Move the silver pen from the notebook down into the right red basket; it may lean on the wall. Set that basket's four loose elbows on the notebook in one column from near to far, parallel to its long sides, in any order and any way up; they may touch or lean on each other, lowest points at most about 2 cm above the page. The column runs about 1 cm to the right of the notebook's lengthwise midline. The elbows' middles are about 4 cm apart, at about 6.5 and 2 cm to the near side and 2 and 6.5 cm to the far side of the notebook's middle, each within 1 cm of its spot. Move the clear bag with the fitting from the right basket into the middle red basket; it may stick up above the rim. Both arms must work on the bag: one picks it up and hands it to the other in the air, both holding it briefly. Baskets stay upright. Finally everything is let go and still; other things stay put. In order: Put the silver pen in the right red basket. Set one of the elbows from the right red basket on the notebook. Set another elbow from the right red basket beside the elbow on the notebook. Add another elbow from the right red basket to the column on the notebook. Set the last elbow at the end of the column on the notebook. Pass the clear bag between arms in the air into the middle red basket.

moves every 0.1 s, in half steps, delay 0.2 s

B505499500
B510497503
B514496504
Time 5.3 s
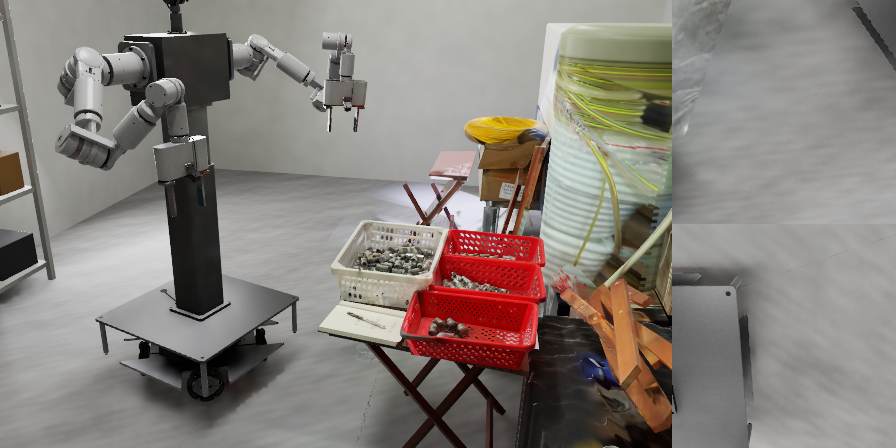C520 R393635654504600499445502417094e339597652 L501617834493600505404495472094e493580878 E500545

B518495505
B519495505
B519495506
B519495506
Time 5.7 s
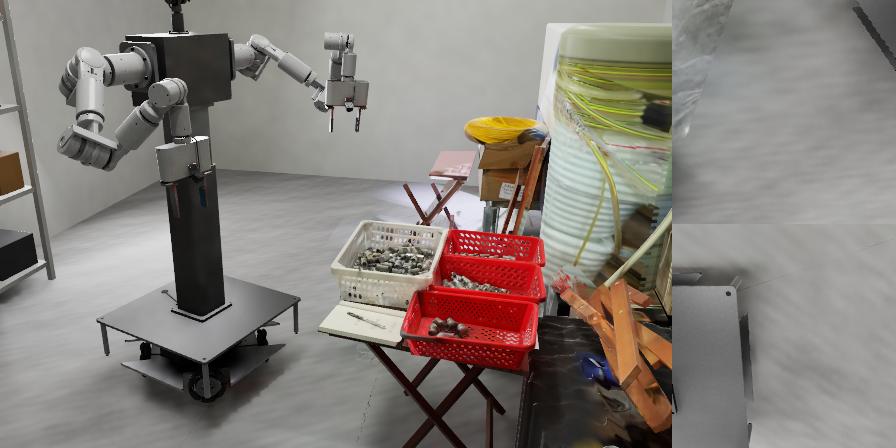C520 R397635651504600499445502416094e342597650 L504617832493600505404495471094e495580877 E500545

B519495506
B519495507
B518494507
B518494507
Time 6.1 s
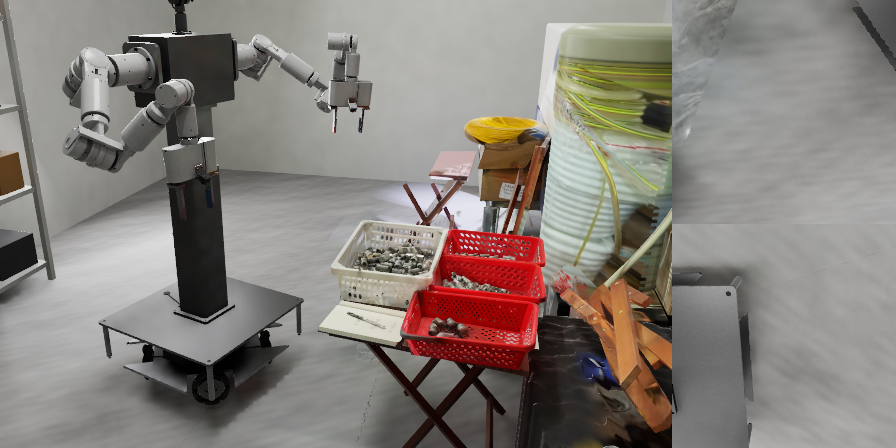C520 R401635648504600499446502416094e347597647 L507617830493600504405495470094e497580875 E500545

B518494507
B519495506
B519495506
B519495506
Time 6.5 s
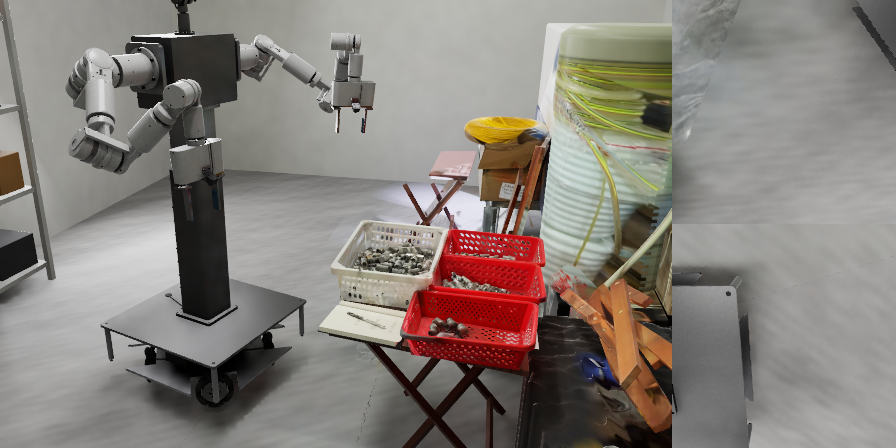C520 R407635645504600500447502415094e353597642 L510617828493600504405495469094e500580873 E500545

B519495506
B519495506
B519495507
B519494507
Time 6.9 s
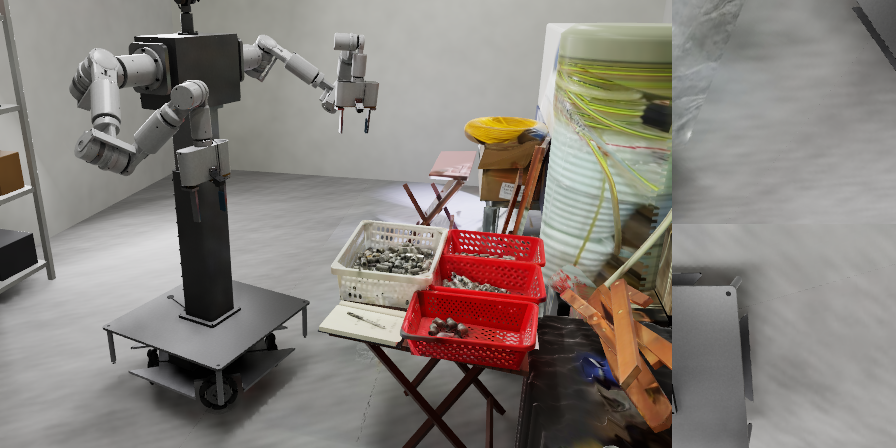C520 R412635642504600500448502414094e358597639 L513617826493600504405495468094e502580871 E500545

B519494507
B518494506
B518495506
B518495506
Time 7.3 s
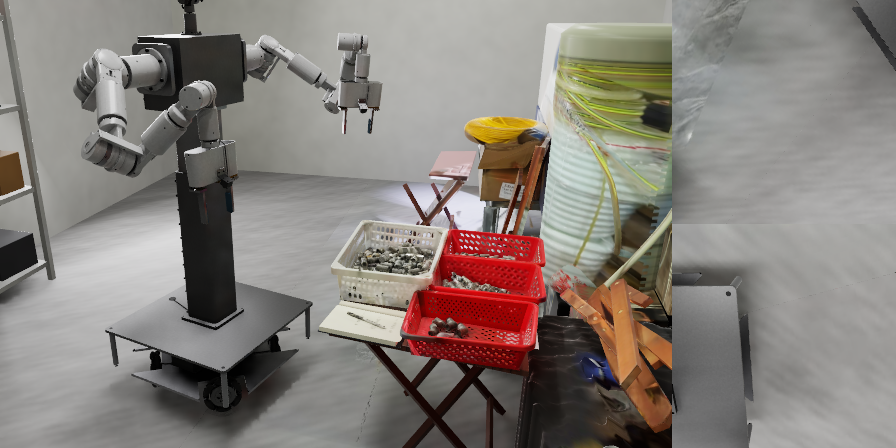C520 R417635639504600500449502414094e362597635 L515617824493600504406495467094e504580869 E500545

B519495506
B519495507
B519494507
B519494506
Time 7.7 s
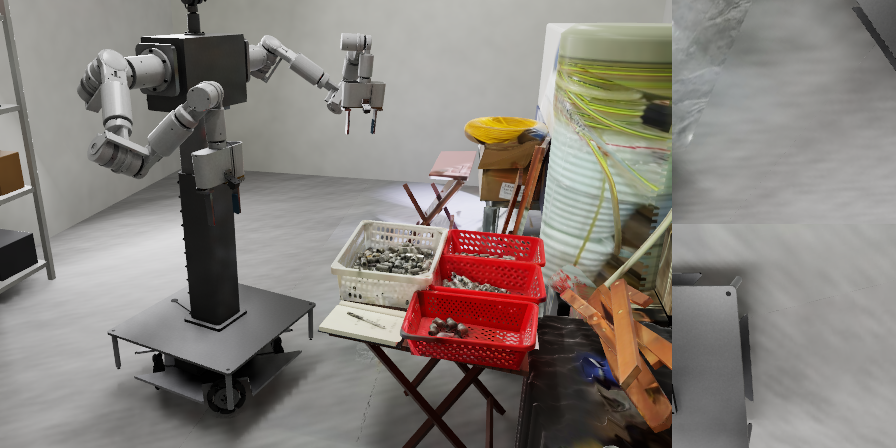C520 R422635636504600500450502413094e368597632 L518617823493600504406495466094e507580867 E500545

B519494506
B519495507
B519495507
B518495506
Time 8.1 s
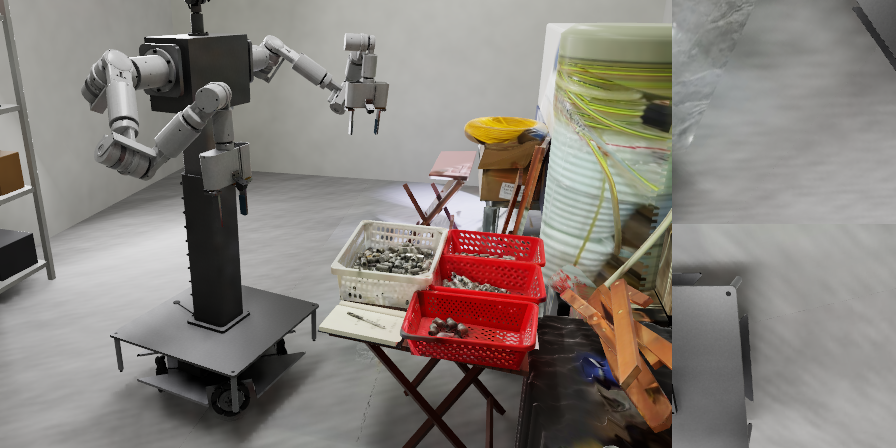C520 R427635633504600500451502413094e373597628 L521617821493600504407495465094e509580865 E500545

B518495506
B518494507
B519494506
B519494506
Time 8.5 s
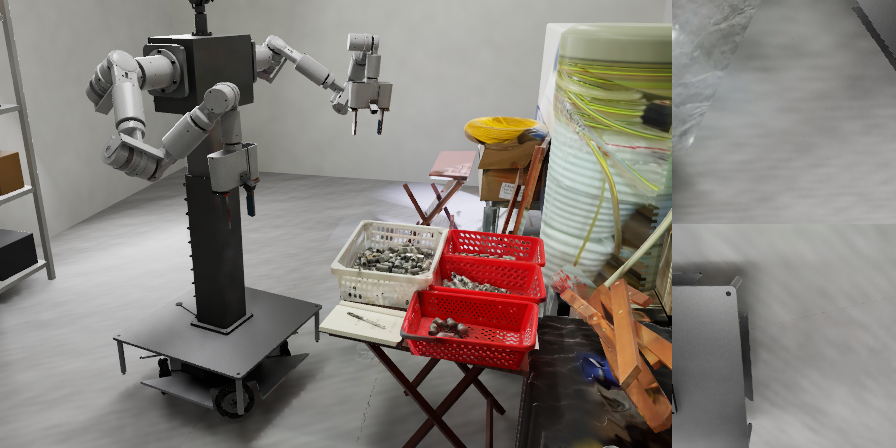C520 R433635630504600500453502412094e379597624 L525617819493600504407495463094e512580863 E500545

B519495507
B519495507
B519495507
B519494507
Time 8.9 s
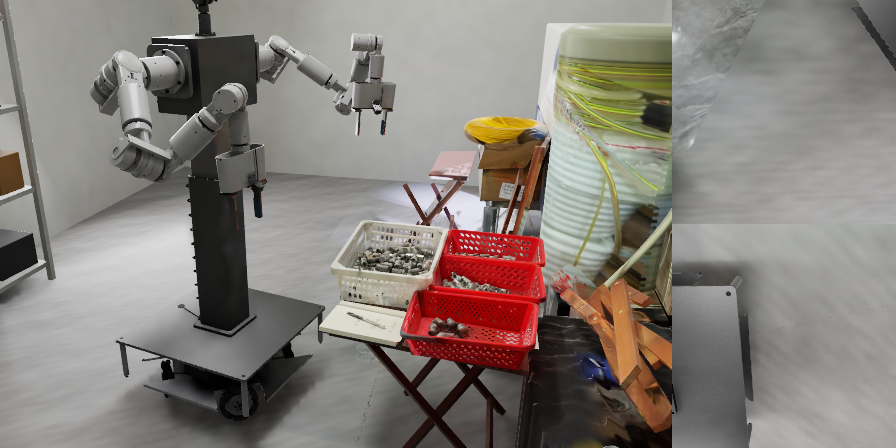C520 R439635627504600500454502411094e385597621 L528617817493600504408495462094e515580861 E500545

B519494506
B519494506
B518495506
B518495506
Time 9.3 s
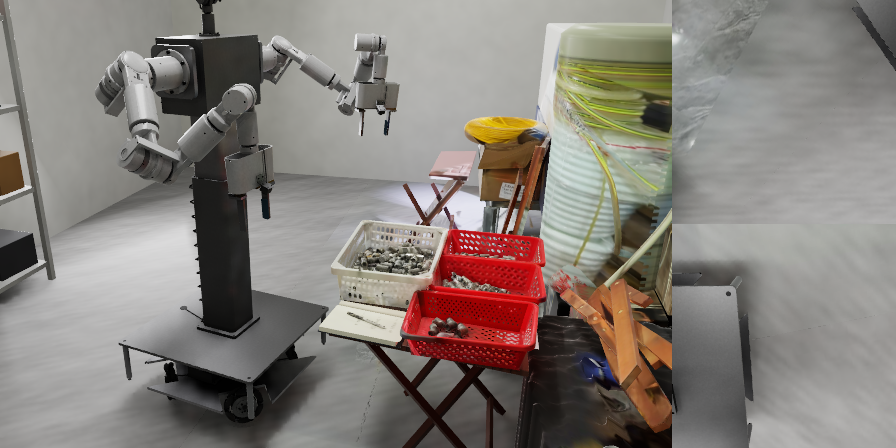C520 R444635625504600500455502411094e390597618 L531617816493600504408495461094e517580860 E500545

B518495507
B519494507
B519494507
B519494507
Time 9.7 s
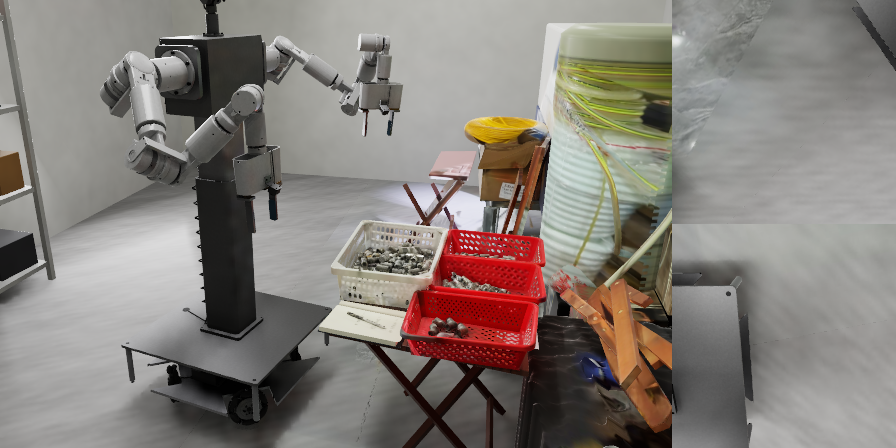C520 R450635622504600500456502410094e396597614 L534617814493600504409495460094e520580858 E500545

B519494506
B519495506
B519495506
B518495506
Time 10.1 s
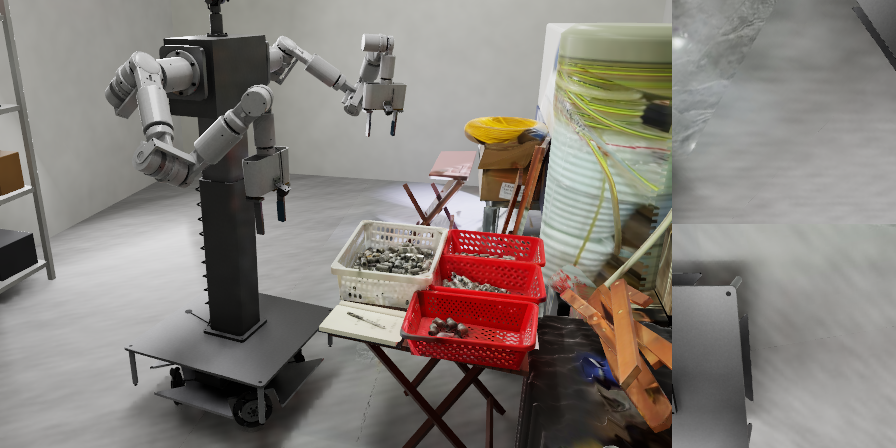C520 R455635619504600500457502410094e401597611 L537617813493600504409495459094e522580856 E500545

B518495507
B518494507
B519494507
B519494507
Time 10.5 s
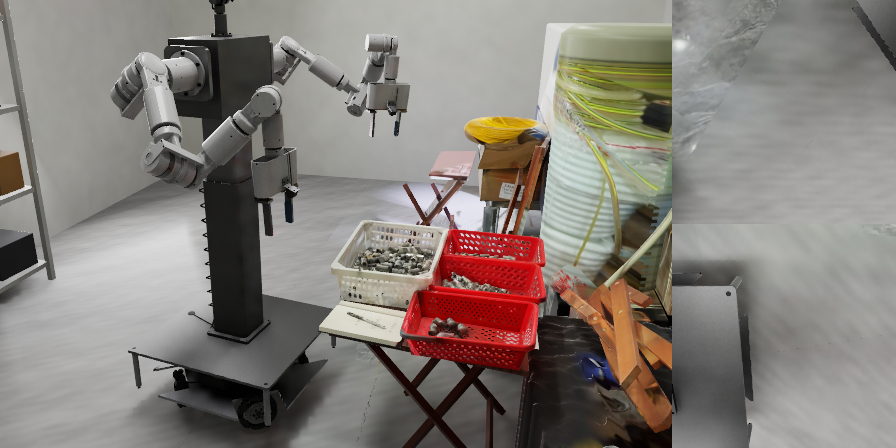C520 R461635617504600500458502409094e407597608 L540617811492600503410495458094e525580854 E500545

B519494506
B519495506
B518495506
B518495507
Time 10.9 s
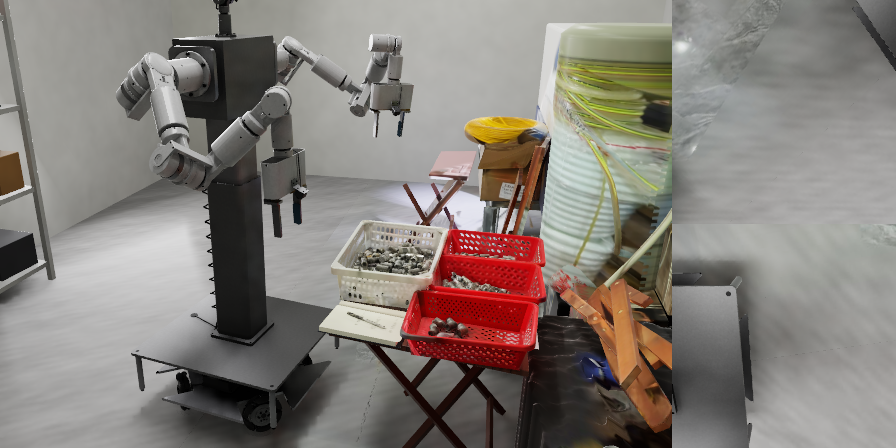C520 R466635615504600500459502409094e412597605 L543617810492600503410495457094e527580853 E500545

B518495507
B519494506
B519494506
B519494507
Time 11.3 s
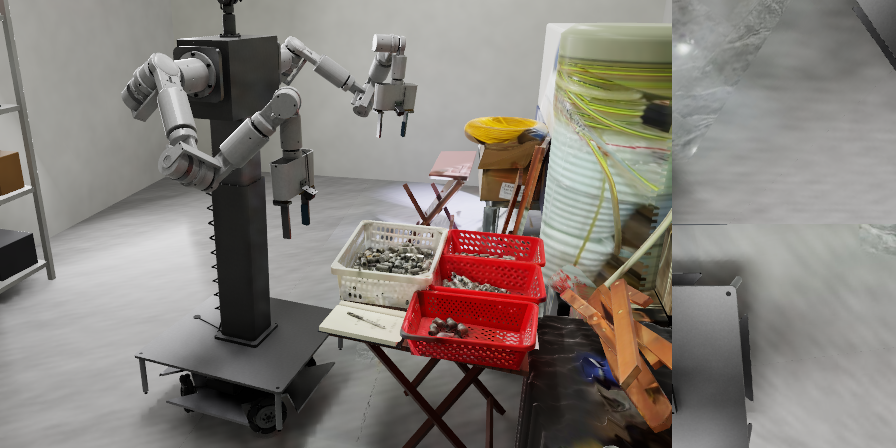C520 R472635612504600500460502408094e418597602 L547617809492600503411495455094e530580851 E500545

B519494506
B519495506
B519495507
B518495507
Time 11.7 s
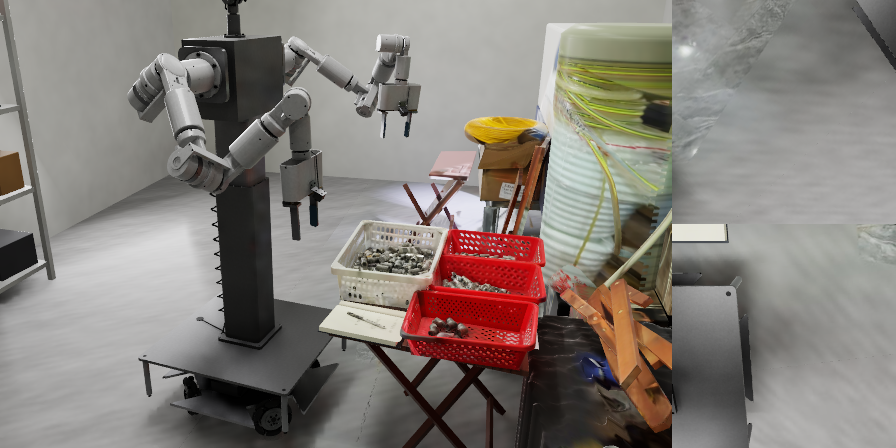C520 R477635610504600500461502408094e423597599 L549617807492600503411495454094e533580850 E500545

B518494507
B518494507
B518494506
B519494506
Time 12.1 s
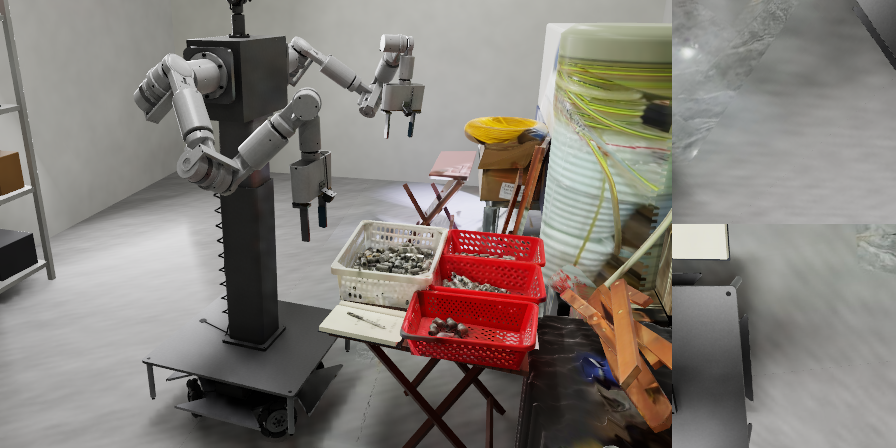C520 R483635608504600500463502407094e430597596 L553617806492600503412495453094e536580848 E500545

B519495506
B519495506
B519495506
B519494507
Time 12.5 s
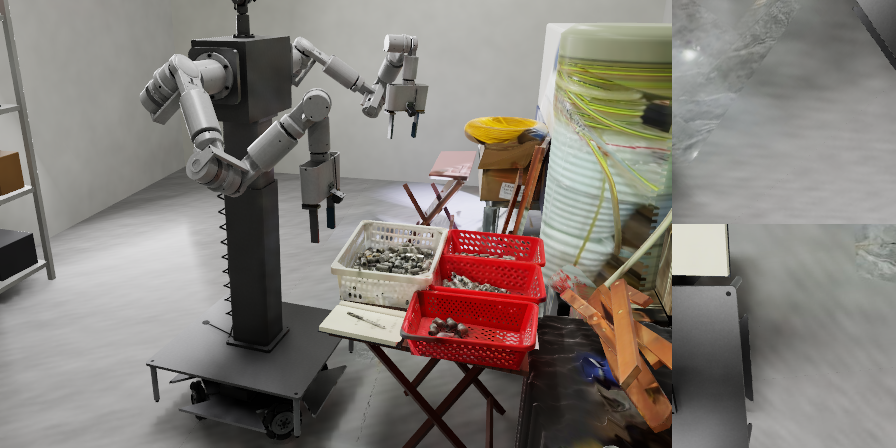C520 R489635606504600500464502407094e436597593 L556617805492600503412495452094e538580847 E500545

B519494507
B518494507
B518494507
B518495506
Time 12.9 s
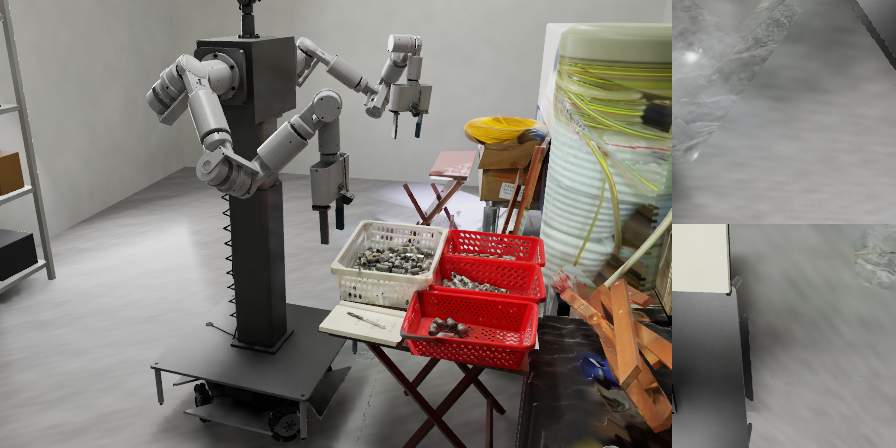C520 R495635604504600500465502406094e441597591 L560617803492600503413495451094e541580845 E500545

B518495506
B519495506
B519494506
B519494507
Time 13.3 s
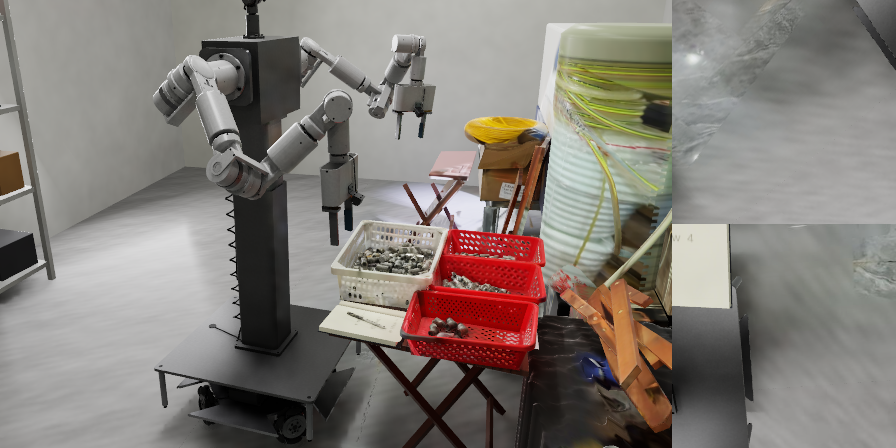C520 R500635602504600500466502406094e447597588 L563617802492600503414495450094e544580844 E500545

B519494507
B519494506
B519495506
B518495506
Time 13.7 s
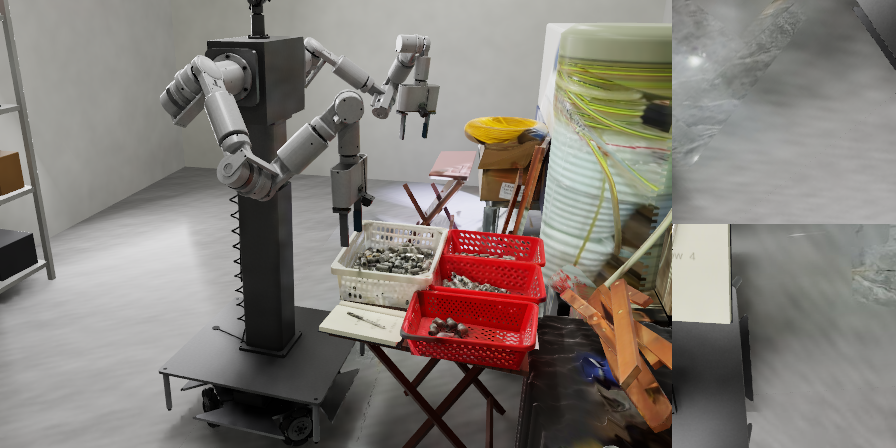C520 R505635600504600500467502406094e452597586 L566617801492600503414495449094e546580842 E500545

B518495507
B518495507
B518495507
B519494506
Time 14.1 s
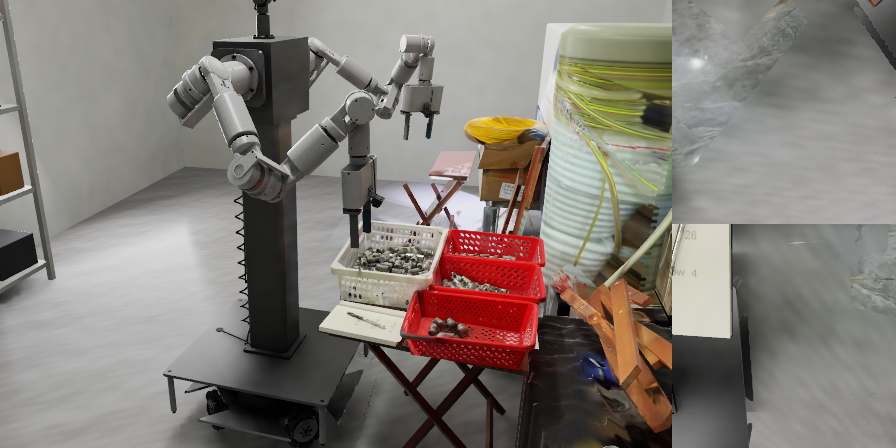C520 R511635598504600500468502405094e458597583 L569617800492600503415495448094e549580841 E500545

B519494506
B519494506
B519494506
B519495507
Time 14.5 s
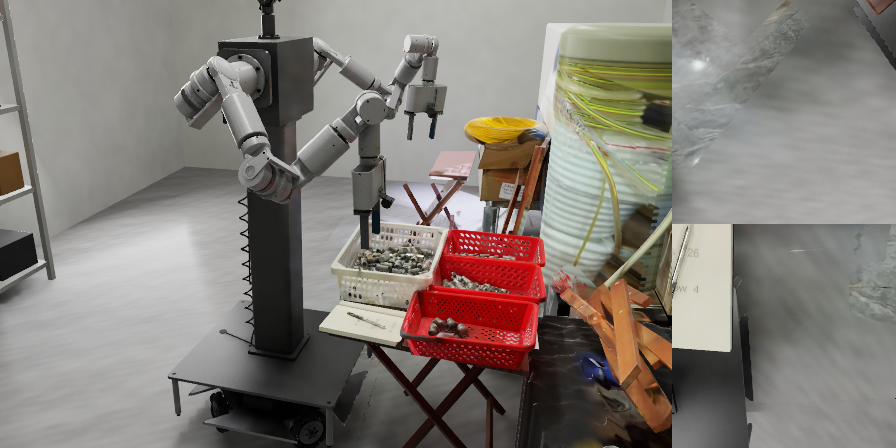C520 R517635596504600500469502405094e465597581 L573617799492600503415495447094e552580840 E500545

B518495507
B518495507
B518495507
B519495506
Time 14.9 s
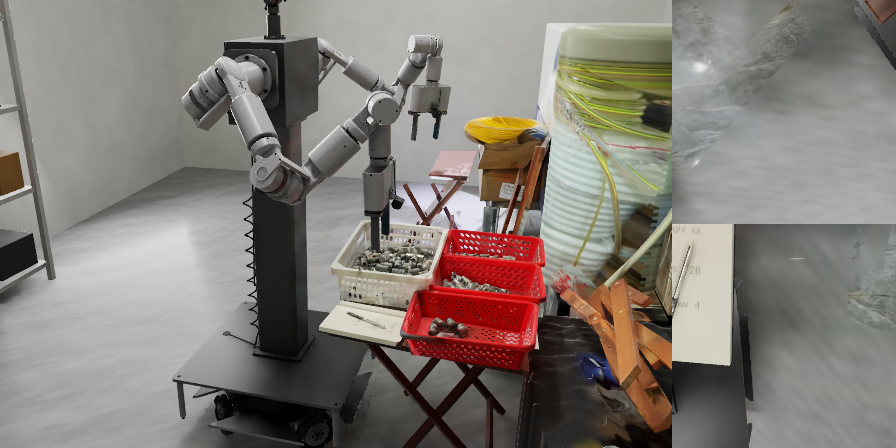C520 R523635594504600500471502404094e471597578 L576617798492600502416495446094e555580838 E500545

B519495506
B519495506
B519495506
B519495507
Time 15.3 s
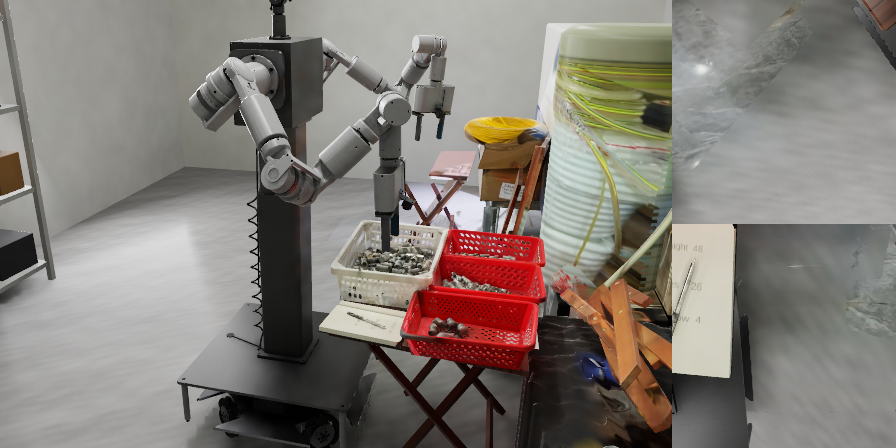C520 R529635593504600501472502404094e477597576 L579617796492600502417495445094e558580837 E500545

B519495507
B519496507
B519496507
B514497505
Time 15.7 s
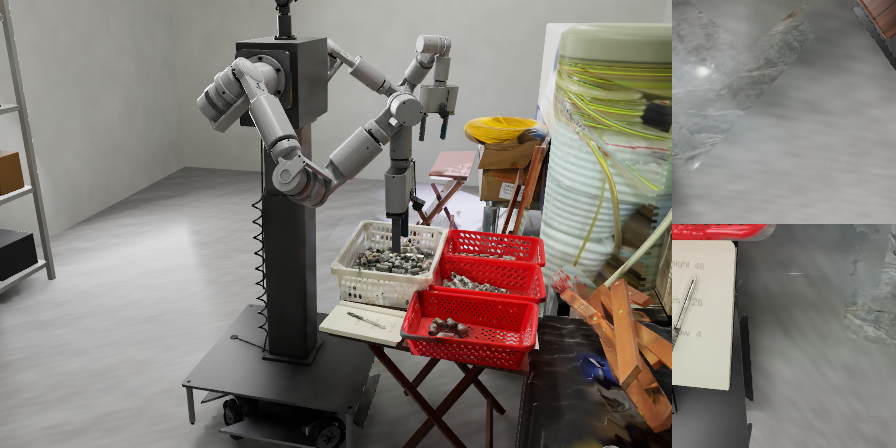C520 R535635591504600501473502404094e483597574 L582617795492600502417495444094e560580836 E500545

B509498503
hold
hold
hold
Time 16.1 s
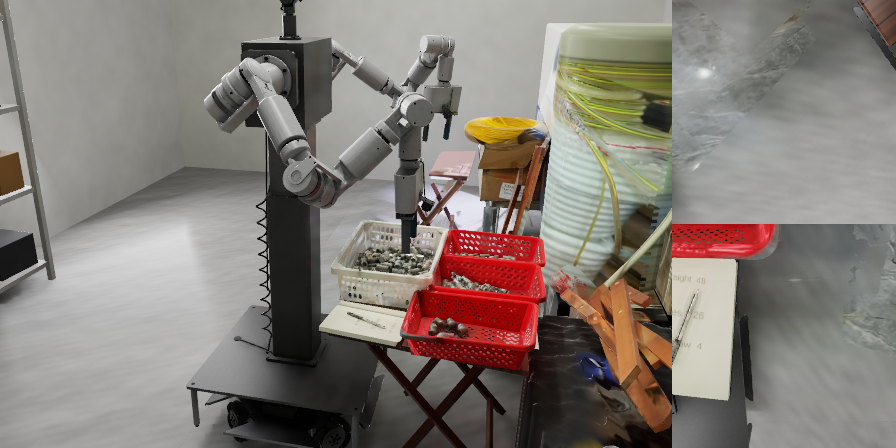C520 R539635590504600501474502404094e487597572 L585617795492600502418495443094e562580835 E500545

hold
R491520521500504498476
R481540540497510497476
R470562563497514495486
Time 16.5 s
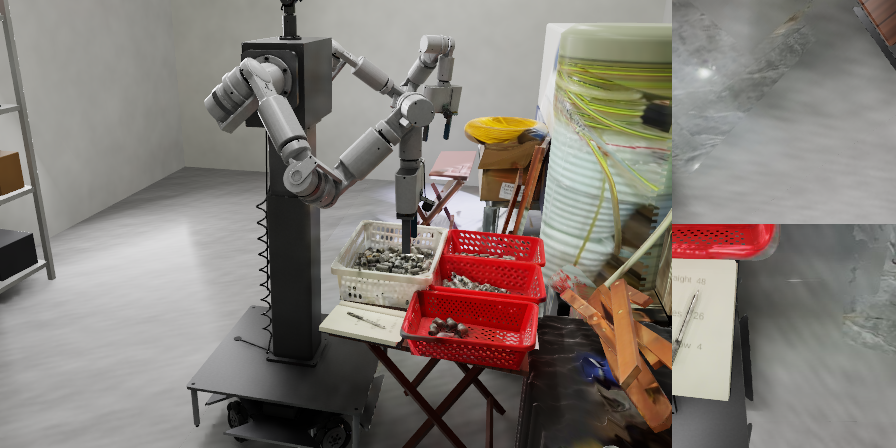C520 R538636591504600500473502404089e486599573 L585617795492600502418495443094e562580835 E500545

R464576577496518493500e457546517
R460580580496518493500e459522492
R460580580494516493500
R460580580495516495500
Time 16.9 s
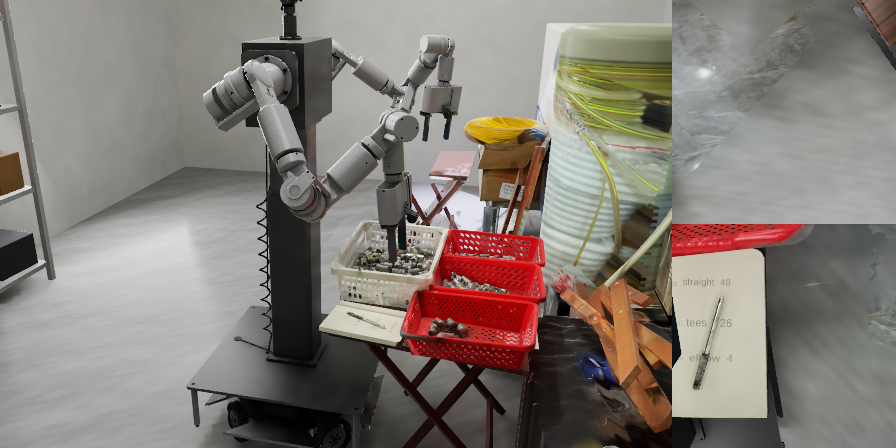C520 R532651607510599496459501409072e480606576 L585617795492600502418495443094e562580835 E500545

R463578575494516493500
R462578580494518493500e507524537
R463578581494516493500
R465580577496516493500
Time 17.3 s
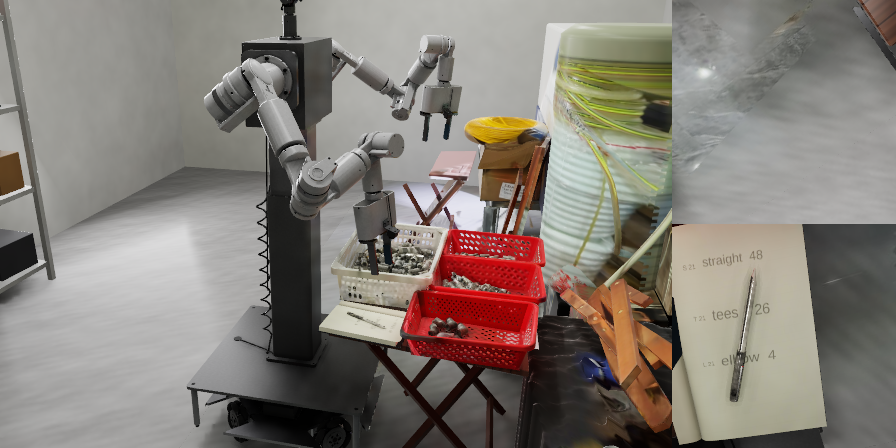C520 R524668623514599490446499416071e478606576 L585617795492600502418495443094e562580835 E500545

R466582570496516493500
R481576538497514495500
R494570516497512495500e484518518
R499550502499508496500e495504503
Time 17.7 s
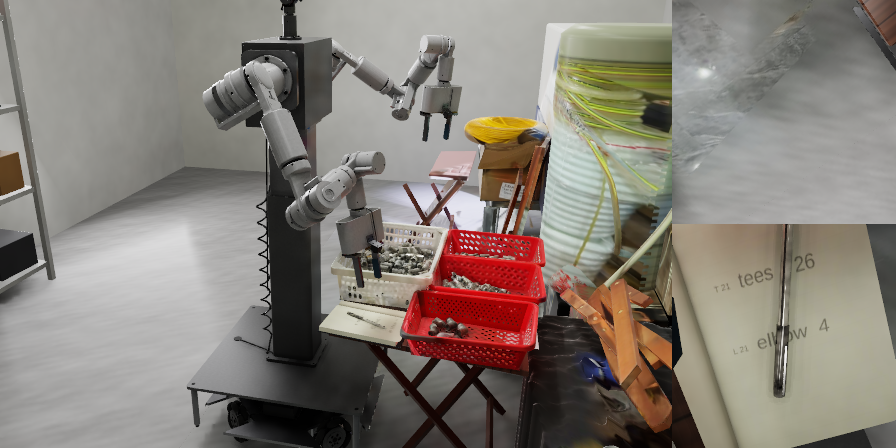C520 R518683636517598486437500422071e475615587 L585617795492600502418495443094e562580835 E500545

R499534502
R500528502
R498526500
R500514500
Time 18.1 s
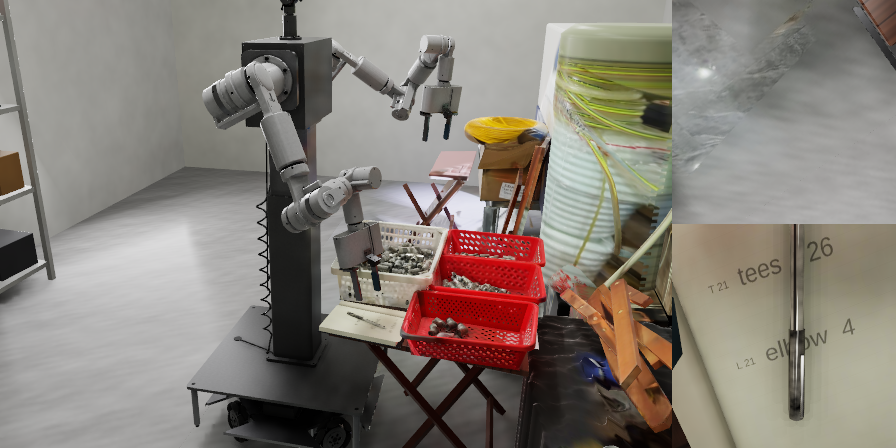C520 R518694637519597485433501426071e473618589 L585617795492600502418495443094e562580835 E500545

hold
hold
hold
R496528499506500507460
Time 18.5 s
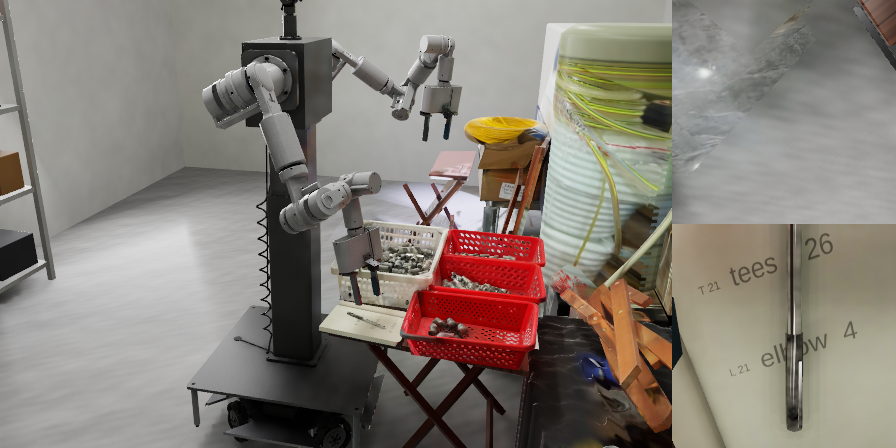C520 R518696637519597484433501426071e472618589 L585617795492600502418495443094e562580835 E500545

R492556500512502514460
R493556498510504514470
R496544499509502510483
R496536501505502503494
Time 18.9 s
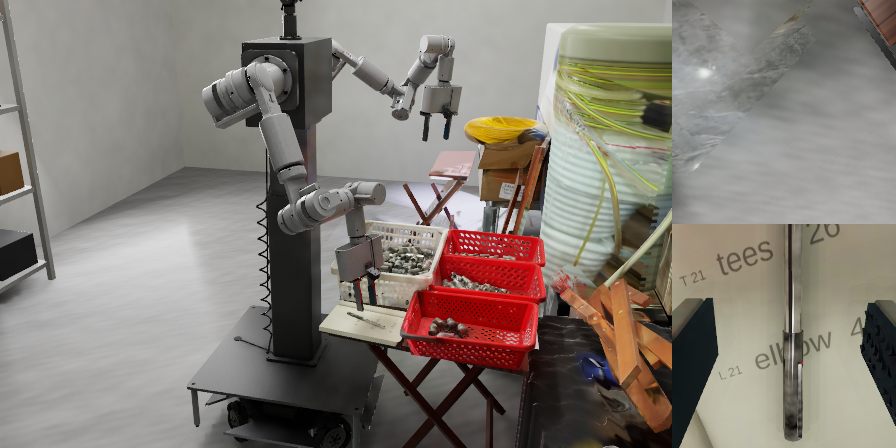C520 R517703637513599489433500426041e471619589 L585617795492600502418495443094e562580835 E500545

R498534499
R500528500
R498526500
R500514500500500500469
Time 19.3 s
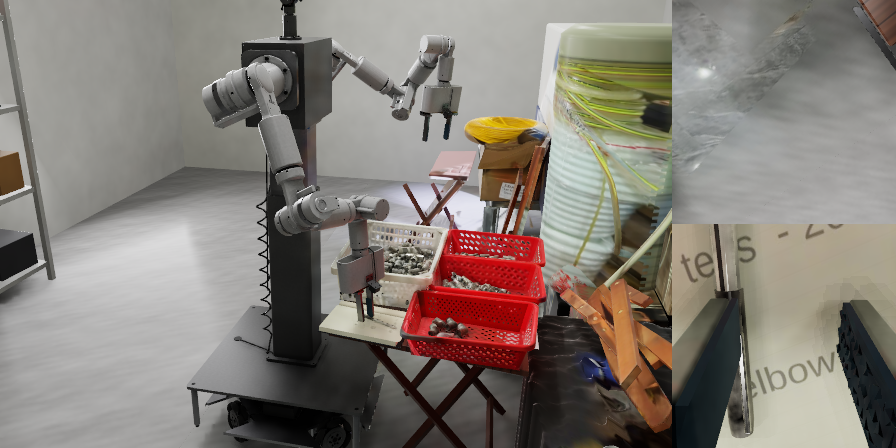C520 R516711637510599492431501427030e469619589 L585617795492600502418495443094e562580835 E500545

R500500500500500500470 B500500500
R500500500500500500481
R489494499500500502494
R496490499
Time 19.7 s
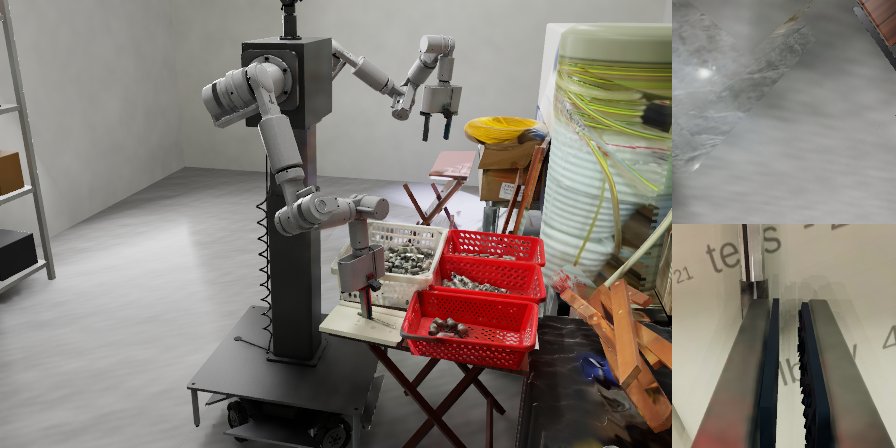C520 R517710638511599493432502427003e469620590 L585617795492600502418495443094e562580835 E500545

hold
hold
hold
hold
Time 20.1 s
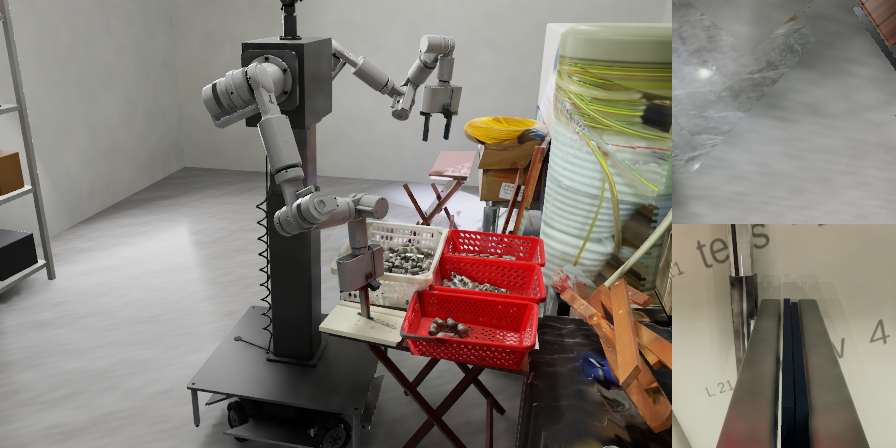C520 R516709638510599493432502427000e469619589 L585617795492600502418495443094e562580835 E500545

R506486499499498502540
R514472497499496502540
R525474494500496500540
R533480494500496500528
R530488495500498500514
R524494496
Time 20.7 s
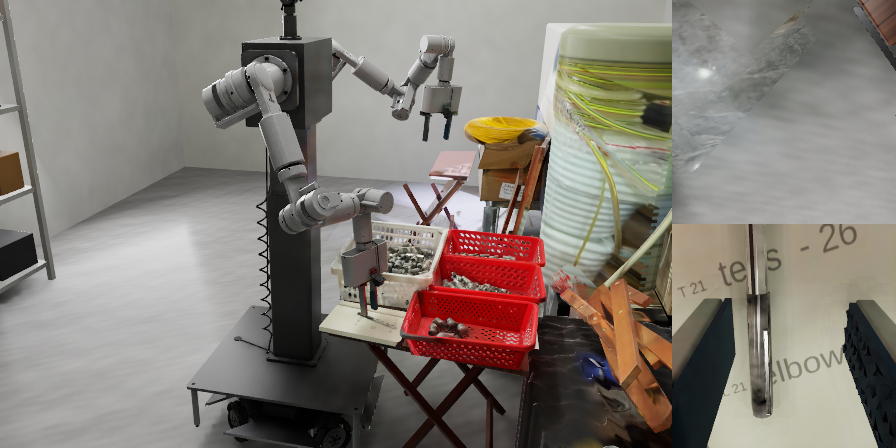C520 R520705637509599492433501425042e472618588 L585617795492600502418495443094e562580835 E500545

R512498499
hold
hold
hold
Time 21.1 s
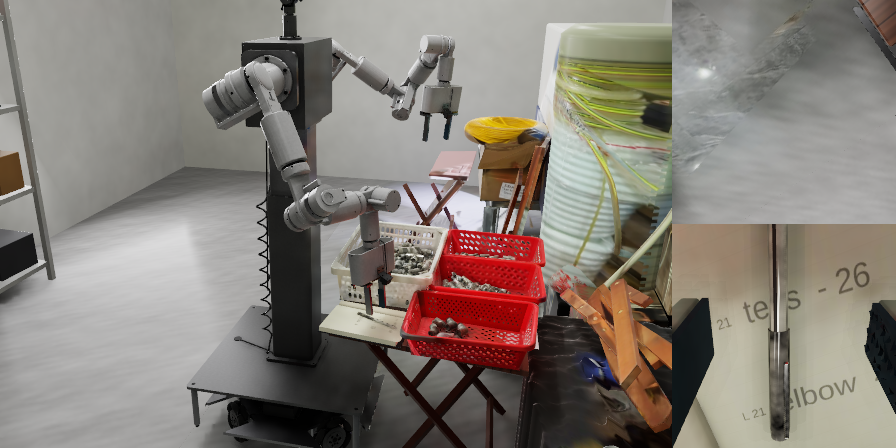C520 R523704636509599492434500425050e475617589 L585617795492600502418495443094e562580835 E500545

hold
R502514501498498500480
R505530503498498500480
R503532503500500500490
R500530502
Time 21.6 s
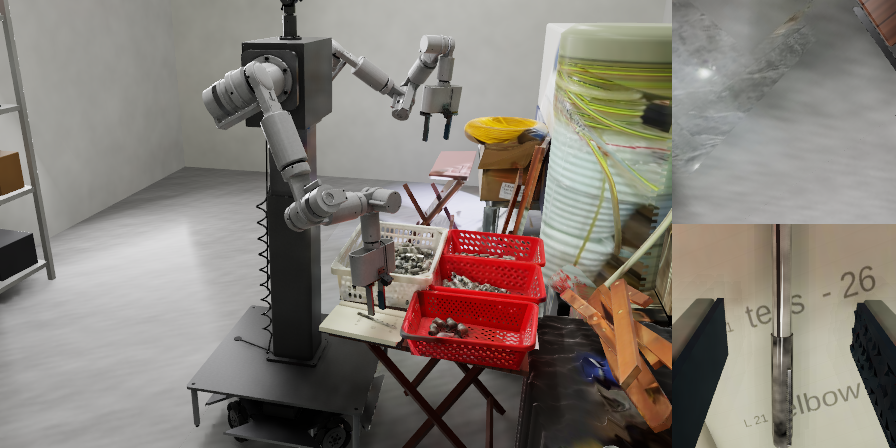C520 R525706636509599492434500425033e475617590 L585617795492600502418495443094e562580835 E500545

R498528500
R498524500
R500514500500500500469
R500504500500500500469
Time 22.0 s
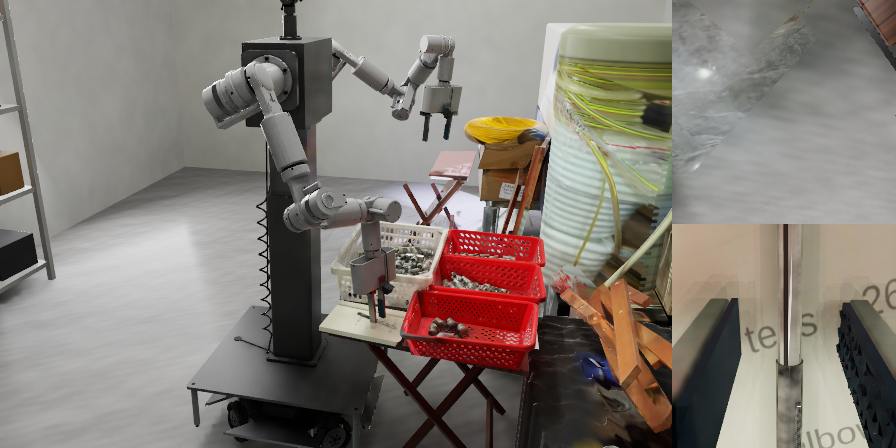C520 R525712636509599492434500425031e474618592 L585617795492600502418495443094e562580835 E500545

R500502502500500500480
R500500500500500500492
R500500500500500500492
R500500500500500500492
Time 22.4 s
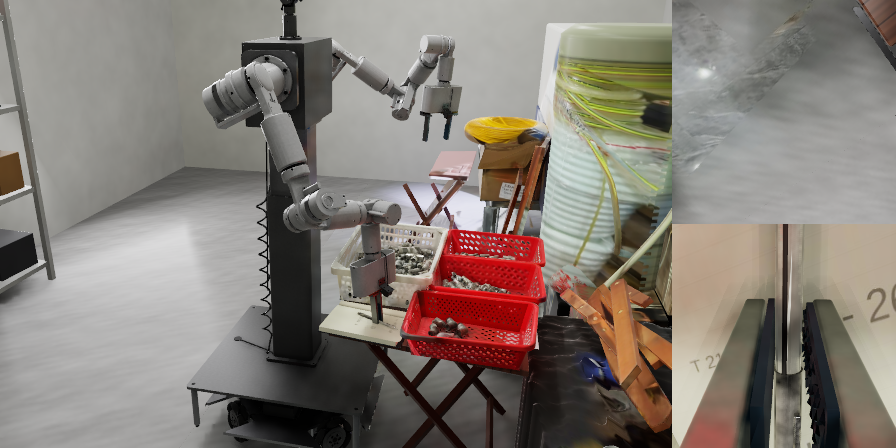C520 R525713636509599492434500425009e474618591 L585617795492600502418495443094e562580835 E500545

R500474502500494498492
R498450500500488498492
R494422501499482496492
R492398500499478496492
R515398486499474496492
R539406466497468495492
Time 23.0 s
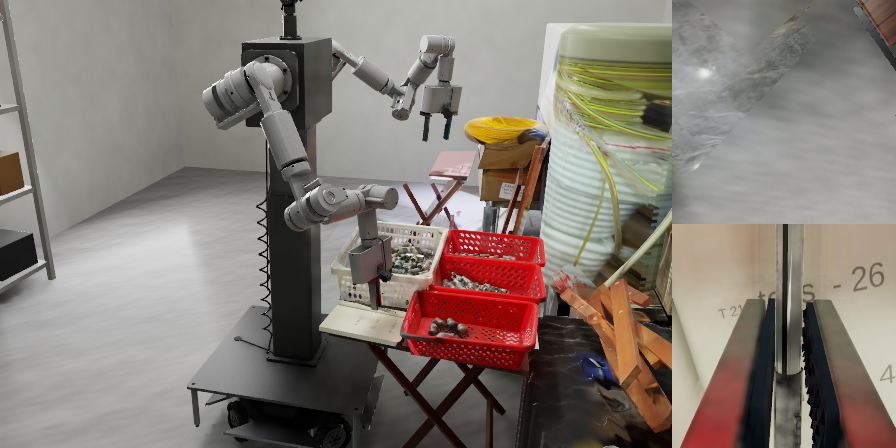C520 R523697638512599493444501417008e476614586 L585617795492600502418495443094e562580835 E500545

R570442443496470493492
R592476432499474494492
R601488427499478496492
R602490429499478494492
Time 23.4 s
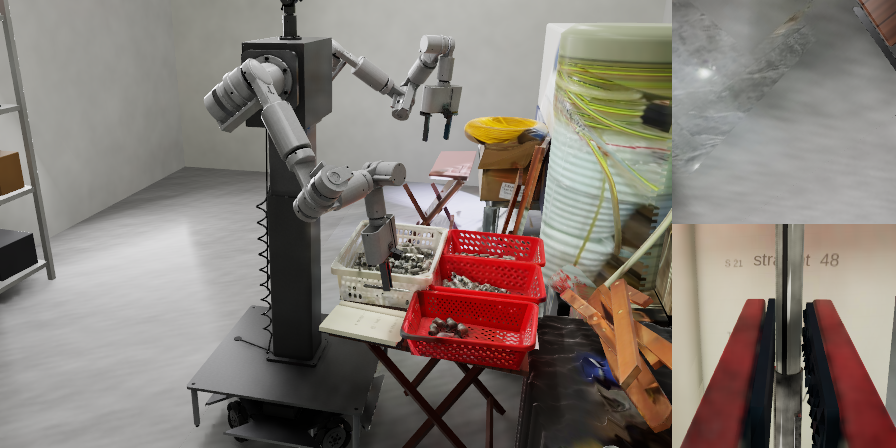C520 R533685629517598494463501407008e481606578 L585617795492600502418495443094e562580835 E500545

R602494431499476494492
R603496433499476496493
R591494444499480496492
R582496447497482497492
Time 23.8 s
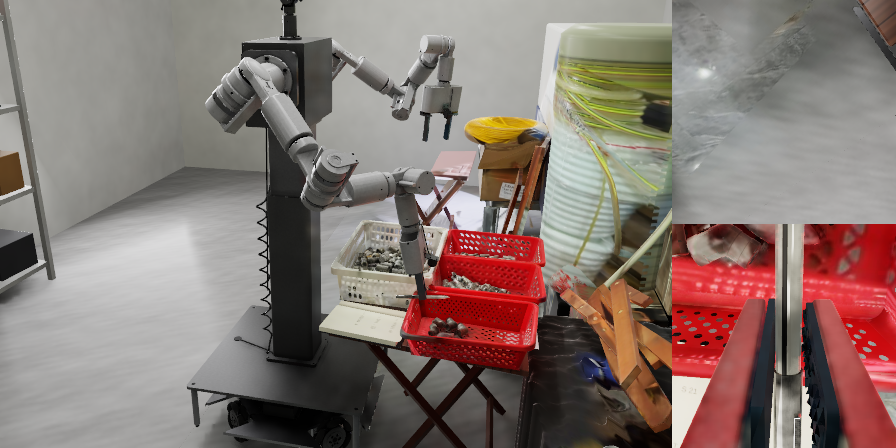C520 R558684612521598497484500401008e487598574 L585617795492600502418495443094e562580835 E500545

R563504464499486496492
R546510476501490498492
R526518487
R513522495
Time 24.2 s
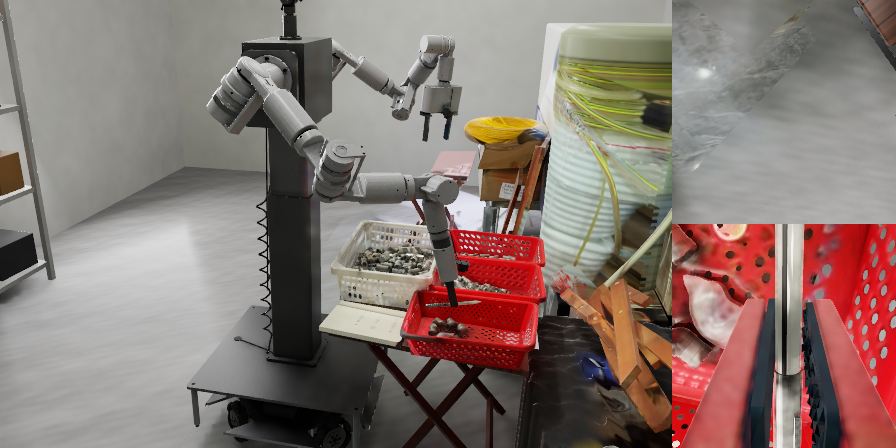C520 R572684603524597499496500400008e491595576 L585617795492600502418495443094e562580835 E500545

R504514499
hold
hold
hold
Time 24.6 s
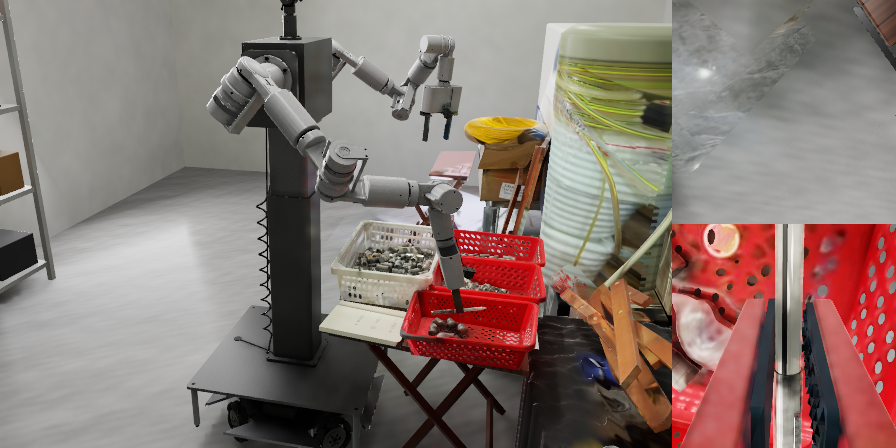C520 R574686603524597499497500400008e493595579 L585617795492600502418495443094e562580835 E500545

R502526493
R505552488
R506572490500498500492
R506586490
R501574498500498500492
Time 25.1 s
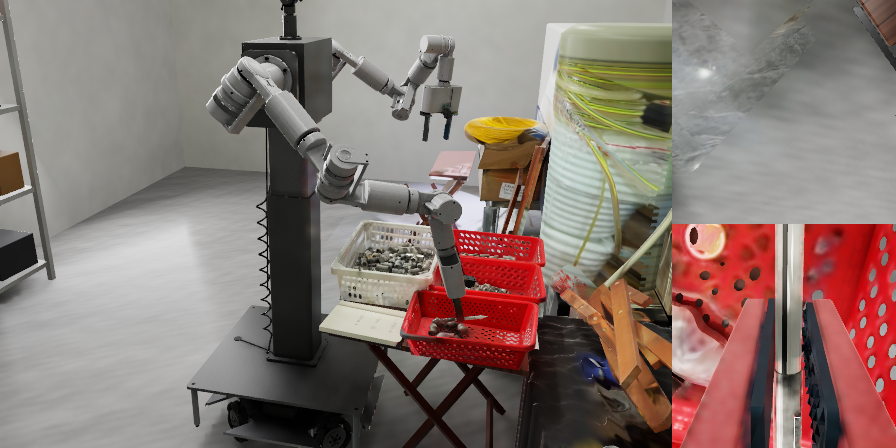C520 R575696601525597499498500400008e493598582 L585617795492600502418495443094e562580835 E500545

R500558502
R501542504
R500530502
R500524502
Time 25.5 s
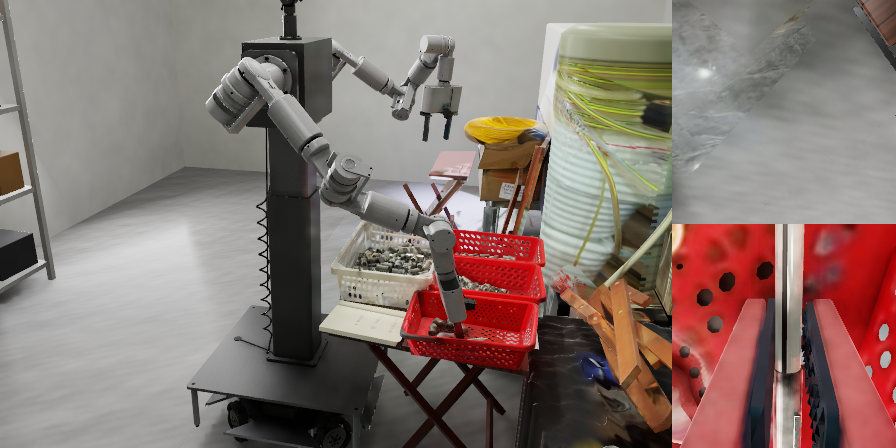C520 R576709600525597500499500400008e495601590 L585617795492600502418495443094e562580835 E500545

R499520502
R500510502500500500516
R500504502500500500516
R500502500500500500510
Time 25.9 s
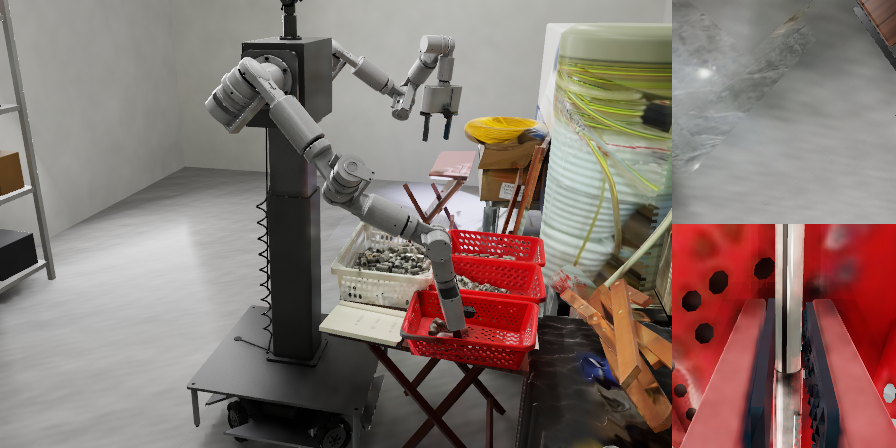C520 R576713600525597500498500400011e496602593 L585617795492600502418495443094e562580835 E500545

hold
hold
hold
R500472500
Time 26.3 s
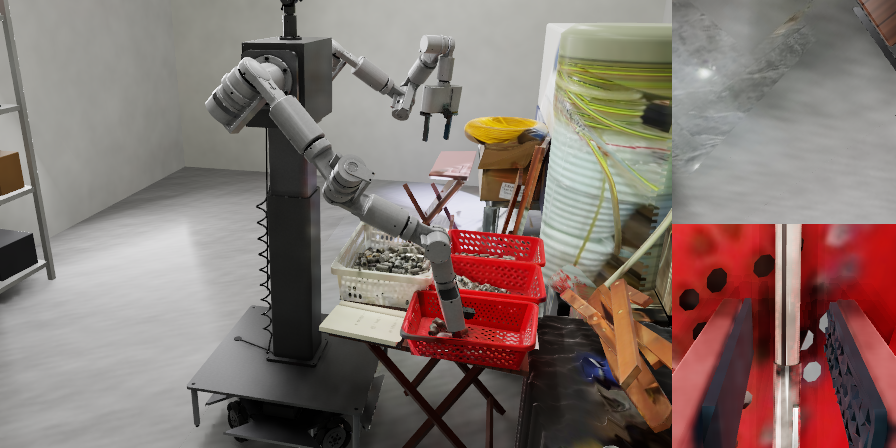C520 R576714600524597500498500400023e496602592 L585617795492600502418495443094e562580835 E500545

R500446502
R504430517500508500500
R509420537500516502500
R516426566499518502540
R520440588499522502540
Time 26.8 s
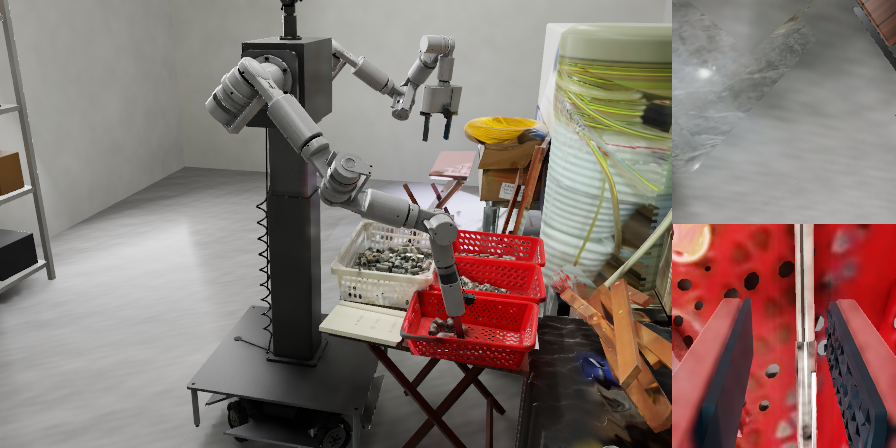C520 R576702604524597499493501400023e495600589 L585617795492600502418495443094e562580835 E500545

R522460597500520502536
R520478590500518502522
R515502560500514502509
R507524529500512502500
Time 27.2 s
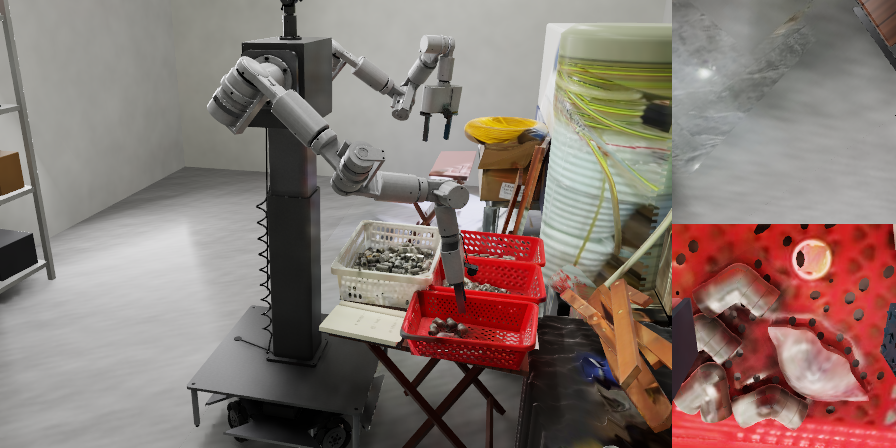C520 R580691624521598495475500403069e502597598 L585617795492600502418495443094e562580835 E500545

R503528512500506502500
R501526506
R500522502
R499520502
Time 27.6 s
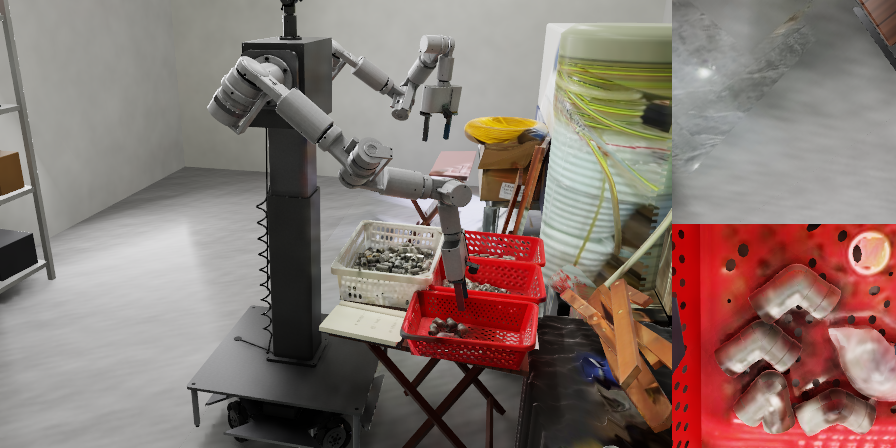C520 R582695628520598494471500404069e506596607 L585617795492600502418495443094e562580835 E500545

R500512502
R500504500
hold
hold
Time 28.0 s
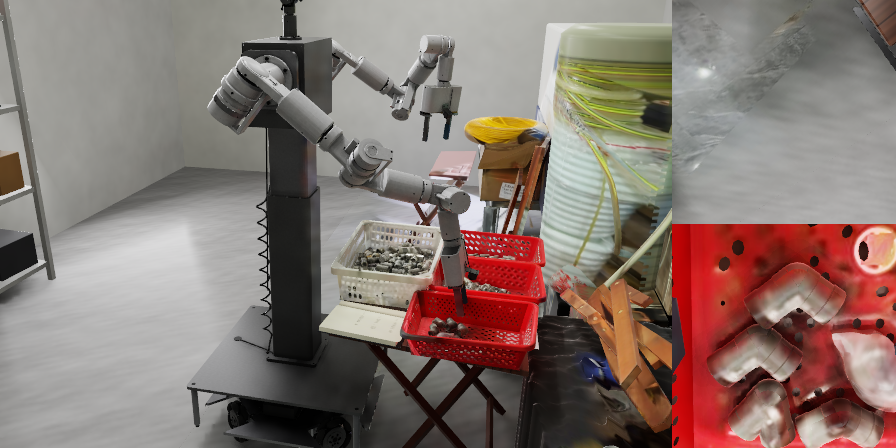C520 R582698628520598494471500404069e507595611 L585617795492600502418495443094e562580835 E500545

R498528499501500506500
R495554497503500514500
R499548502505500511500
R502542508503500505500
R503538503
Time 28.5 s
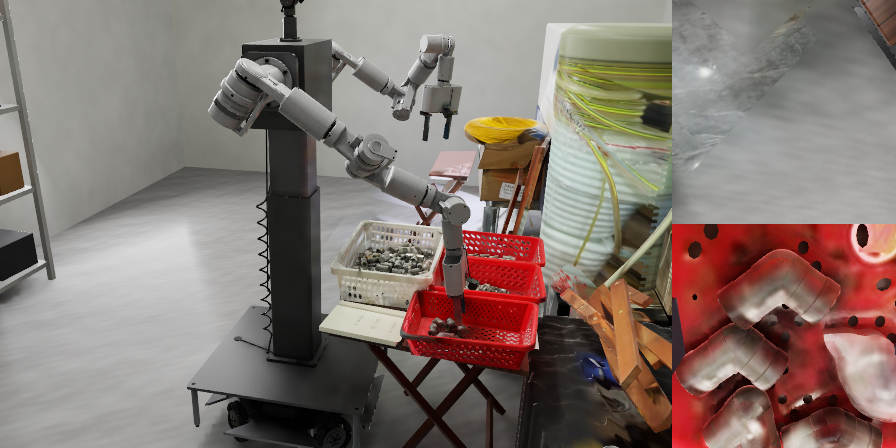C520 R581707627513599496471500404069e511594618 L585617796492600502418495443094e563581835 E500545

R500540500 L500494500
R500536500 L500488500
R500532500 L500486500
R500518500500500500465 L500484500
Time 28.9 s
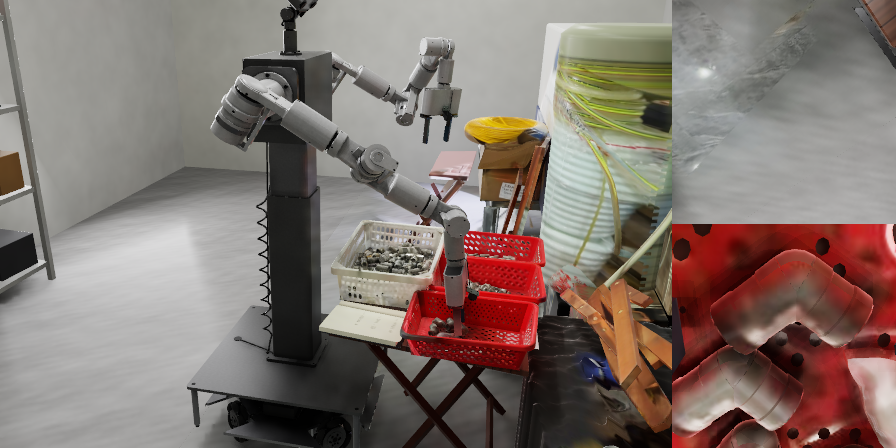C520 R581714627512599496471500404069e513599621 L585619795492600502418495443094e565585833 E500545

R500508500500500500465 L498486500
R500502500500500500476 L498484500
R500502498500500500486 L500488500
R500500500500500500486 L500492500
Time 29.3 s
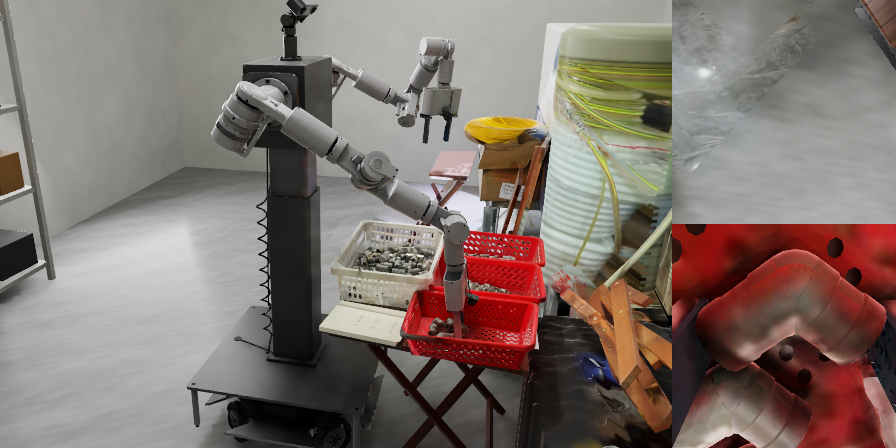C520 R581716628512599496472500404050e513602621 L585618795492600502418495443094e566586833 E500545

R500500500500500500486 L500496500
hold
hold
hold
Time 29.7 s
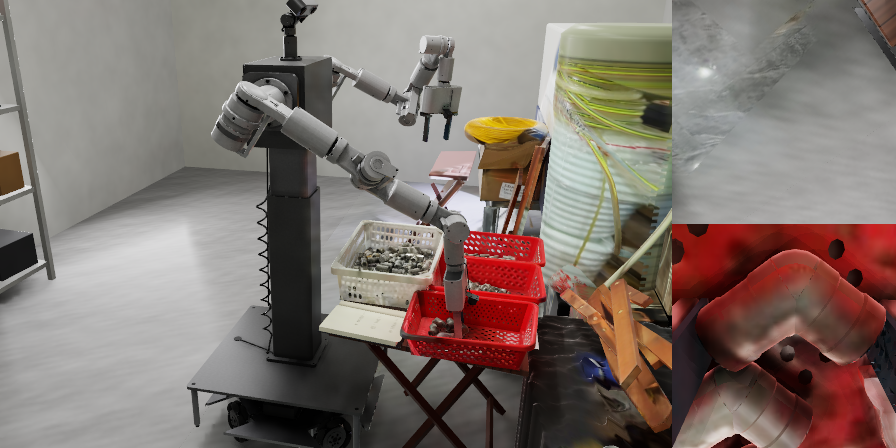C520 R581716628512599496472500404050e513602620 L585617795492600502418495443094e566585832 E500545

hold
R500476500
R500450500
R495430497500504502490
R497414497500510502490
R485400499498514500490
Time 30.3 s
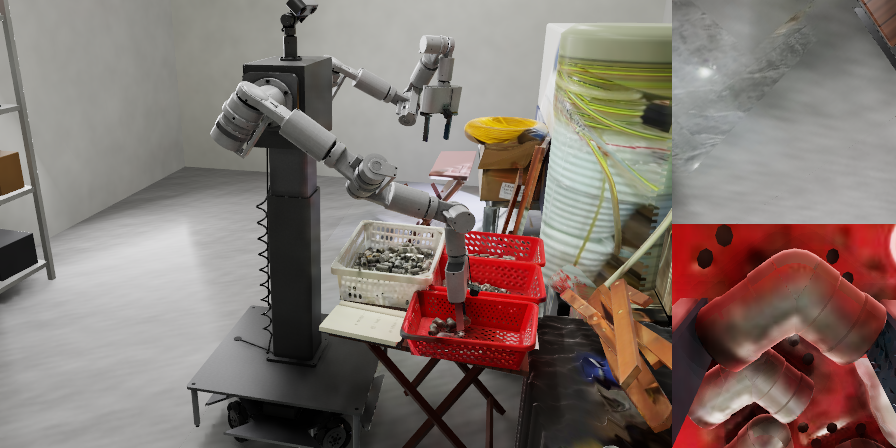C520 R581707628512599497470501405050e510605611 L585617795492600502418495443094e566585832 E500545

R472390503498520500490
R428430510500520500490
R393472518500518500490
R379496526500516500490
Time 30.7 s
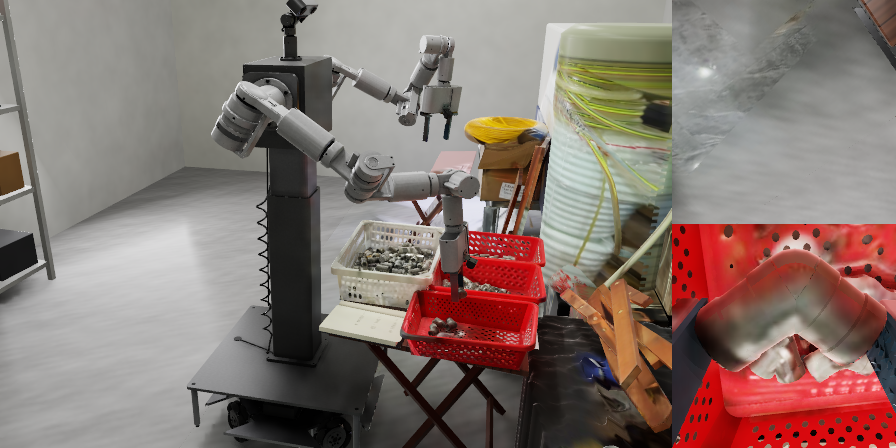C520 R577687630512599495458501409050e508604601 L585617796492600502418495442094e566585832 E500545

R375506520499516502490
R378504522500516502490
R376504524500516500490e448550482
R379508526500516500490e449550494
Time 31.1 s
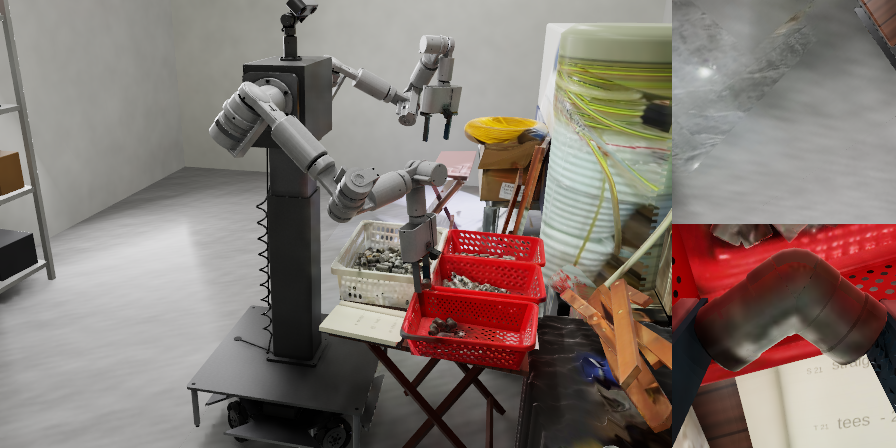C520 R548685635511599494444501417050e496614590 L585617796492600502418495442094e566584832 E500545

R376512522499518502490
R380524523498516500490
R384536524500514500490
R404538520500512502490
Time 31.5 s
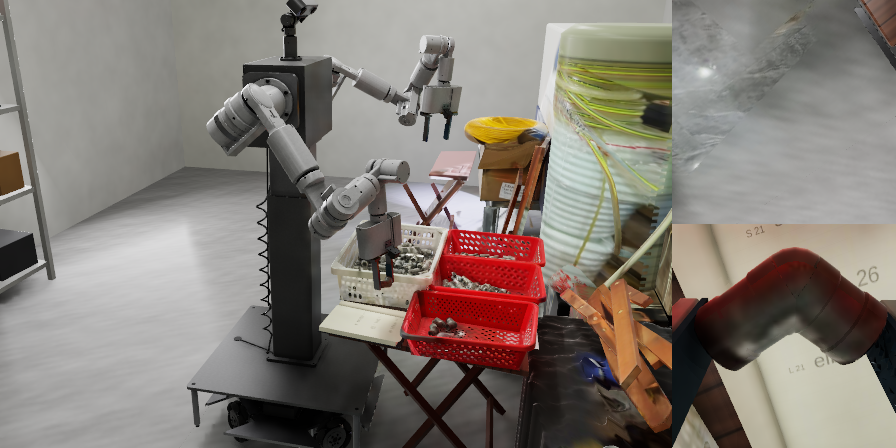C520 R526687640510599492434501425050e487622588 L585617795492600502418495443094e566585832 E500545

R423534515500512502490
R453534510500508500490e483510496
R473534507e496500491
R488532501
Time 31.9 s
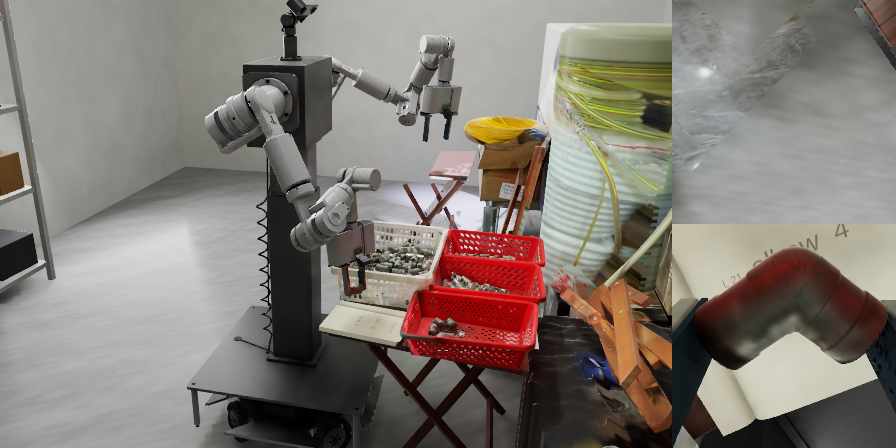C520 R507694644509599492427501432050e478629589 L585617795492600502418495443094e566585832 E500545

R494528500
R496516499
R498504500e506496499
Re508496498
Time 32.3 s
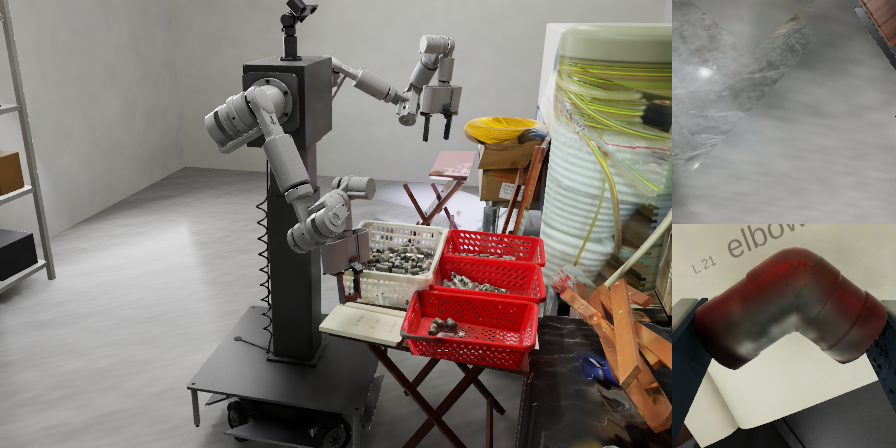C520 R505700644509599492426501432050e476630588 L585617795492600502418495443094e566585832 E500545

hold
hold
hold
R490520500
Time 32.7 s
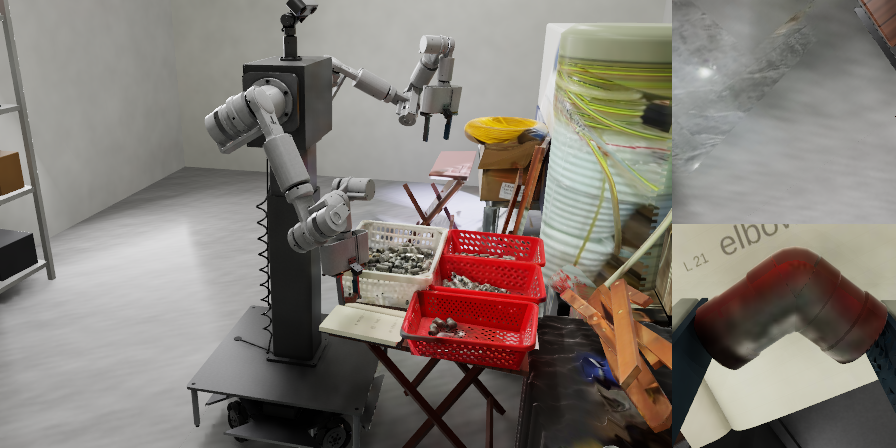C520 R505700644509599491427501432050e476630587 L585617795492600502418495443094e566585832 E500545

R482540502
R482540502
R488534501
R494528501e505496497
R496526499e509494496
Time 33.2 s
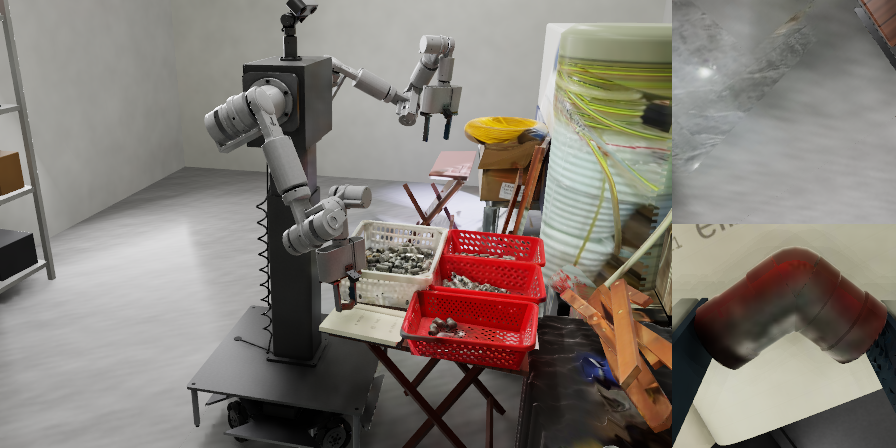C520 R502708645509599492427501432050e474631587 L585617795492600502418495443094e566585832 E500545

R501522498
R500520500
R498512500500500500514
R498504500500500502513
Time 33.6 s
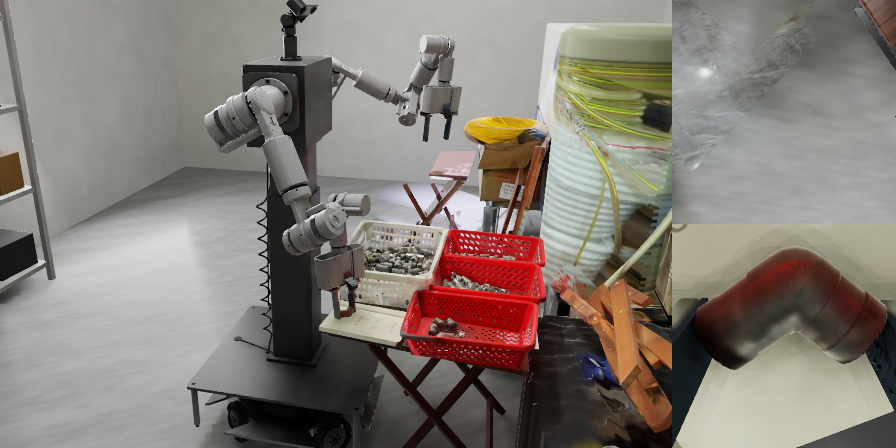C520 R502713644509599491426501432050e474630587 L585617795492600502418495443094e566585832 E500545

R500502500500500500507e512494499
Re510494500
hold
hold
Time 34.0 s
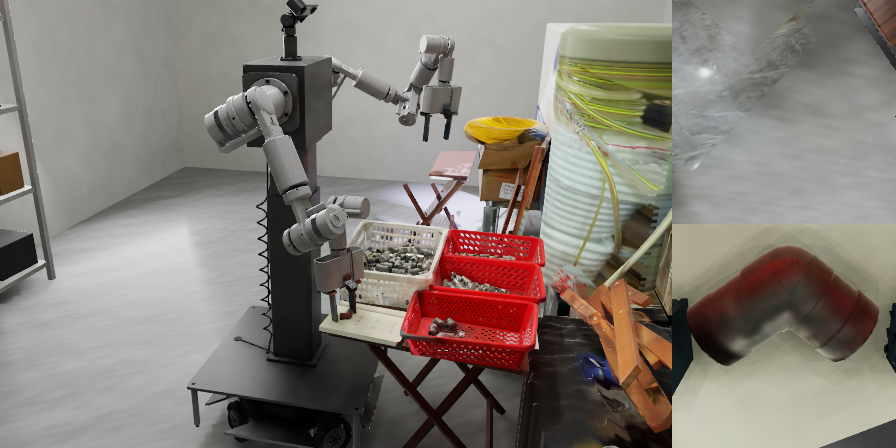C520 R501713644509599491427501432062e474630587 L585617795492600502418495443094e566585832 E500545

hold
hold
R502472500
R504442499
R546432493498506500500
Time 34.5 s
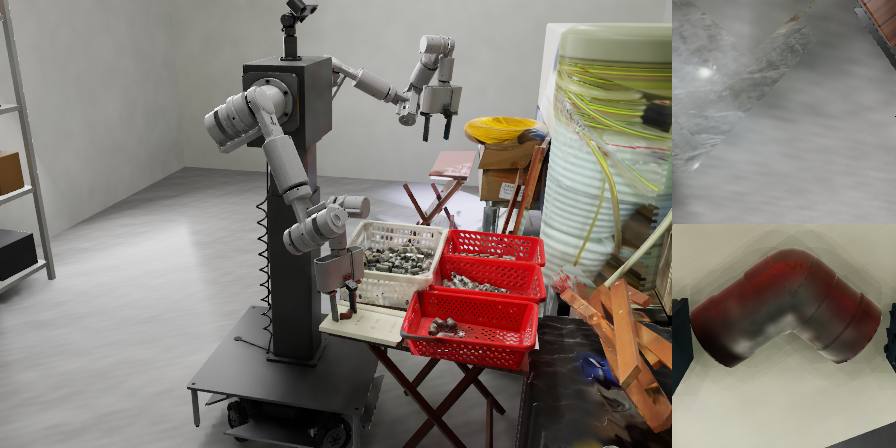C520 R501711644509599491427500432062e476629587 L585617795492600502418495443094e566585832 E500545

R581432486498512499500
R595428485498512499500
R603426483498512499500
R609442483497514497490
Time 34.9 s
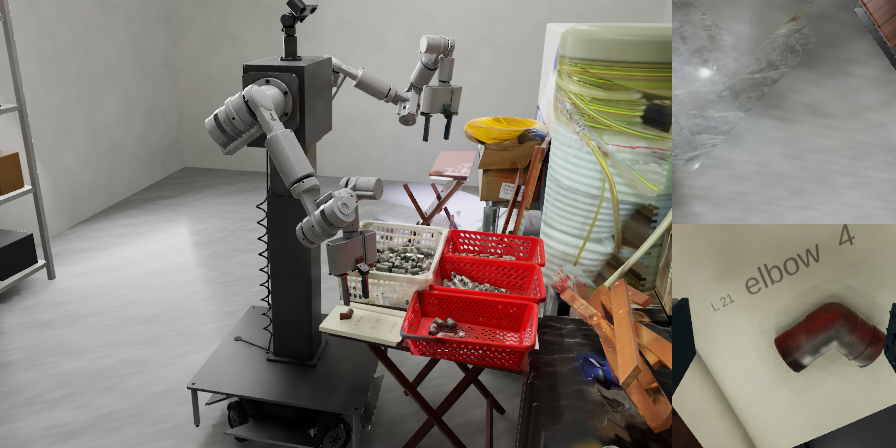C520 R512698642509599490423500436062e483624587 L585617795492600502418495443094e566585832 E500545

R619454483497514497490
R625474481497514497495
R623492480497514497500
R627498479498514499500
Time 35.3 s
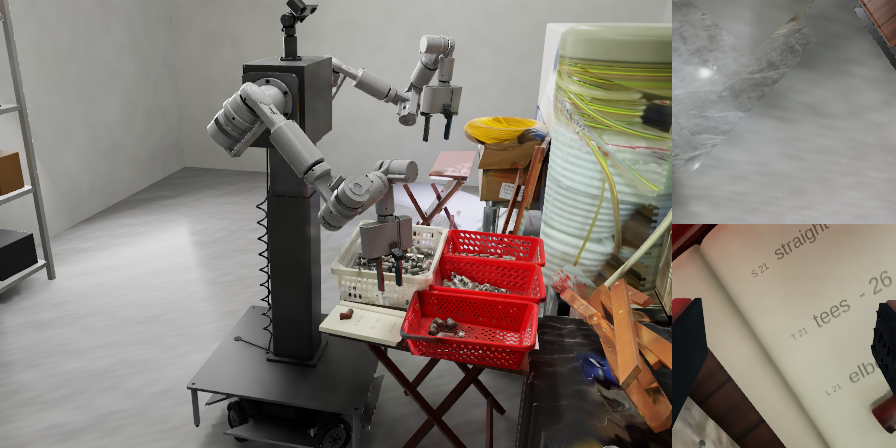C520 R540686637509599486416500446054e497615593 L585617795492600502418495443094e566585832 E500545

R627502479498514499500
R622502484497514497500
R615504484497514497500
R568528491498510499500
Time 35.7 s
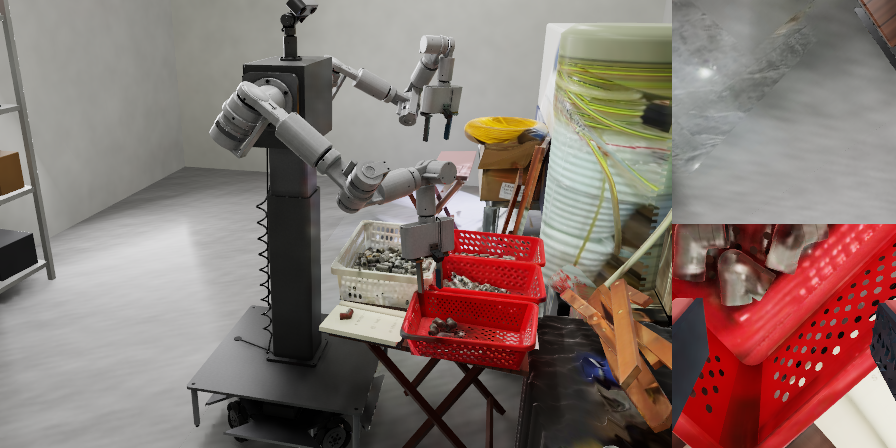C520 R566687632508598483411499455053e506608603 L585617795492600502418495443094e566585832 E500545

R525550500498508499500
R504548501
R502534501
R500528500
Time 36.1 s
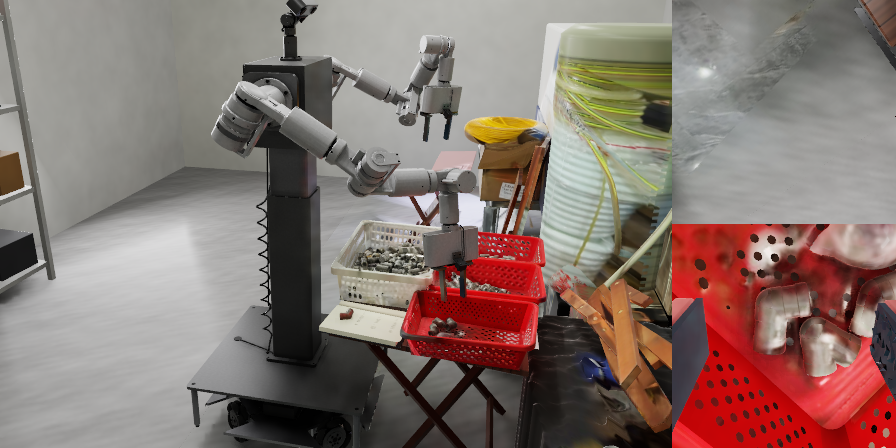C520 R576694631508598481408500460053e511603614 L585617795492600502418495443094e566585832 E500545

R500524500
R500514500
hold
hold
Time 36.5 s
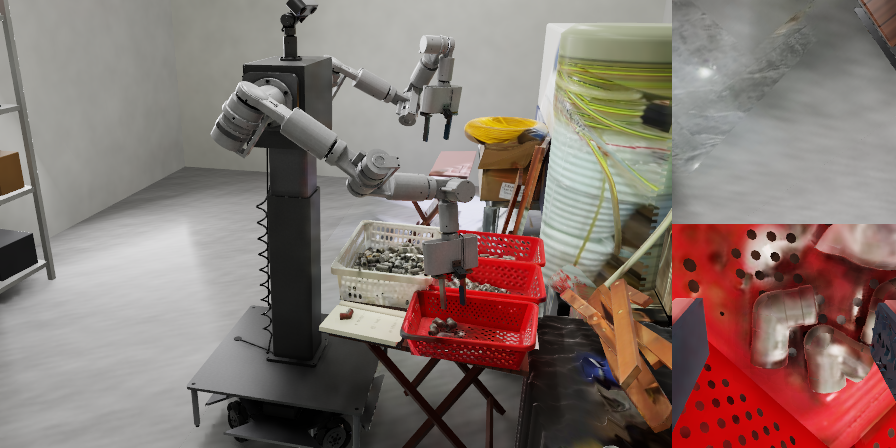C520 R576698631508598481408500460053e511604616 L585617795492600502418495443094e566585832 E500545

hold
R500528502511500503500
R500556502523498509500
R500552502518500508500
R497542505512500505500
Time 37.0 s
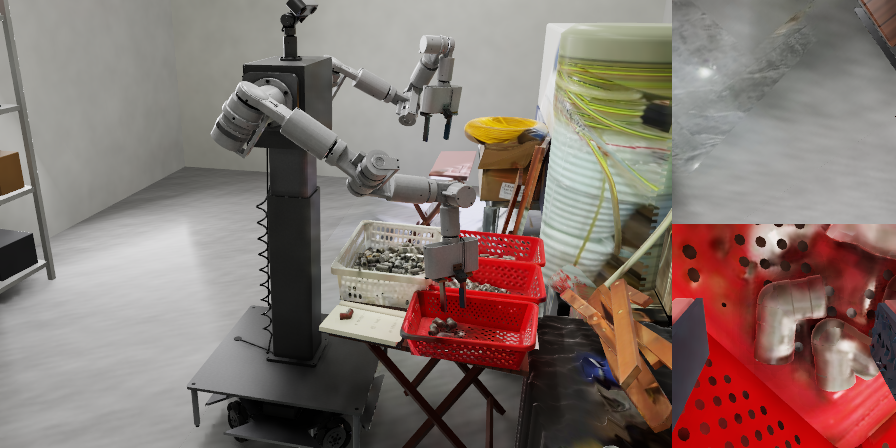C520 R576703632506599487409500458053e511604617 L585617795492600502418495443094e566585832 E500545

R503534505
R501534504
R500534502
R500532500e501512514
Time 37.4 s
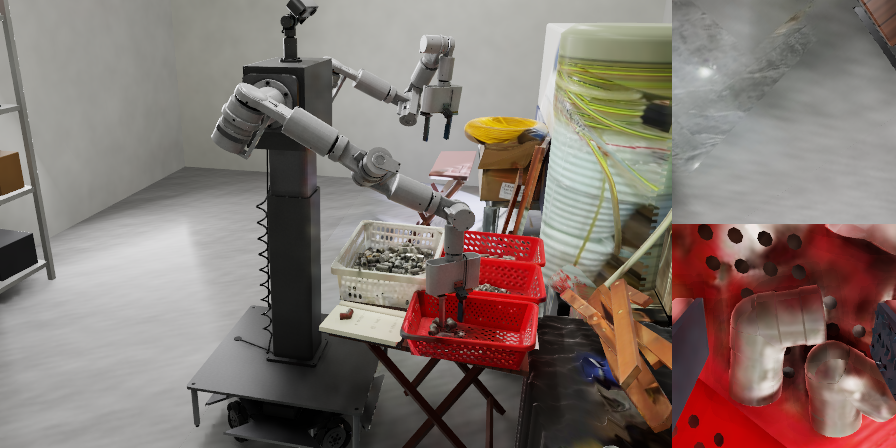C520 R576713632503600494409500458053e514601623 L585617795492600502418495443094e567585832 E500545

R500518502500500500466 L498494500
R502508500500500500466 L500494500
R500502498500500500477 L500490500
R500500500500500500487 L500492500
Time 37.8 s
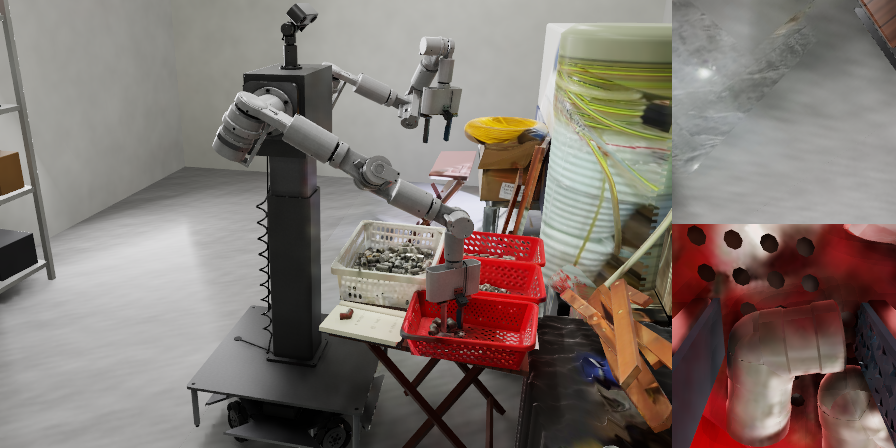C520 R576716632503600494409500459038e515603624 L585618795492600502418495443094e567587831 E500545

R500500500500500500487 L500494500
R500502500500500500487 L500496500
hold
hold
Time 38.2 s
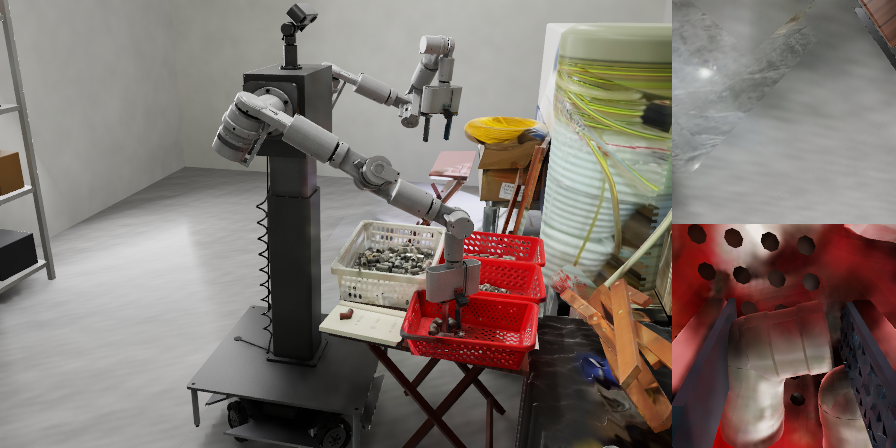C520 R576716632503600495409501459033e515603624 L585617795492600502418495443094e567586831 E500545

hold
R500474500
R500448500
R500420500
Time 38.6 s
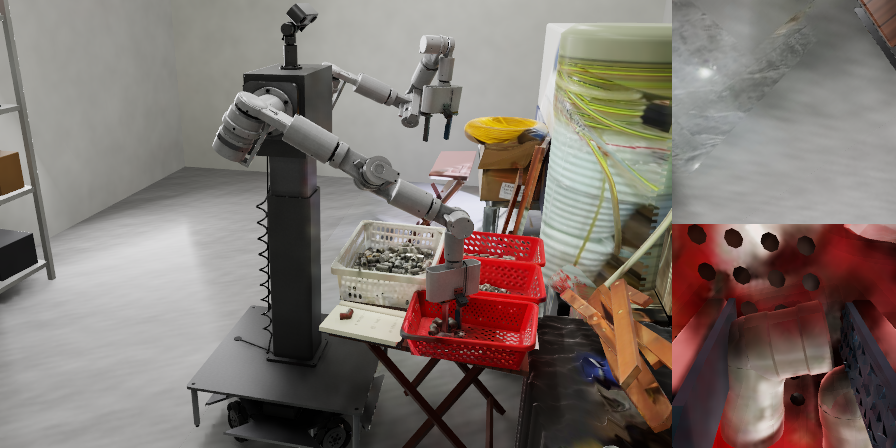C520 R576716632503600494409500459033e515603624 L585617795492600502418495443094e567586831 E500545

R500404502e474534412
R488390501499502496490e463564377 L499506502
R456384488e470548380 L500514500
R415426490e463544392 L500514500
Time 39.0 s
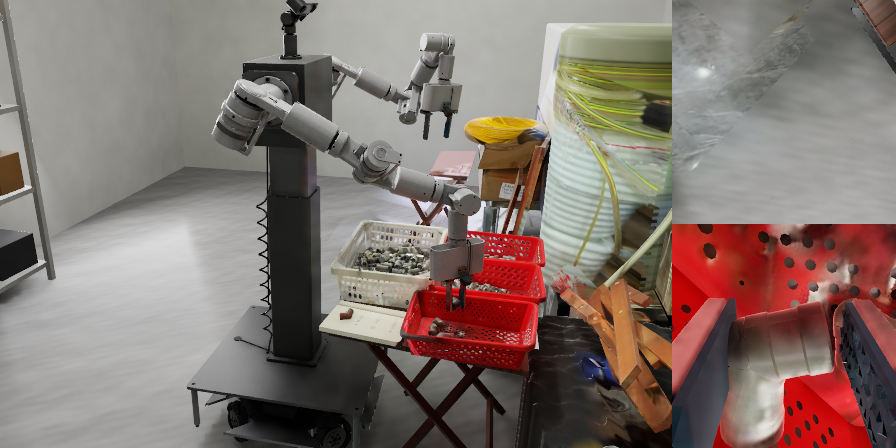C520 R577699634503600495409501459033e513599618 L585615795492600502418494443094e566583832 E500545

R387470501e449556403 L500510500
R369498502e443560419 L500506500
R373500504500502500490e444552433
R373502504e447548443
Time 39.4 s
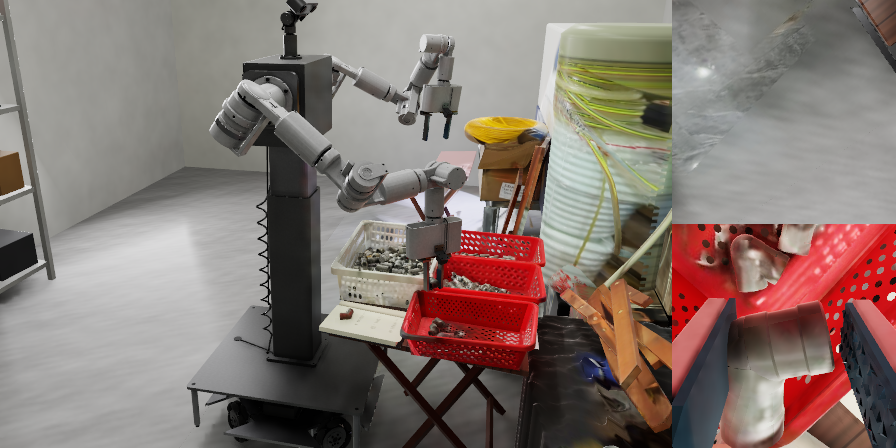C520 R559686634504600494409501459033e503609597 L585616795492600502418495443094e566584832 E500545

R377502504e452542454
R382516505e452542463
R385526508e451542469
R408542504
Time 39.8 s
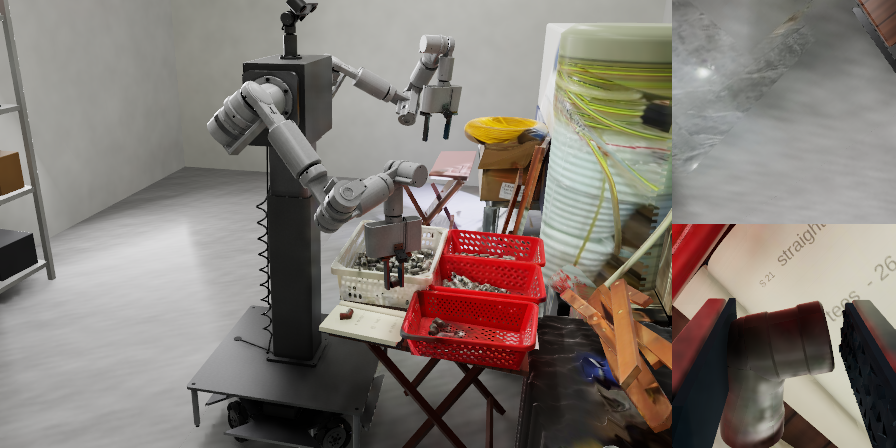C520 R532686636504600495408501461033e490618587 L585617795492600502418495443094e566584832 E500545

R433544502500502500490
R461542499 L500494500
R480538501 L500494500
R492532500e497500495
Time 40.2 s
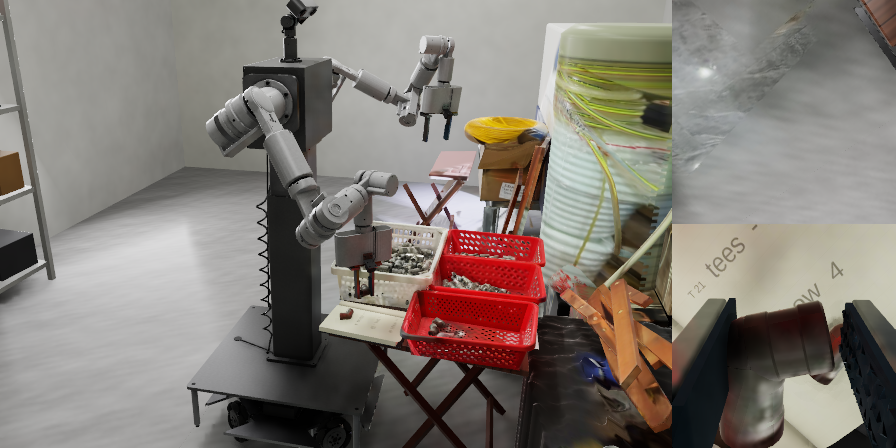C520 R512695637503600495408500461033e481625582 L585617795492600502418495443094e566585832 E500545

R498530500e503496495
R504516499
R502504500
hold
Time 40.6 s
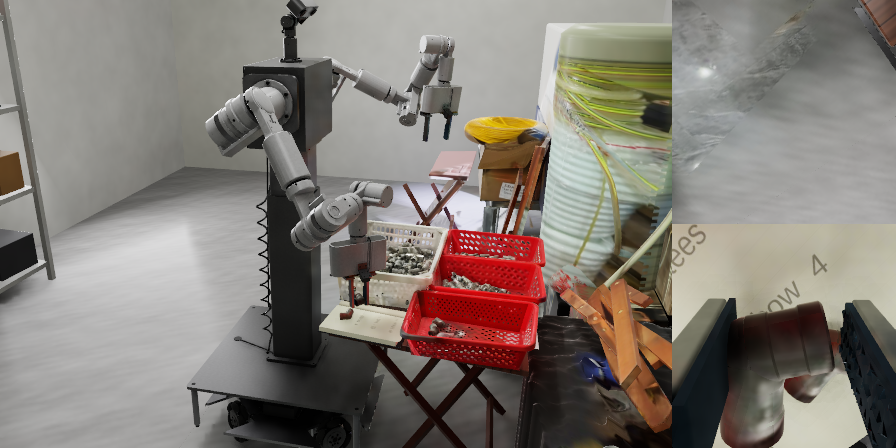C520 R511701637503600495408500461033e479625581 L585617795492600502418495443094e566585832 E500545

hold
R503520497
R503538497
R501536498
R500532498
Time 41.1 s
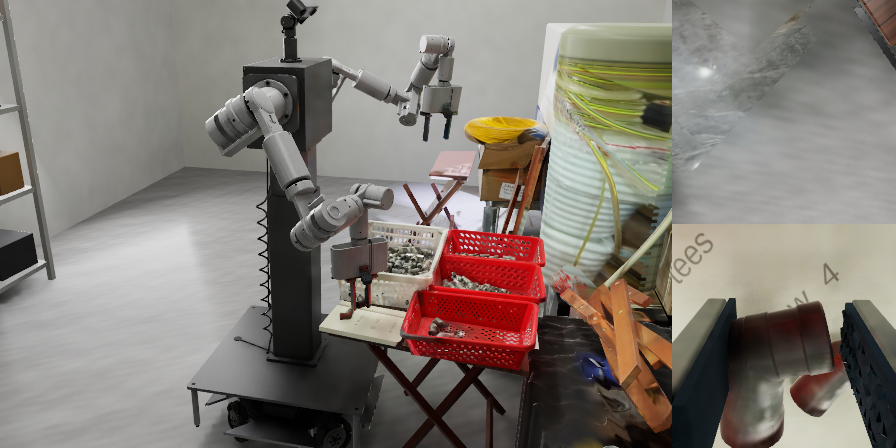C520 R512704637503600495408501462033e478626581 L585617795492600502418495443094e566585832 E500545

R501528498
R500526500
R500520500e504500501
R502518500e506498501
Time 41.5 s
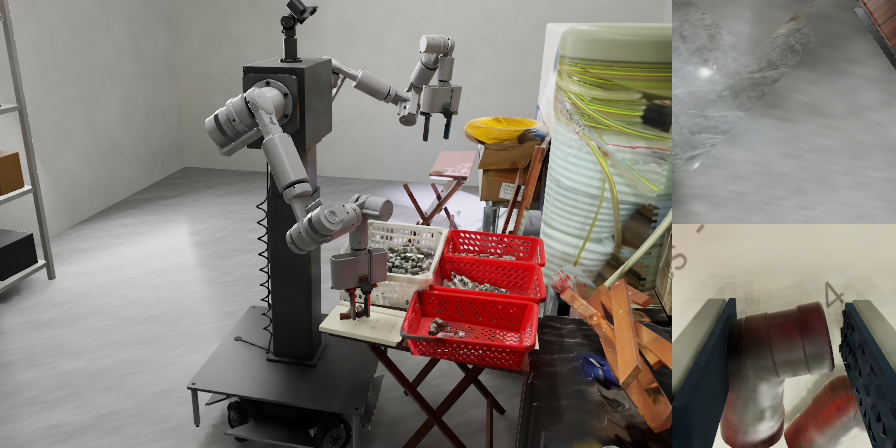C520 R512710636503600494408501462033e476627582 L585617795492600502418495443094e566585832 E500545

R504510499500500500514
R502504500500500500513
R500502500500500500507
hold
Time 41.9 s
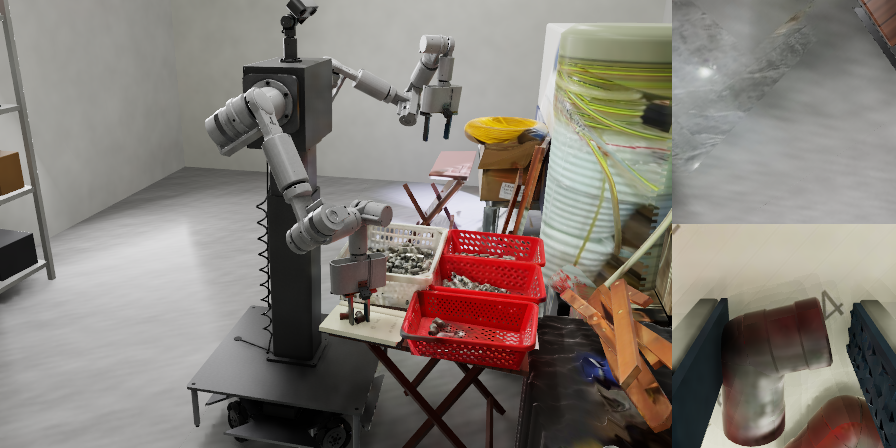C520 R512713636503600494408500462045e476627582 L585617795492600502418495443094e566585832 E500545

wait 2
R502472500
R504444499
R533426498496504499500
R558416500493508498500
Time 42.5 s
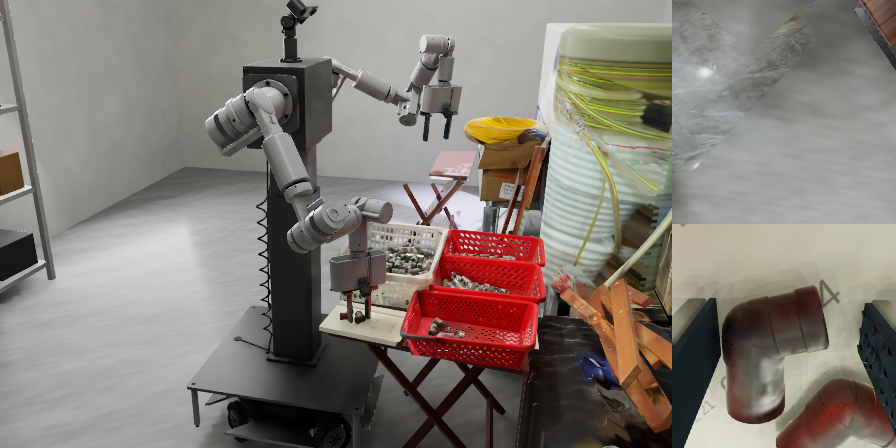C520 R512709636503600495408500461045e478626582 L585617795492600502418495443094e566585832 E500545

R576416500493510498511
R588416499493512498511
R605446501495512497500
R620474501495512497500
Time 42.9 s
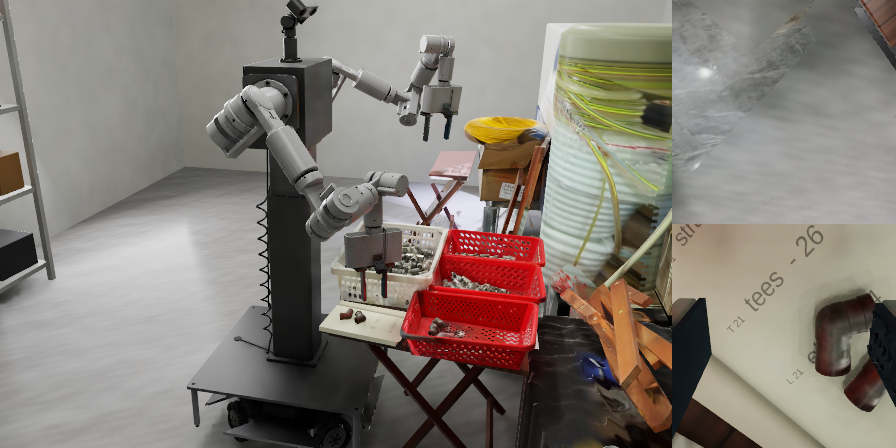C520 R527689635503599489405500468056e491619587 L585617795492600502418495443094e567585832 E500545

R624490500493512498500
R626496500493512498500
R614504501493512498500
R604508503493510498500
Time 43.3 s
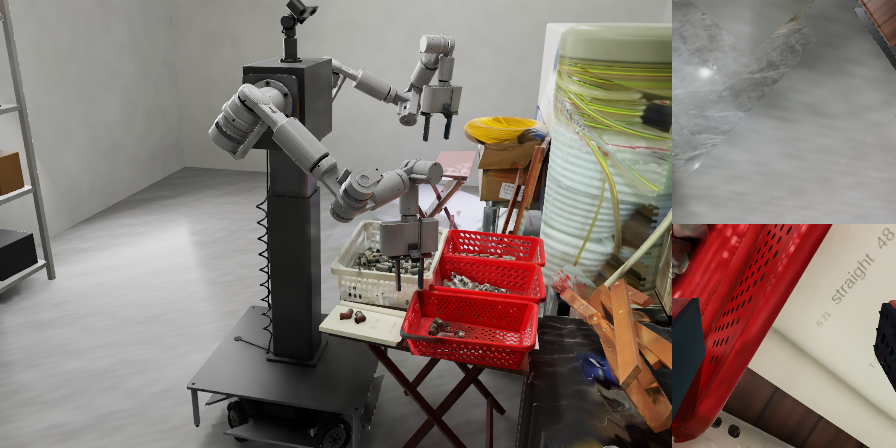C520 R549687635503599484403499476056e502612597 L585617795492600502418495443094e566585832 E500545

R561530503495508497500
R519548503497506497500
R500546502
R500532502
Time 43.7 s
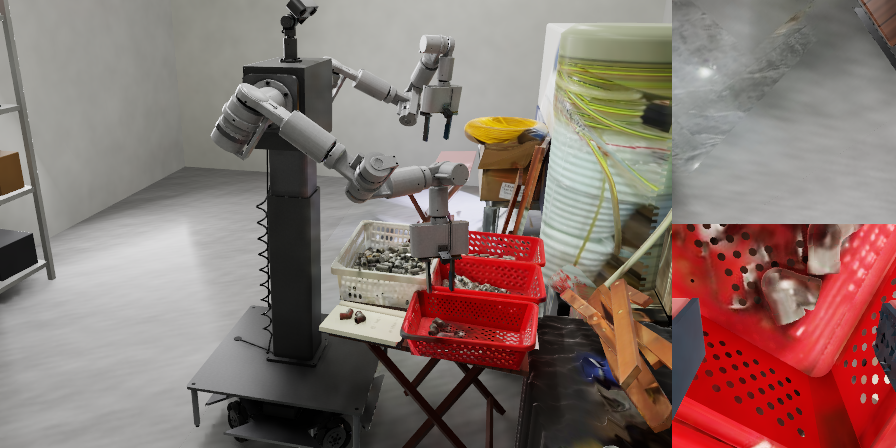C520 R567692635504598480401501483056e510607611 L585617796492600502418495442094e566585832 E500545

R500526500
R500524500
R500514500
hold
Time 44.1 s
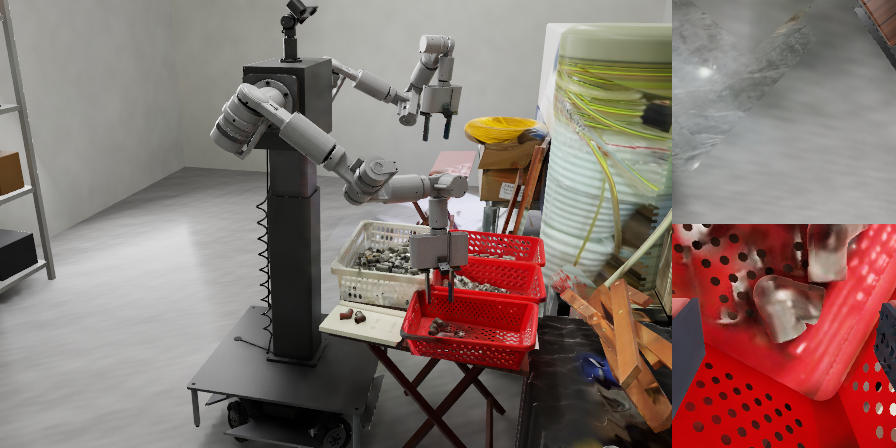C520 R567697635504598480401501484056e509608613 L585617796492600502418495443094e566585832 E500545

hold
hold
R500528500517504504500
R499556502534508506500
R498554500528508503500
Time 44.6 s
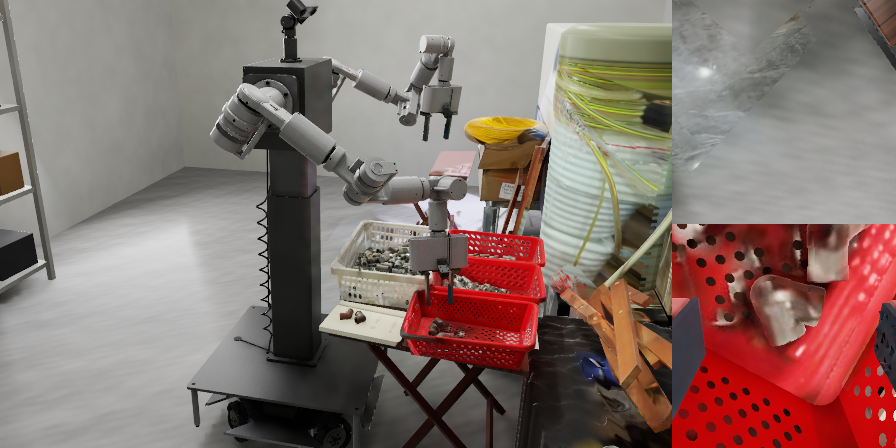C520 R568700636503599485401501484056e508610612 L585617796492600502418495442094e566585832 E500545

R498544499517504502500
R500538500509502502500
R500536500
R500530502
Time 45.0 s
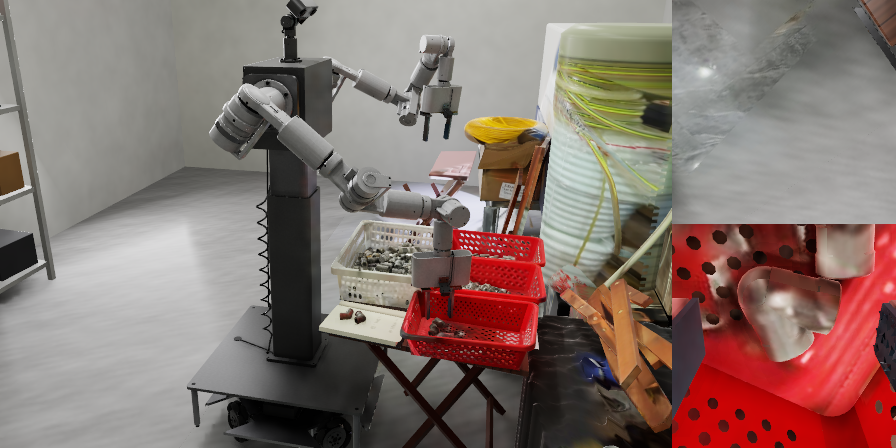C520 R567710635501600499401500487056e506612610 L585617796492600502418495443094e566585832 E500545

R500528502
R500518500500500500467
R500506502500500500467
R500502500500500500478
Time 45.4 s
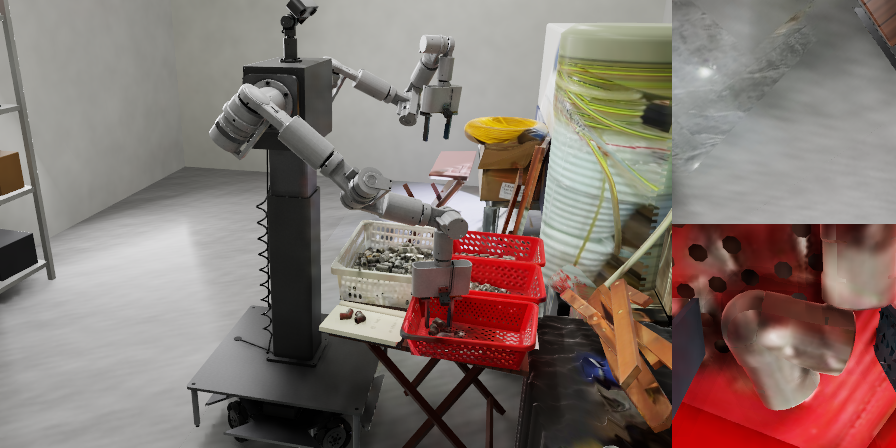C520 R567716635500600500401500488046e507612613 L585617795492600502418495443094e566585832 E500545

R500502500500500500487
R500502500500500500488
R500500500500500500488
R500474500
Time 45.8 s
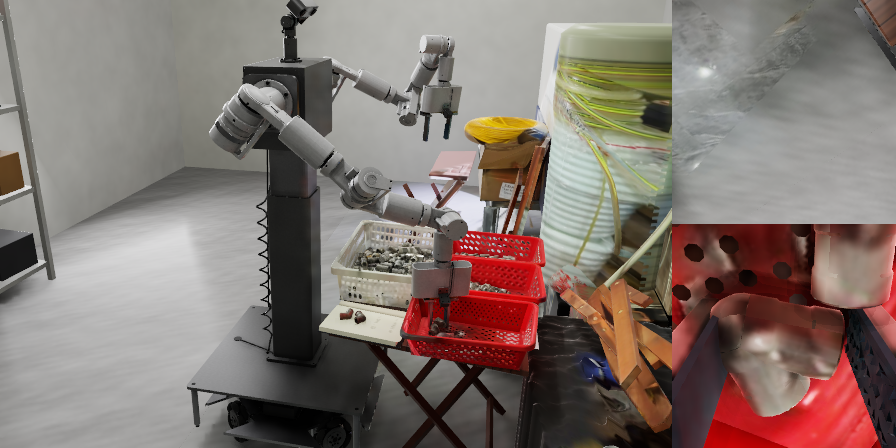C520 R567716635500600500401500488037e507612613 L585617795492600502418495443094e566585832 E500545

R500450500
R500428498500486500490
R500412498500472500490
R489398497500460498490
R477392499500452500490
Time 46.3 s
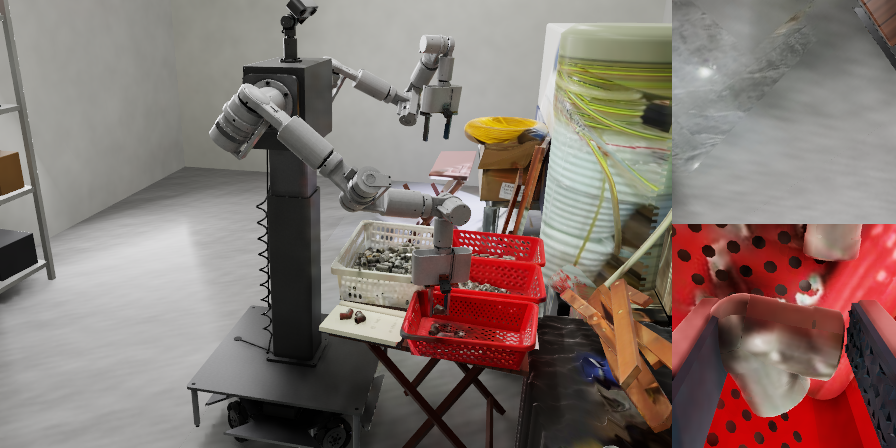C520 R567702636500600500403500478037e506611606 L585617795492600502418495443094e566585832 E500545

R434432498500450500490
R394472497500450500490
R373496494499452502490
R376502498500454500490e441534443
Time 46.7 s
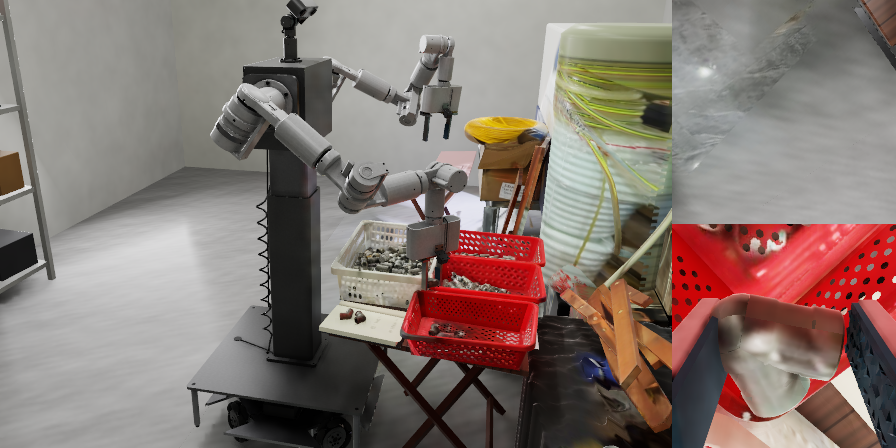C520 R557686636501600500415501447037e504609595 L585617796492600502418495442094e566585832 E500545

R385508500500456500490e443532454
R388514499500458500490
R425538498498464500490
R463556499498470500490
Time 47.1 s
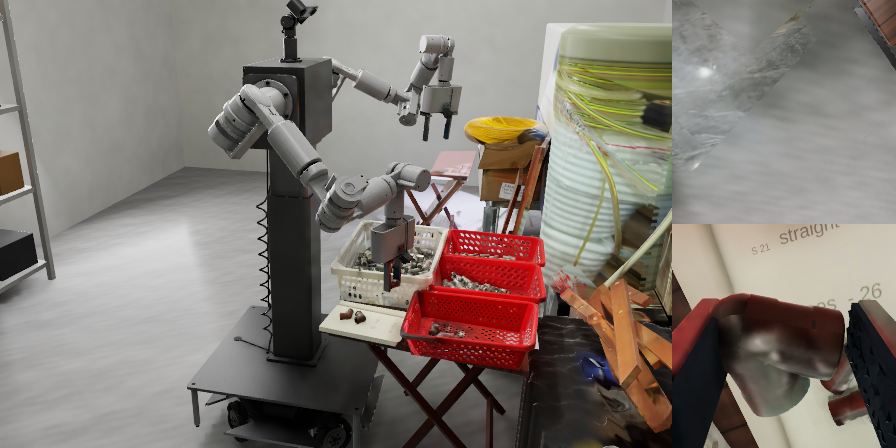C520 R528686636501600500442501418037e491616582 L585617796492600502418495443094e566585832 E500545

R484552502500484500490
R492542500
R498534499
R500530500
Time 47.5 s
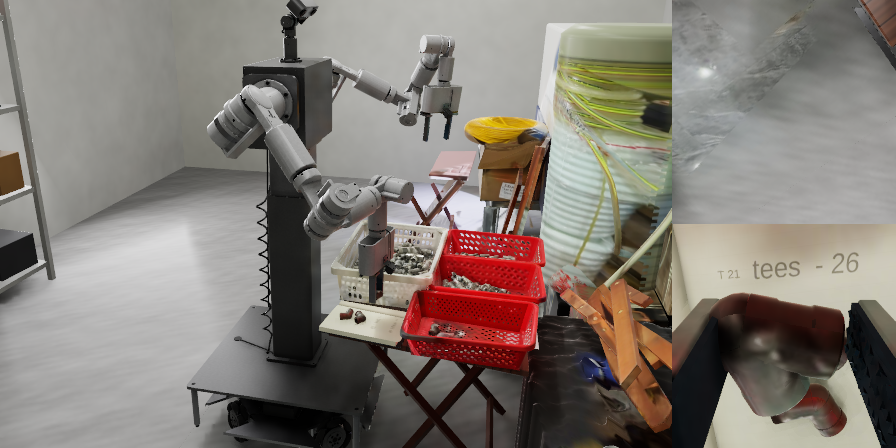C520 R523697636501600500454501411037e486619579 L585617795492600502418495443094e566585832 E500545

R500516502
R498504500
hold
hold
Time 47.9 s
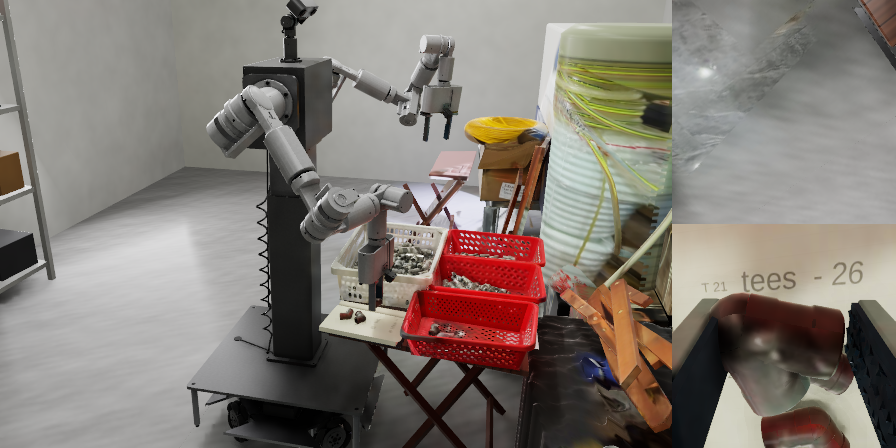C520 R523701636501600500453500411037e484620580 L585617795492600502418495443094e566585832 E500545

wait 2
R496520499
R493540496
R493540496
R493532498
R496528499
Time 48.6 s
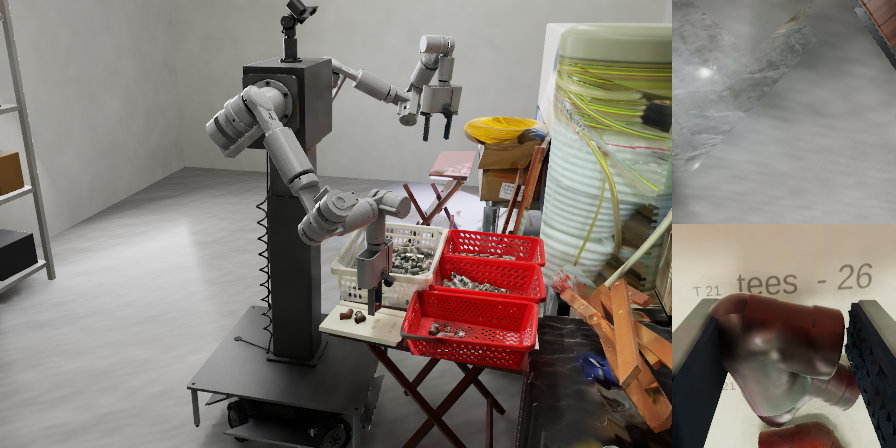C520 R522705636501600500454501411037e483622580 L585617795492600502418495443094e566585832 E500545

R498524500
R500522500
R500520500
R500512500500500502514
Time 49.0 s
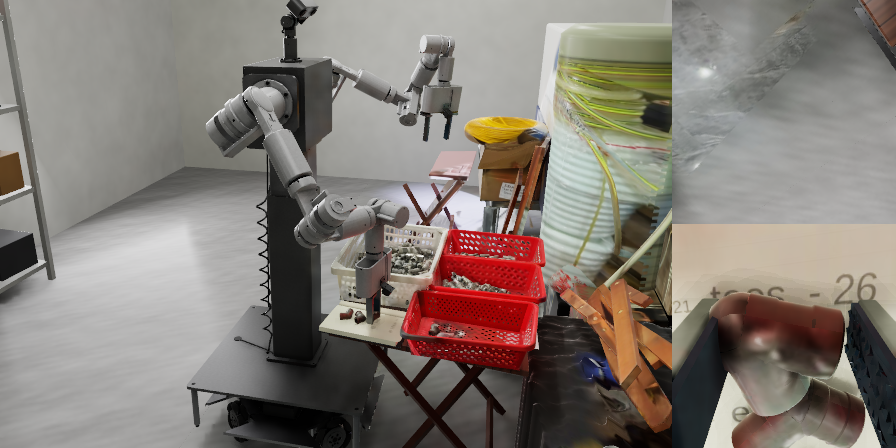C520 R521712635501600500454500411037e481624581 L585617795492600502418495443094e566585832 E500545

R500504500500500502513
R500502500500500500507
hold
hold
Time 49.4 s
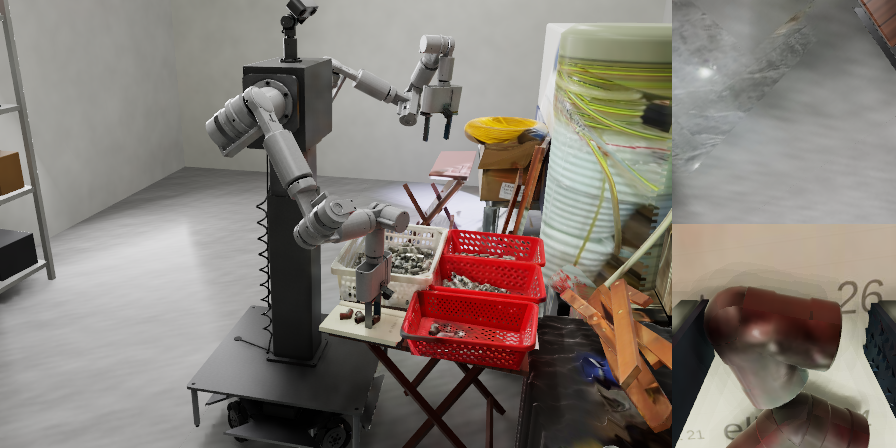C520 R521713635500600500454500411049e481624581 L585617795492600502418495443094e566585832 E500545

hold
R500470502
R502440500
R519414495499498494500
R531398492496494491500
R564406484495494489520
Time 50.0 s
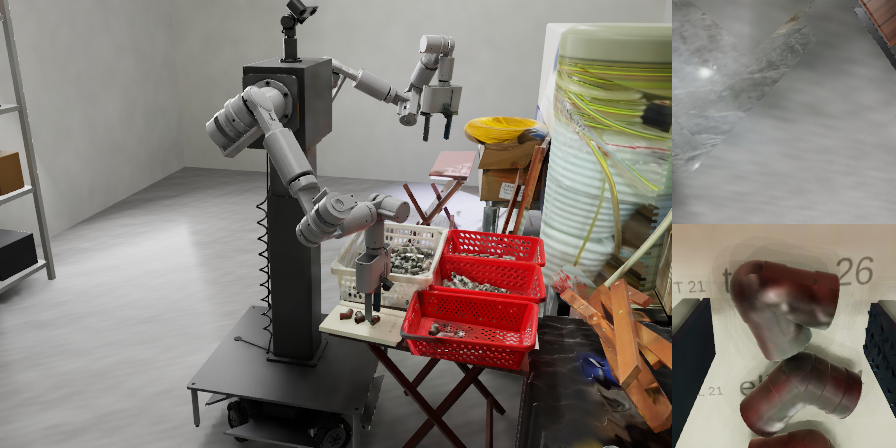C520 R521705636501600500455500411049e483621580 L585617795492600502418495443094e567585832 E500545

R590420480495494487520
R608458477495494487510
R621490474495494489500
R621502472495496489500
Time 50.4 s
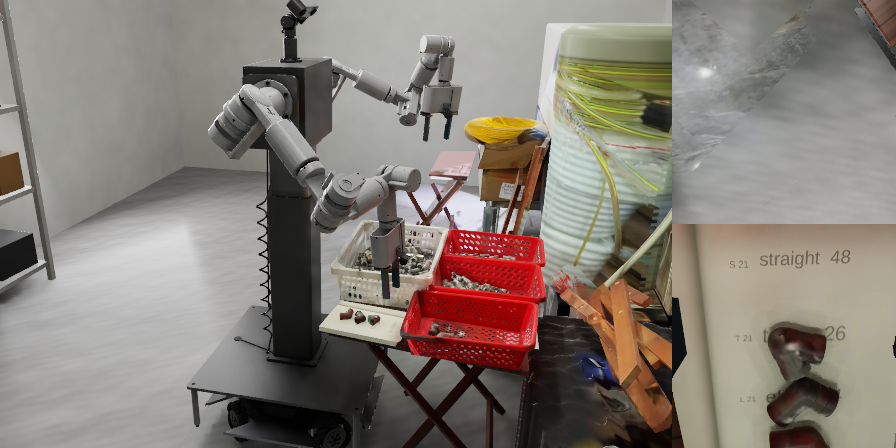C520 R540686631511599496459500409069e492612580 L585617795492600502418495443094e567585832 E500545

R614504478495494489500
R571528486496496491500
R523554494499498494500e488530517
R504548499e484532512
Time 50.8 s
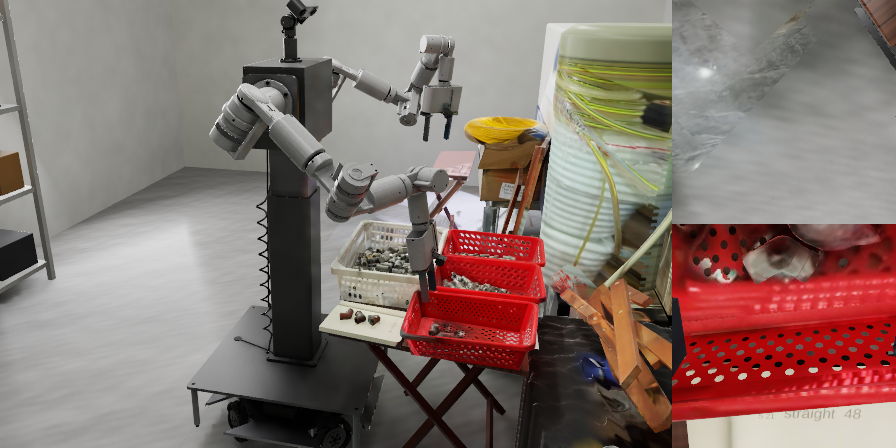C520 R563688626519598493463501407069e498610584 L585617795492600502418495443094e566585832 E500545

R500534500
R500528502
R500526502
R498516500
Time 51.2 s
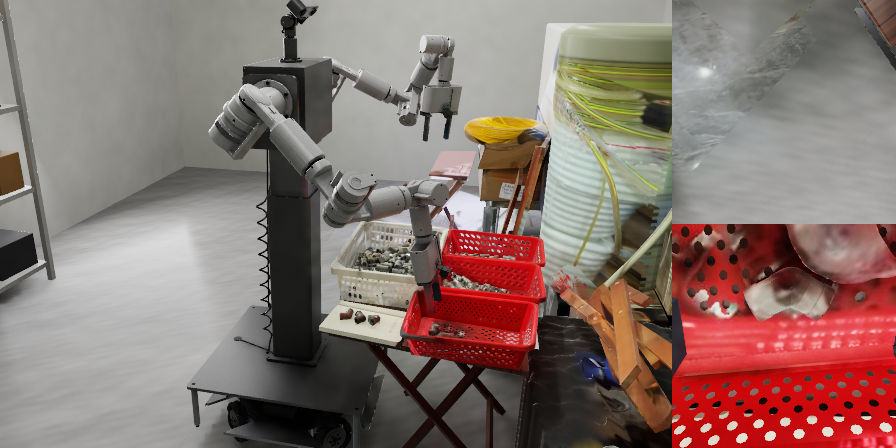C520 R563696626520598493463501407069e496614587 L585617796492600502418495443094e566585832 E500545

R498504500
hold
hold
R500528498505502513500
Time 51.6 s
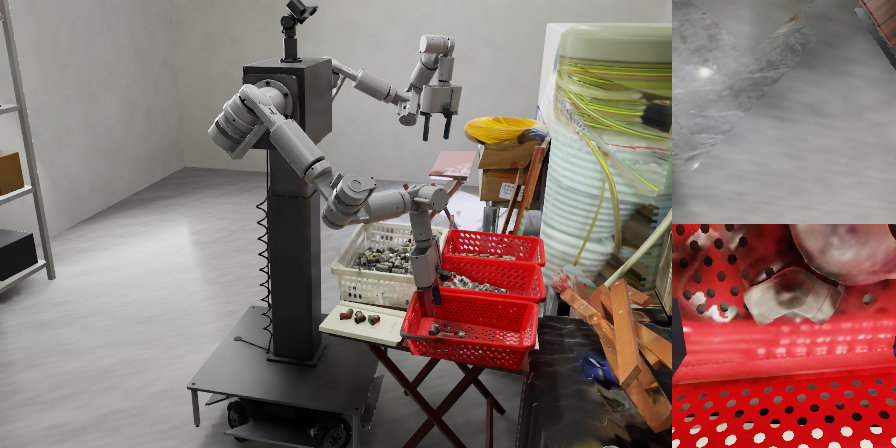C520 R563698626519598493463501407069e496614588 L585617796492600502418495443094e566585832 E500545

R498556499511504528500
R499552502510504522500
R500540506505502513500
R499536504501500506500
R500534502
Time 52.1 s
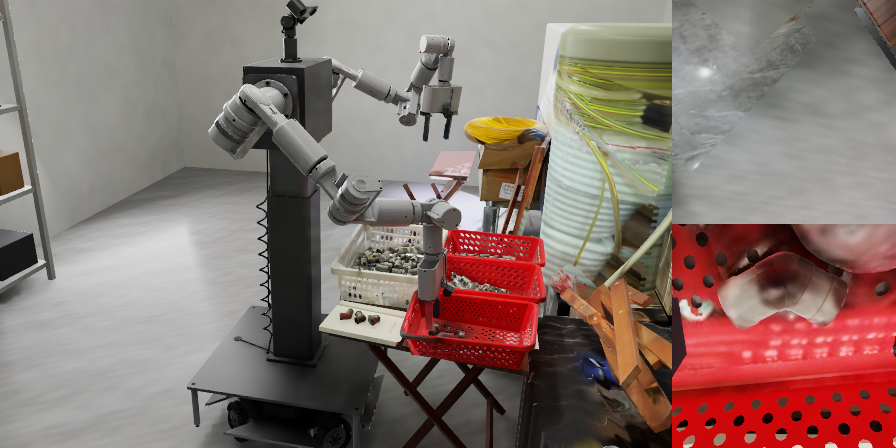C520 R561710625503600498462500408069e500615595 L585617795492600502418495443094e566585832 E500545

R500532502
R499528502
R500516502500500500467
R500506500500500500467
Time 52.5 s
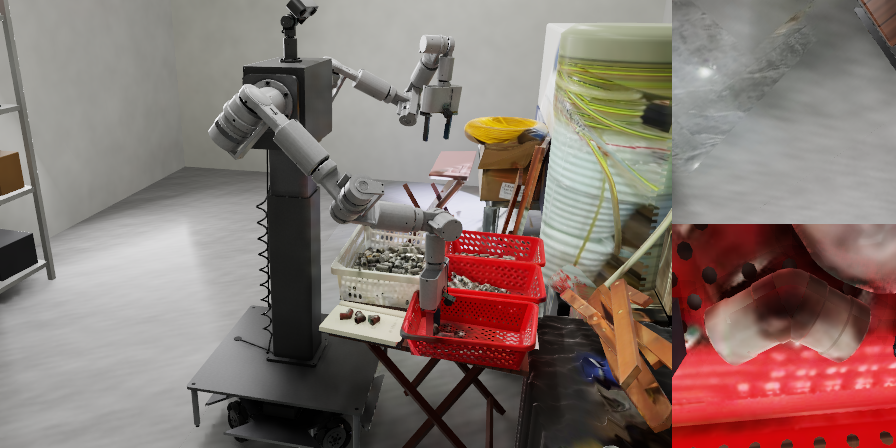C520 R562716626503600498462500408069e501616599 L585617795492600502418495443094e566585832 E500545

R500502500502500500477
R500502500500500500486
R500500500500500500486
R500500502500500500486
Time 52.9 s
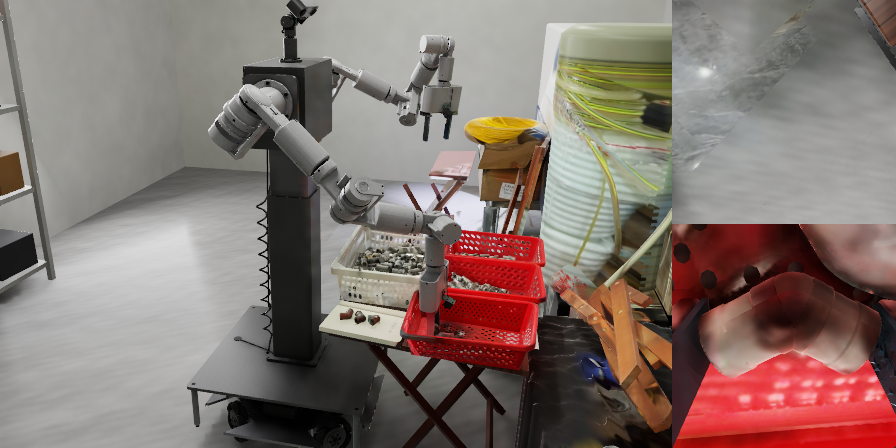C520 R562716626503600499462500408050e501616599 L585617795492600502418495443094e566585832 E500545

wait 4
R500474500
R500448500
R501424498
R500408498
R484398500
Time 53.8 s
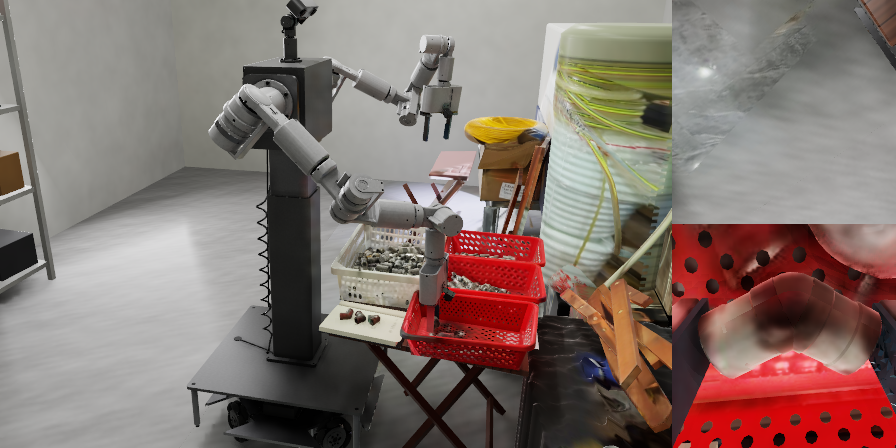C520 R562707627503600499462500408050e501613595 L585617795492600502418495443094e566585832 E500545

R472390503
R429434511
R394476520
R377500520
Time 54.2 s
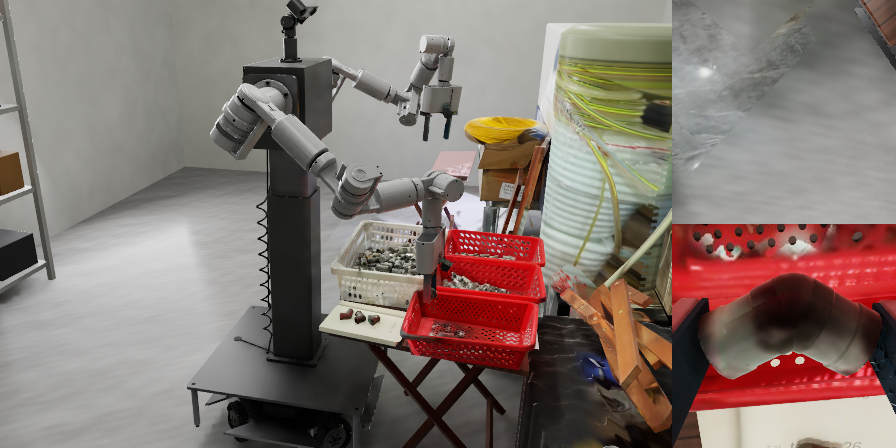C520 R555686629504600499461501408050e499610587 L585617796492600502418495442094e566585832 E500545

R383508519e446540472
R429536511e454542491
R472560505
R490554500
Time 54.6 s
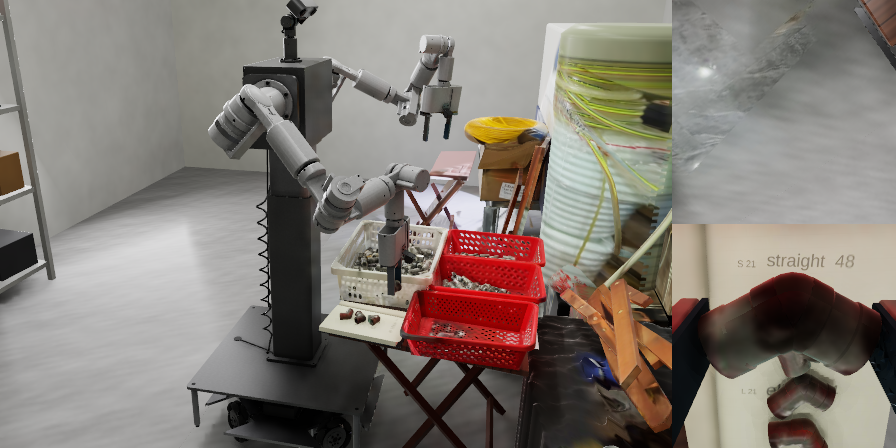C520 R532689633503600499462500408050e490616580 L585617795492600502418495443094e566585832 E500545

R496542501
R500534500
R498530500
R500518500
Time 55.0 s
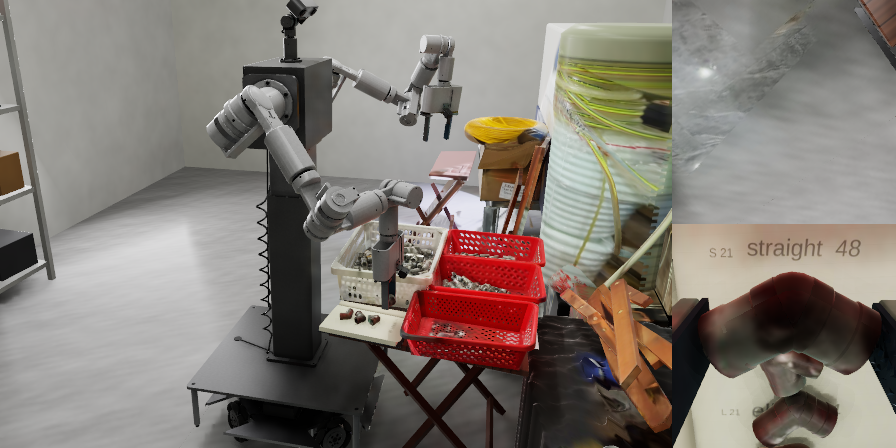C520 R531698632503600499461500408050e486620581 L585617795492600502418495443094e567585832 E500545

R500506500
hold
hold
R500520500
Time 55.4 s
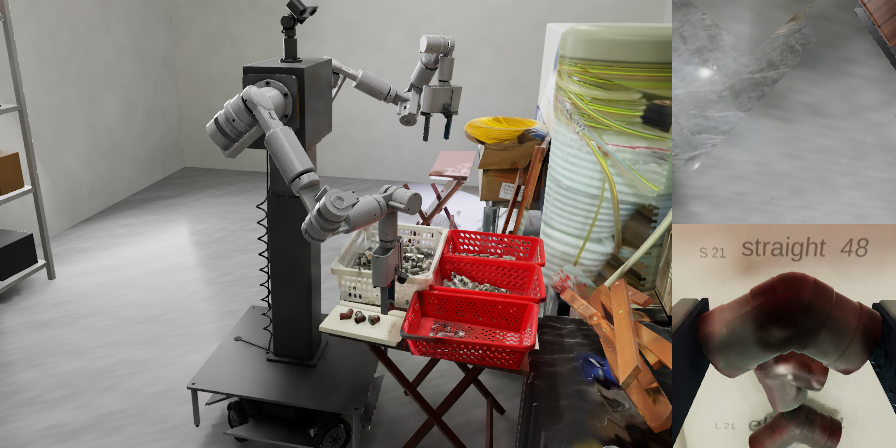C520 R531701632503600499461500408050e485621582 L585617795492600502418495443094e567585832 E500545

R499540502
R497538503500498500490
R497532503
R500528502
R500526500
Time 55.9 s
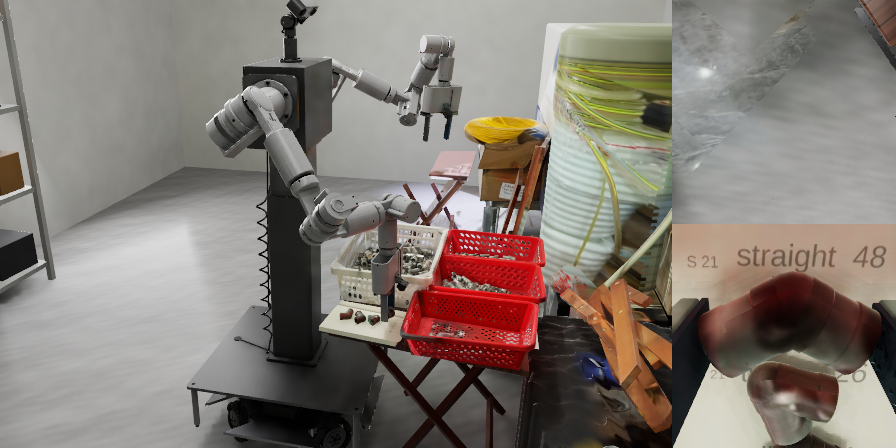C520 R531707632503600499462500408050e484623583 L585617795492600502418495443094e567585832 E500545

R500522500
R498518500
R500510500500500500514
R500506500500500502513
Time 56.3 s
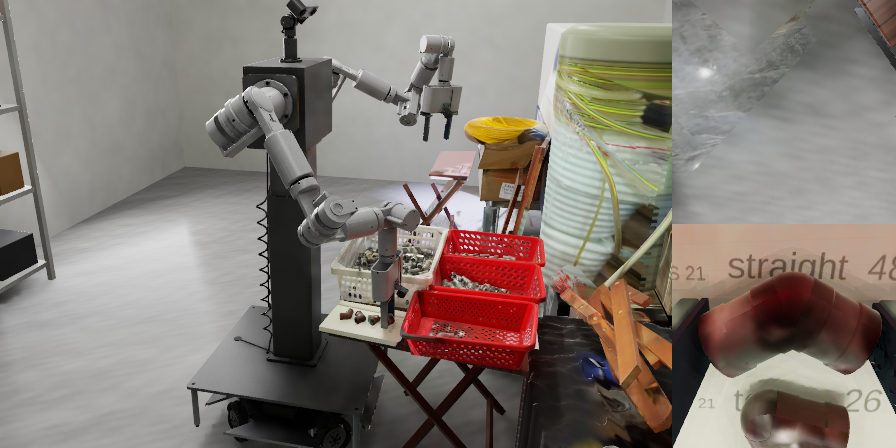C520 R531712632503600499462500408050e483625584 L585617795492600502418495443094e567585832 E500545

R500502500500500500507
hold
hold
hold
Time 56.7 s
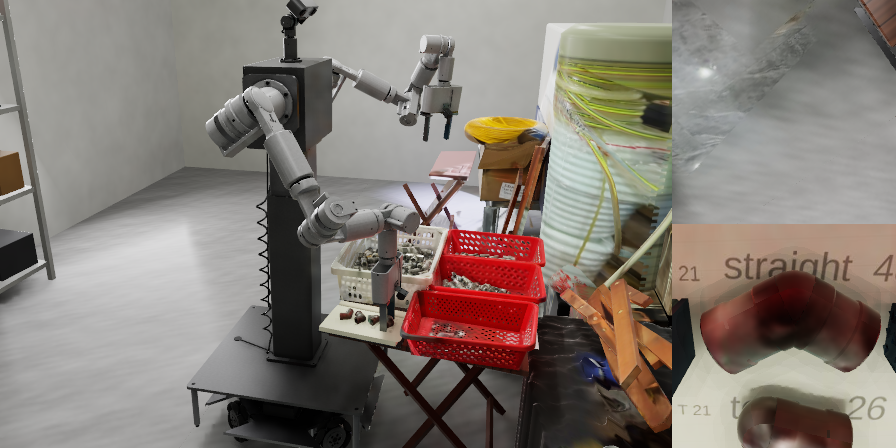C520 R531713633503600499462500407062e482625584 L585617795492600502418495443094e567585832 E500545

hold
R500474500
R500446500
R500422500501480498500
R502404500502460493500
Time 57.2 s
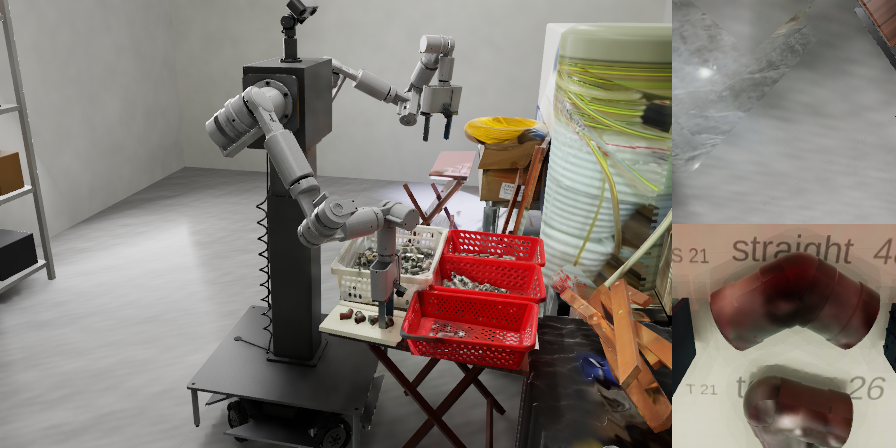C520 R530708633503600499463500407062e484622582 L585617795492600502418495443094e567585832 E500545

R516410492502450491492
R533420482501446489492
R566452465501446489500
R589482453502444491500
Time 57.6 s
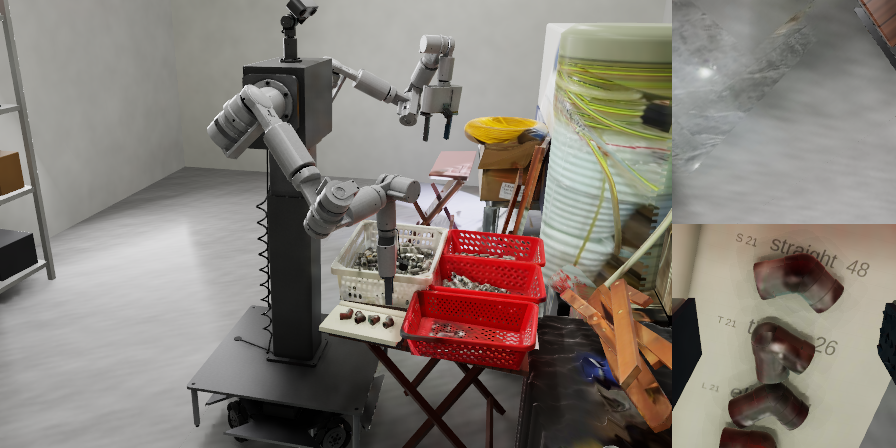C520 R534689632509600503498503400056e487614576 L585617795492600502418495443094e567585832 E500545

R598494449502446491500
R604496447501448489500
R593508452501450489500
R581518459502452491500
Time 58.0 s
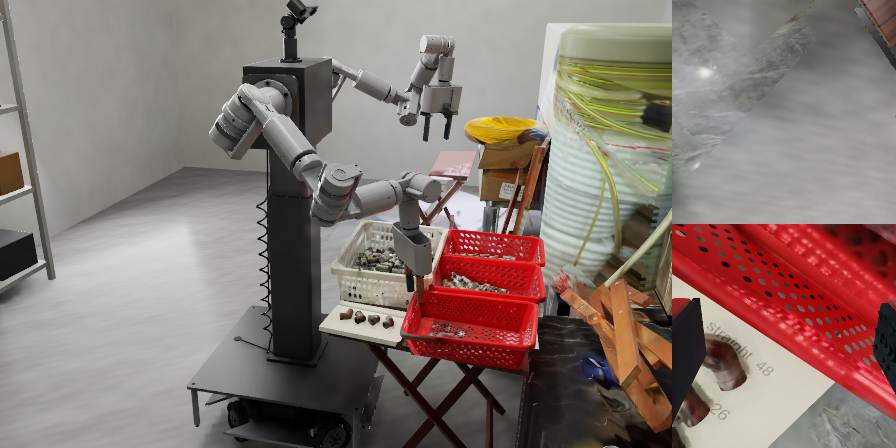C520 R554686621513599508541502409055e491606572 L585617795492600502418495443094e567585832 E500545

R544534479502462493500
R511546495501474496500
R501540504501486498500
R500530502
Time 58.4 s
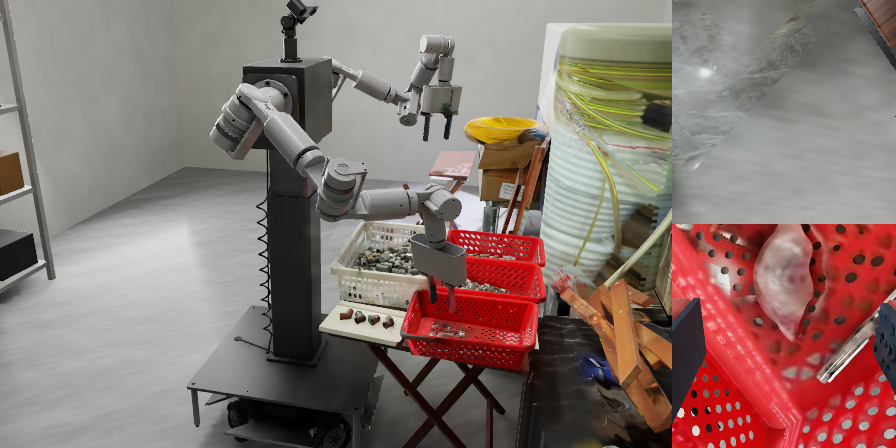C520 R565692615516598514566500425055e493605573 L585617795492600502418495443094e567585832 E500545

R500524500
R498524500
R500512500
Re498510507
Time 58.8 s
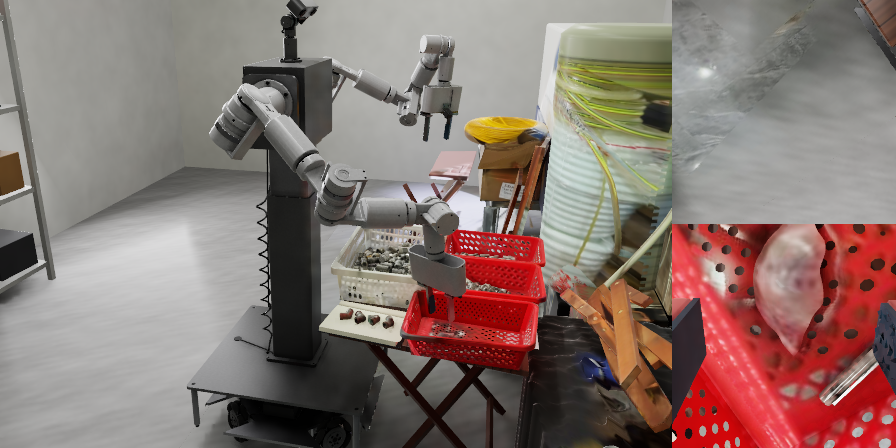C520 R565698615516598514567500426055e492608575 L585617795492600502418495443094e567585832 E500545

Re497510505
hold
hold
hold
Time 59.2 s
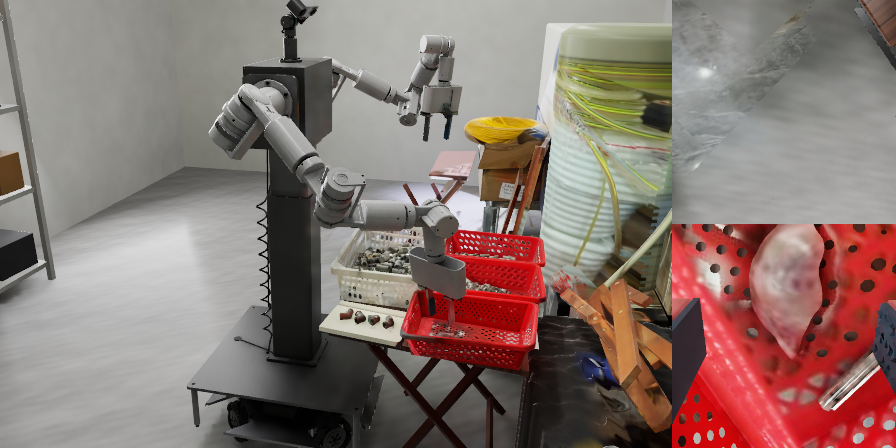C520 R566698615516598514567500426055e492609576 L585617795492600502418495443094e567585832 E500545

R496528499490502511500
R491556498481504521500
R495552505486502518500
R500540506492500510500
R499538504495500503500
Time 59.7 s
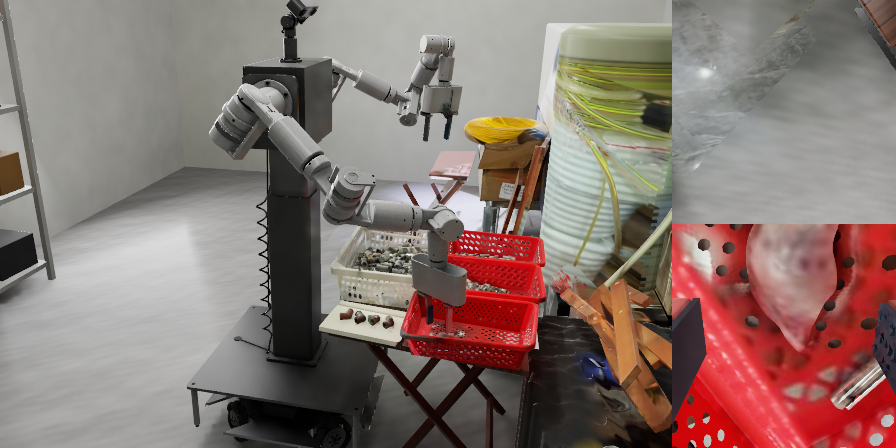C520 R564706615507600506566500425055e497610584 L585617795492600502418495443094e567585832 E500545

R500536502
R502530501
R498528500
R500516502500500500460
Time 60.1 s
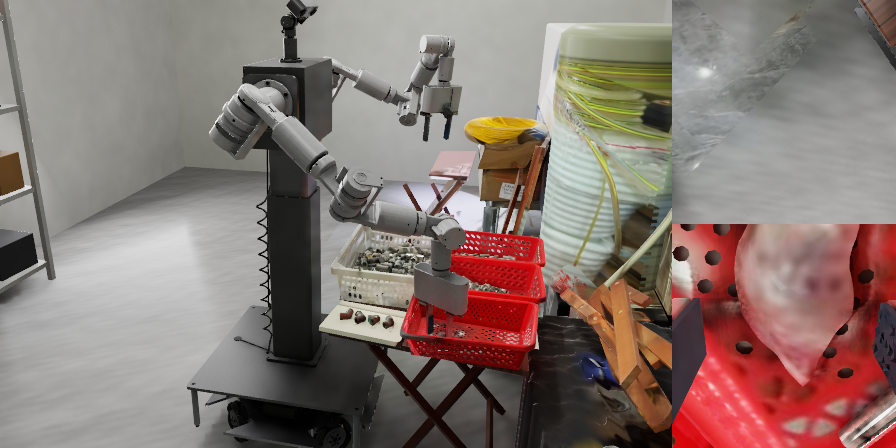C520 R564713615504600503566499425055e500611591 L585617795492600502418495443094e566585832 E500545

R500506502500500502460
R500502500500500500469
R500502500500500500482
R498502500500500500486
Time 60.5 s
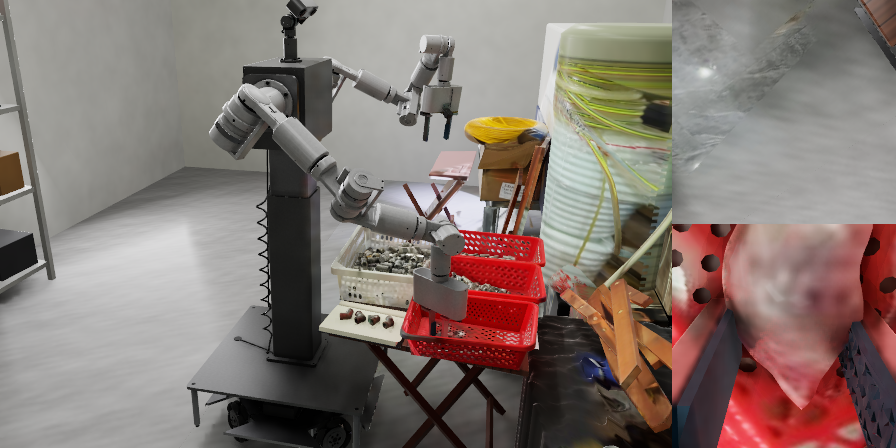C520 R564716615503600503566500425029e501612593 L585617795492600502418495443094e566585832 E500545

R500500500500500500486
R500502498500500500486
hold
hold
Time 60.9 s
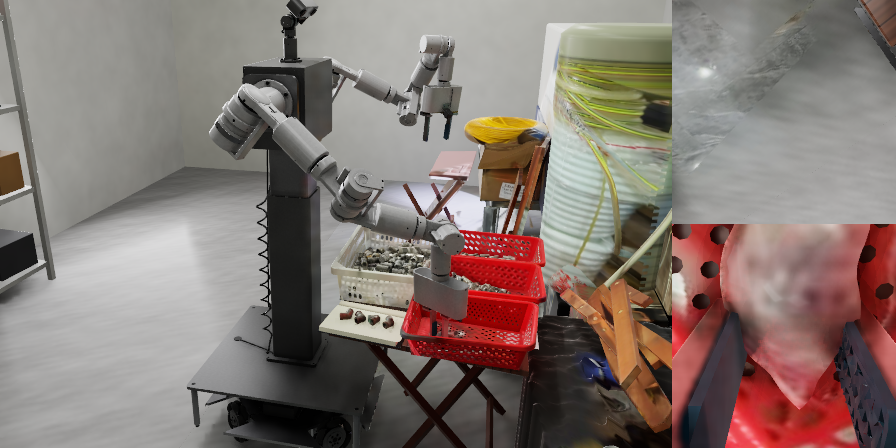C520 R564716615504600503566500425027e501612593 L585617795492600502418495443094e566585832 E500545

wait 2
R500474500 L499510469494506500466
R500448500 L498520441487510497466
R501426498504494499490 L495530406480516495476e500510494
R501412498506486500490 L496536384478522493490e500510492
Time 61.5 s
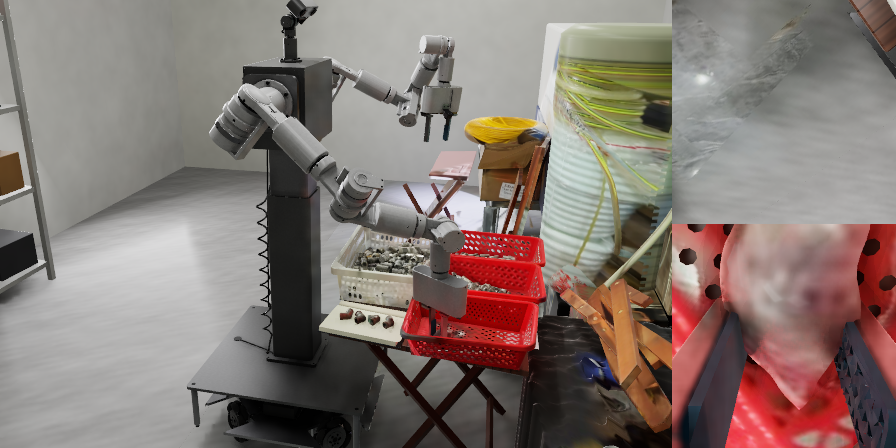C520 R564713616504600503566500425027e500611591 L585618791493600499417493445077e566586831 E500545

R502402501506480501490 L494538376476524494500
R504396507506478499490 L495538378476522494500
R510406533513476495490 L494538376474522494500
R517418560522472490490 L493538372474524494500
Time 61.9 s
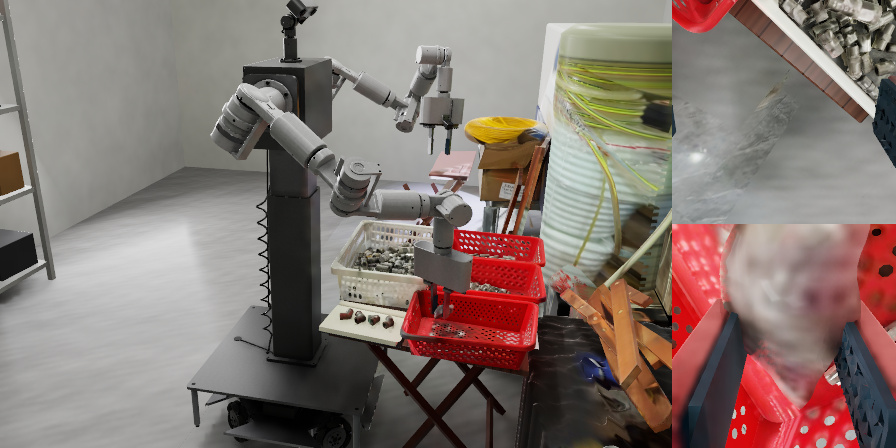C520 R564691617503600508576503435027e501604583 L584626763496598481408489462062e566591824 E500545

R520444582525474486490 L494538374476522494500
R524466595527476485490 L494538374476522494500
R525472603527474485490 L493540372474524494500
R526474605527476485490e505530536 L492538374474522494500
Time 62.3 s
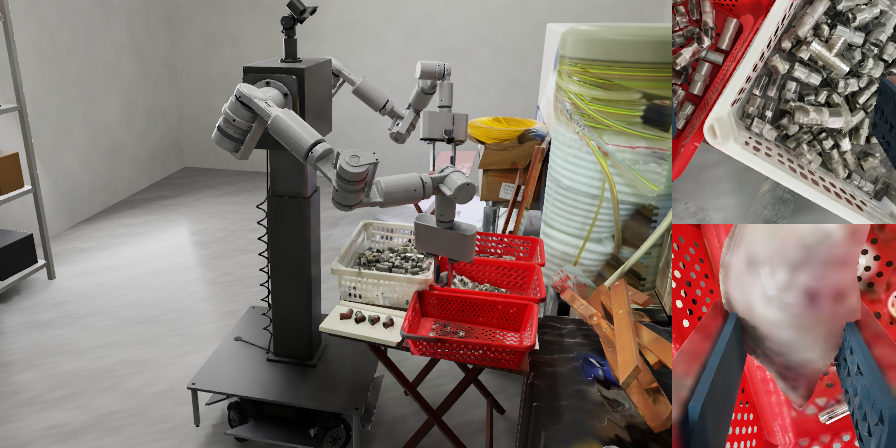C520 R569677633509596527588505453027e501602582 L583634736496593463402489482062e563601814 E500545

R524478599525478486490e505530538 L492538374474522494500
R522480596526478487490 L493540372474522494500
R517482576520482489490 L494536374474522494500
R513484563517486492490 L492534374474522494500
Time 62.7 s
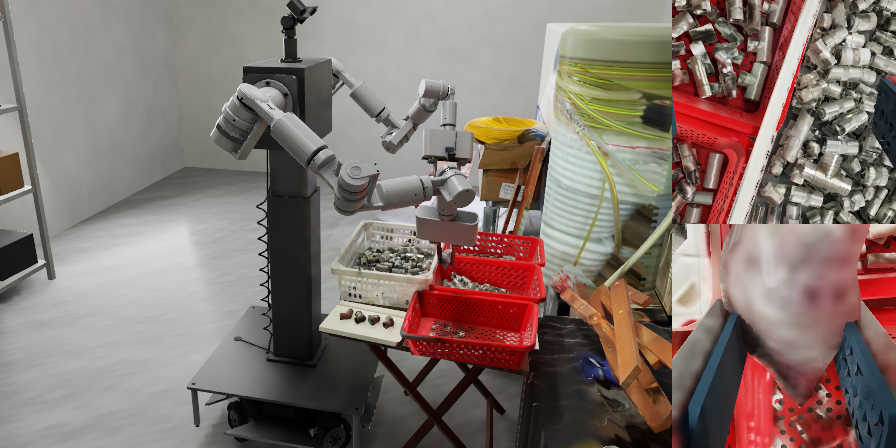C520 R574672654512588547596503471027e503606588 L582642708493584446400492501062e559608803 E500545

R509490545511490495490 L490540391478518495500
R506494533507494496490 L489544406480518495500
R504498516503496497490 L490542434485512498500
R501500504 L489536457489508499500
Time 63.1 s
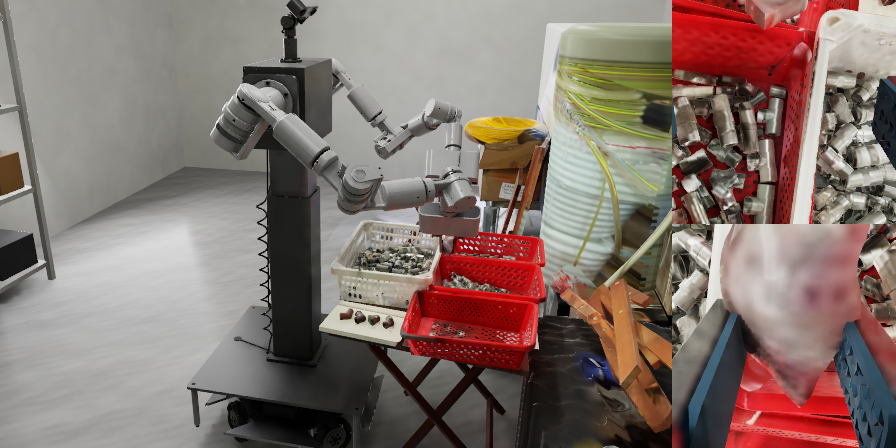C520 R576669664512583555598500479027e504607593 L581651685487574434402499518062e555612792 E500545

L493528471496504499500e501496494
L495522479e507490496
L498510490
hold
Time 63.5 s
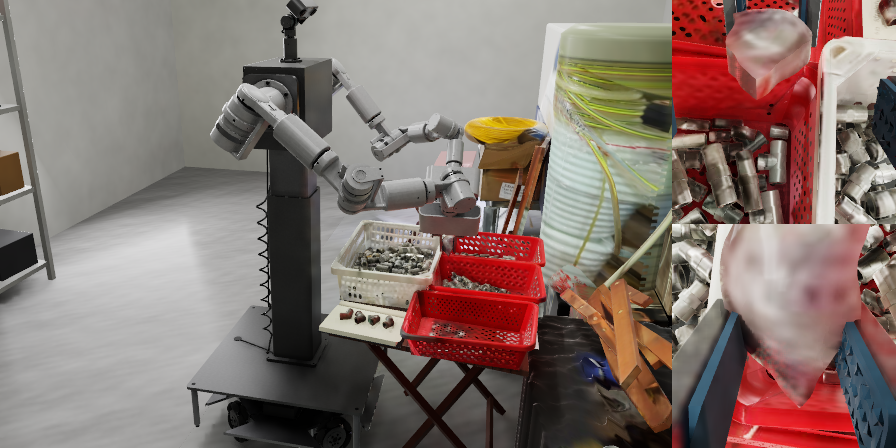C520 R576669665512582556598500479027e504608593 L579657678485571431402500521062e553613789 E500545

hold
hold
L498518482
L495534462
L493532465
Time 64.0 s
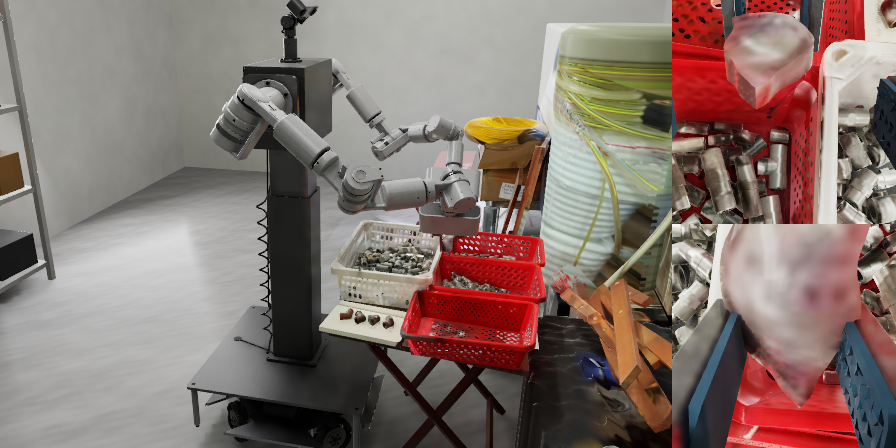C520 R576669665512582556598500479027e504608593 L579659676485571431402500521062e553612787 E500545

L493526471
L494520477e505486488
L495518481e508484492
L499510488500500500460
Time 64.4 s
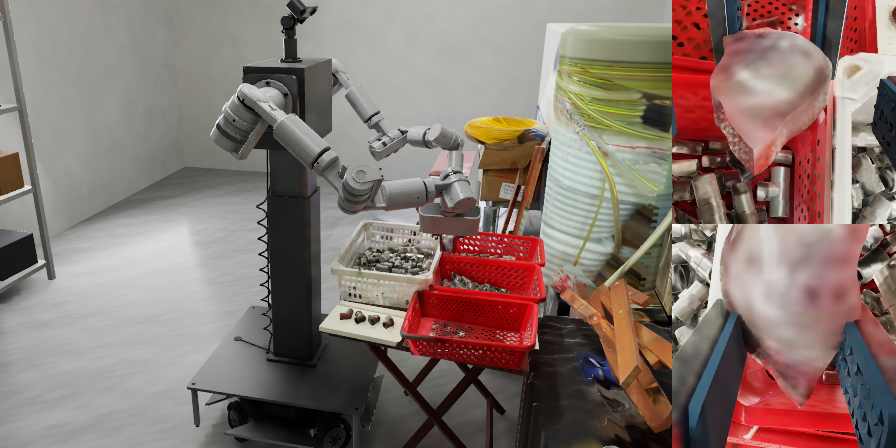C520 R576669665512582556598500479027e504608593 L577665670485571431402499521062e551611782 E500545

L499502496500500500460
L500500500500500500460
L500502502500500500472
L500500500500500500482
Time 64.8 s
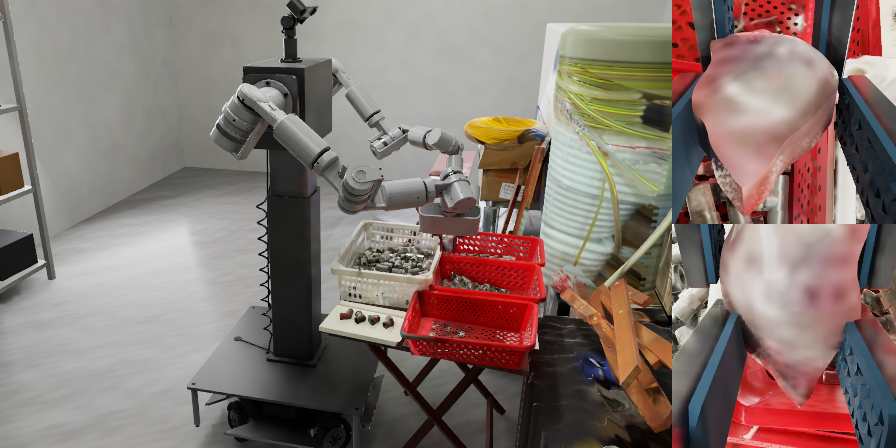C520 R576669665512582556598500479027e504608593 L577667668485571431402499521033e552610781 E500545

L500500500500500500482
L500502500500500500482
hold
hold
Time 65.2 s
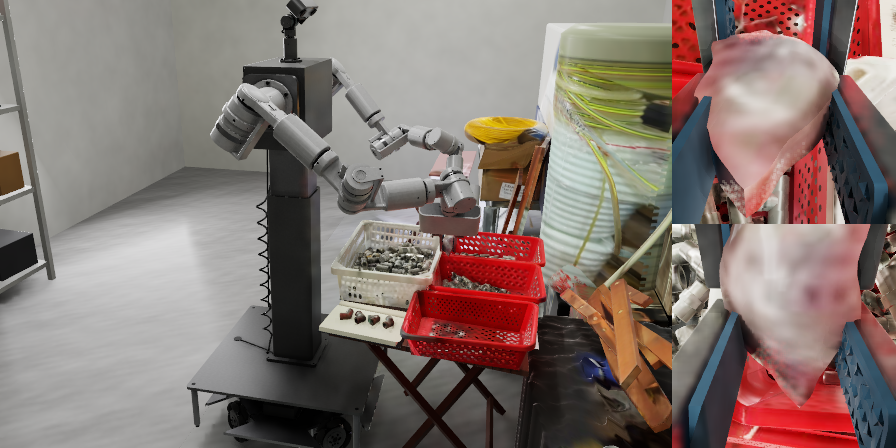C520 R576669665512582556598500479027e504608593 L577667668485571431402499521028e552610781 E500545

hold
hold
R500500500500500500524
R500500500500500500524
R500502500500500500515
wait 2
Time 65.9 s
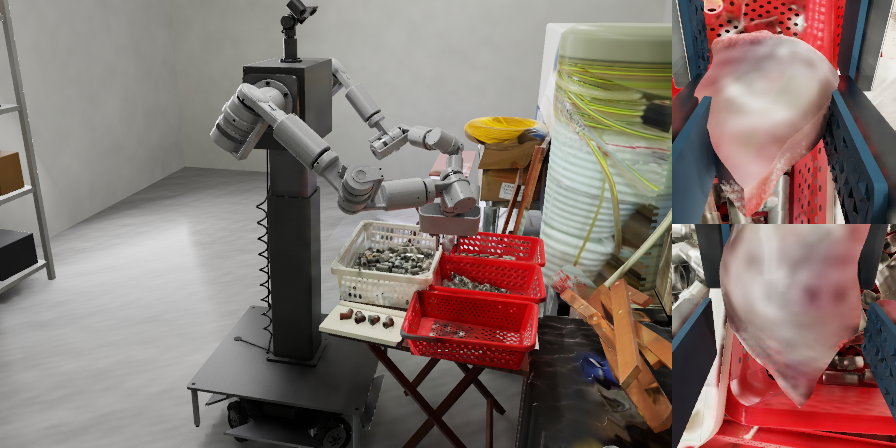C520 R576669665512582556598500479050e504608593 L577667668485571431402499521028e552610781 E500545

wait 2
R492480483
R485458465
R473464451495522505540 L515518519506494499490
R465476449488544511540 L532536537512486499490
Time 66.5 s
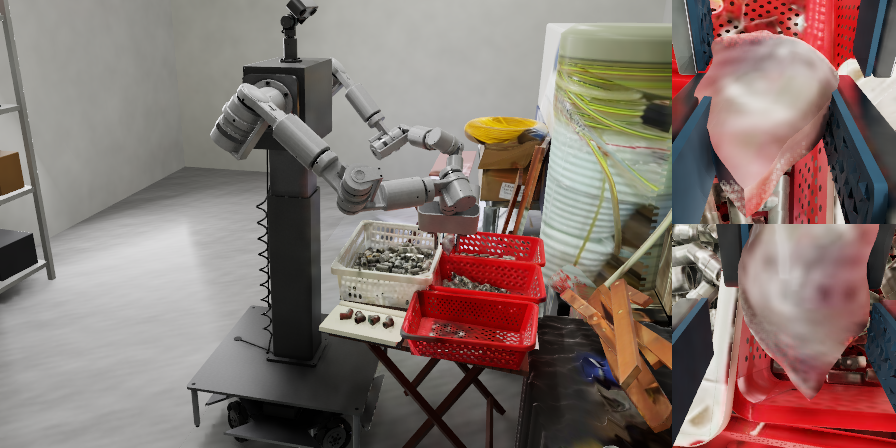C520 R575666663512582556598500480050e503607591 L577667668485571431402499521028e552610781 E500545

R456490447484550512533 L545550551516482498490
R450496446485550514520 L549556558518480498490
R447500445483550514506 L552556561518478500490
R448500447483552514500 L552558561518478500490
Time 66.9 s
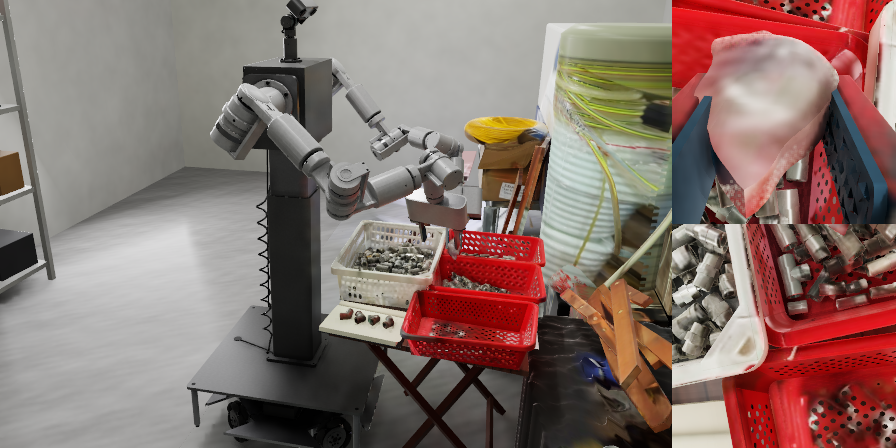C520 R567660653521587545586505449090e497606579 L584674676492577437401499510028e553611784 E500545

R446498449483552515500 L546560554520478499490
R448498449485552514500 L541560548518480500490
R448498447485550514500 L523556527514486499490
R448498447483550514500 L506552507510490500490
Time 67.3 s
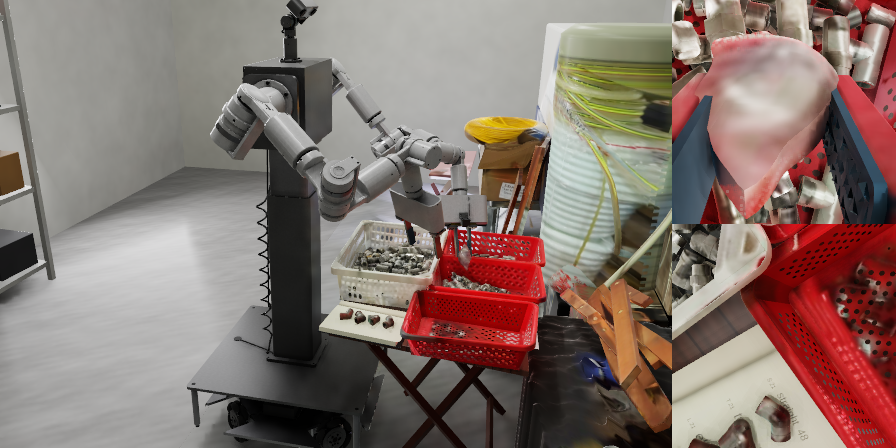C520 R555661642524594525557507418094e494604574 L595687689502586448400499493028e553611785 E500545

R449496451483550514500 L500540498504494499490
R449496453485550514500 L500530498e486512485
R460498464490538511500 L498514499
R473498476492524508500 L498504499
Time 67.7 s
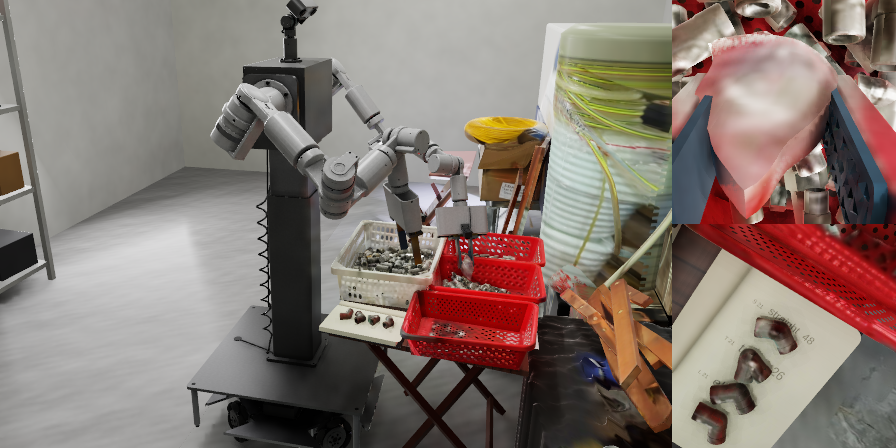C520 R542660629517598502515500401094e495603573 L597697691507589454401501487028e551612782 E500545

R486500487495512503500
hold
hold
hold
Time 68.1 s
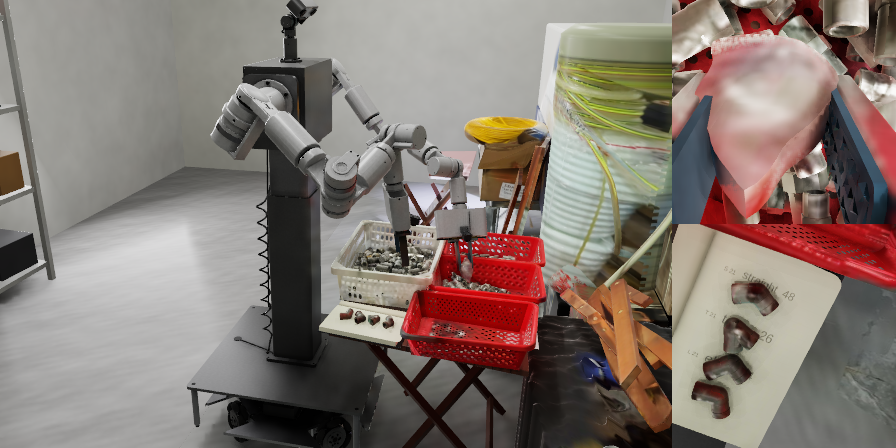C520 R539660626514599497505497400094e495603574 L596698691507589454401500487028e550613781 E500545

hold
L500518500
L500534500
L500532500
L500526498
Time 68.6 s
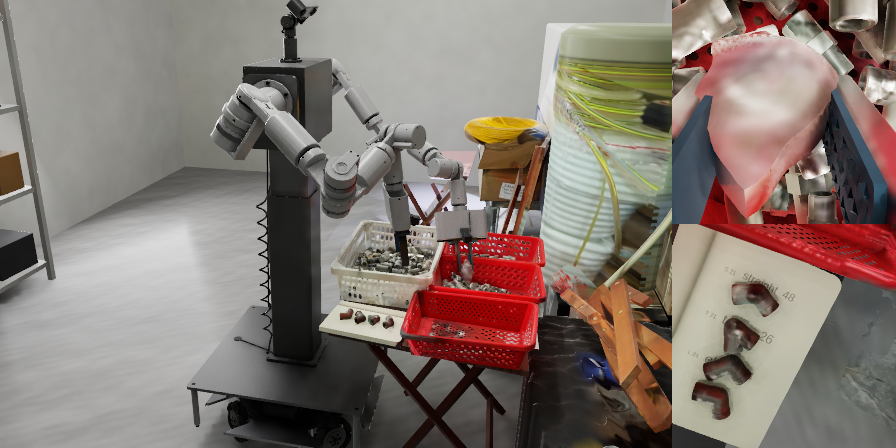C520 R539660626514599497505496400094e495603574 L597700691507589454401501487028e550613780 E500545

L500520498
L498520500
L498512500500500500519
L500504500500500500519
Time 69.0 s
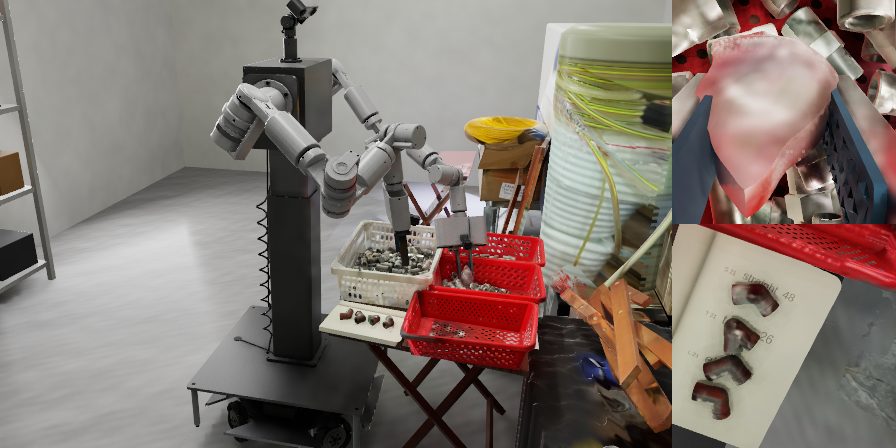C520 R539660626514599497505496400094e495603574 L597704689507588453401501486028e548612776 E500545

L499504502500500502513
hold
hold
hold
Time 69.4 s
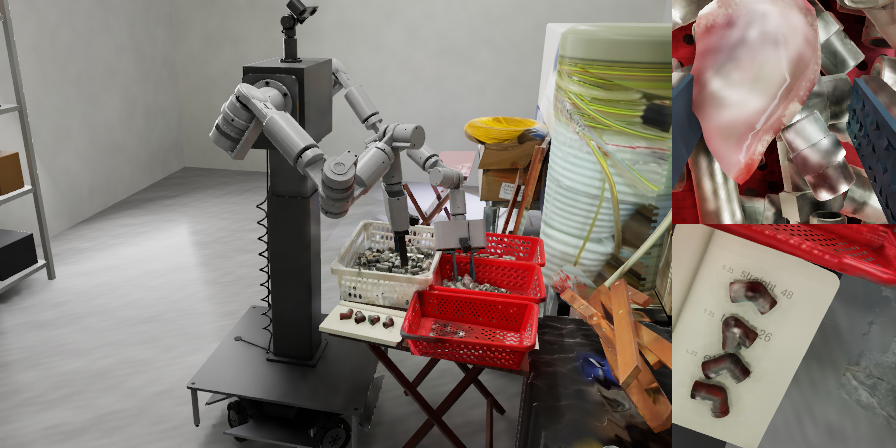C520 R538660626514599497504496400094e495603574 L596707690506588454401500487046e549612776 E500545

L500480508
L498458515
L498448523501502498524
L499444527502500500524
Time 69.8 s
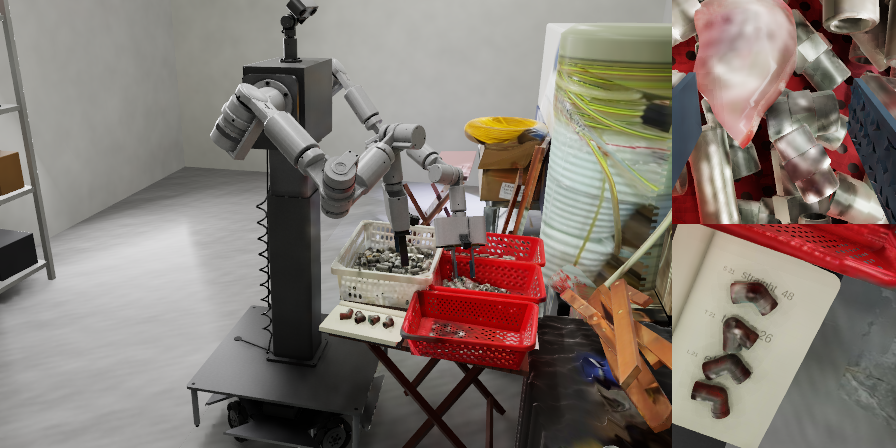C520 R539660626514599497504496400094e495603574 L596701690506588453401499487046e549613780 E500545

L498424525500500500514
L499410529
L500420525
L500436518e508496515
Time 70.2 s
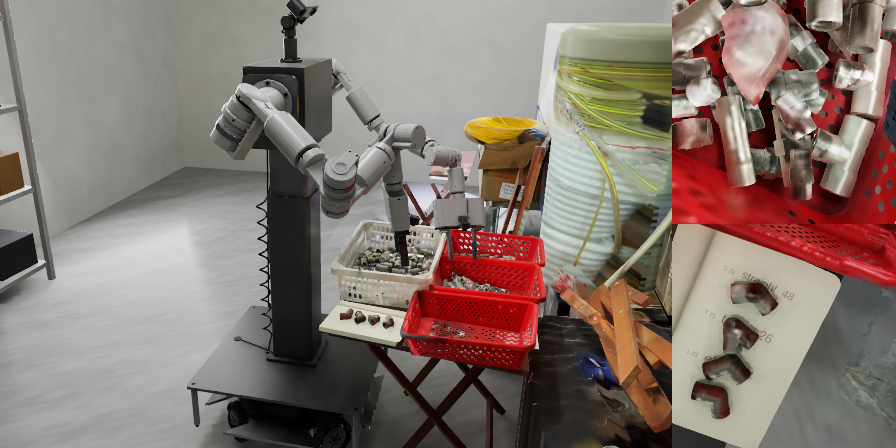C520 R539660626514599497504496400094e495603574 L595685696506588453401500487070e552615790 E500545

L500454515e501500506
L500470508
L499486504
hold
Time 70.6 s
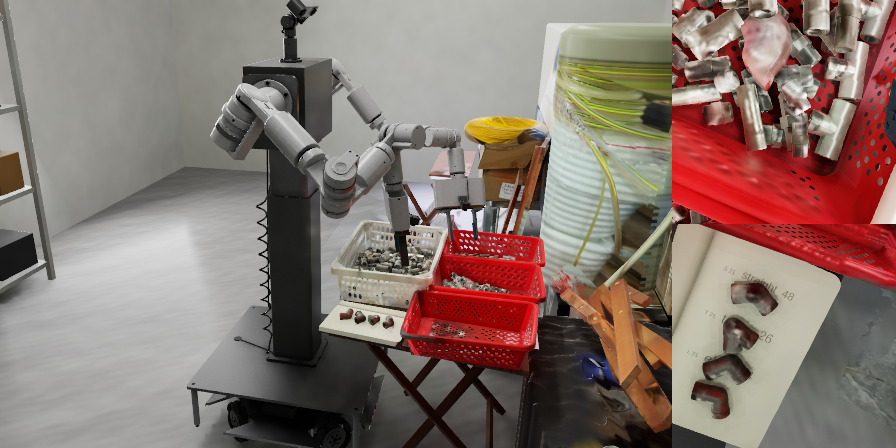C520 R539660626514599497504496400094e495603574 L595675699507588453401500487070e554614793 E500545

hold
hold
hold
hold
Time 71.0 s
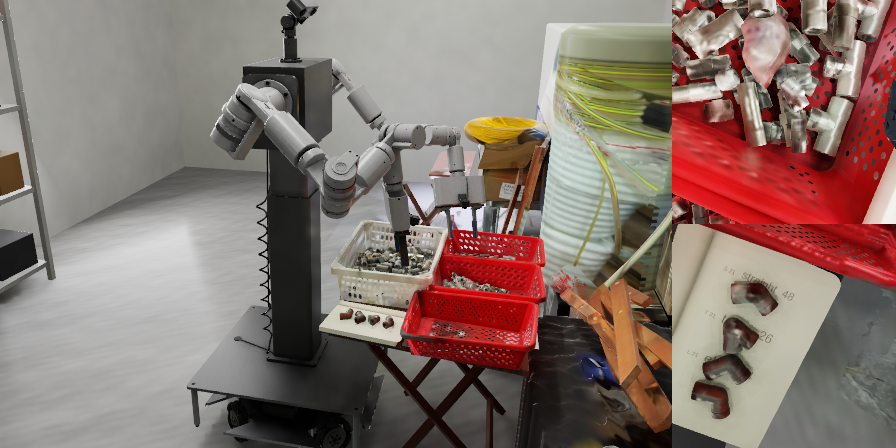C520 R539660626514599497504496400094e495603574 L595674699507588453401501487070e554614794 E500545

hold
hold
hold
hold
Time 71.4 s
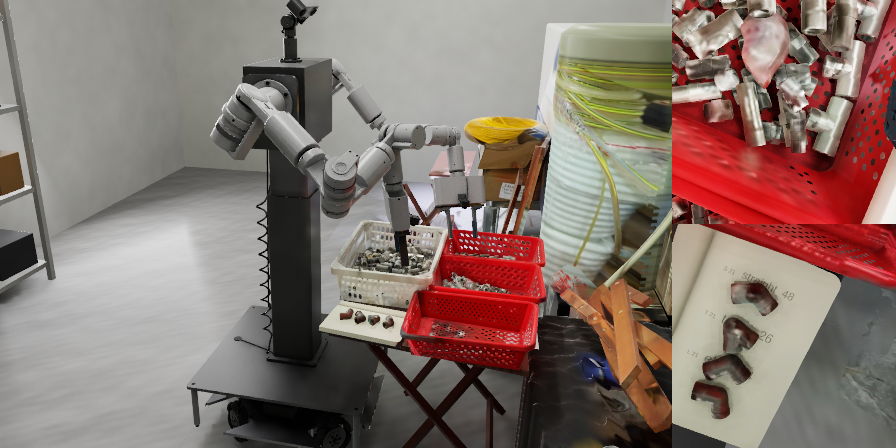C520 R539660626514599497504496400094e495603574 L595674699507588453401501487070e554614794 E500545

hold
hold
hold
hold
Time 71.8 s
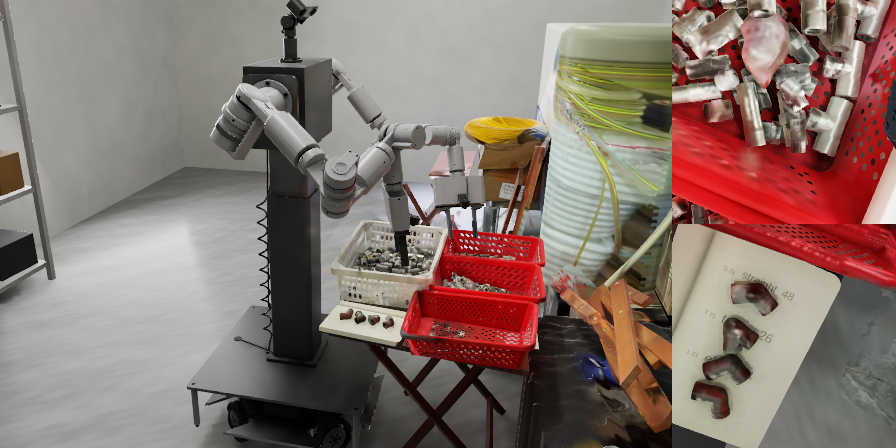C520 R539660626514599497504496400094e495603574 L595674699507588453401501487070e554614794 E500545

done
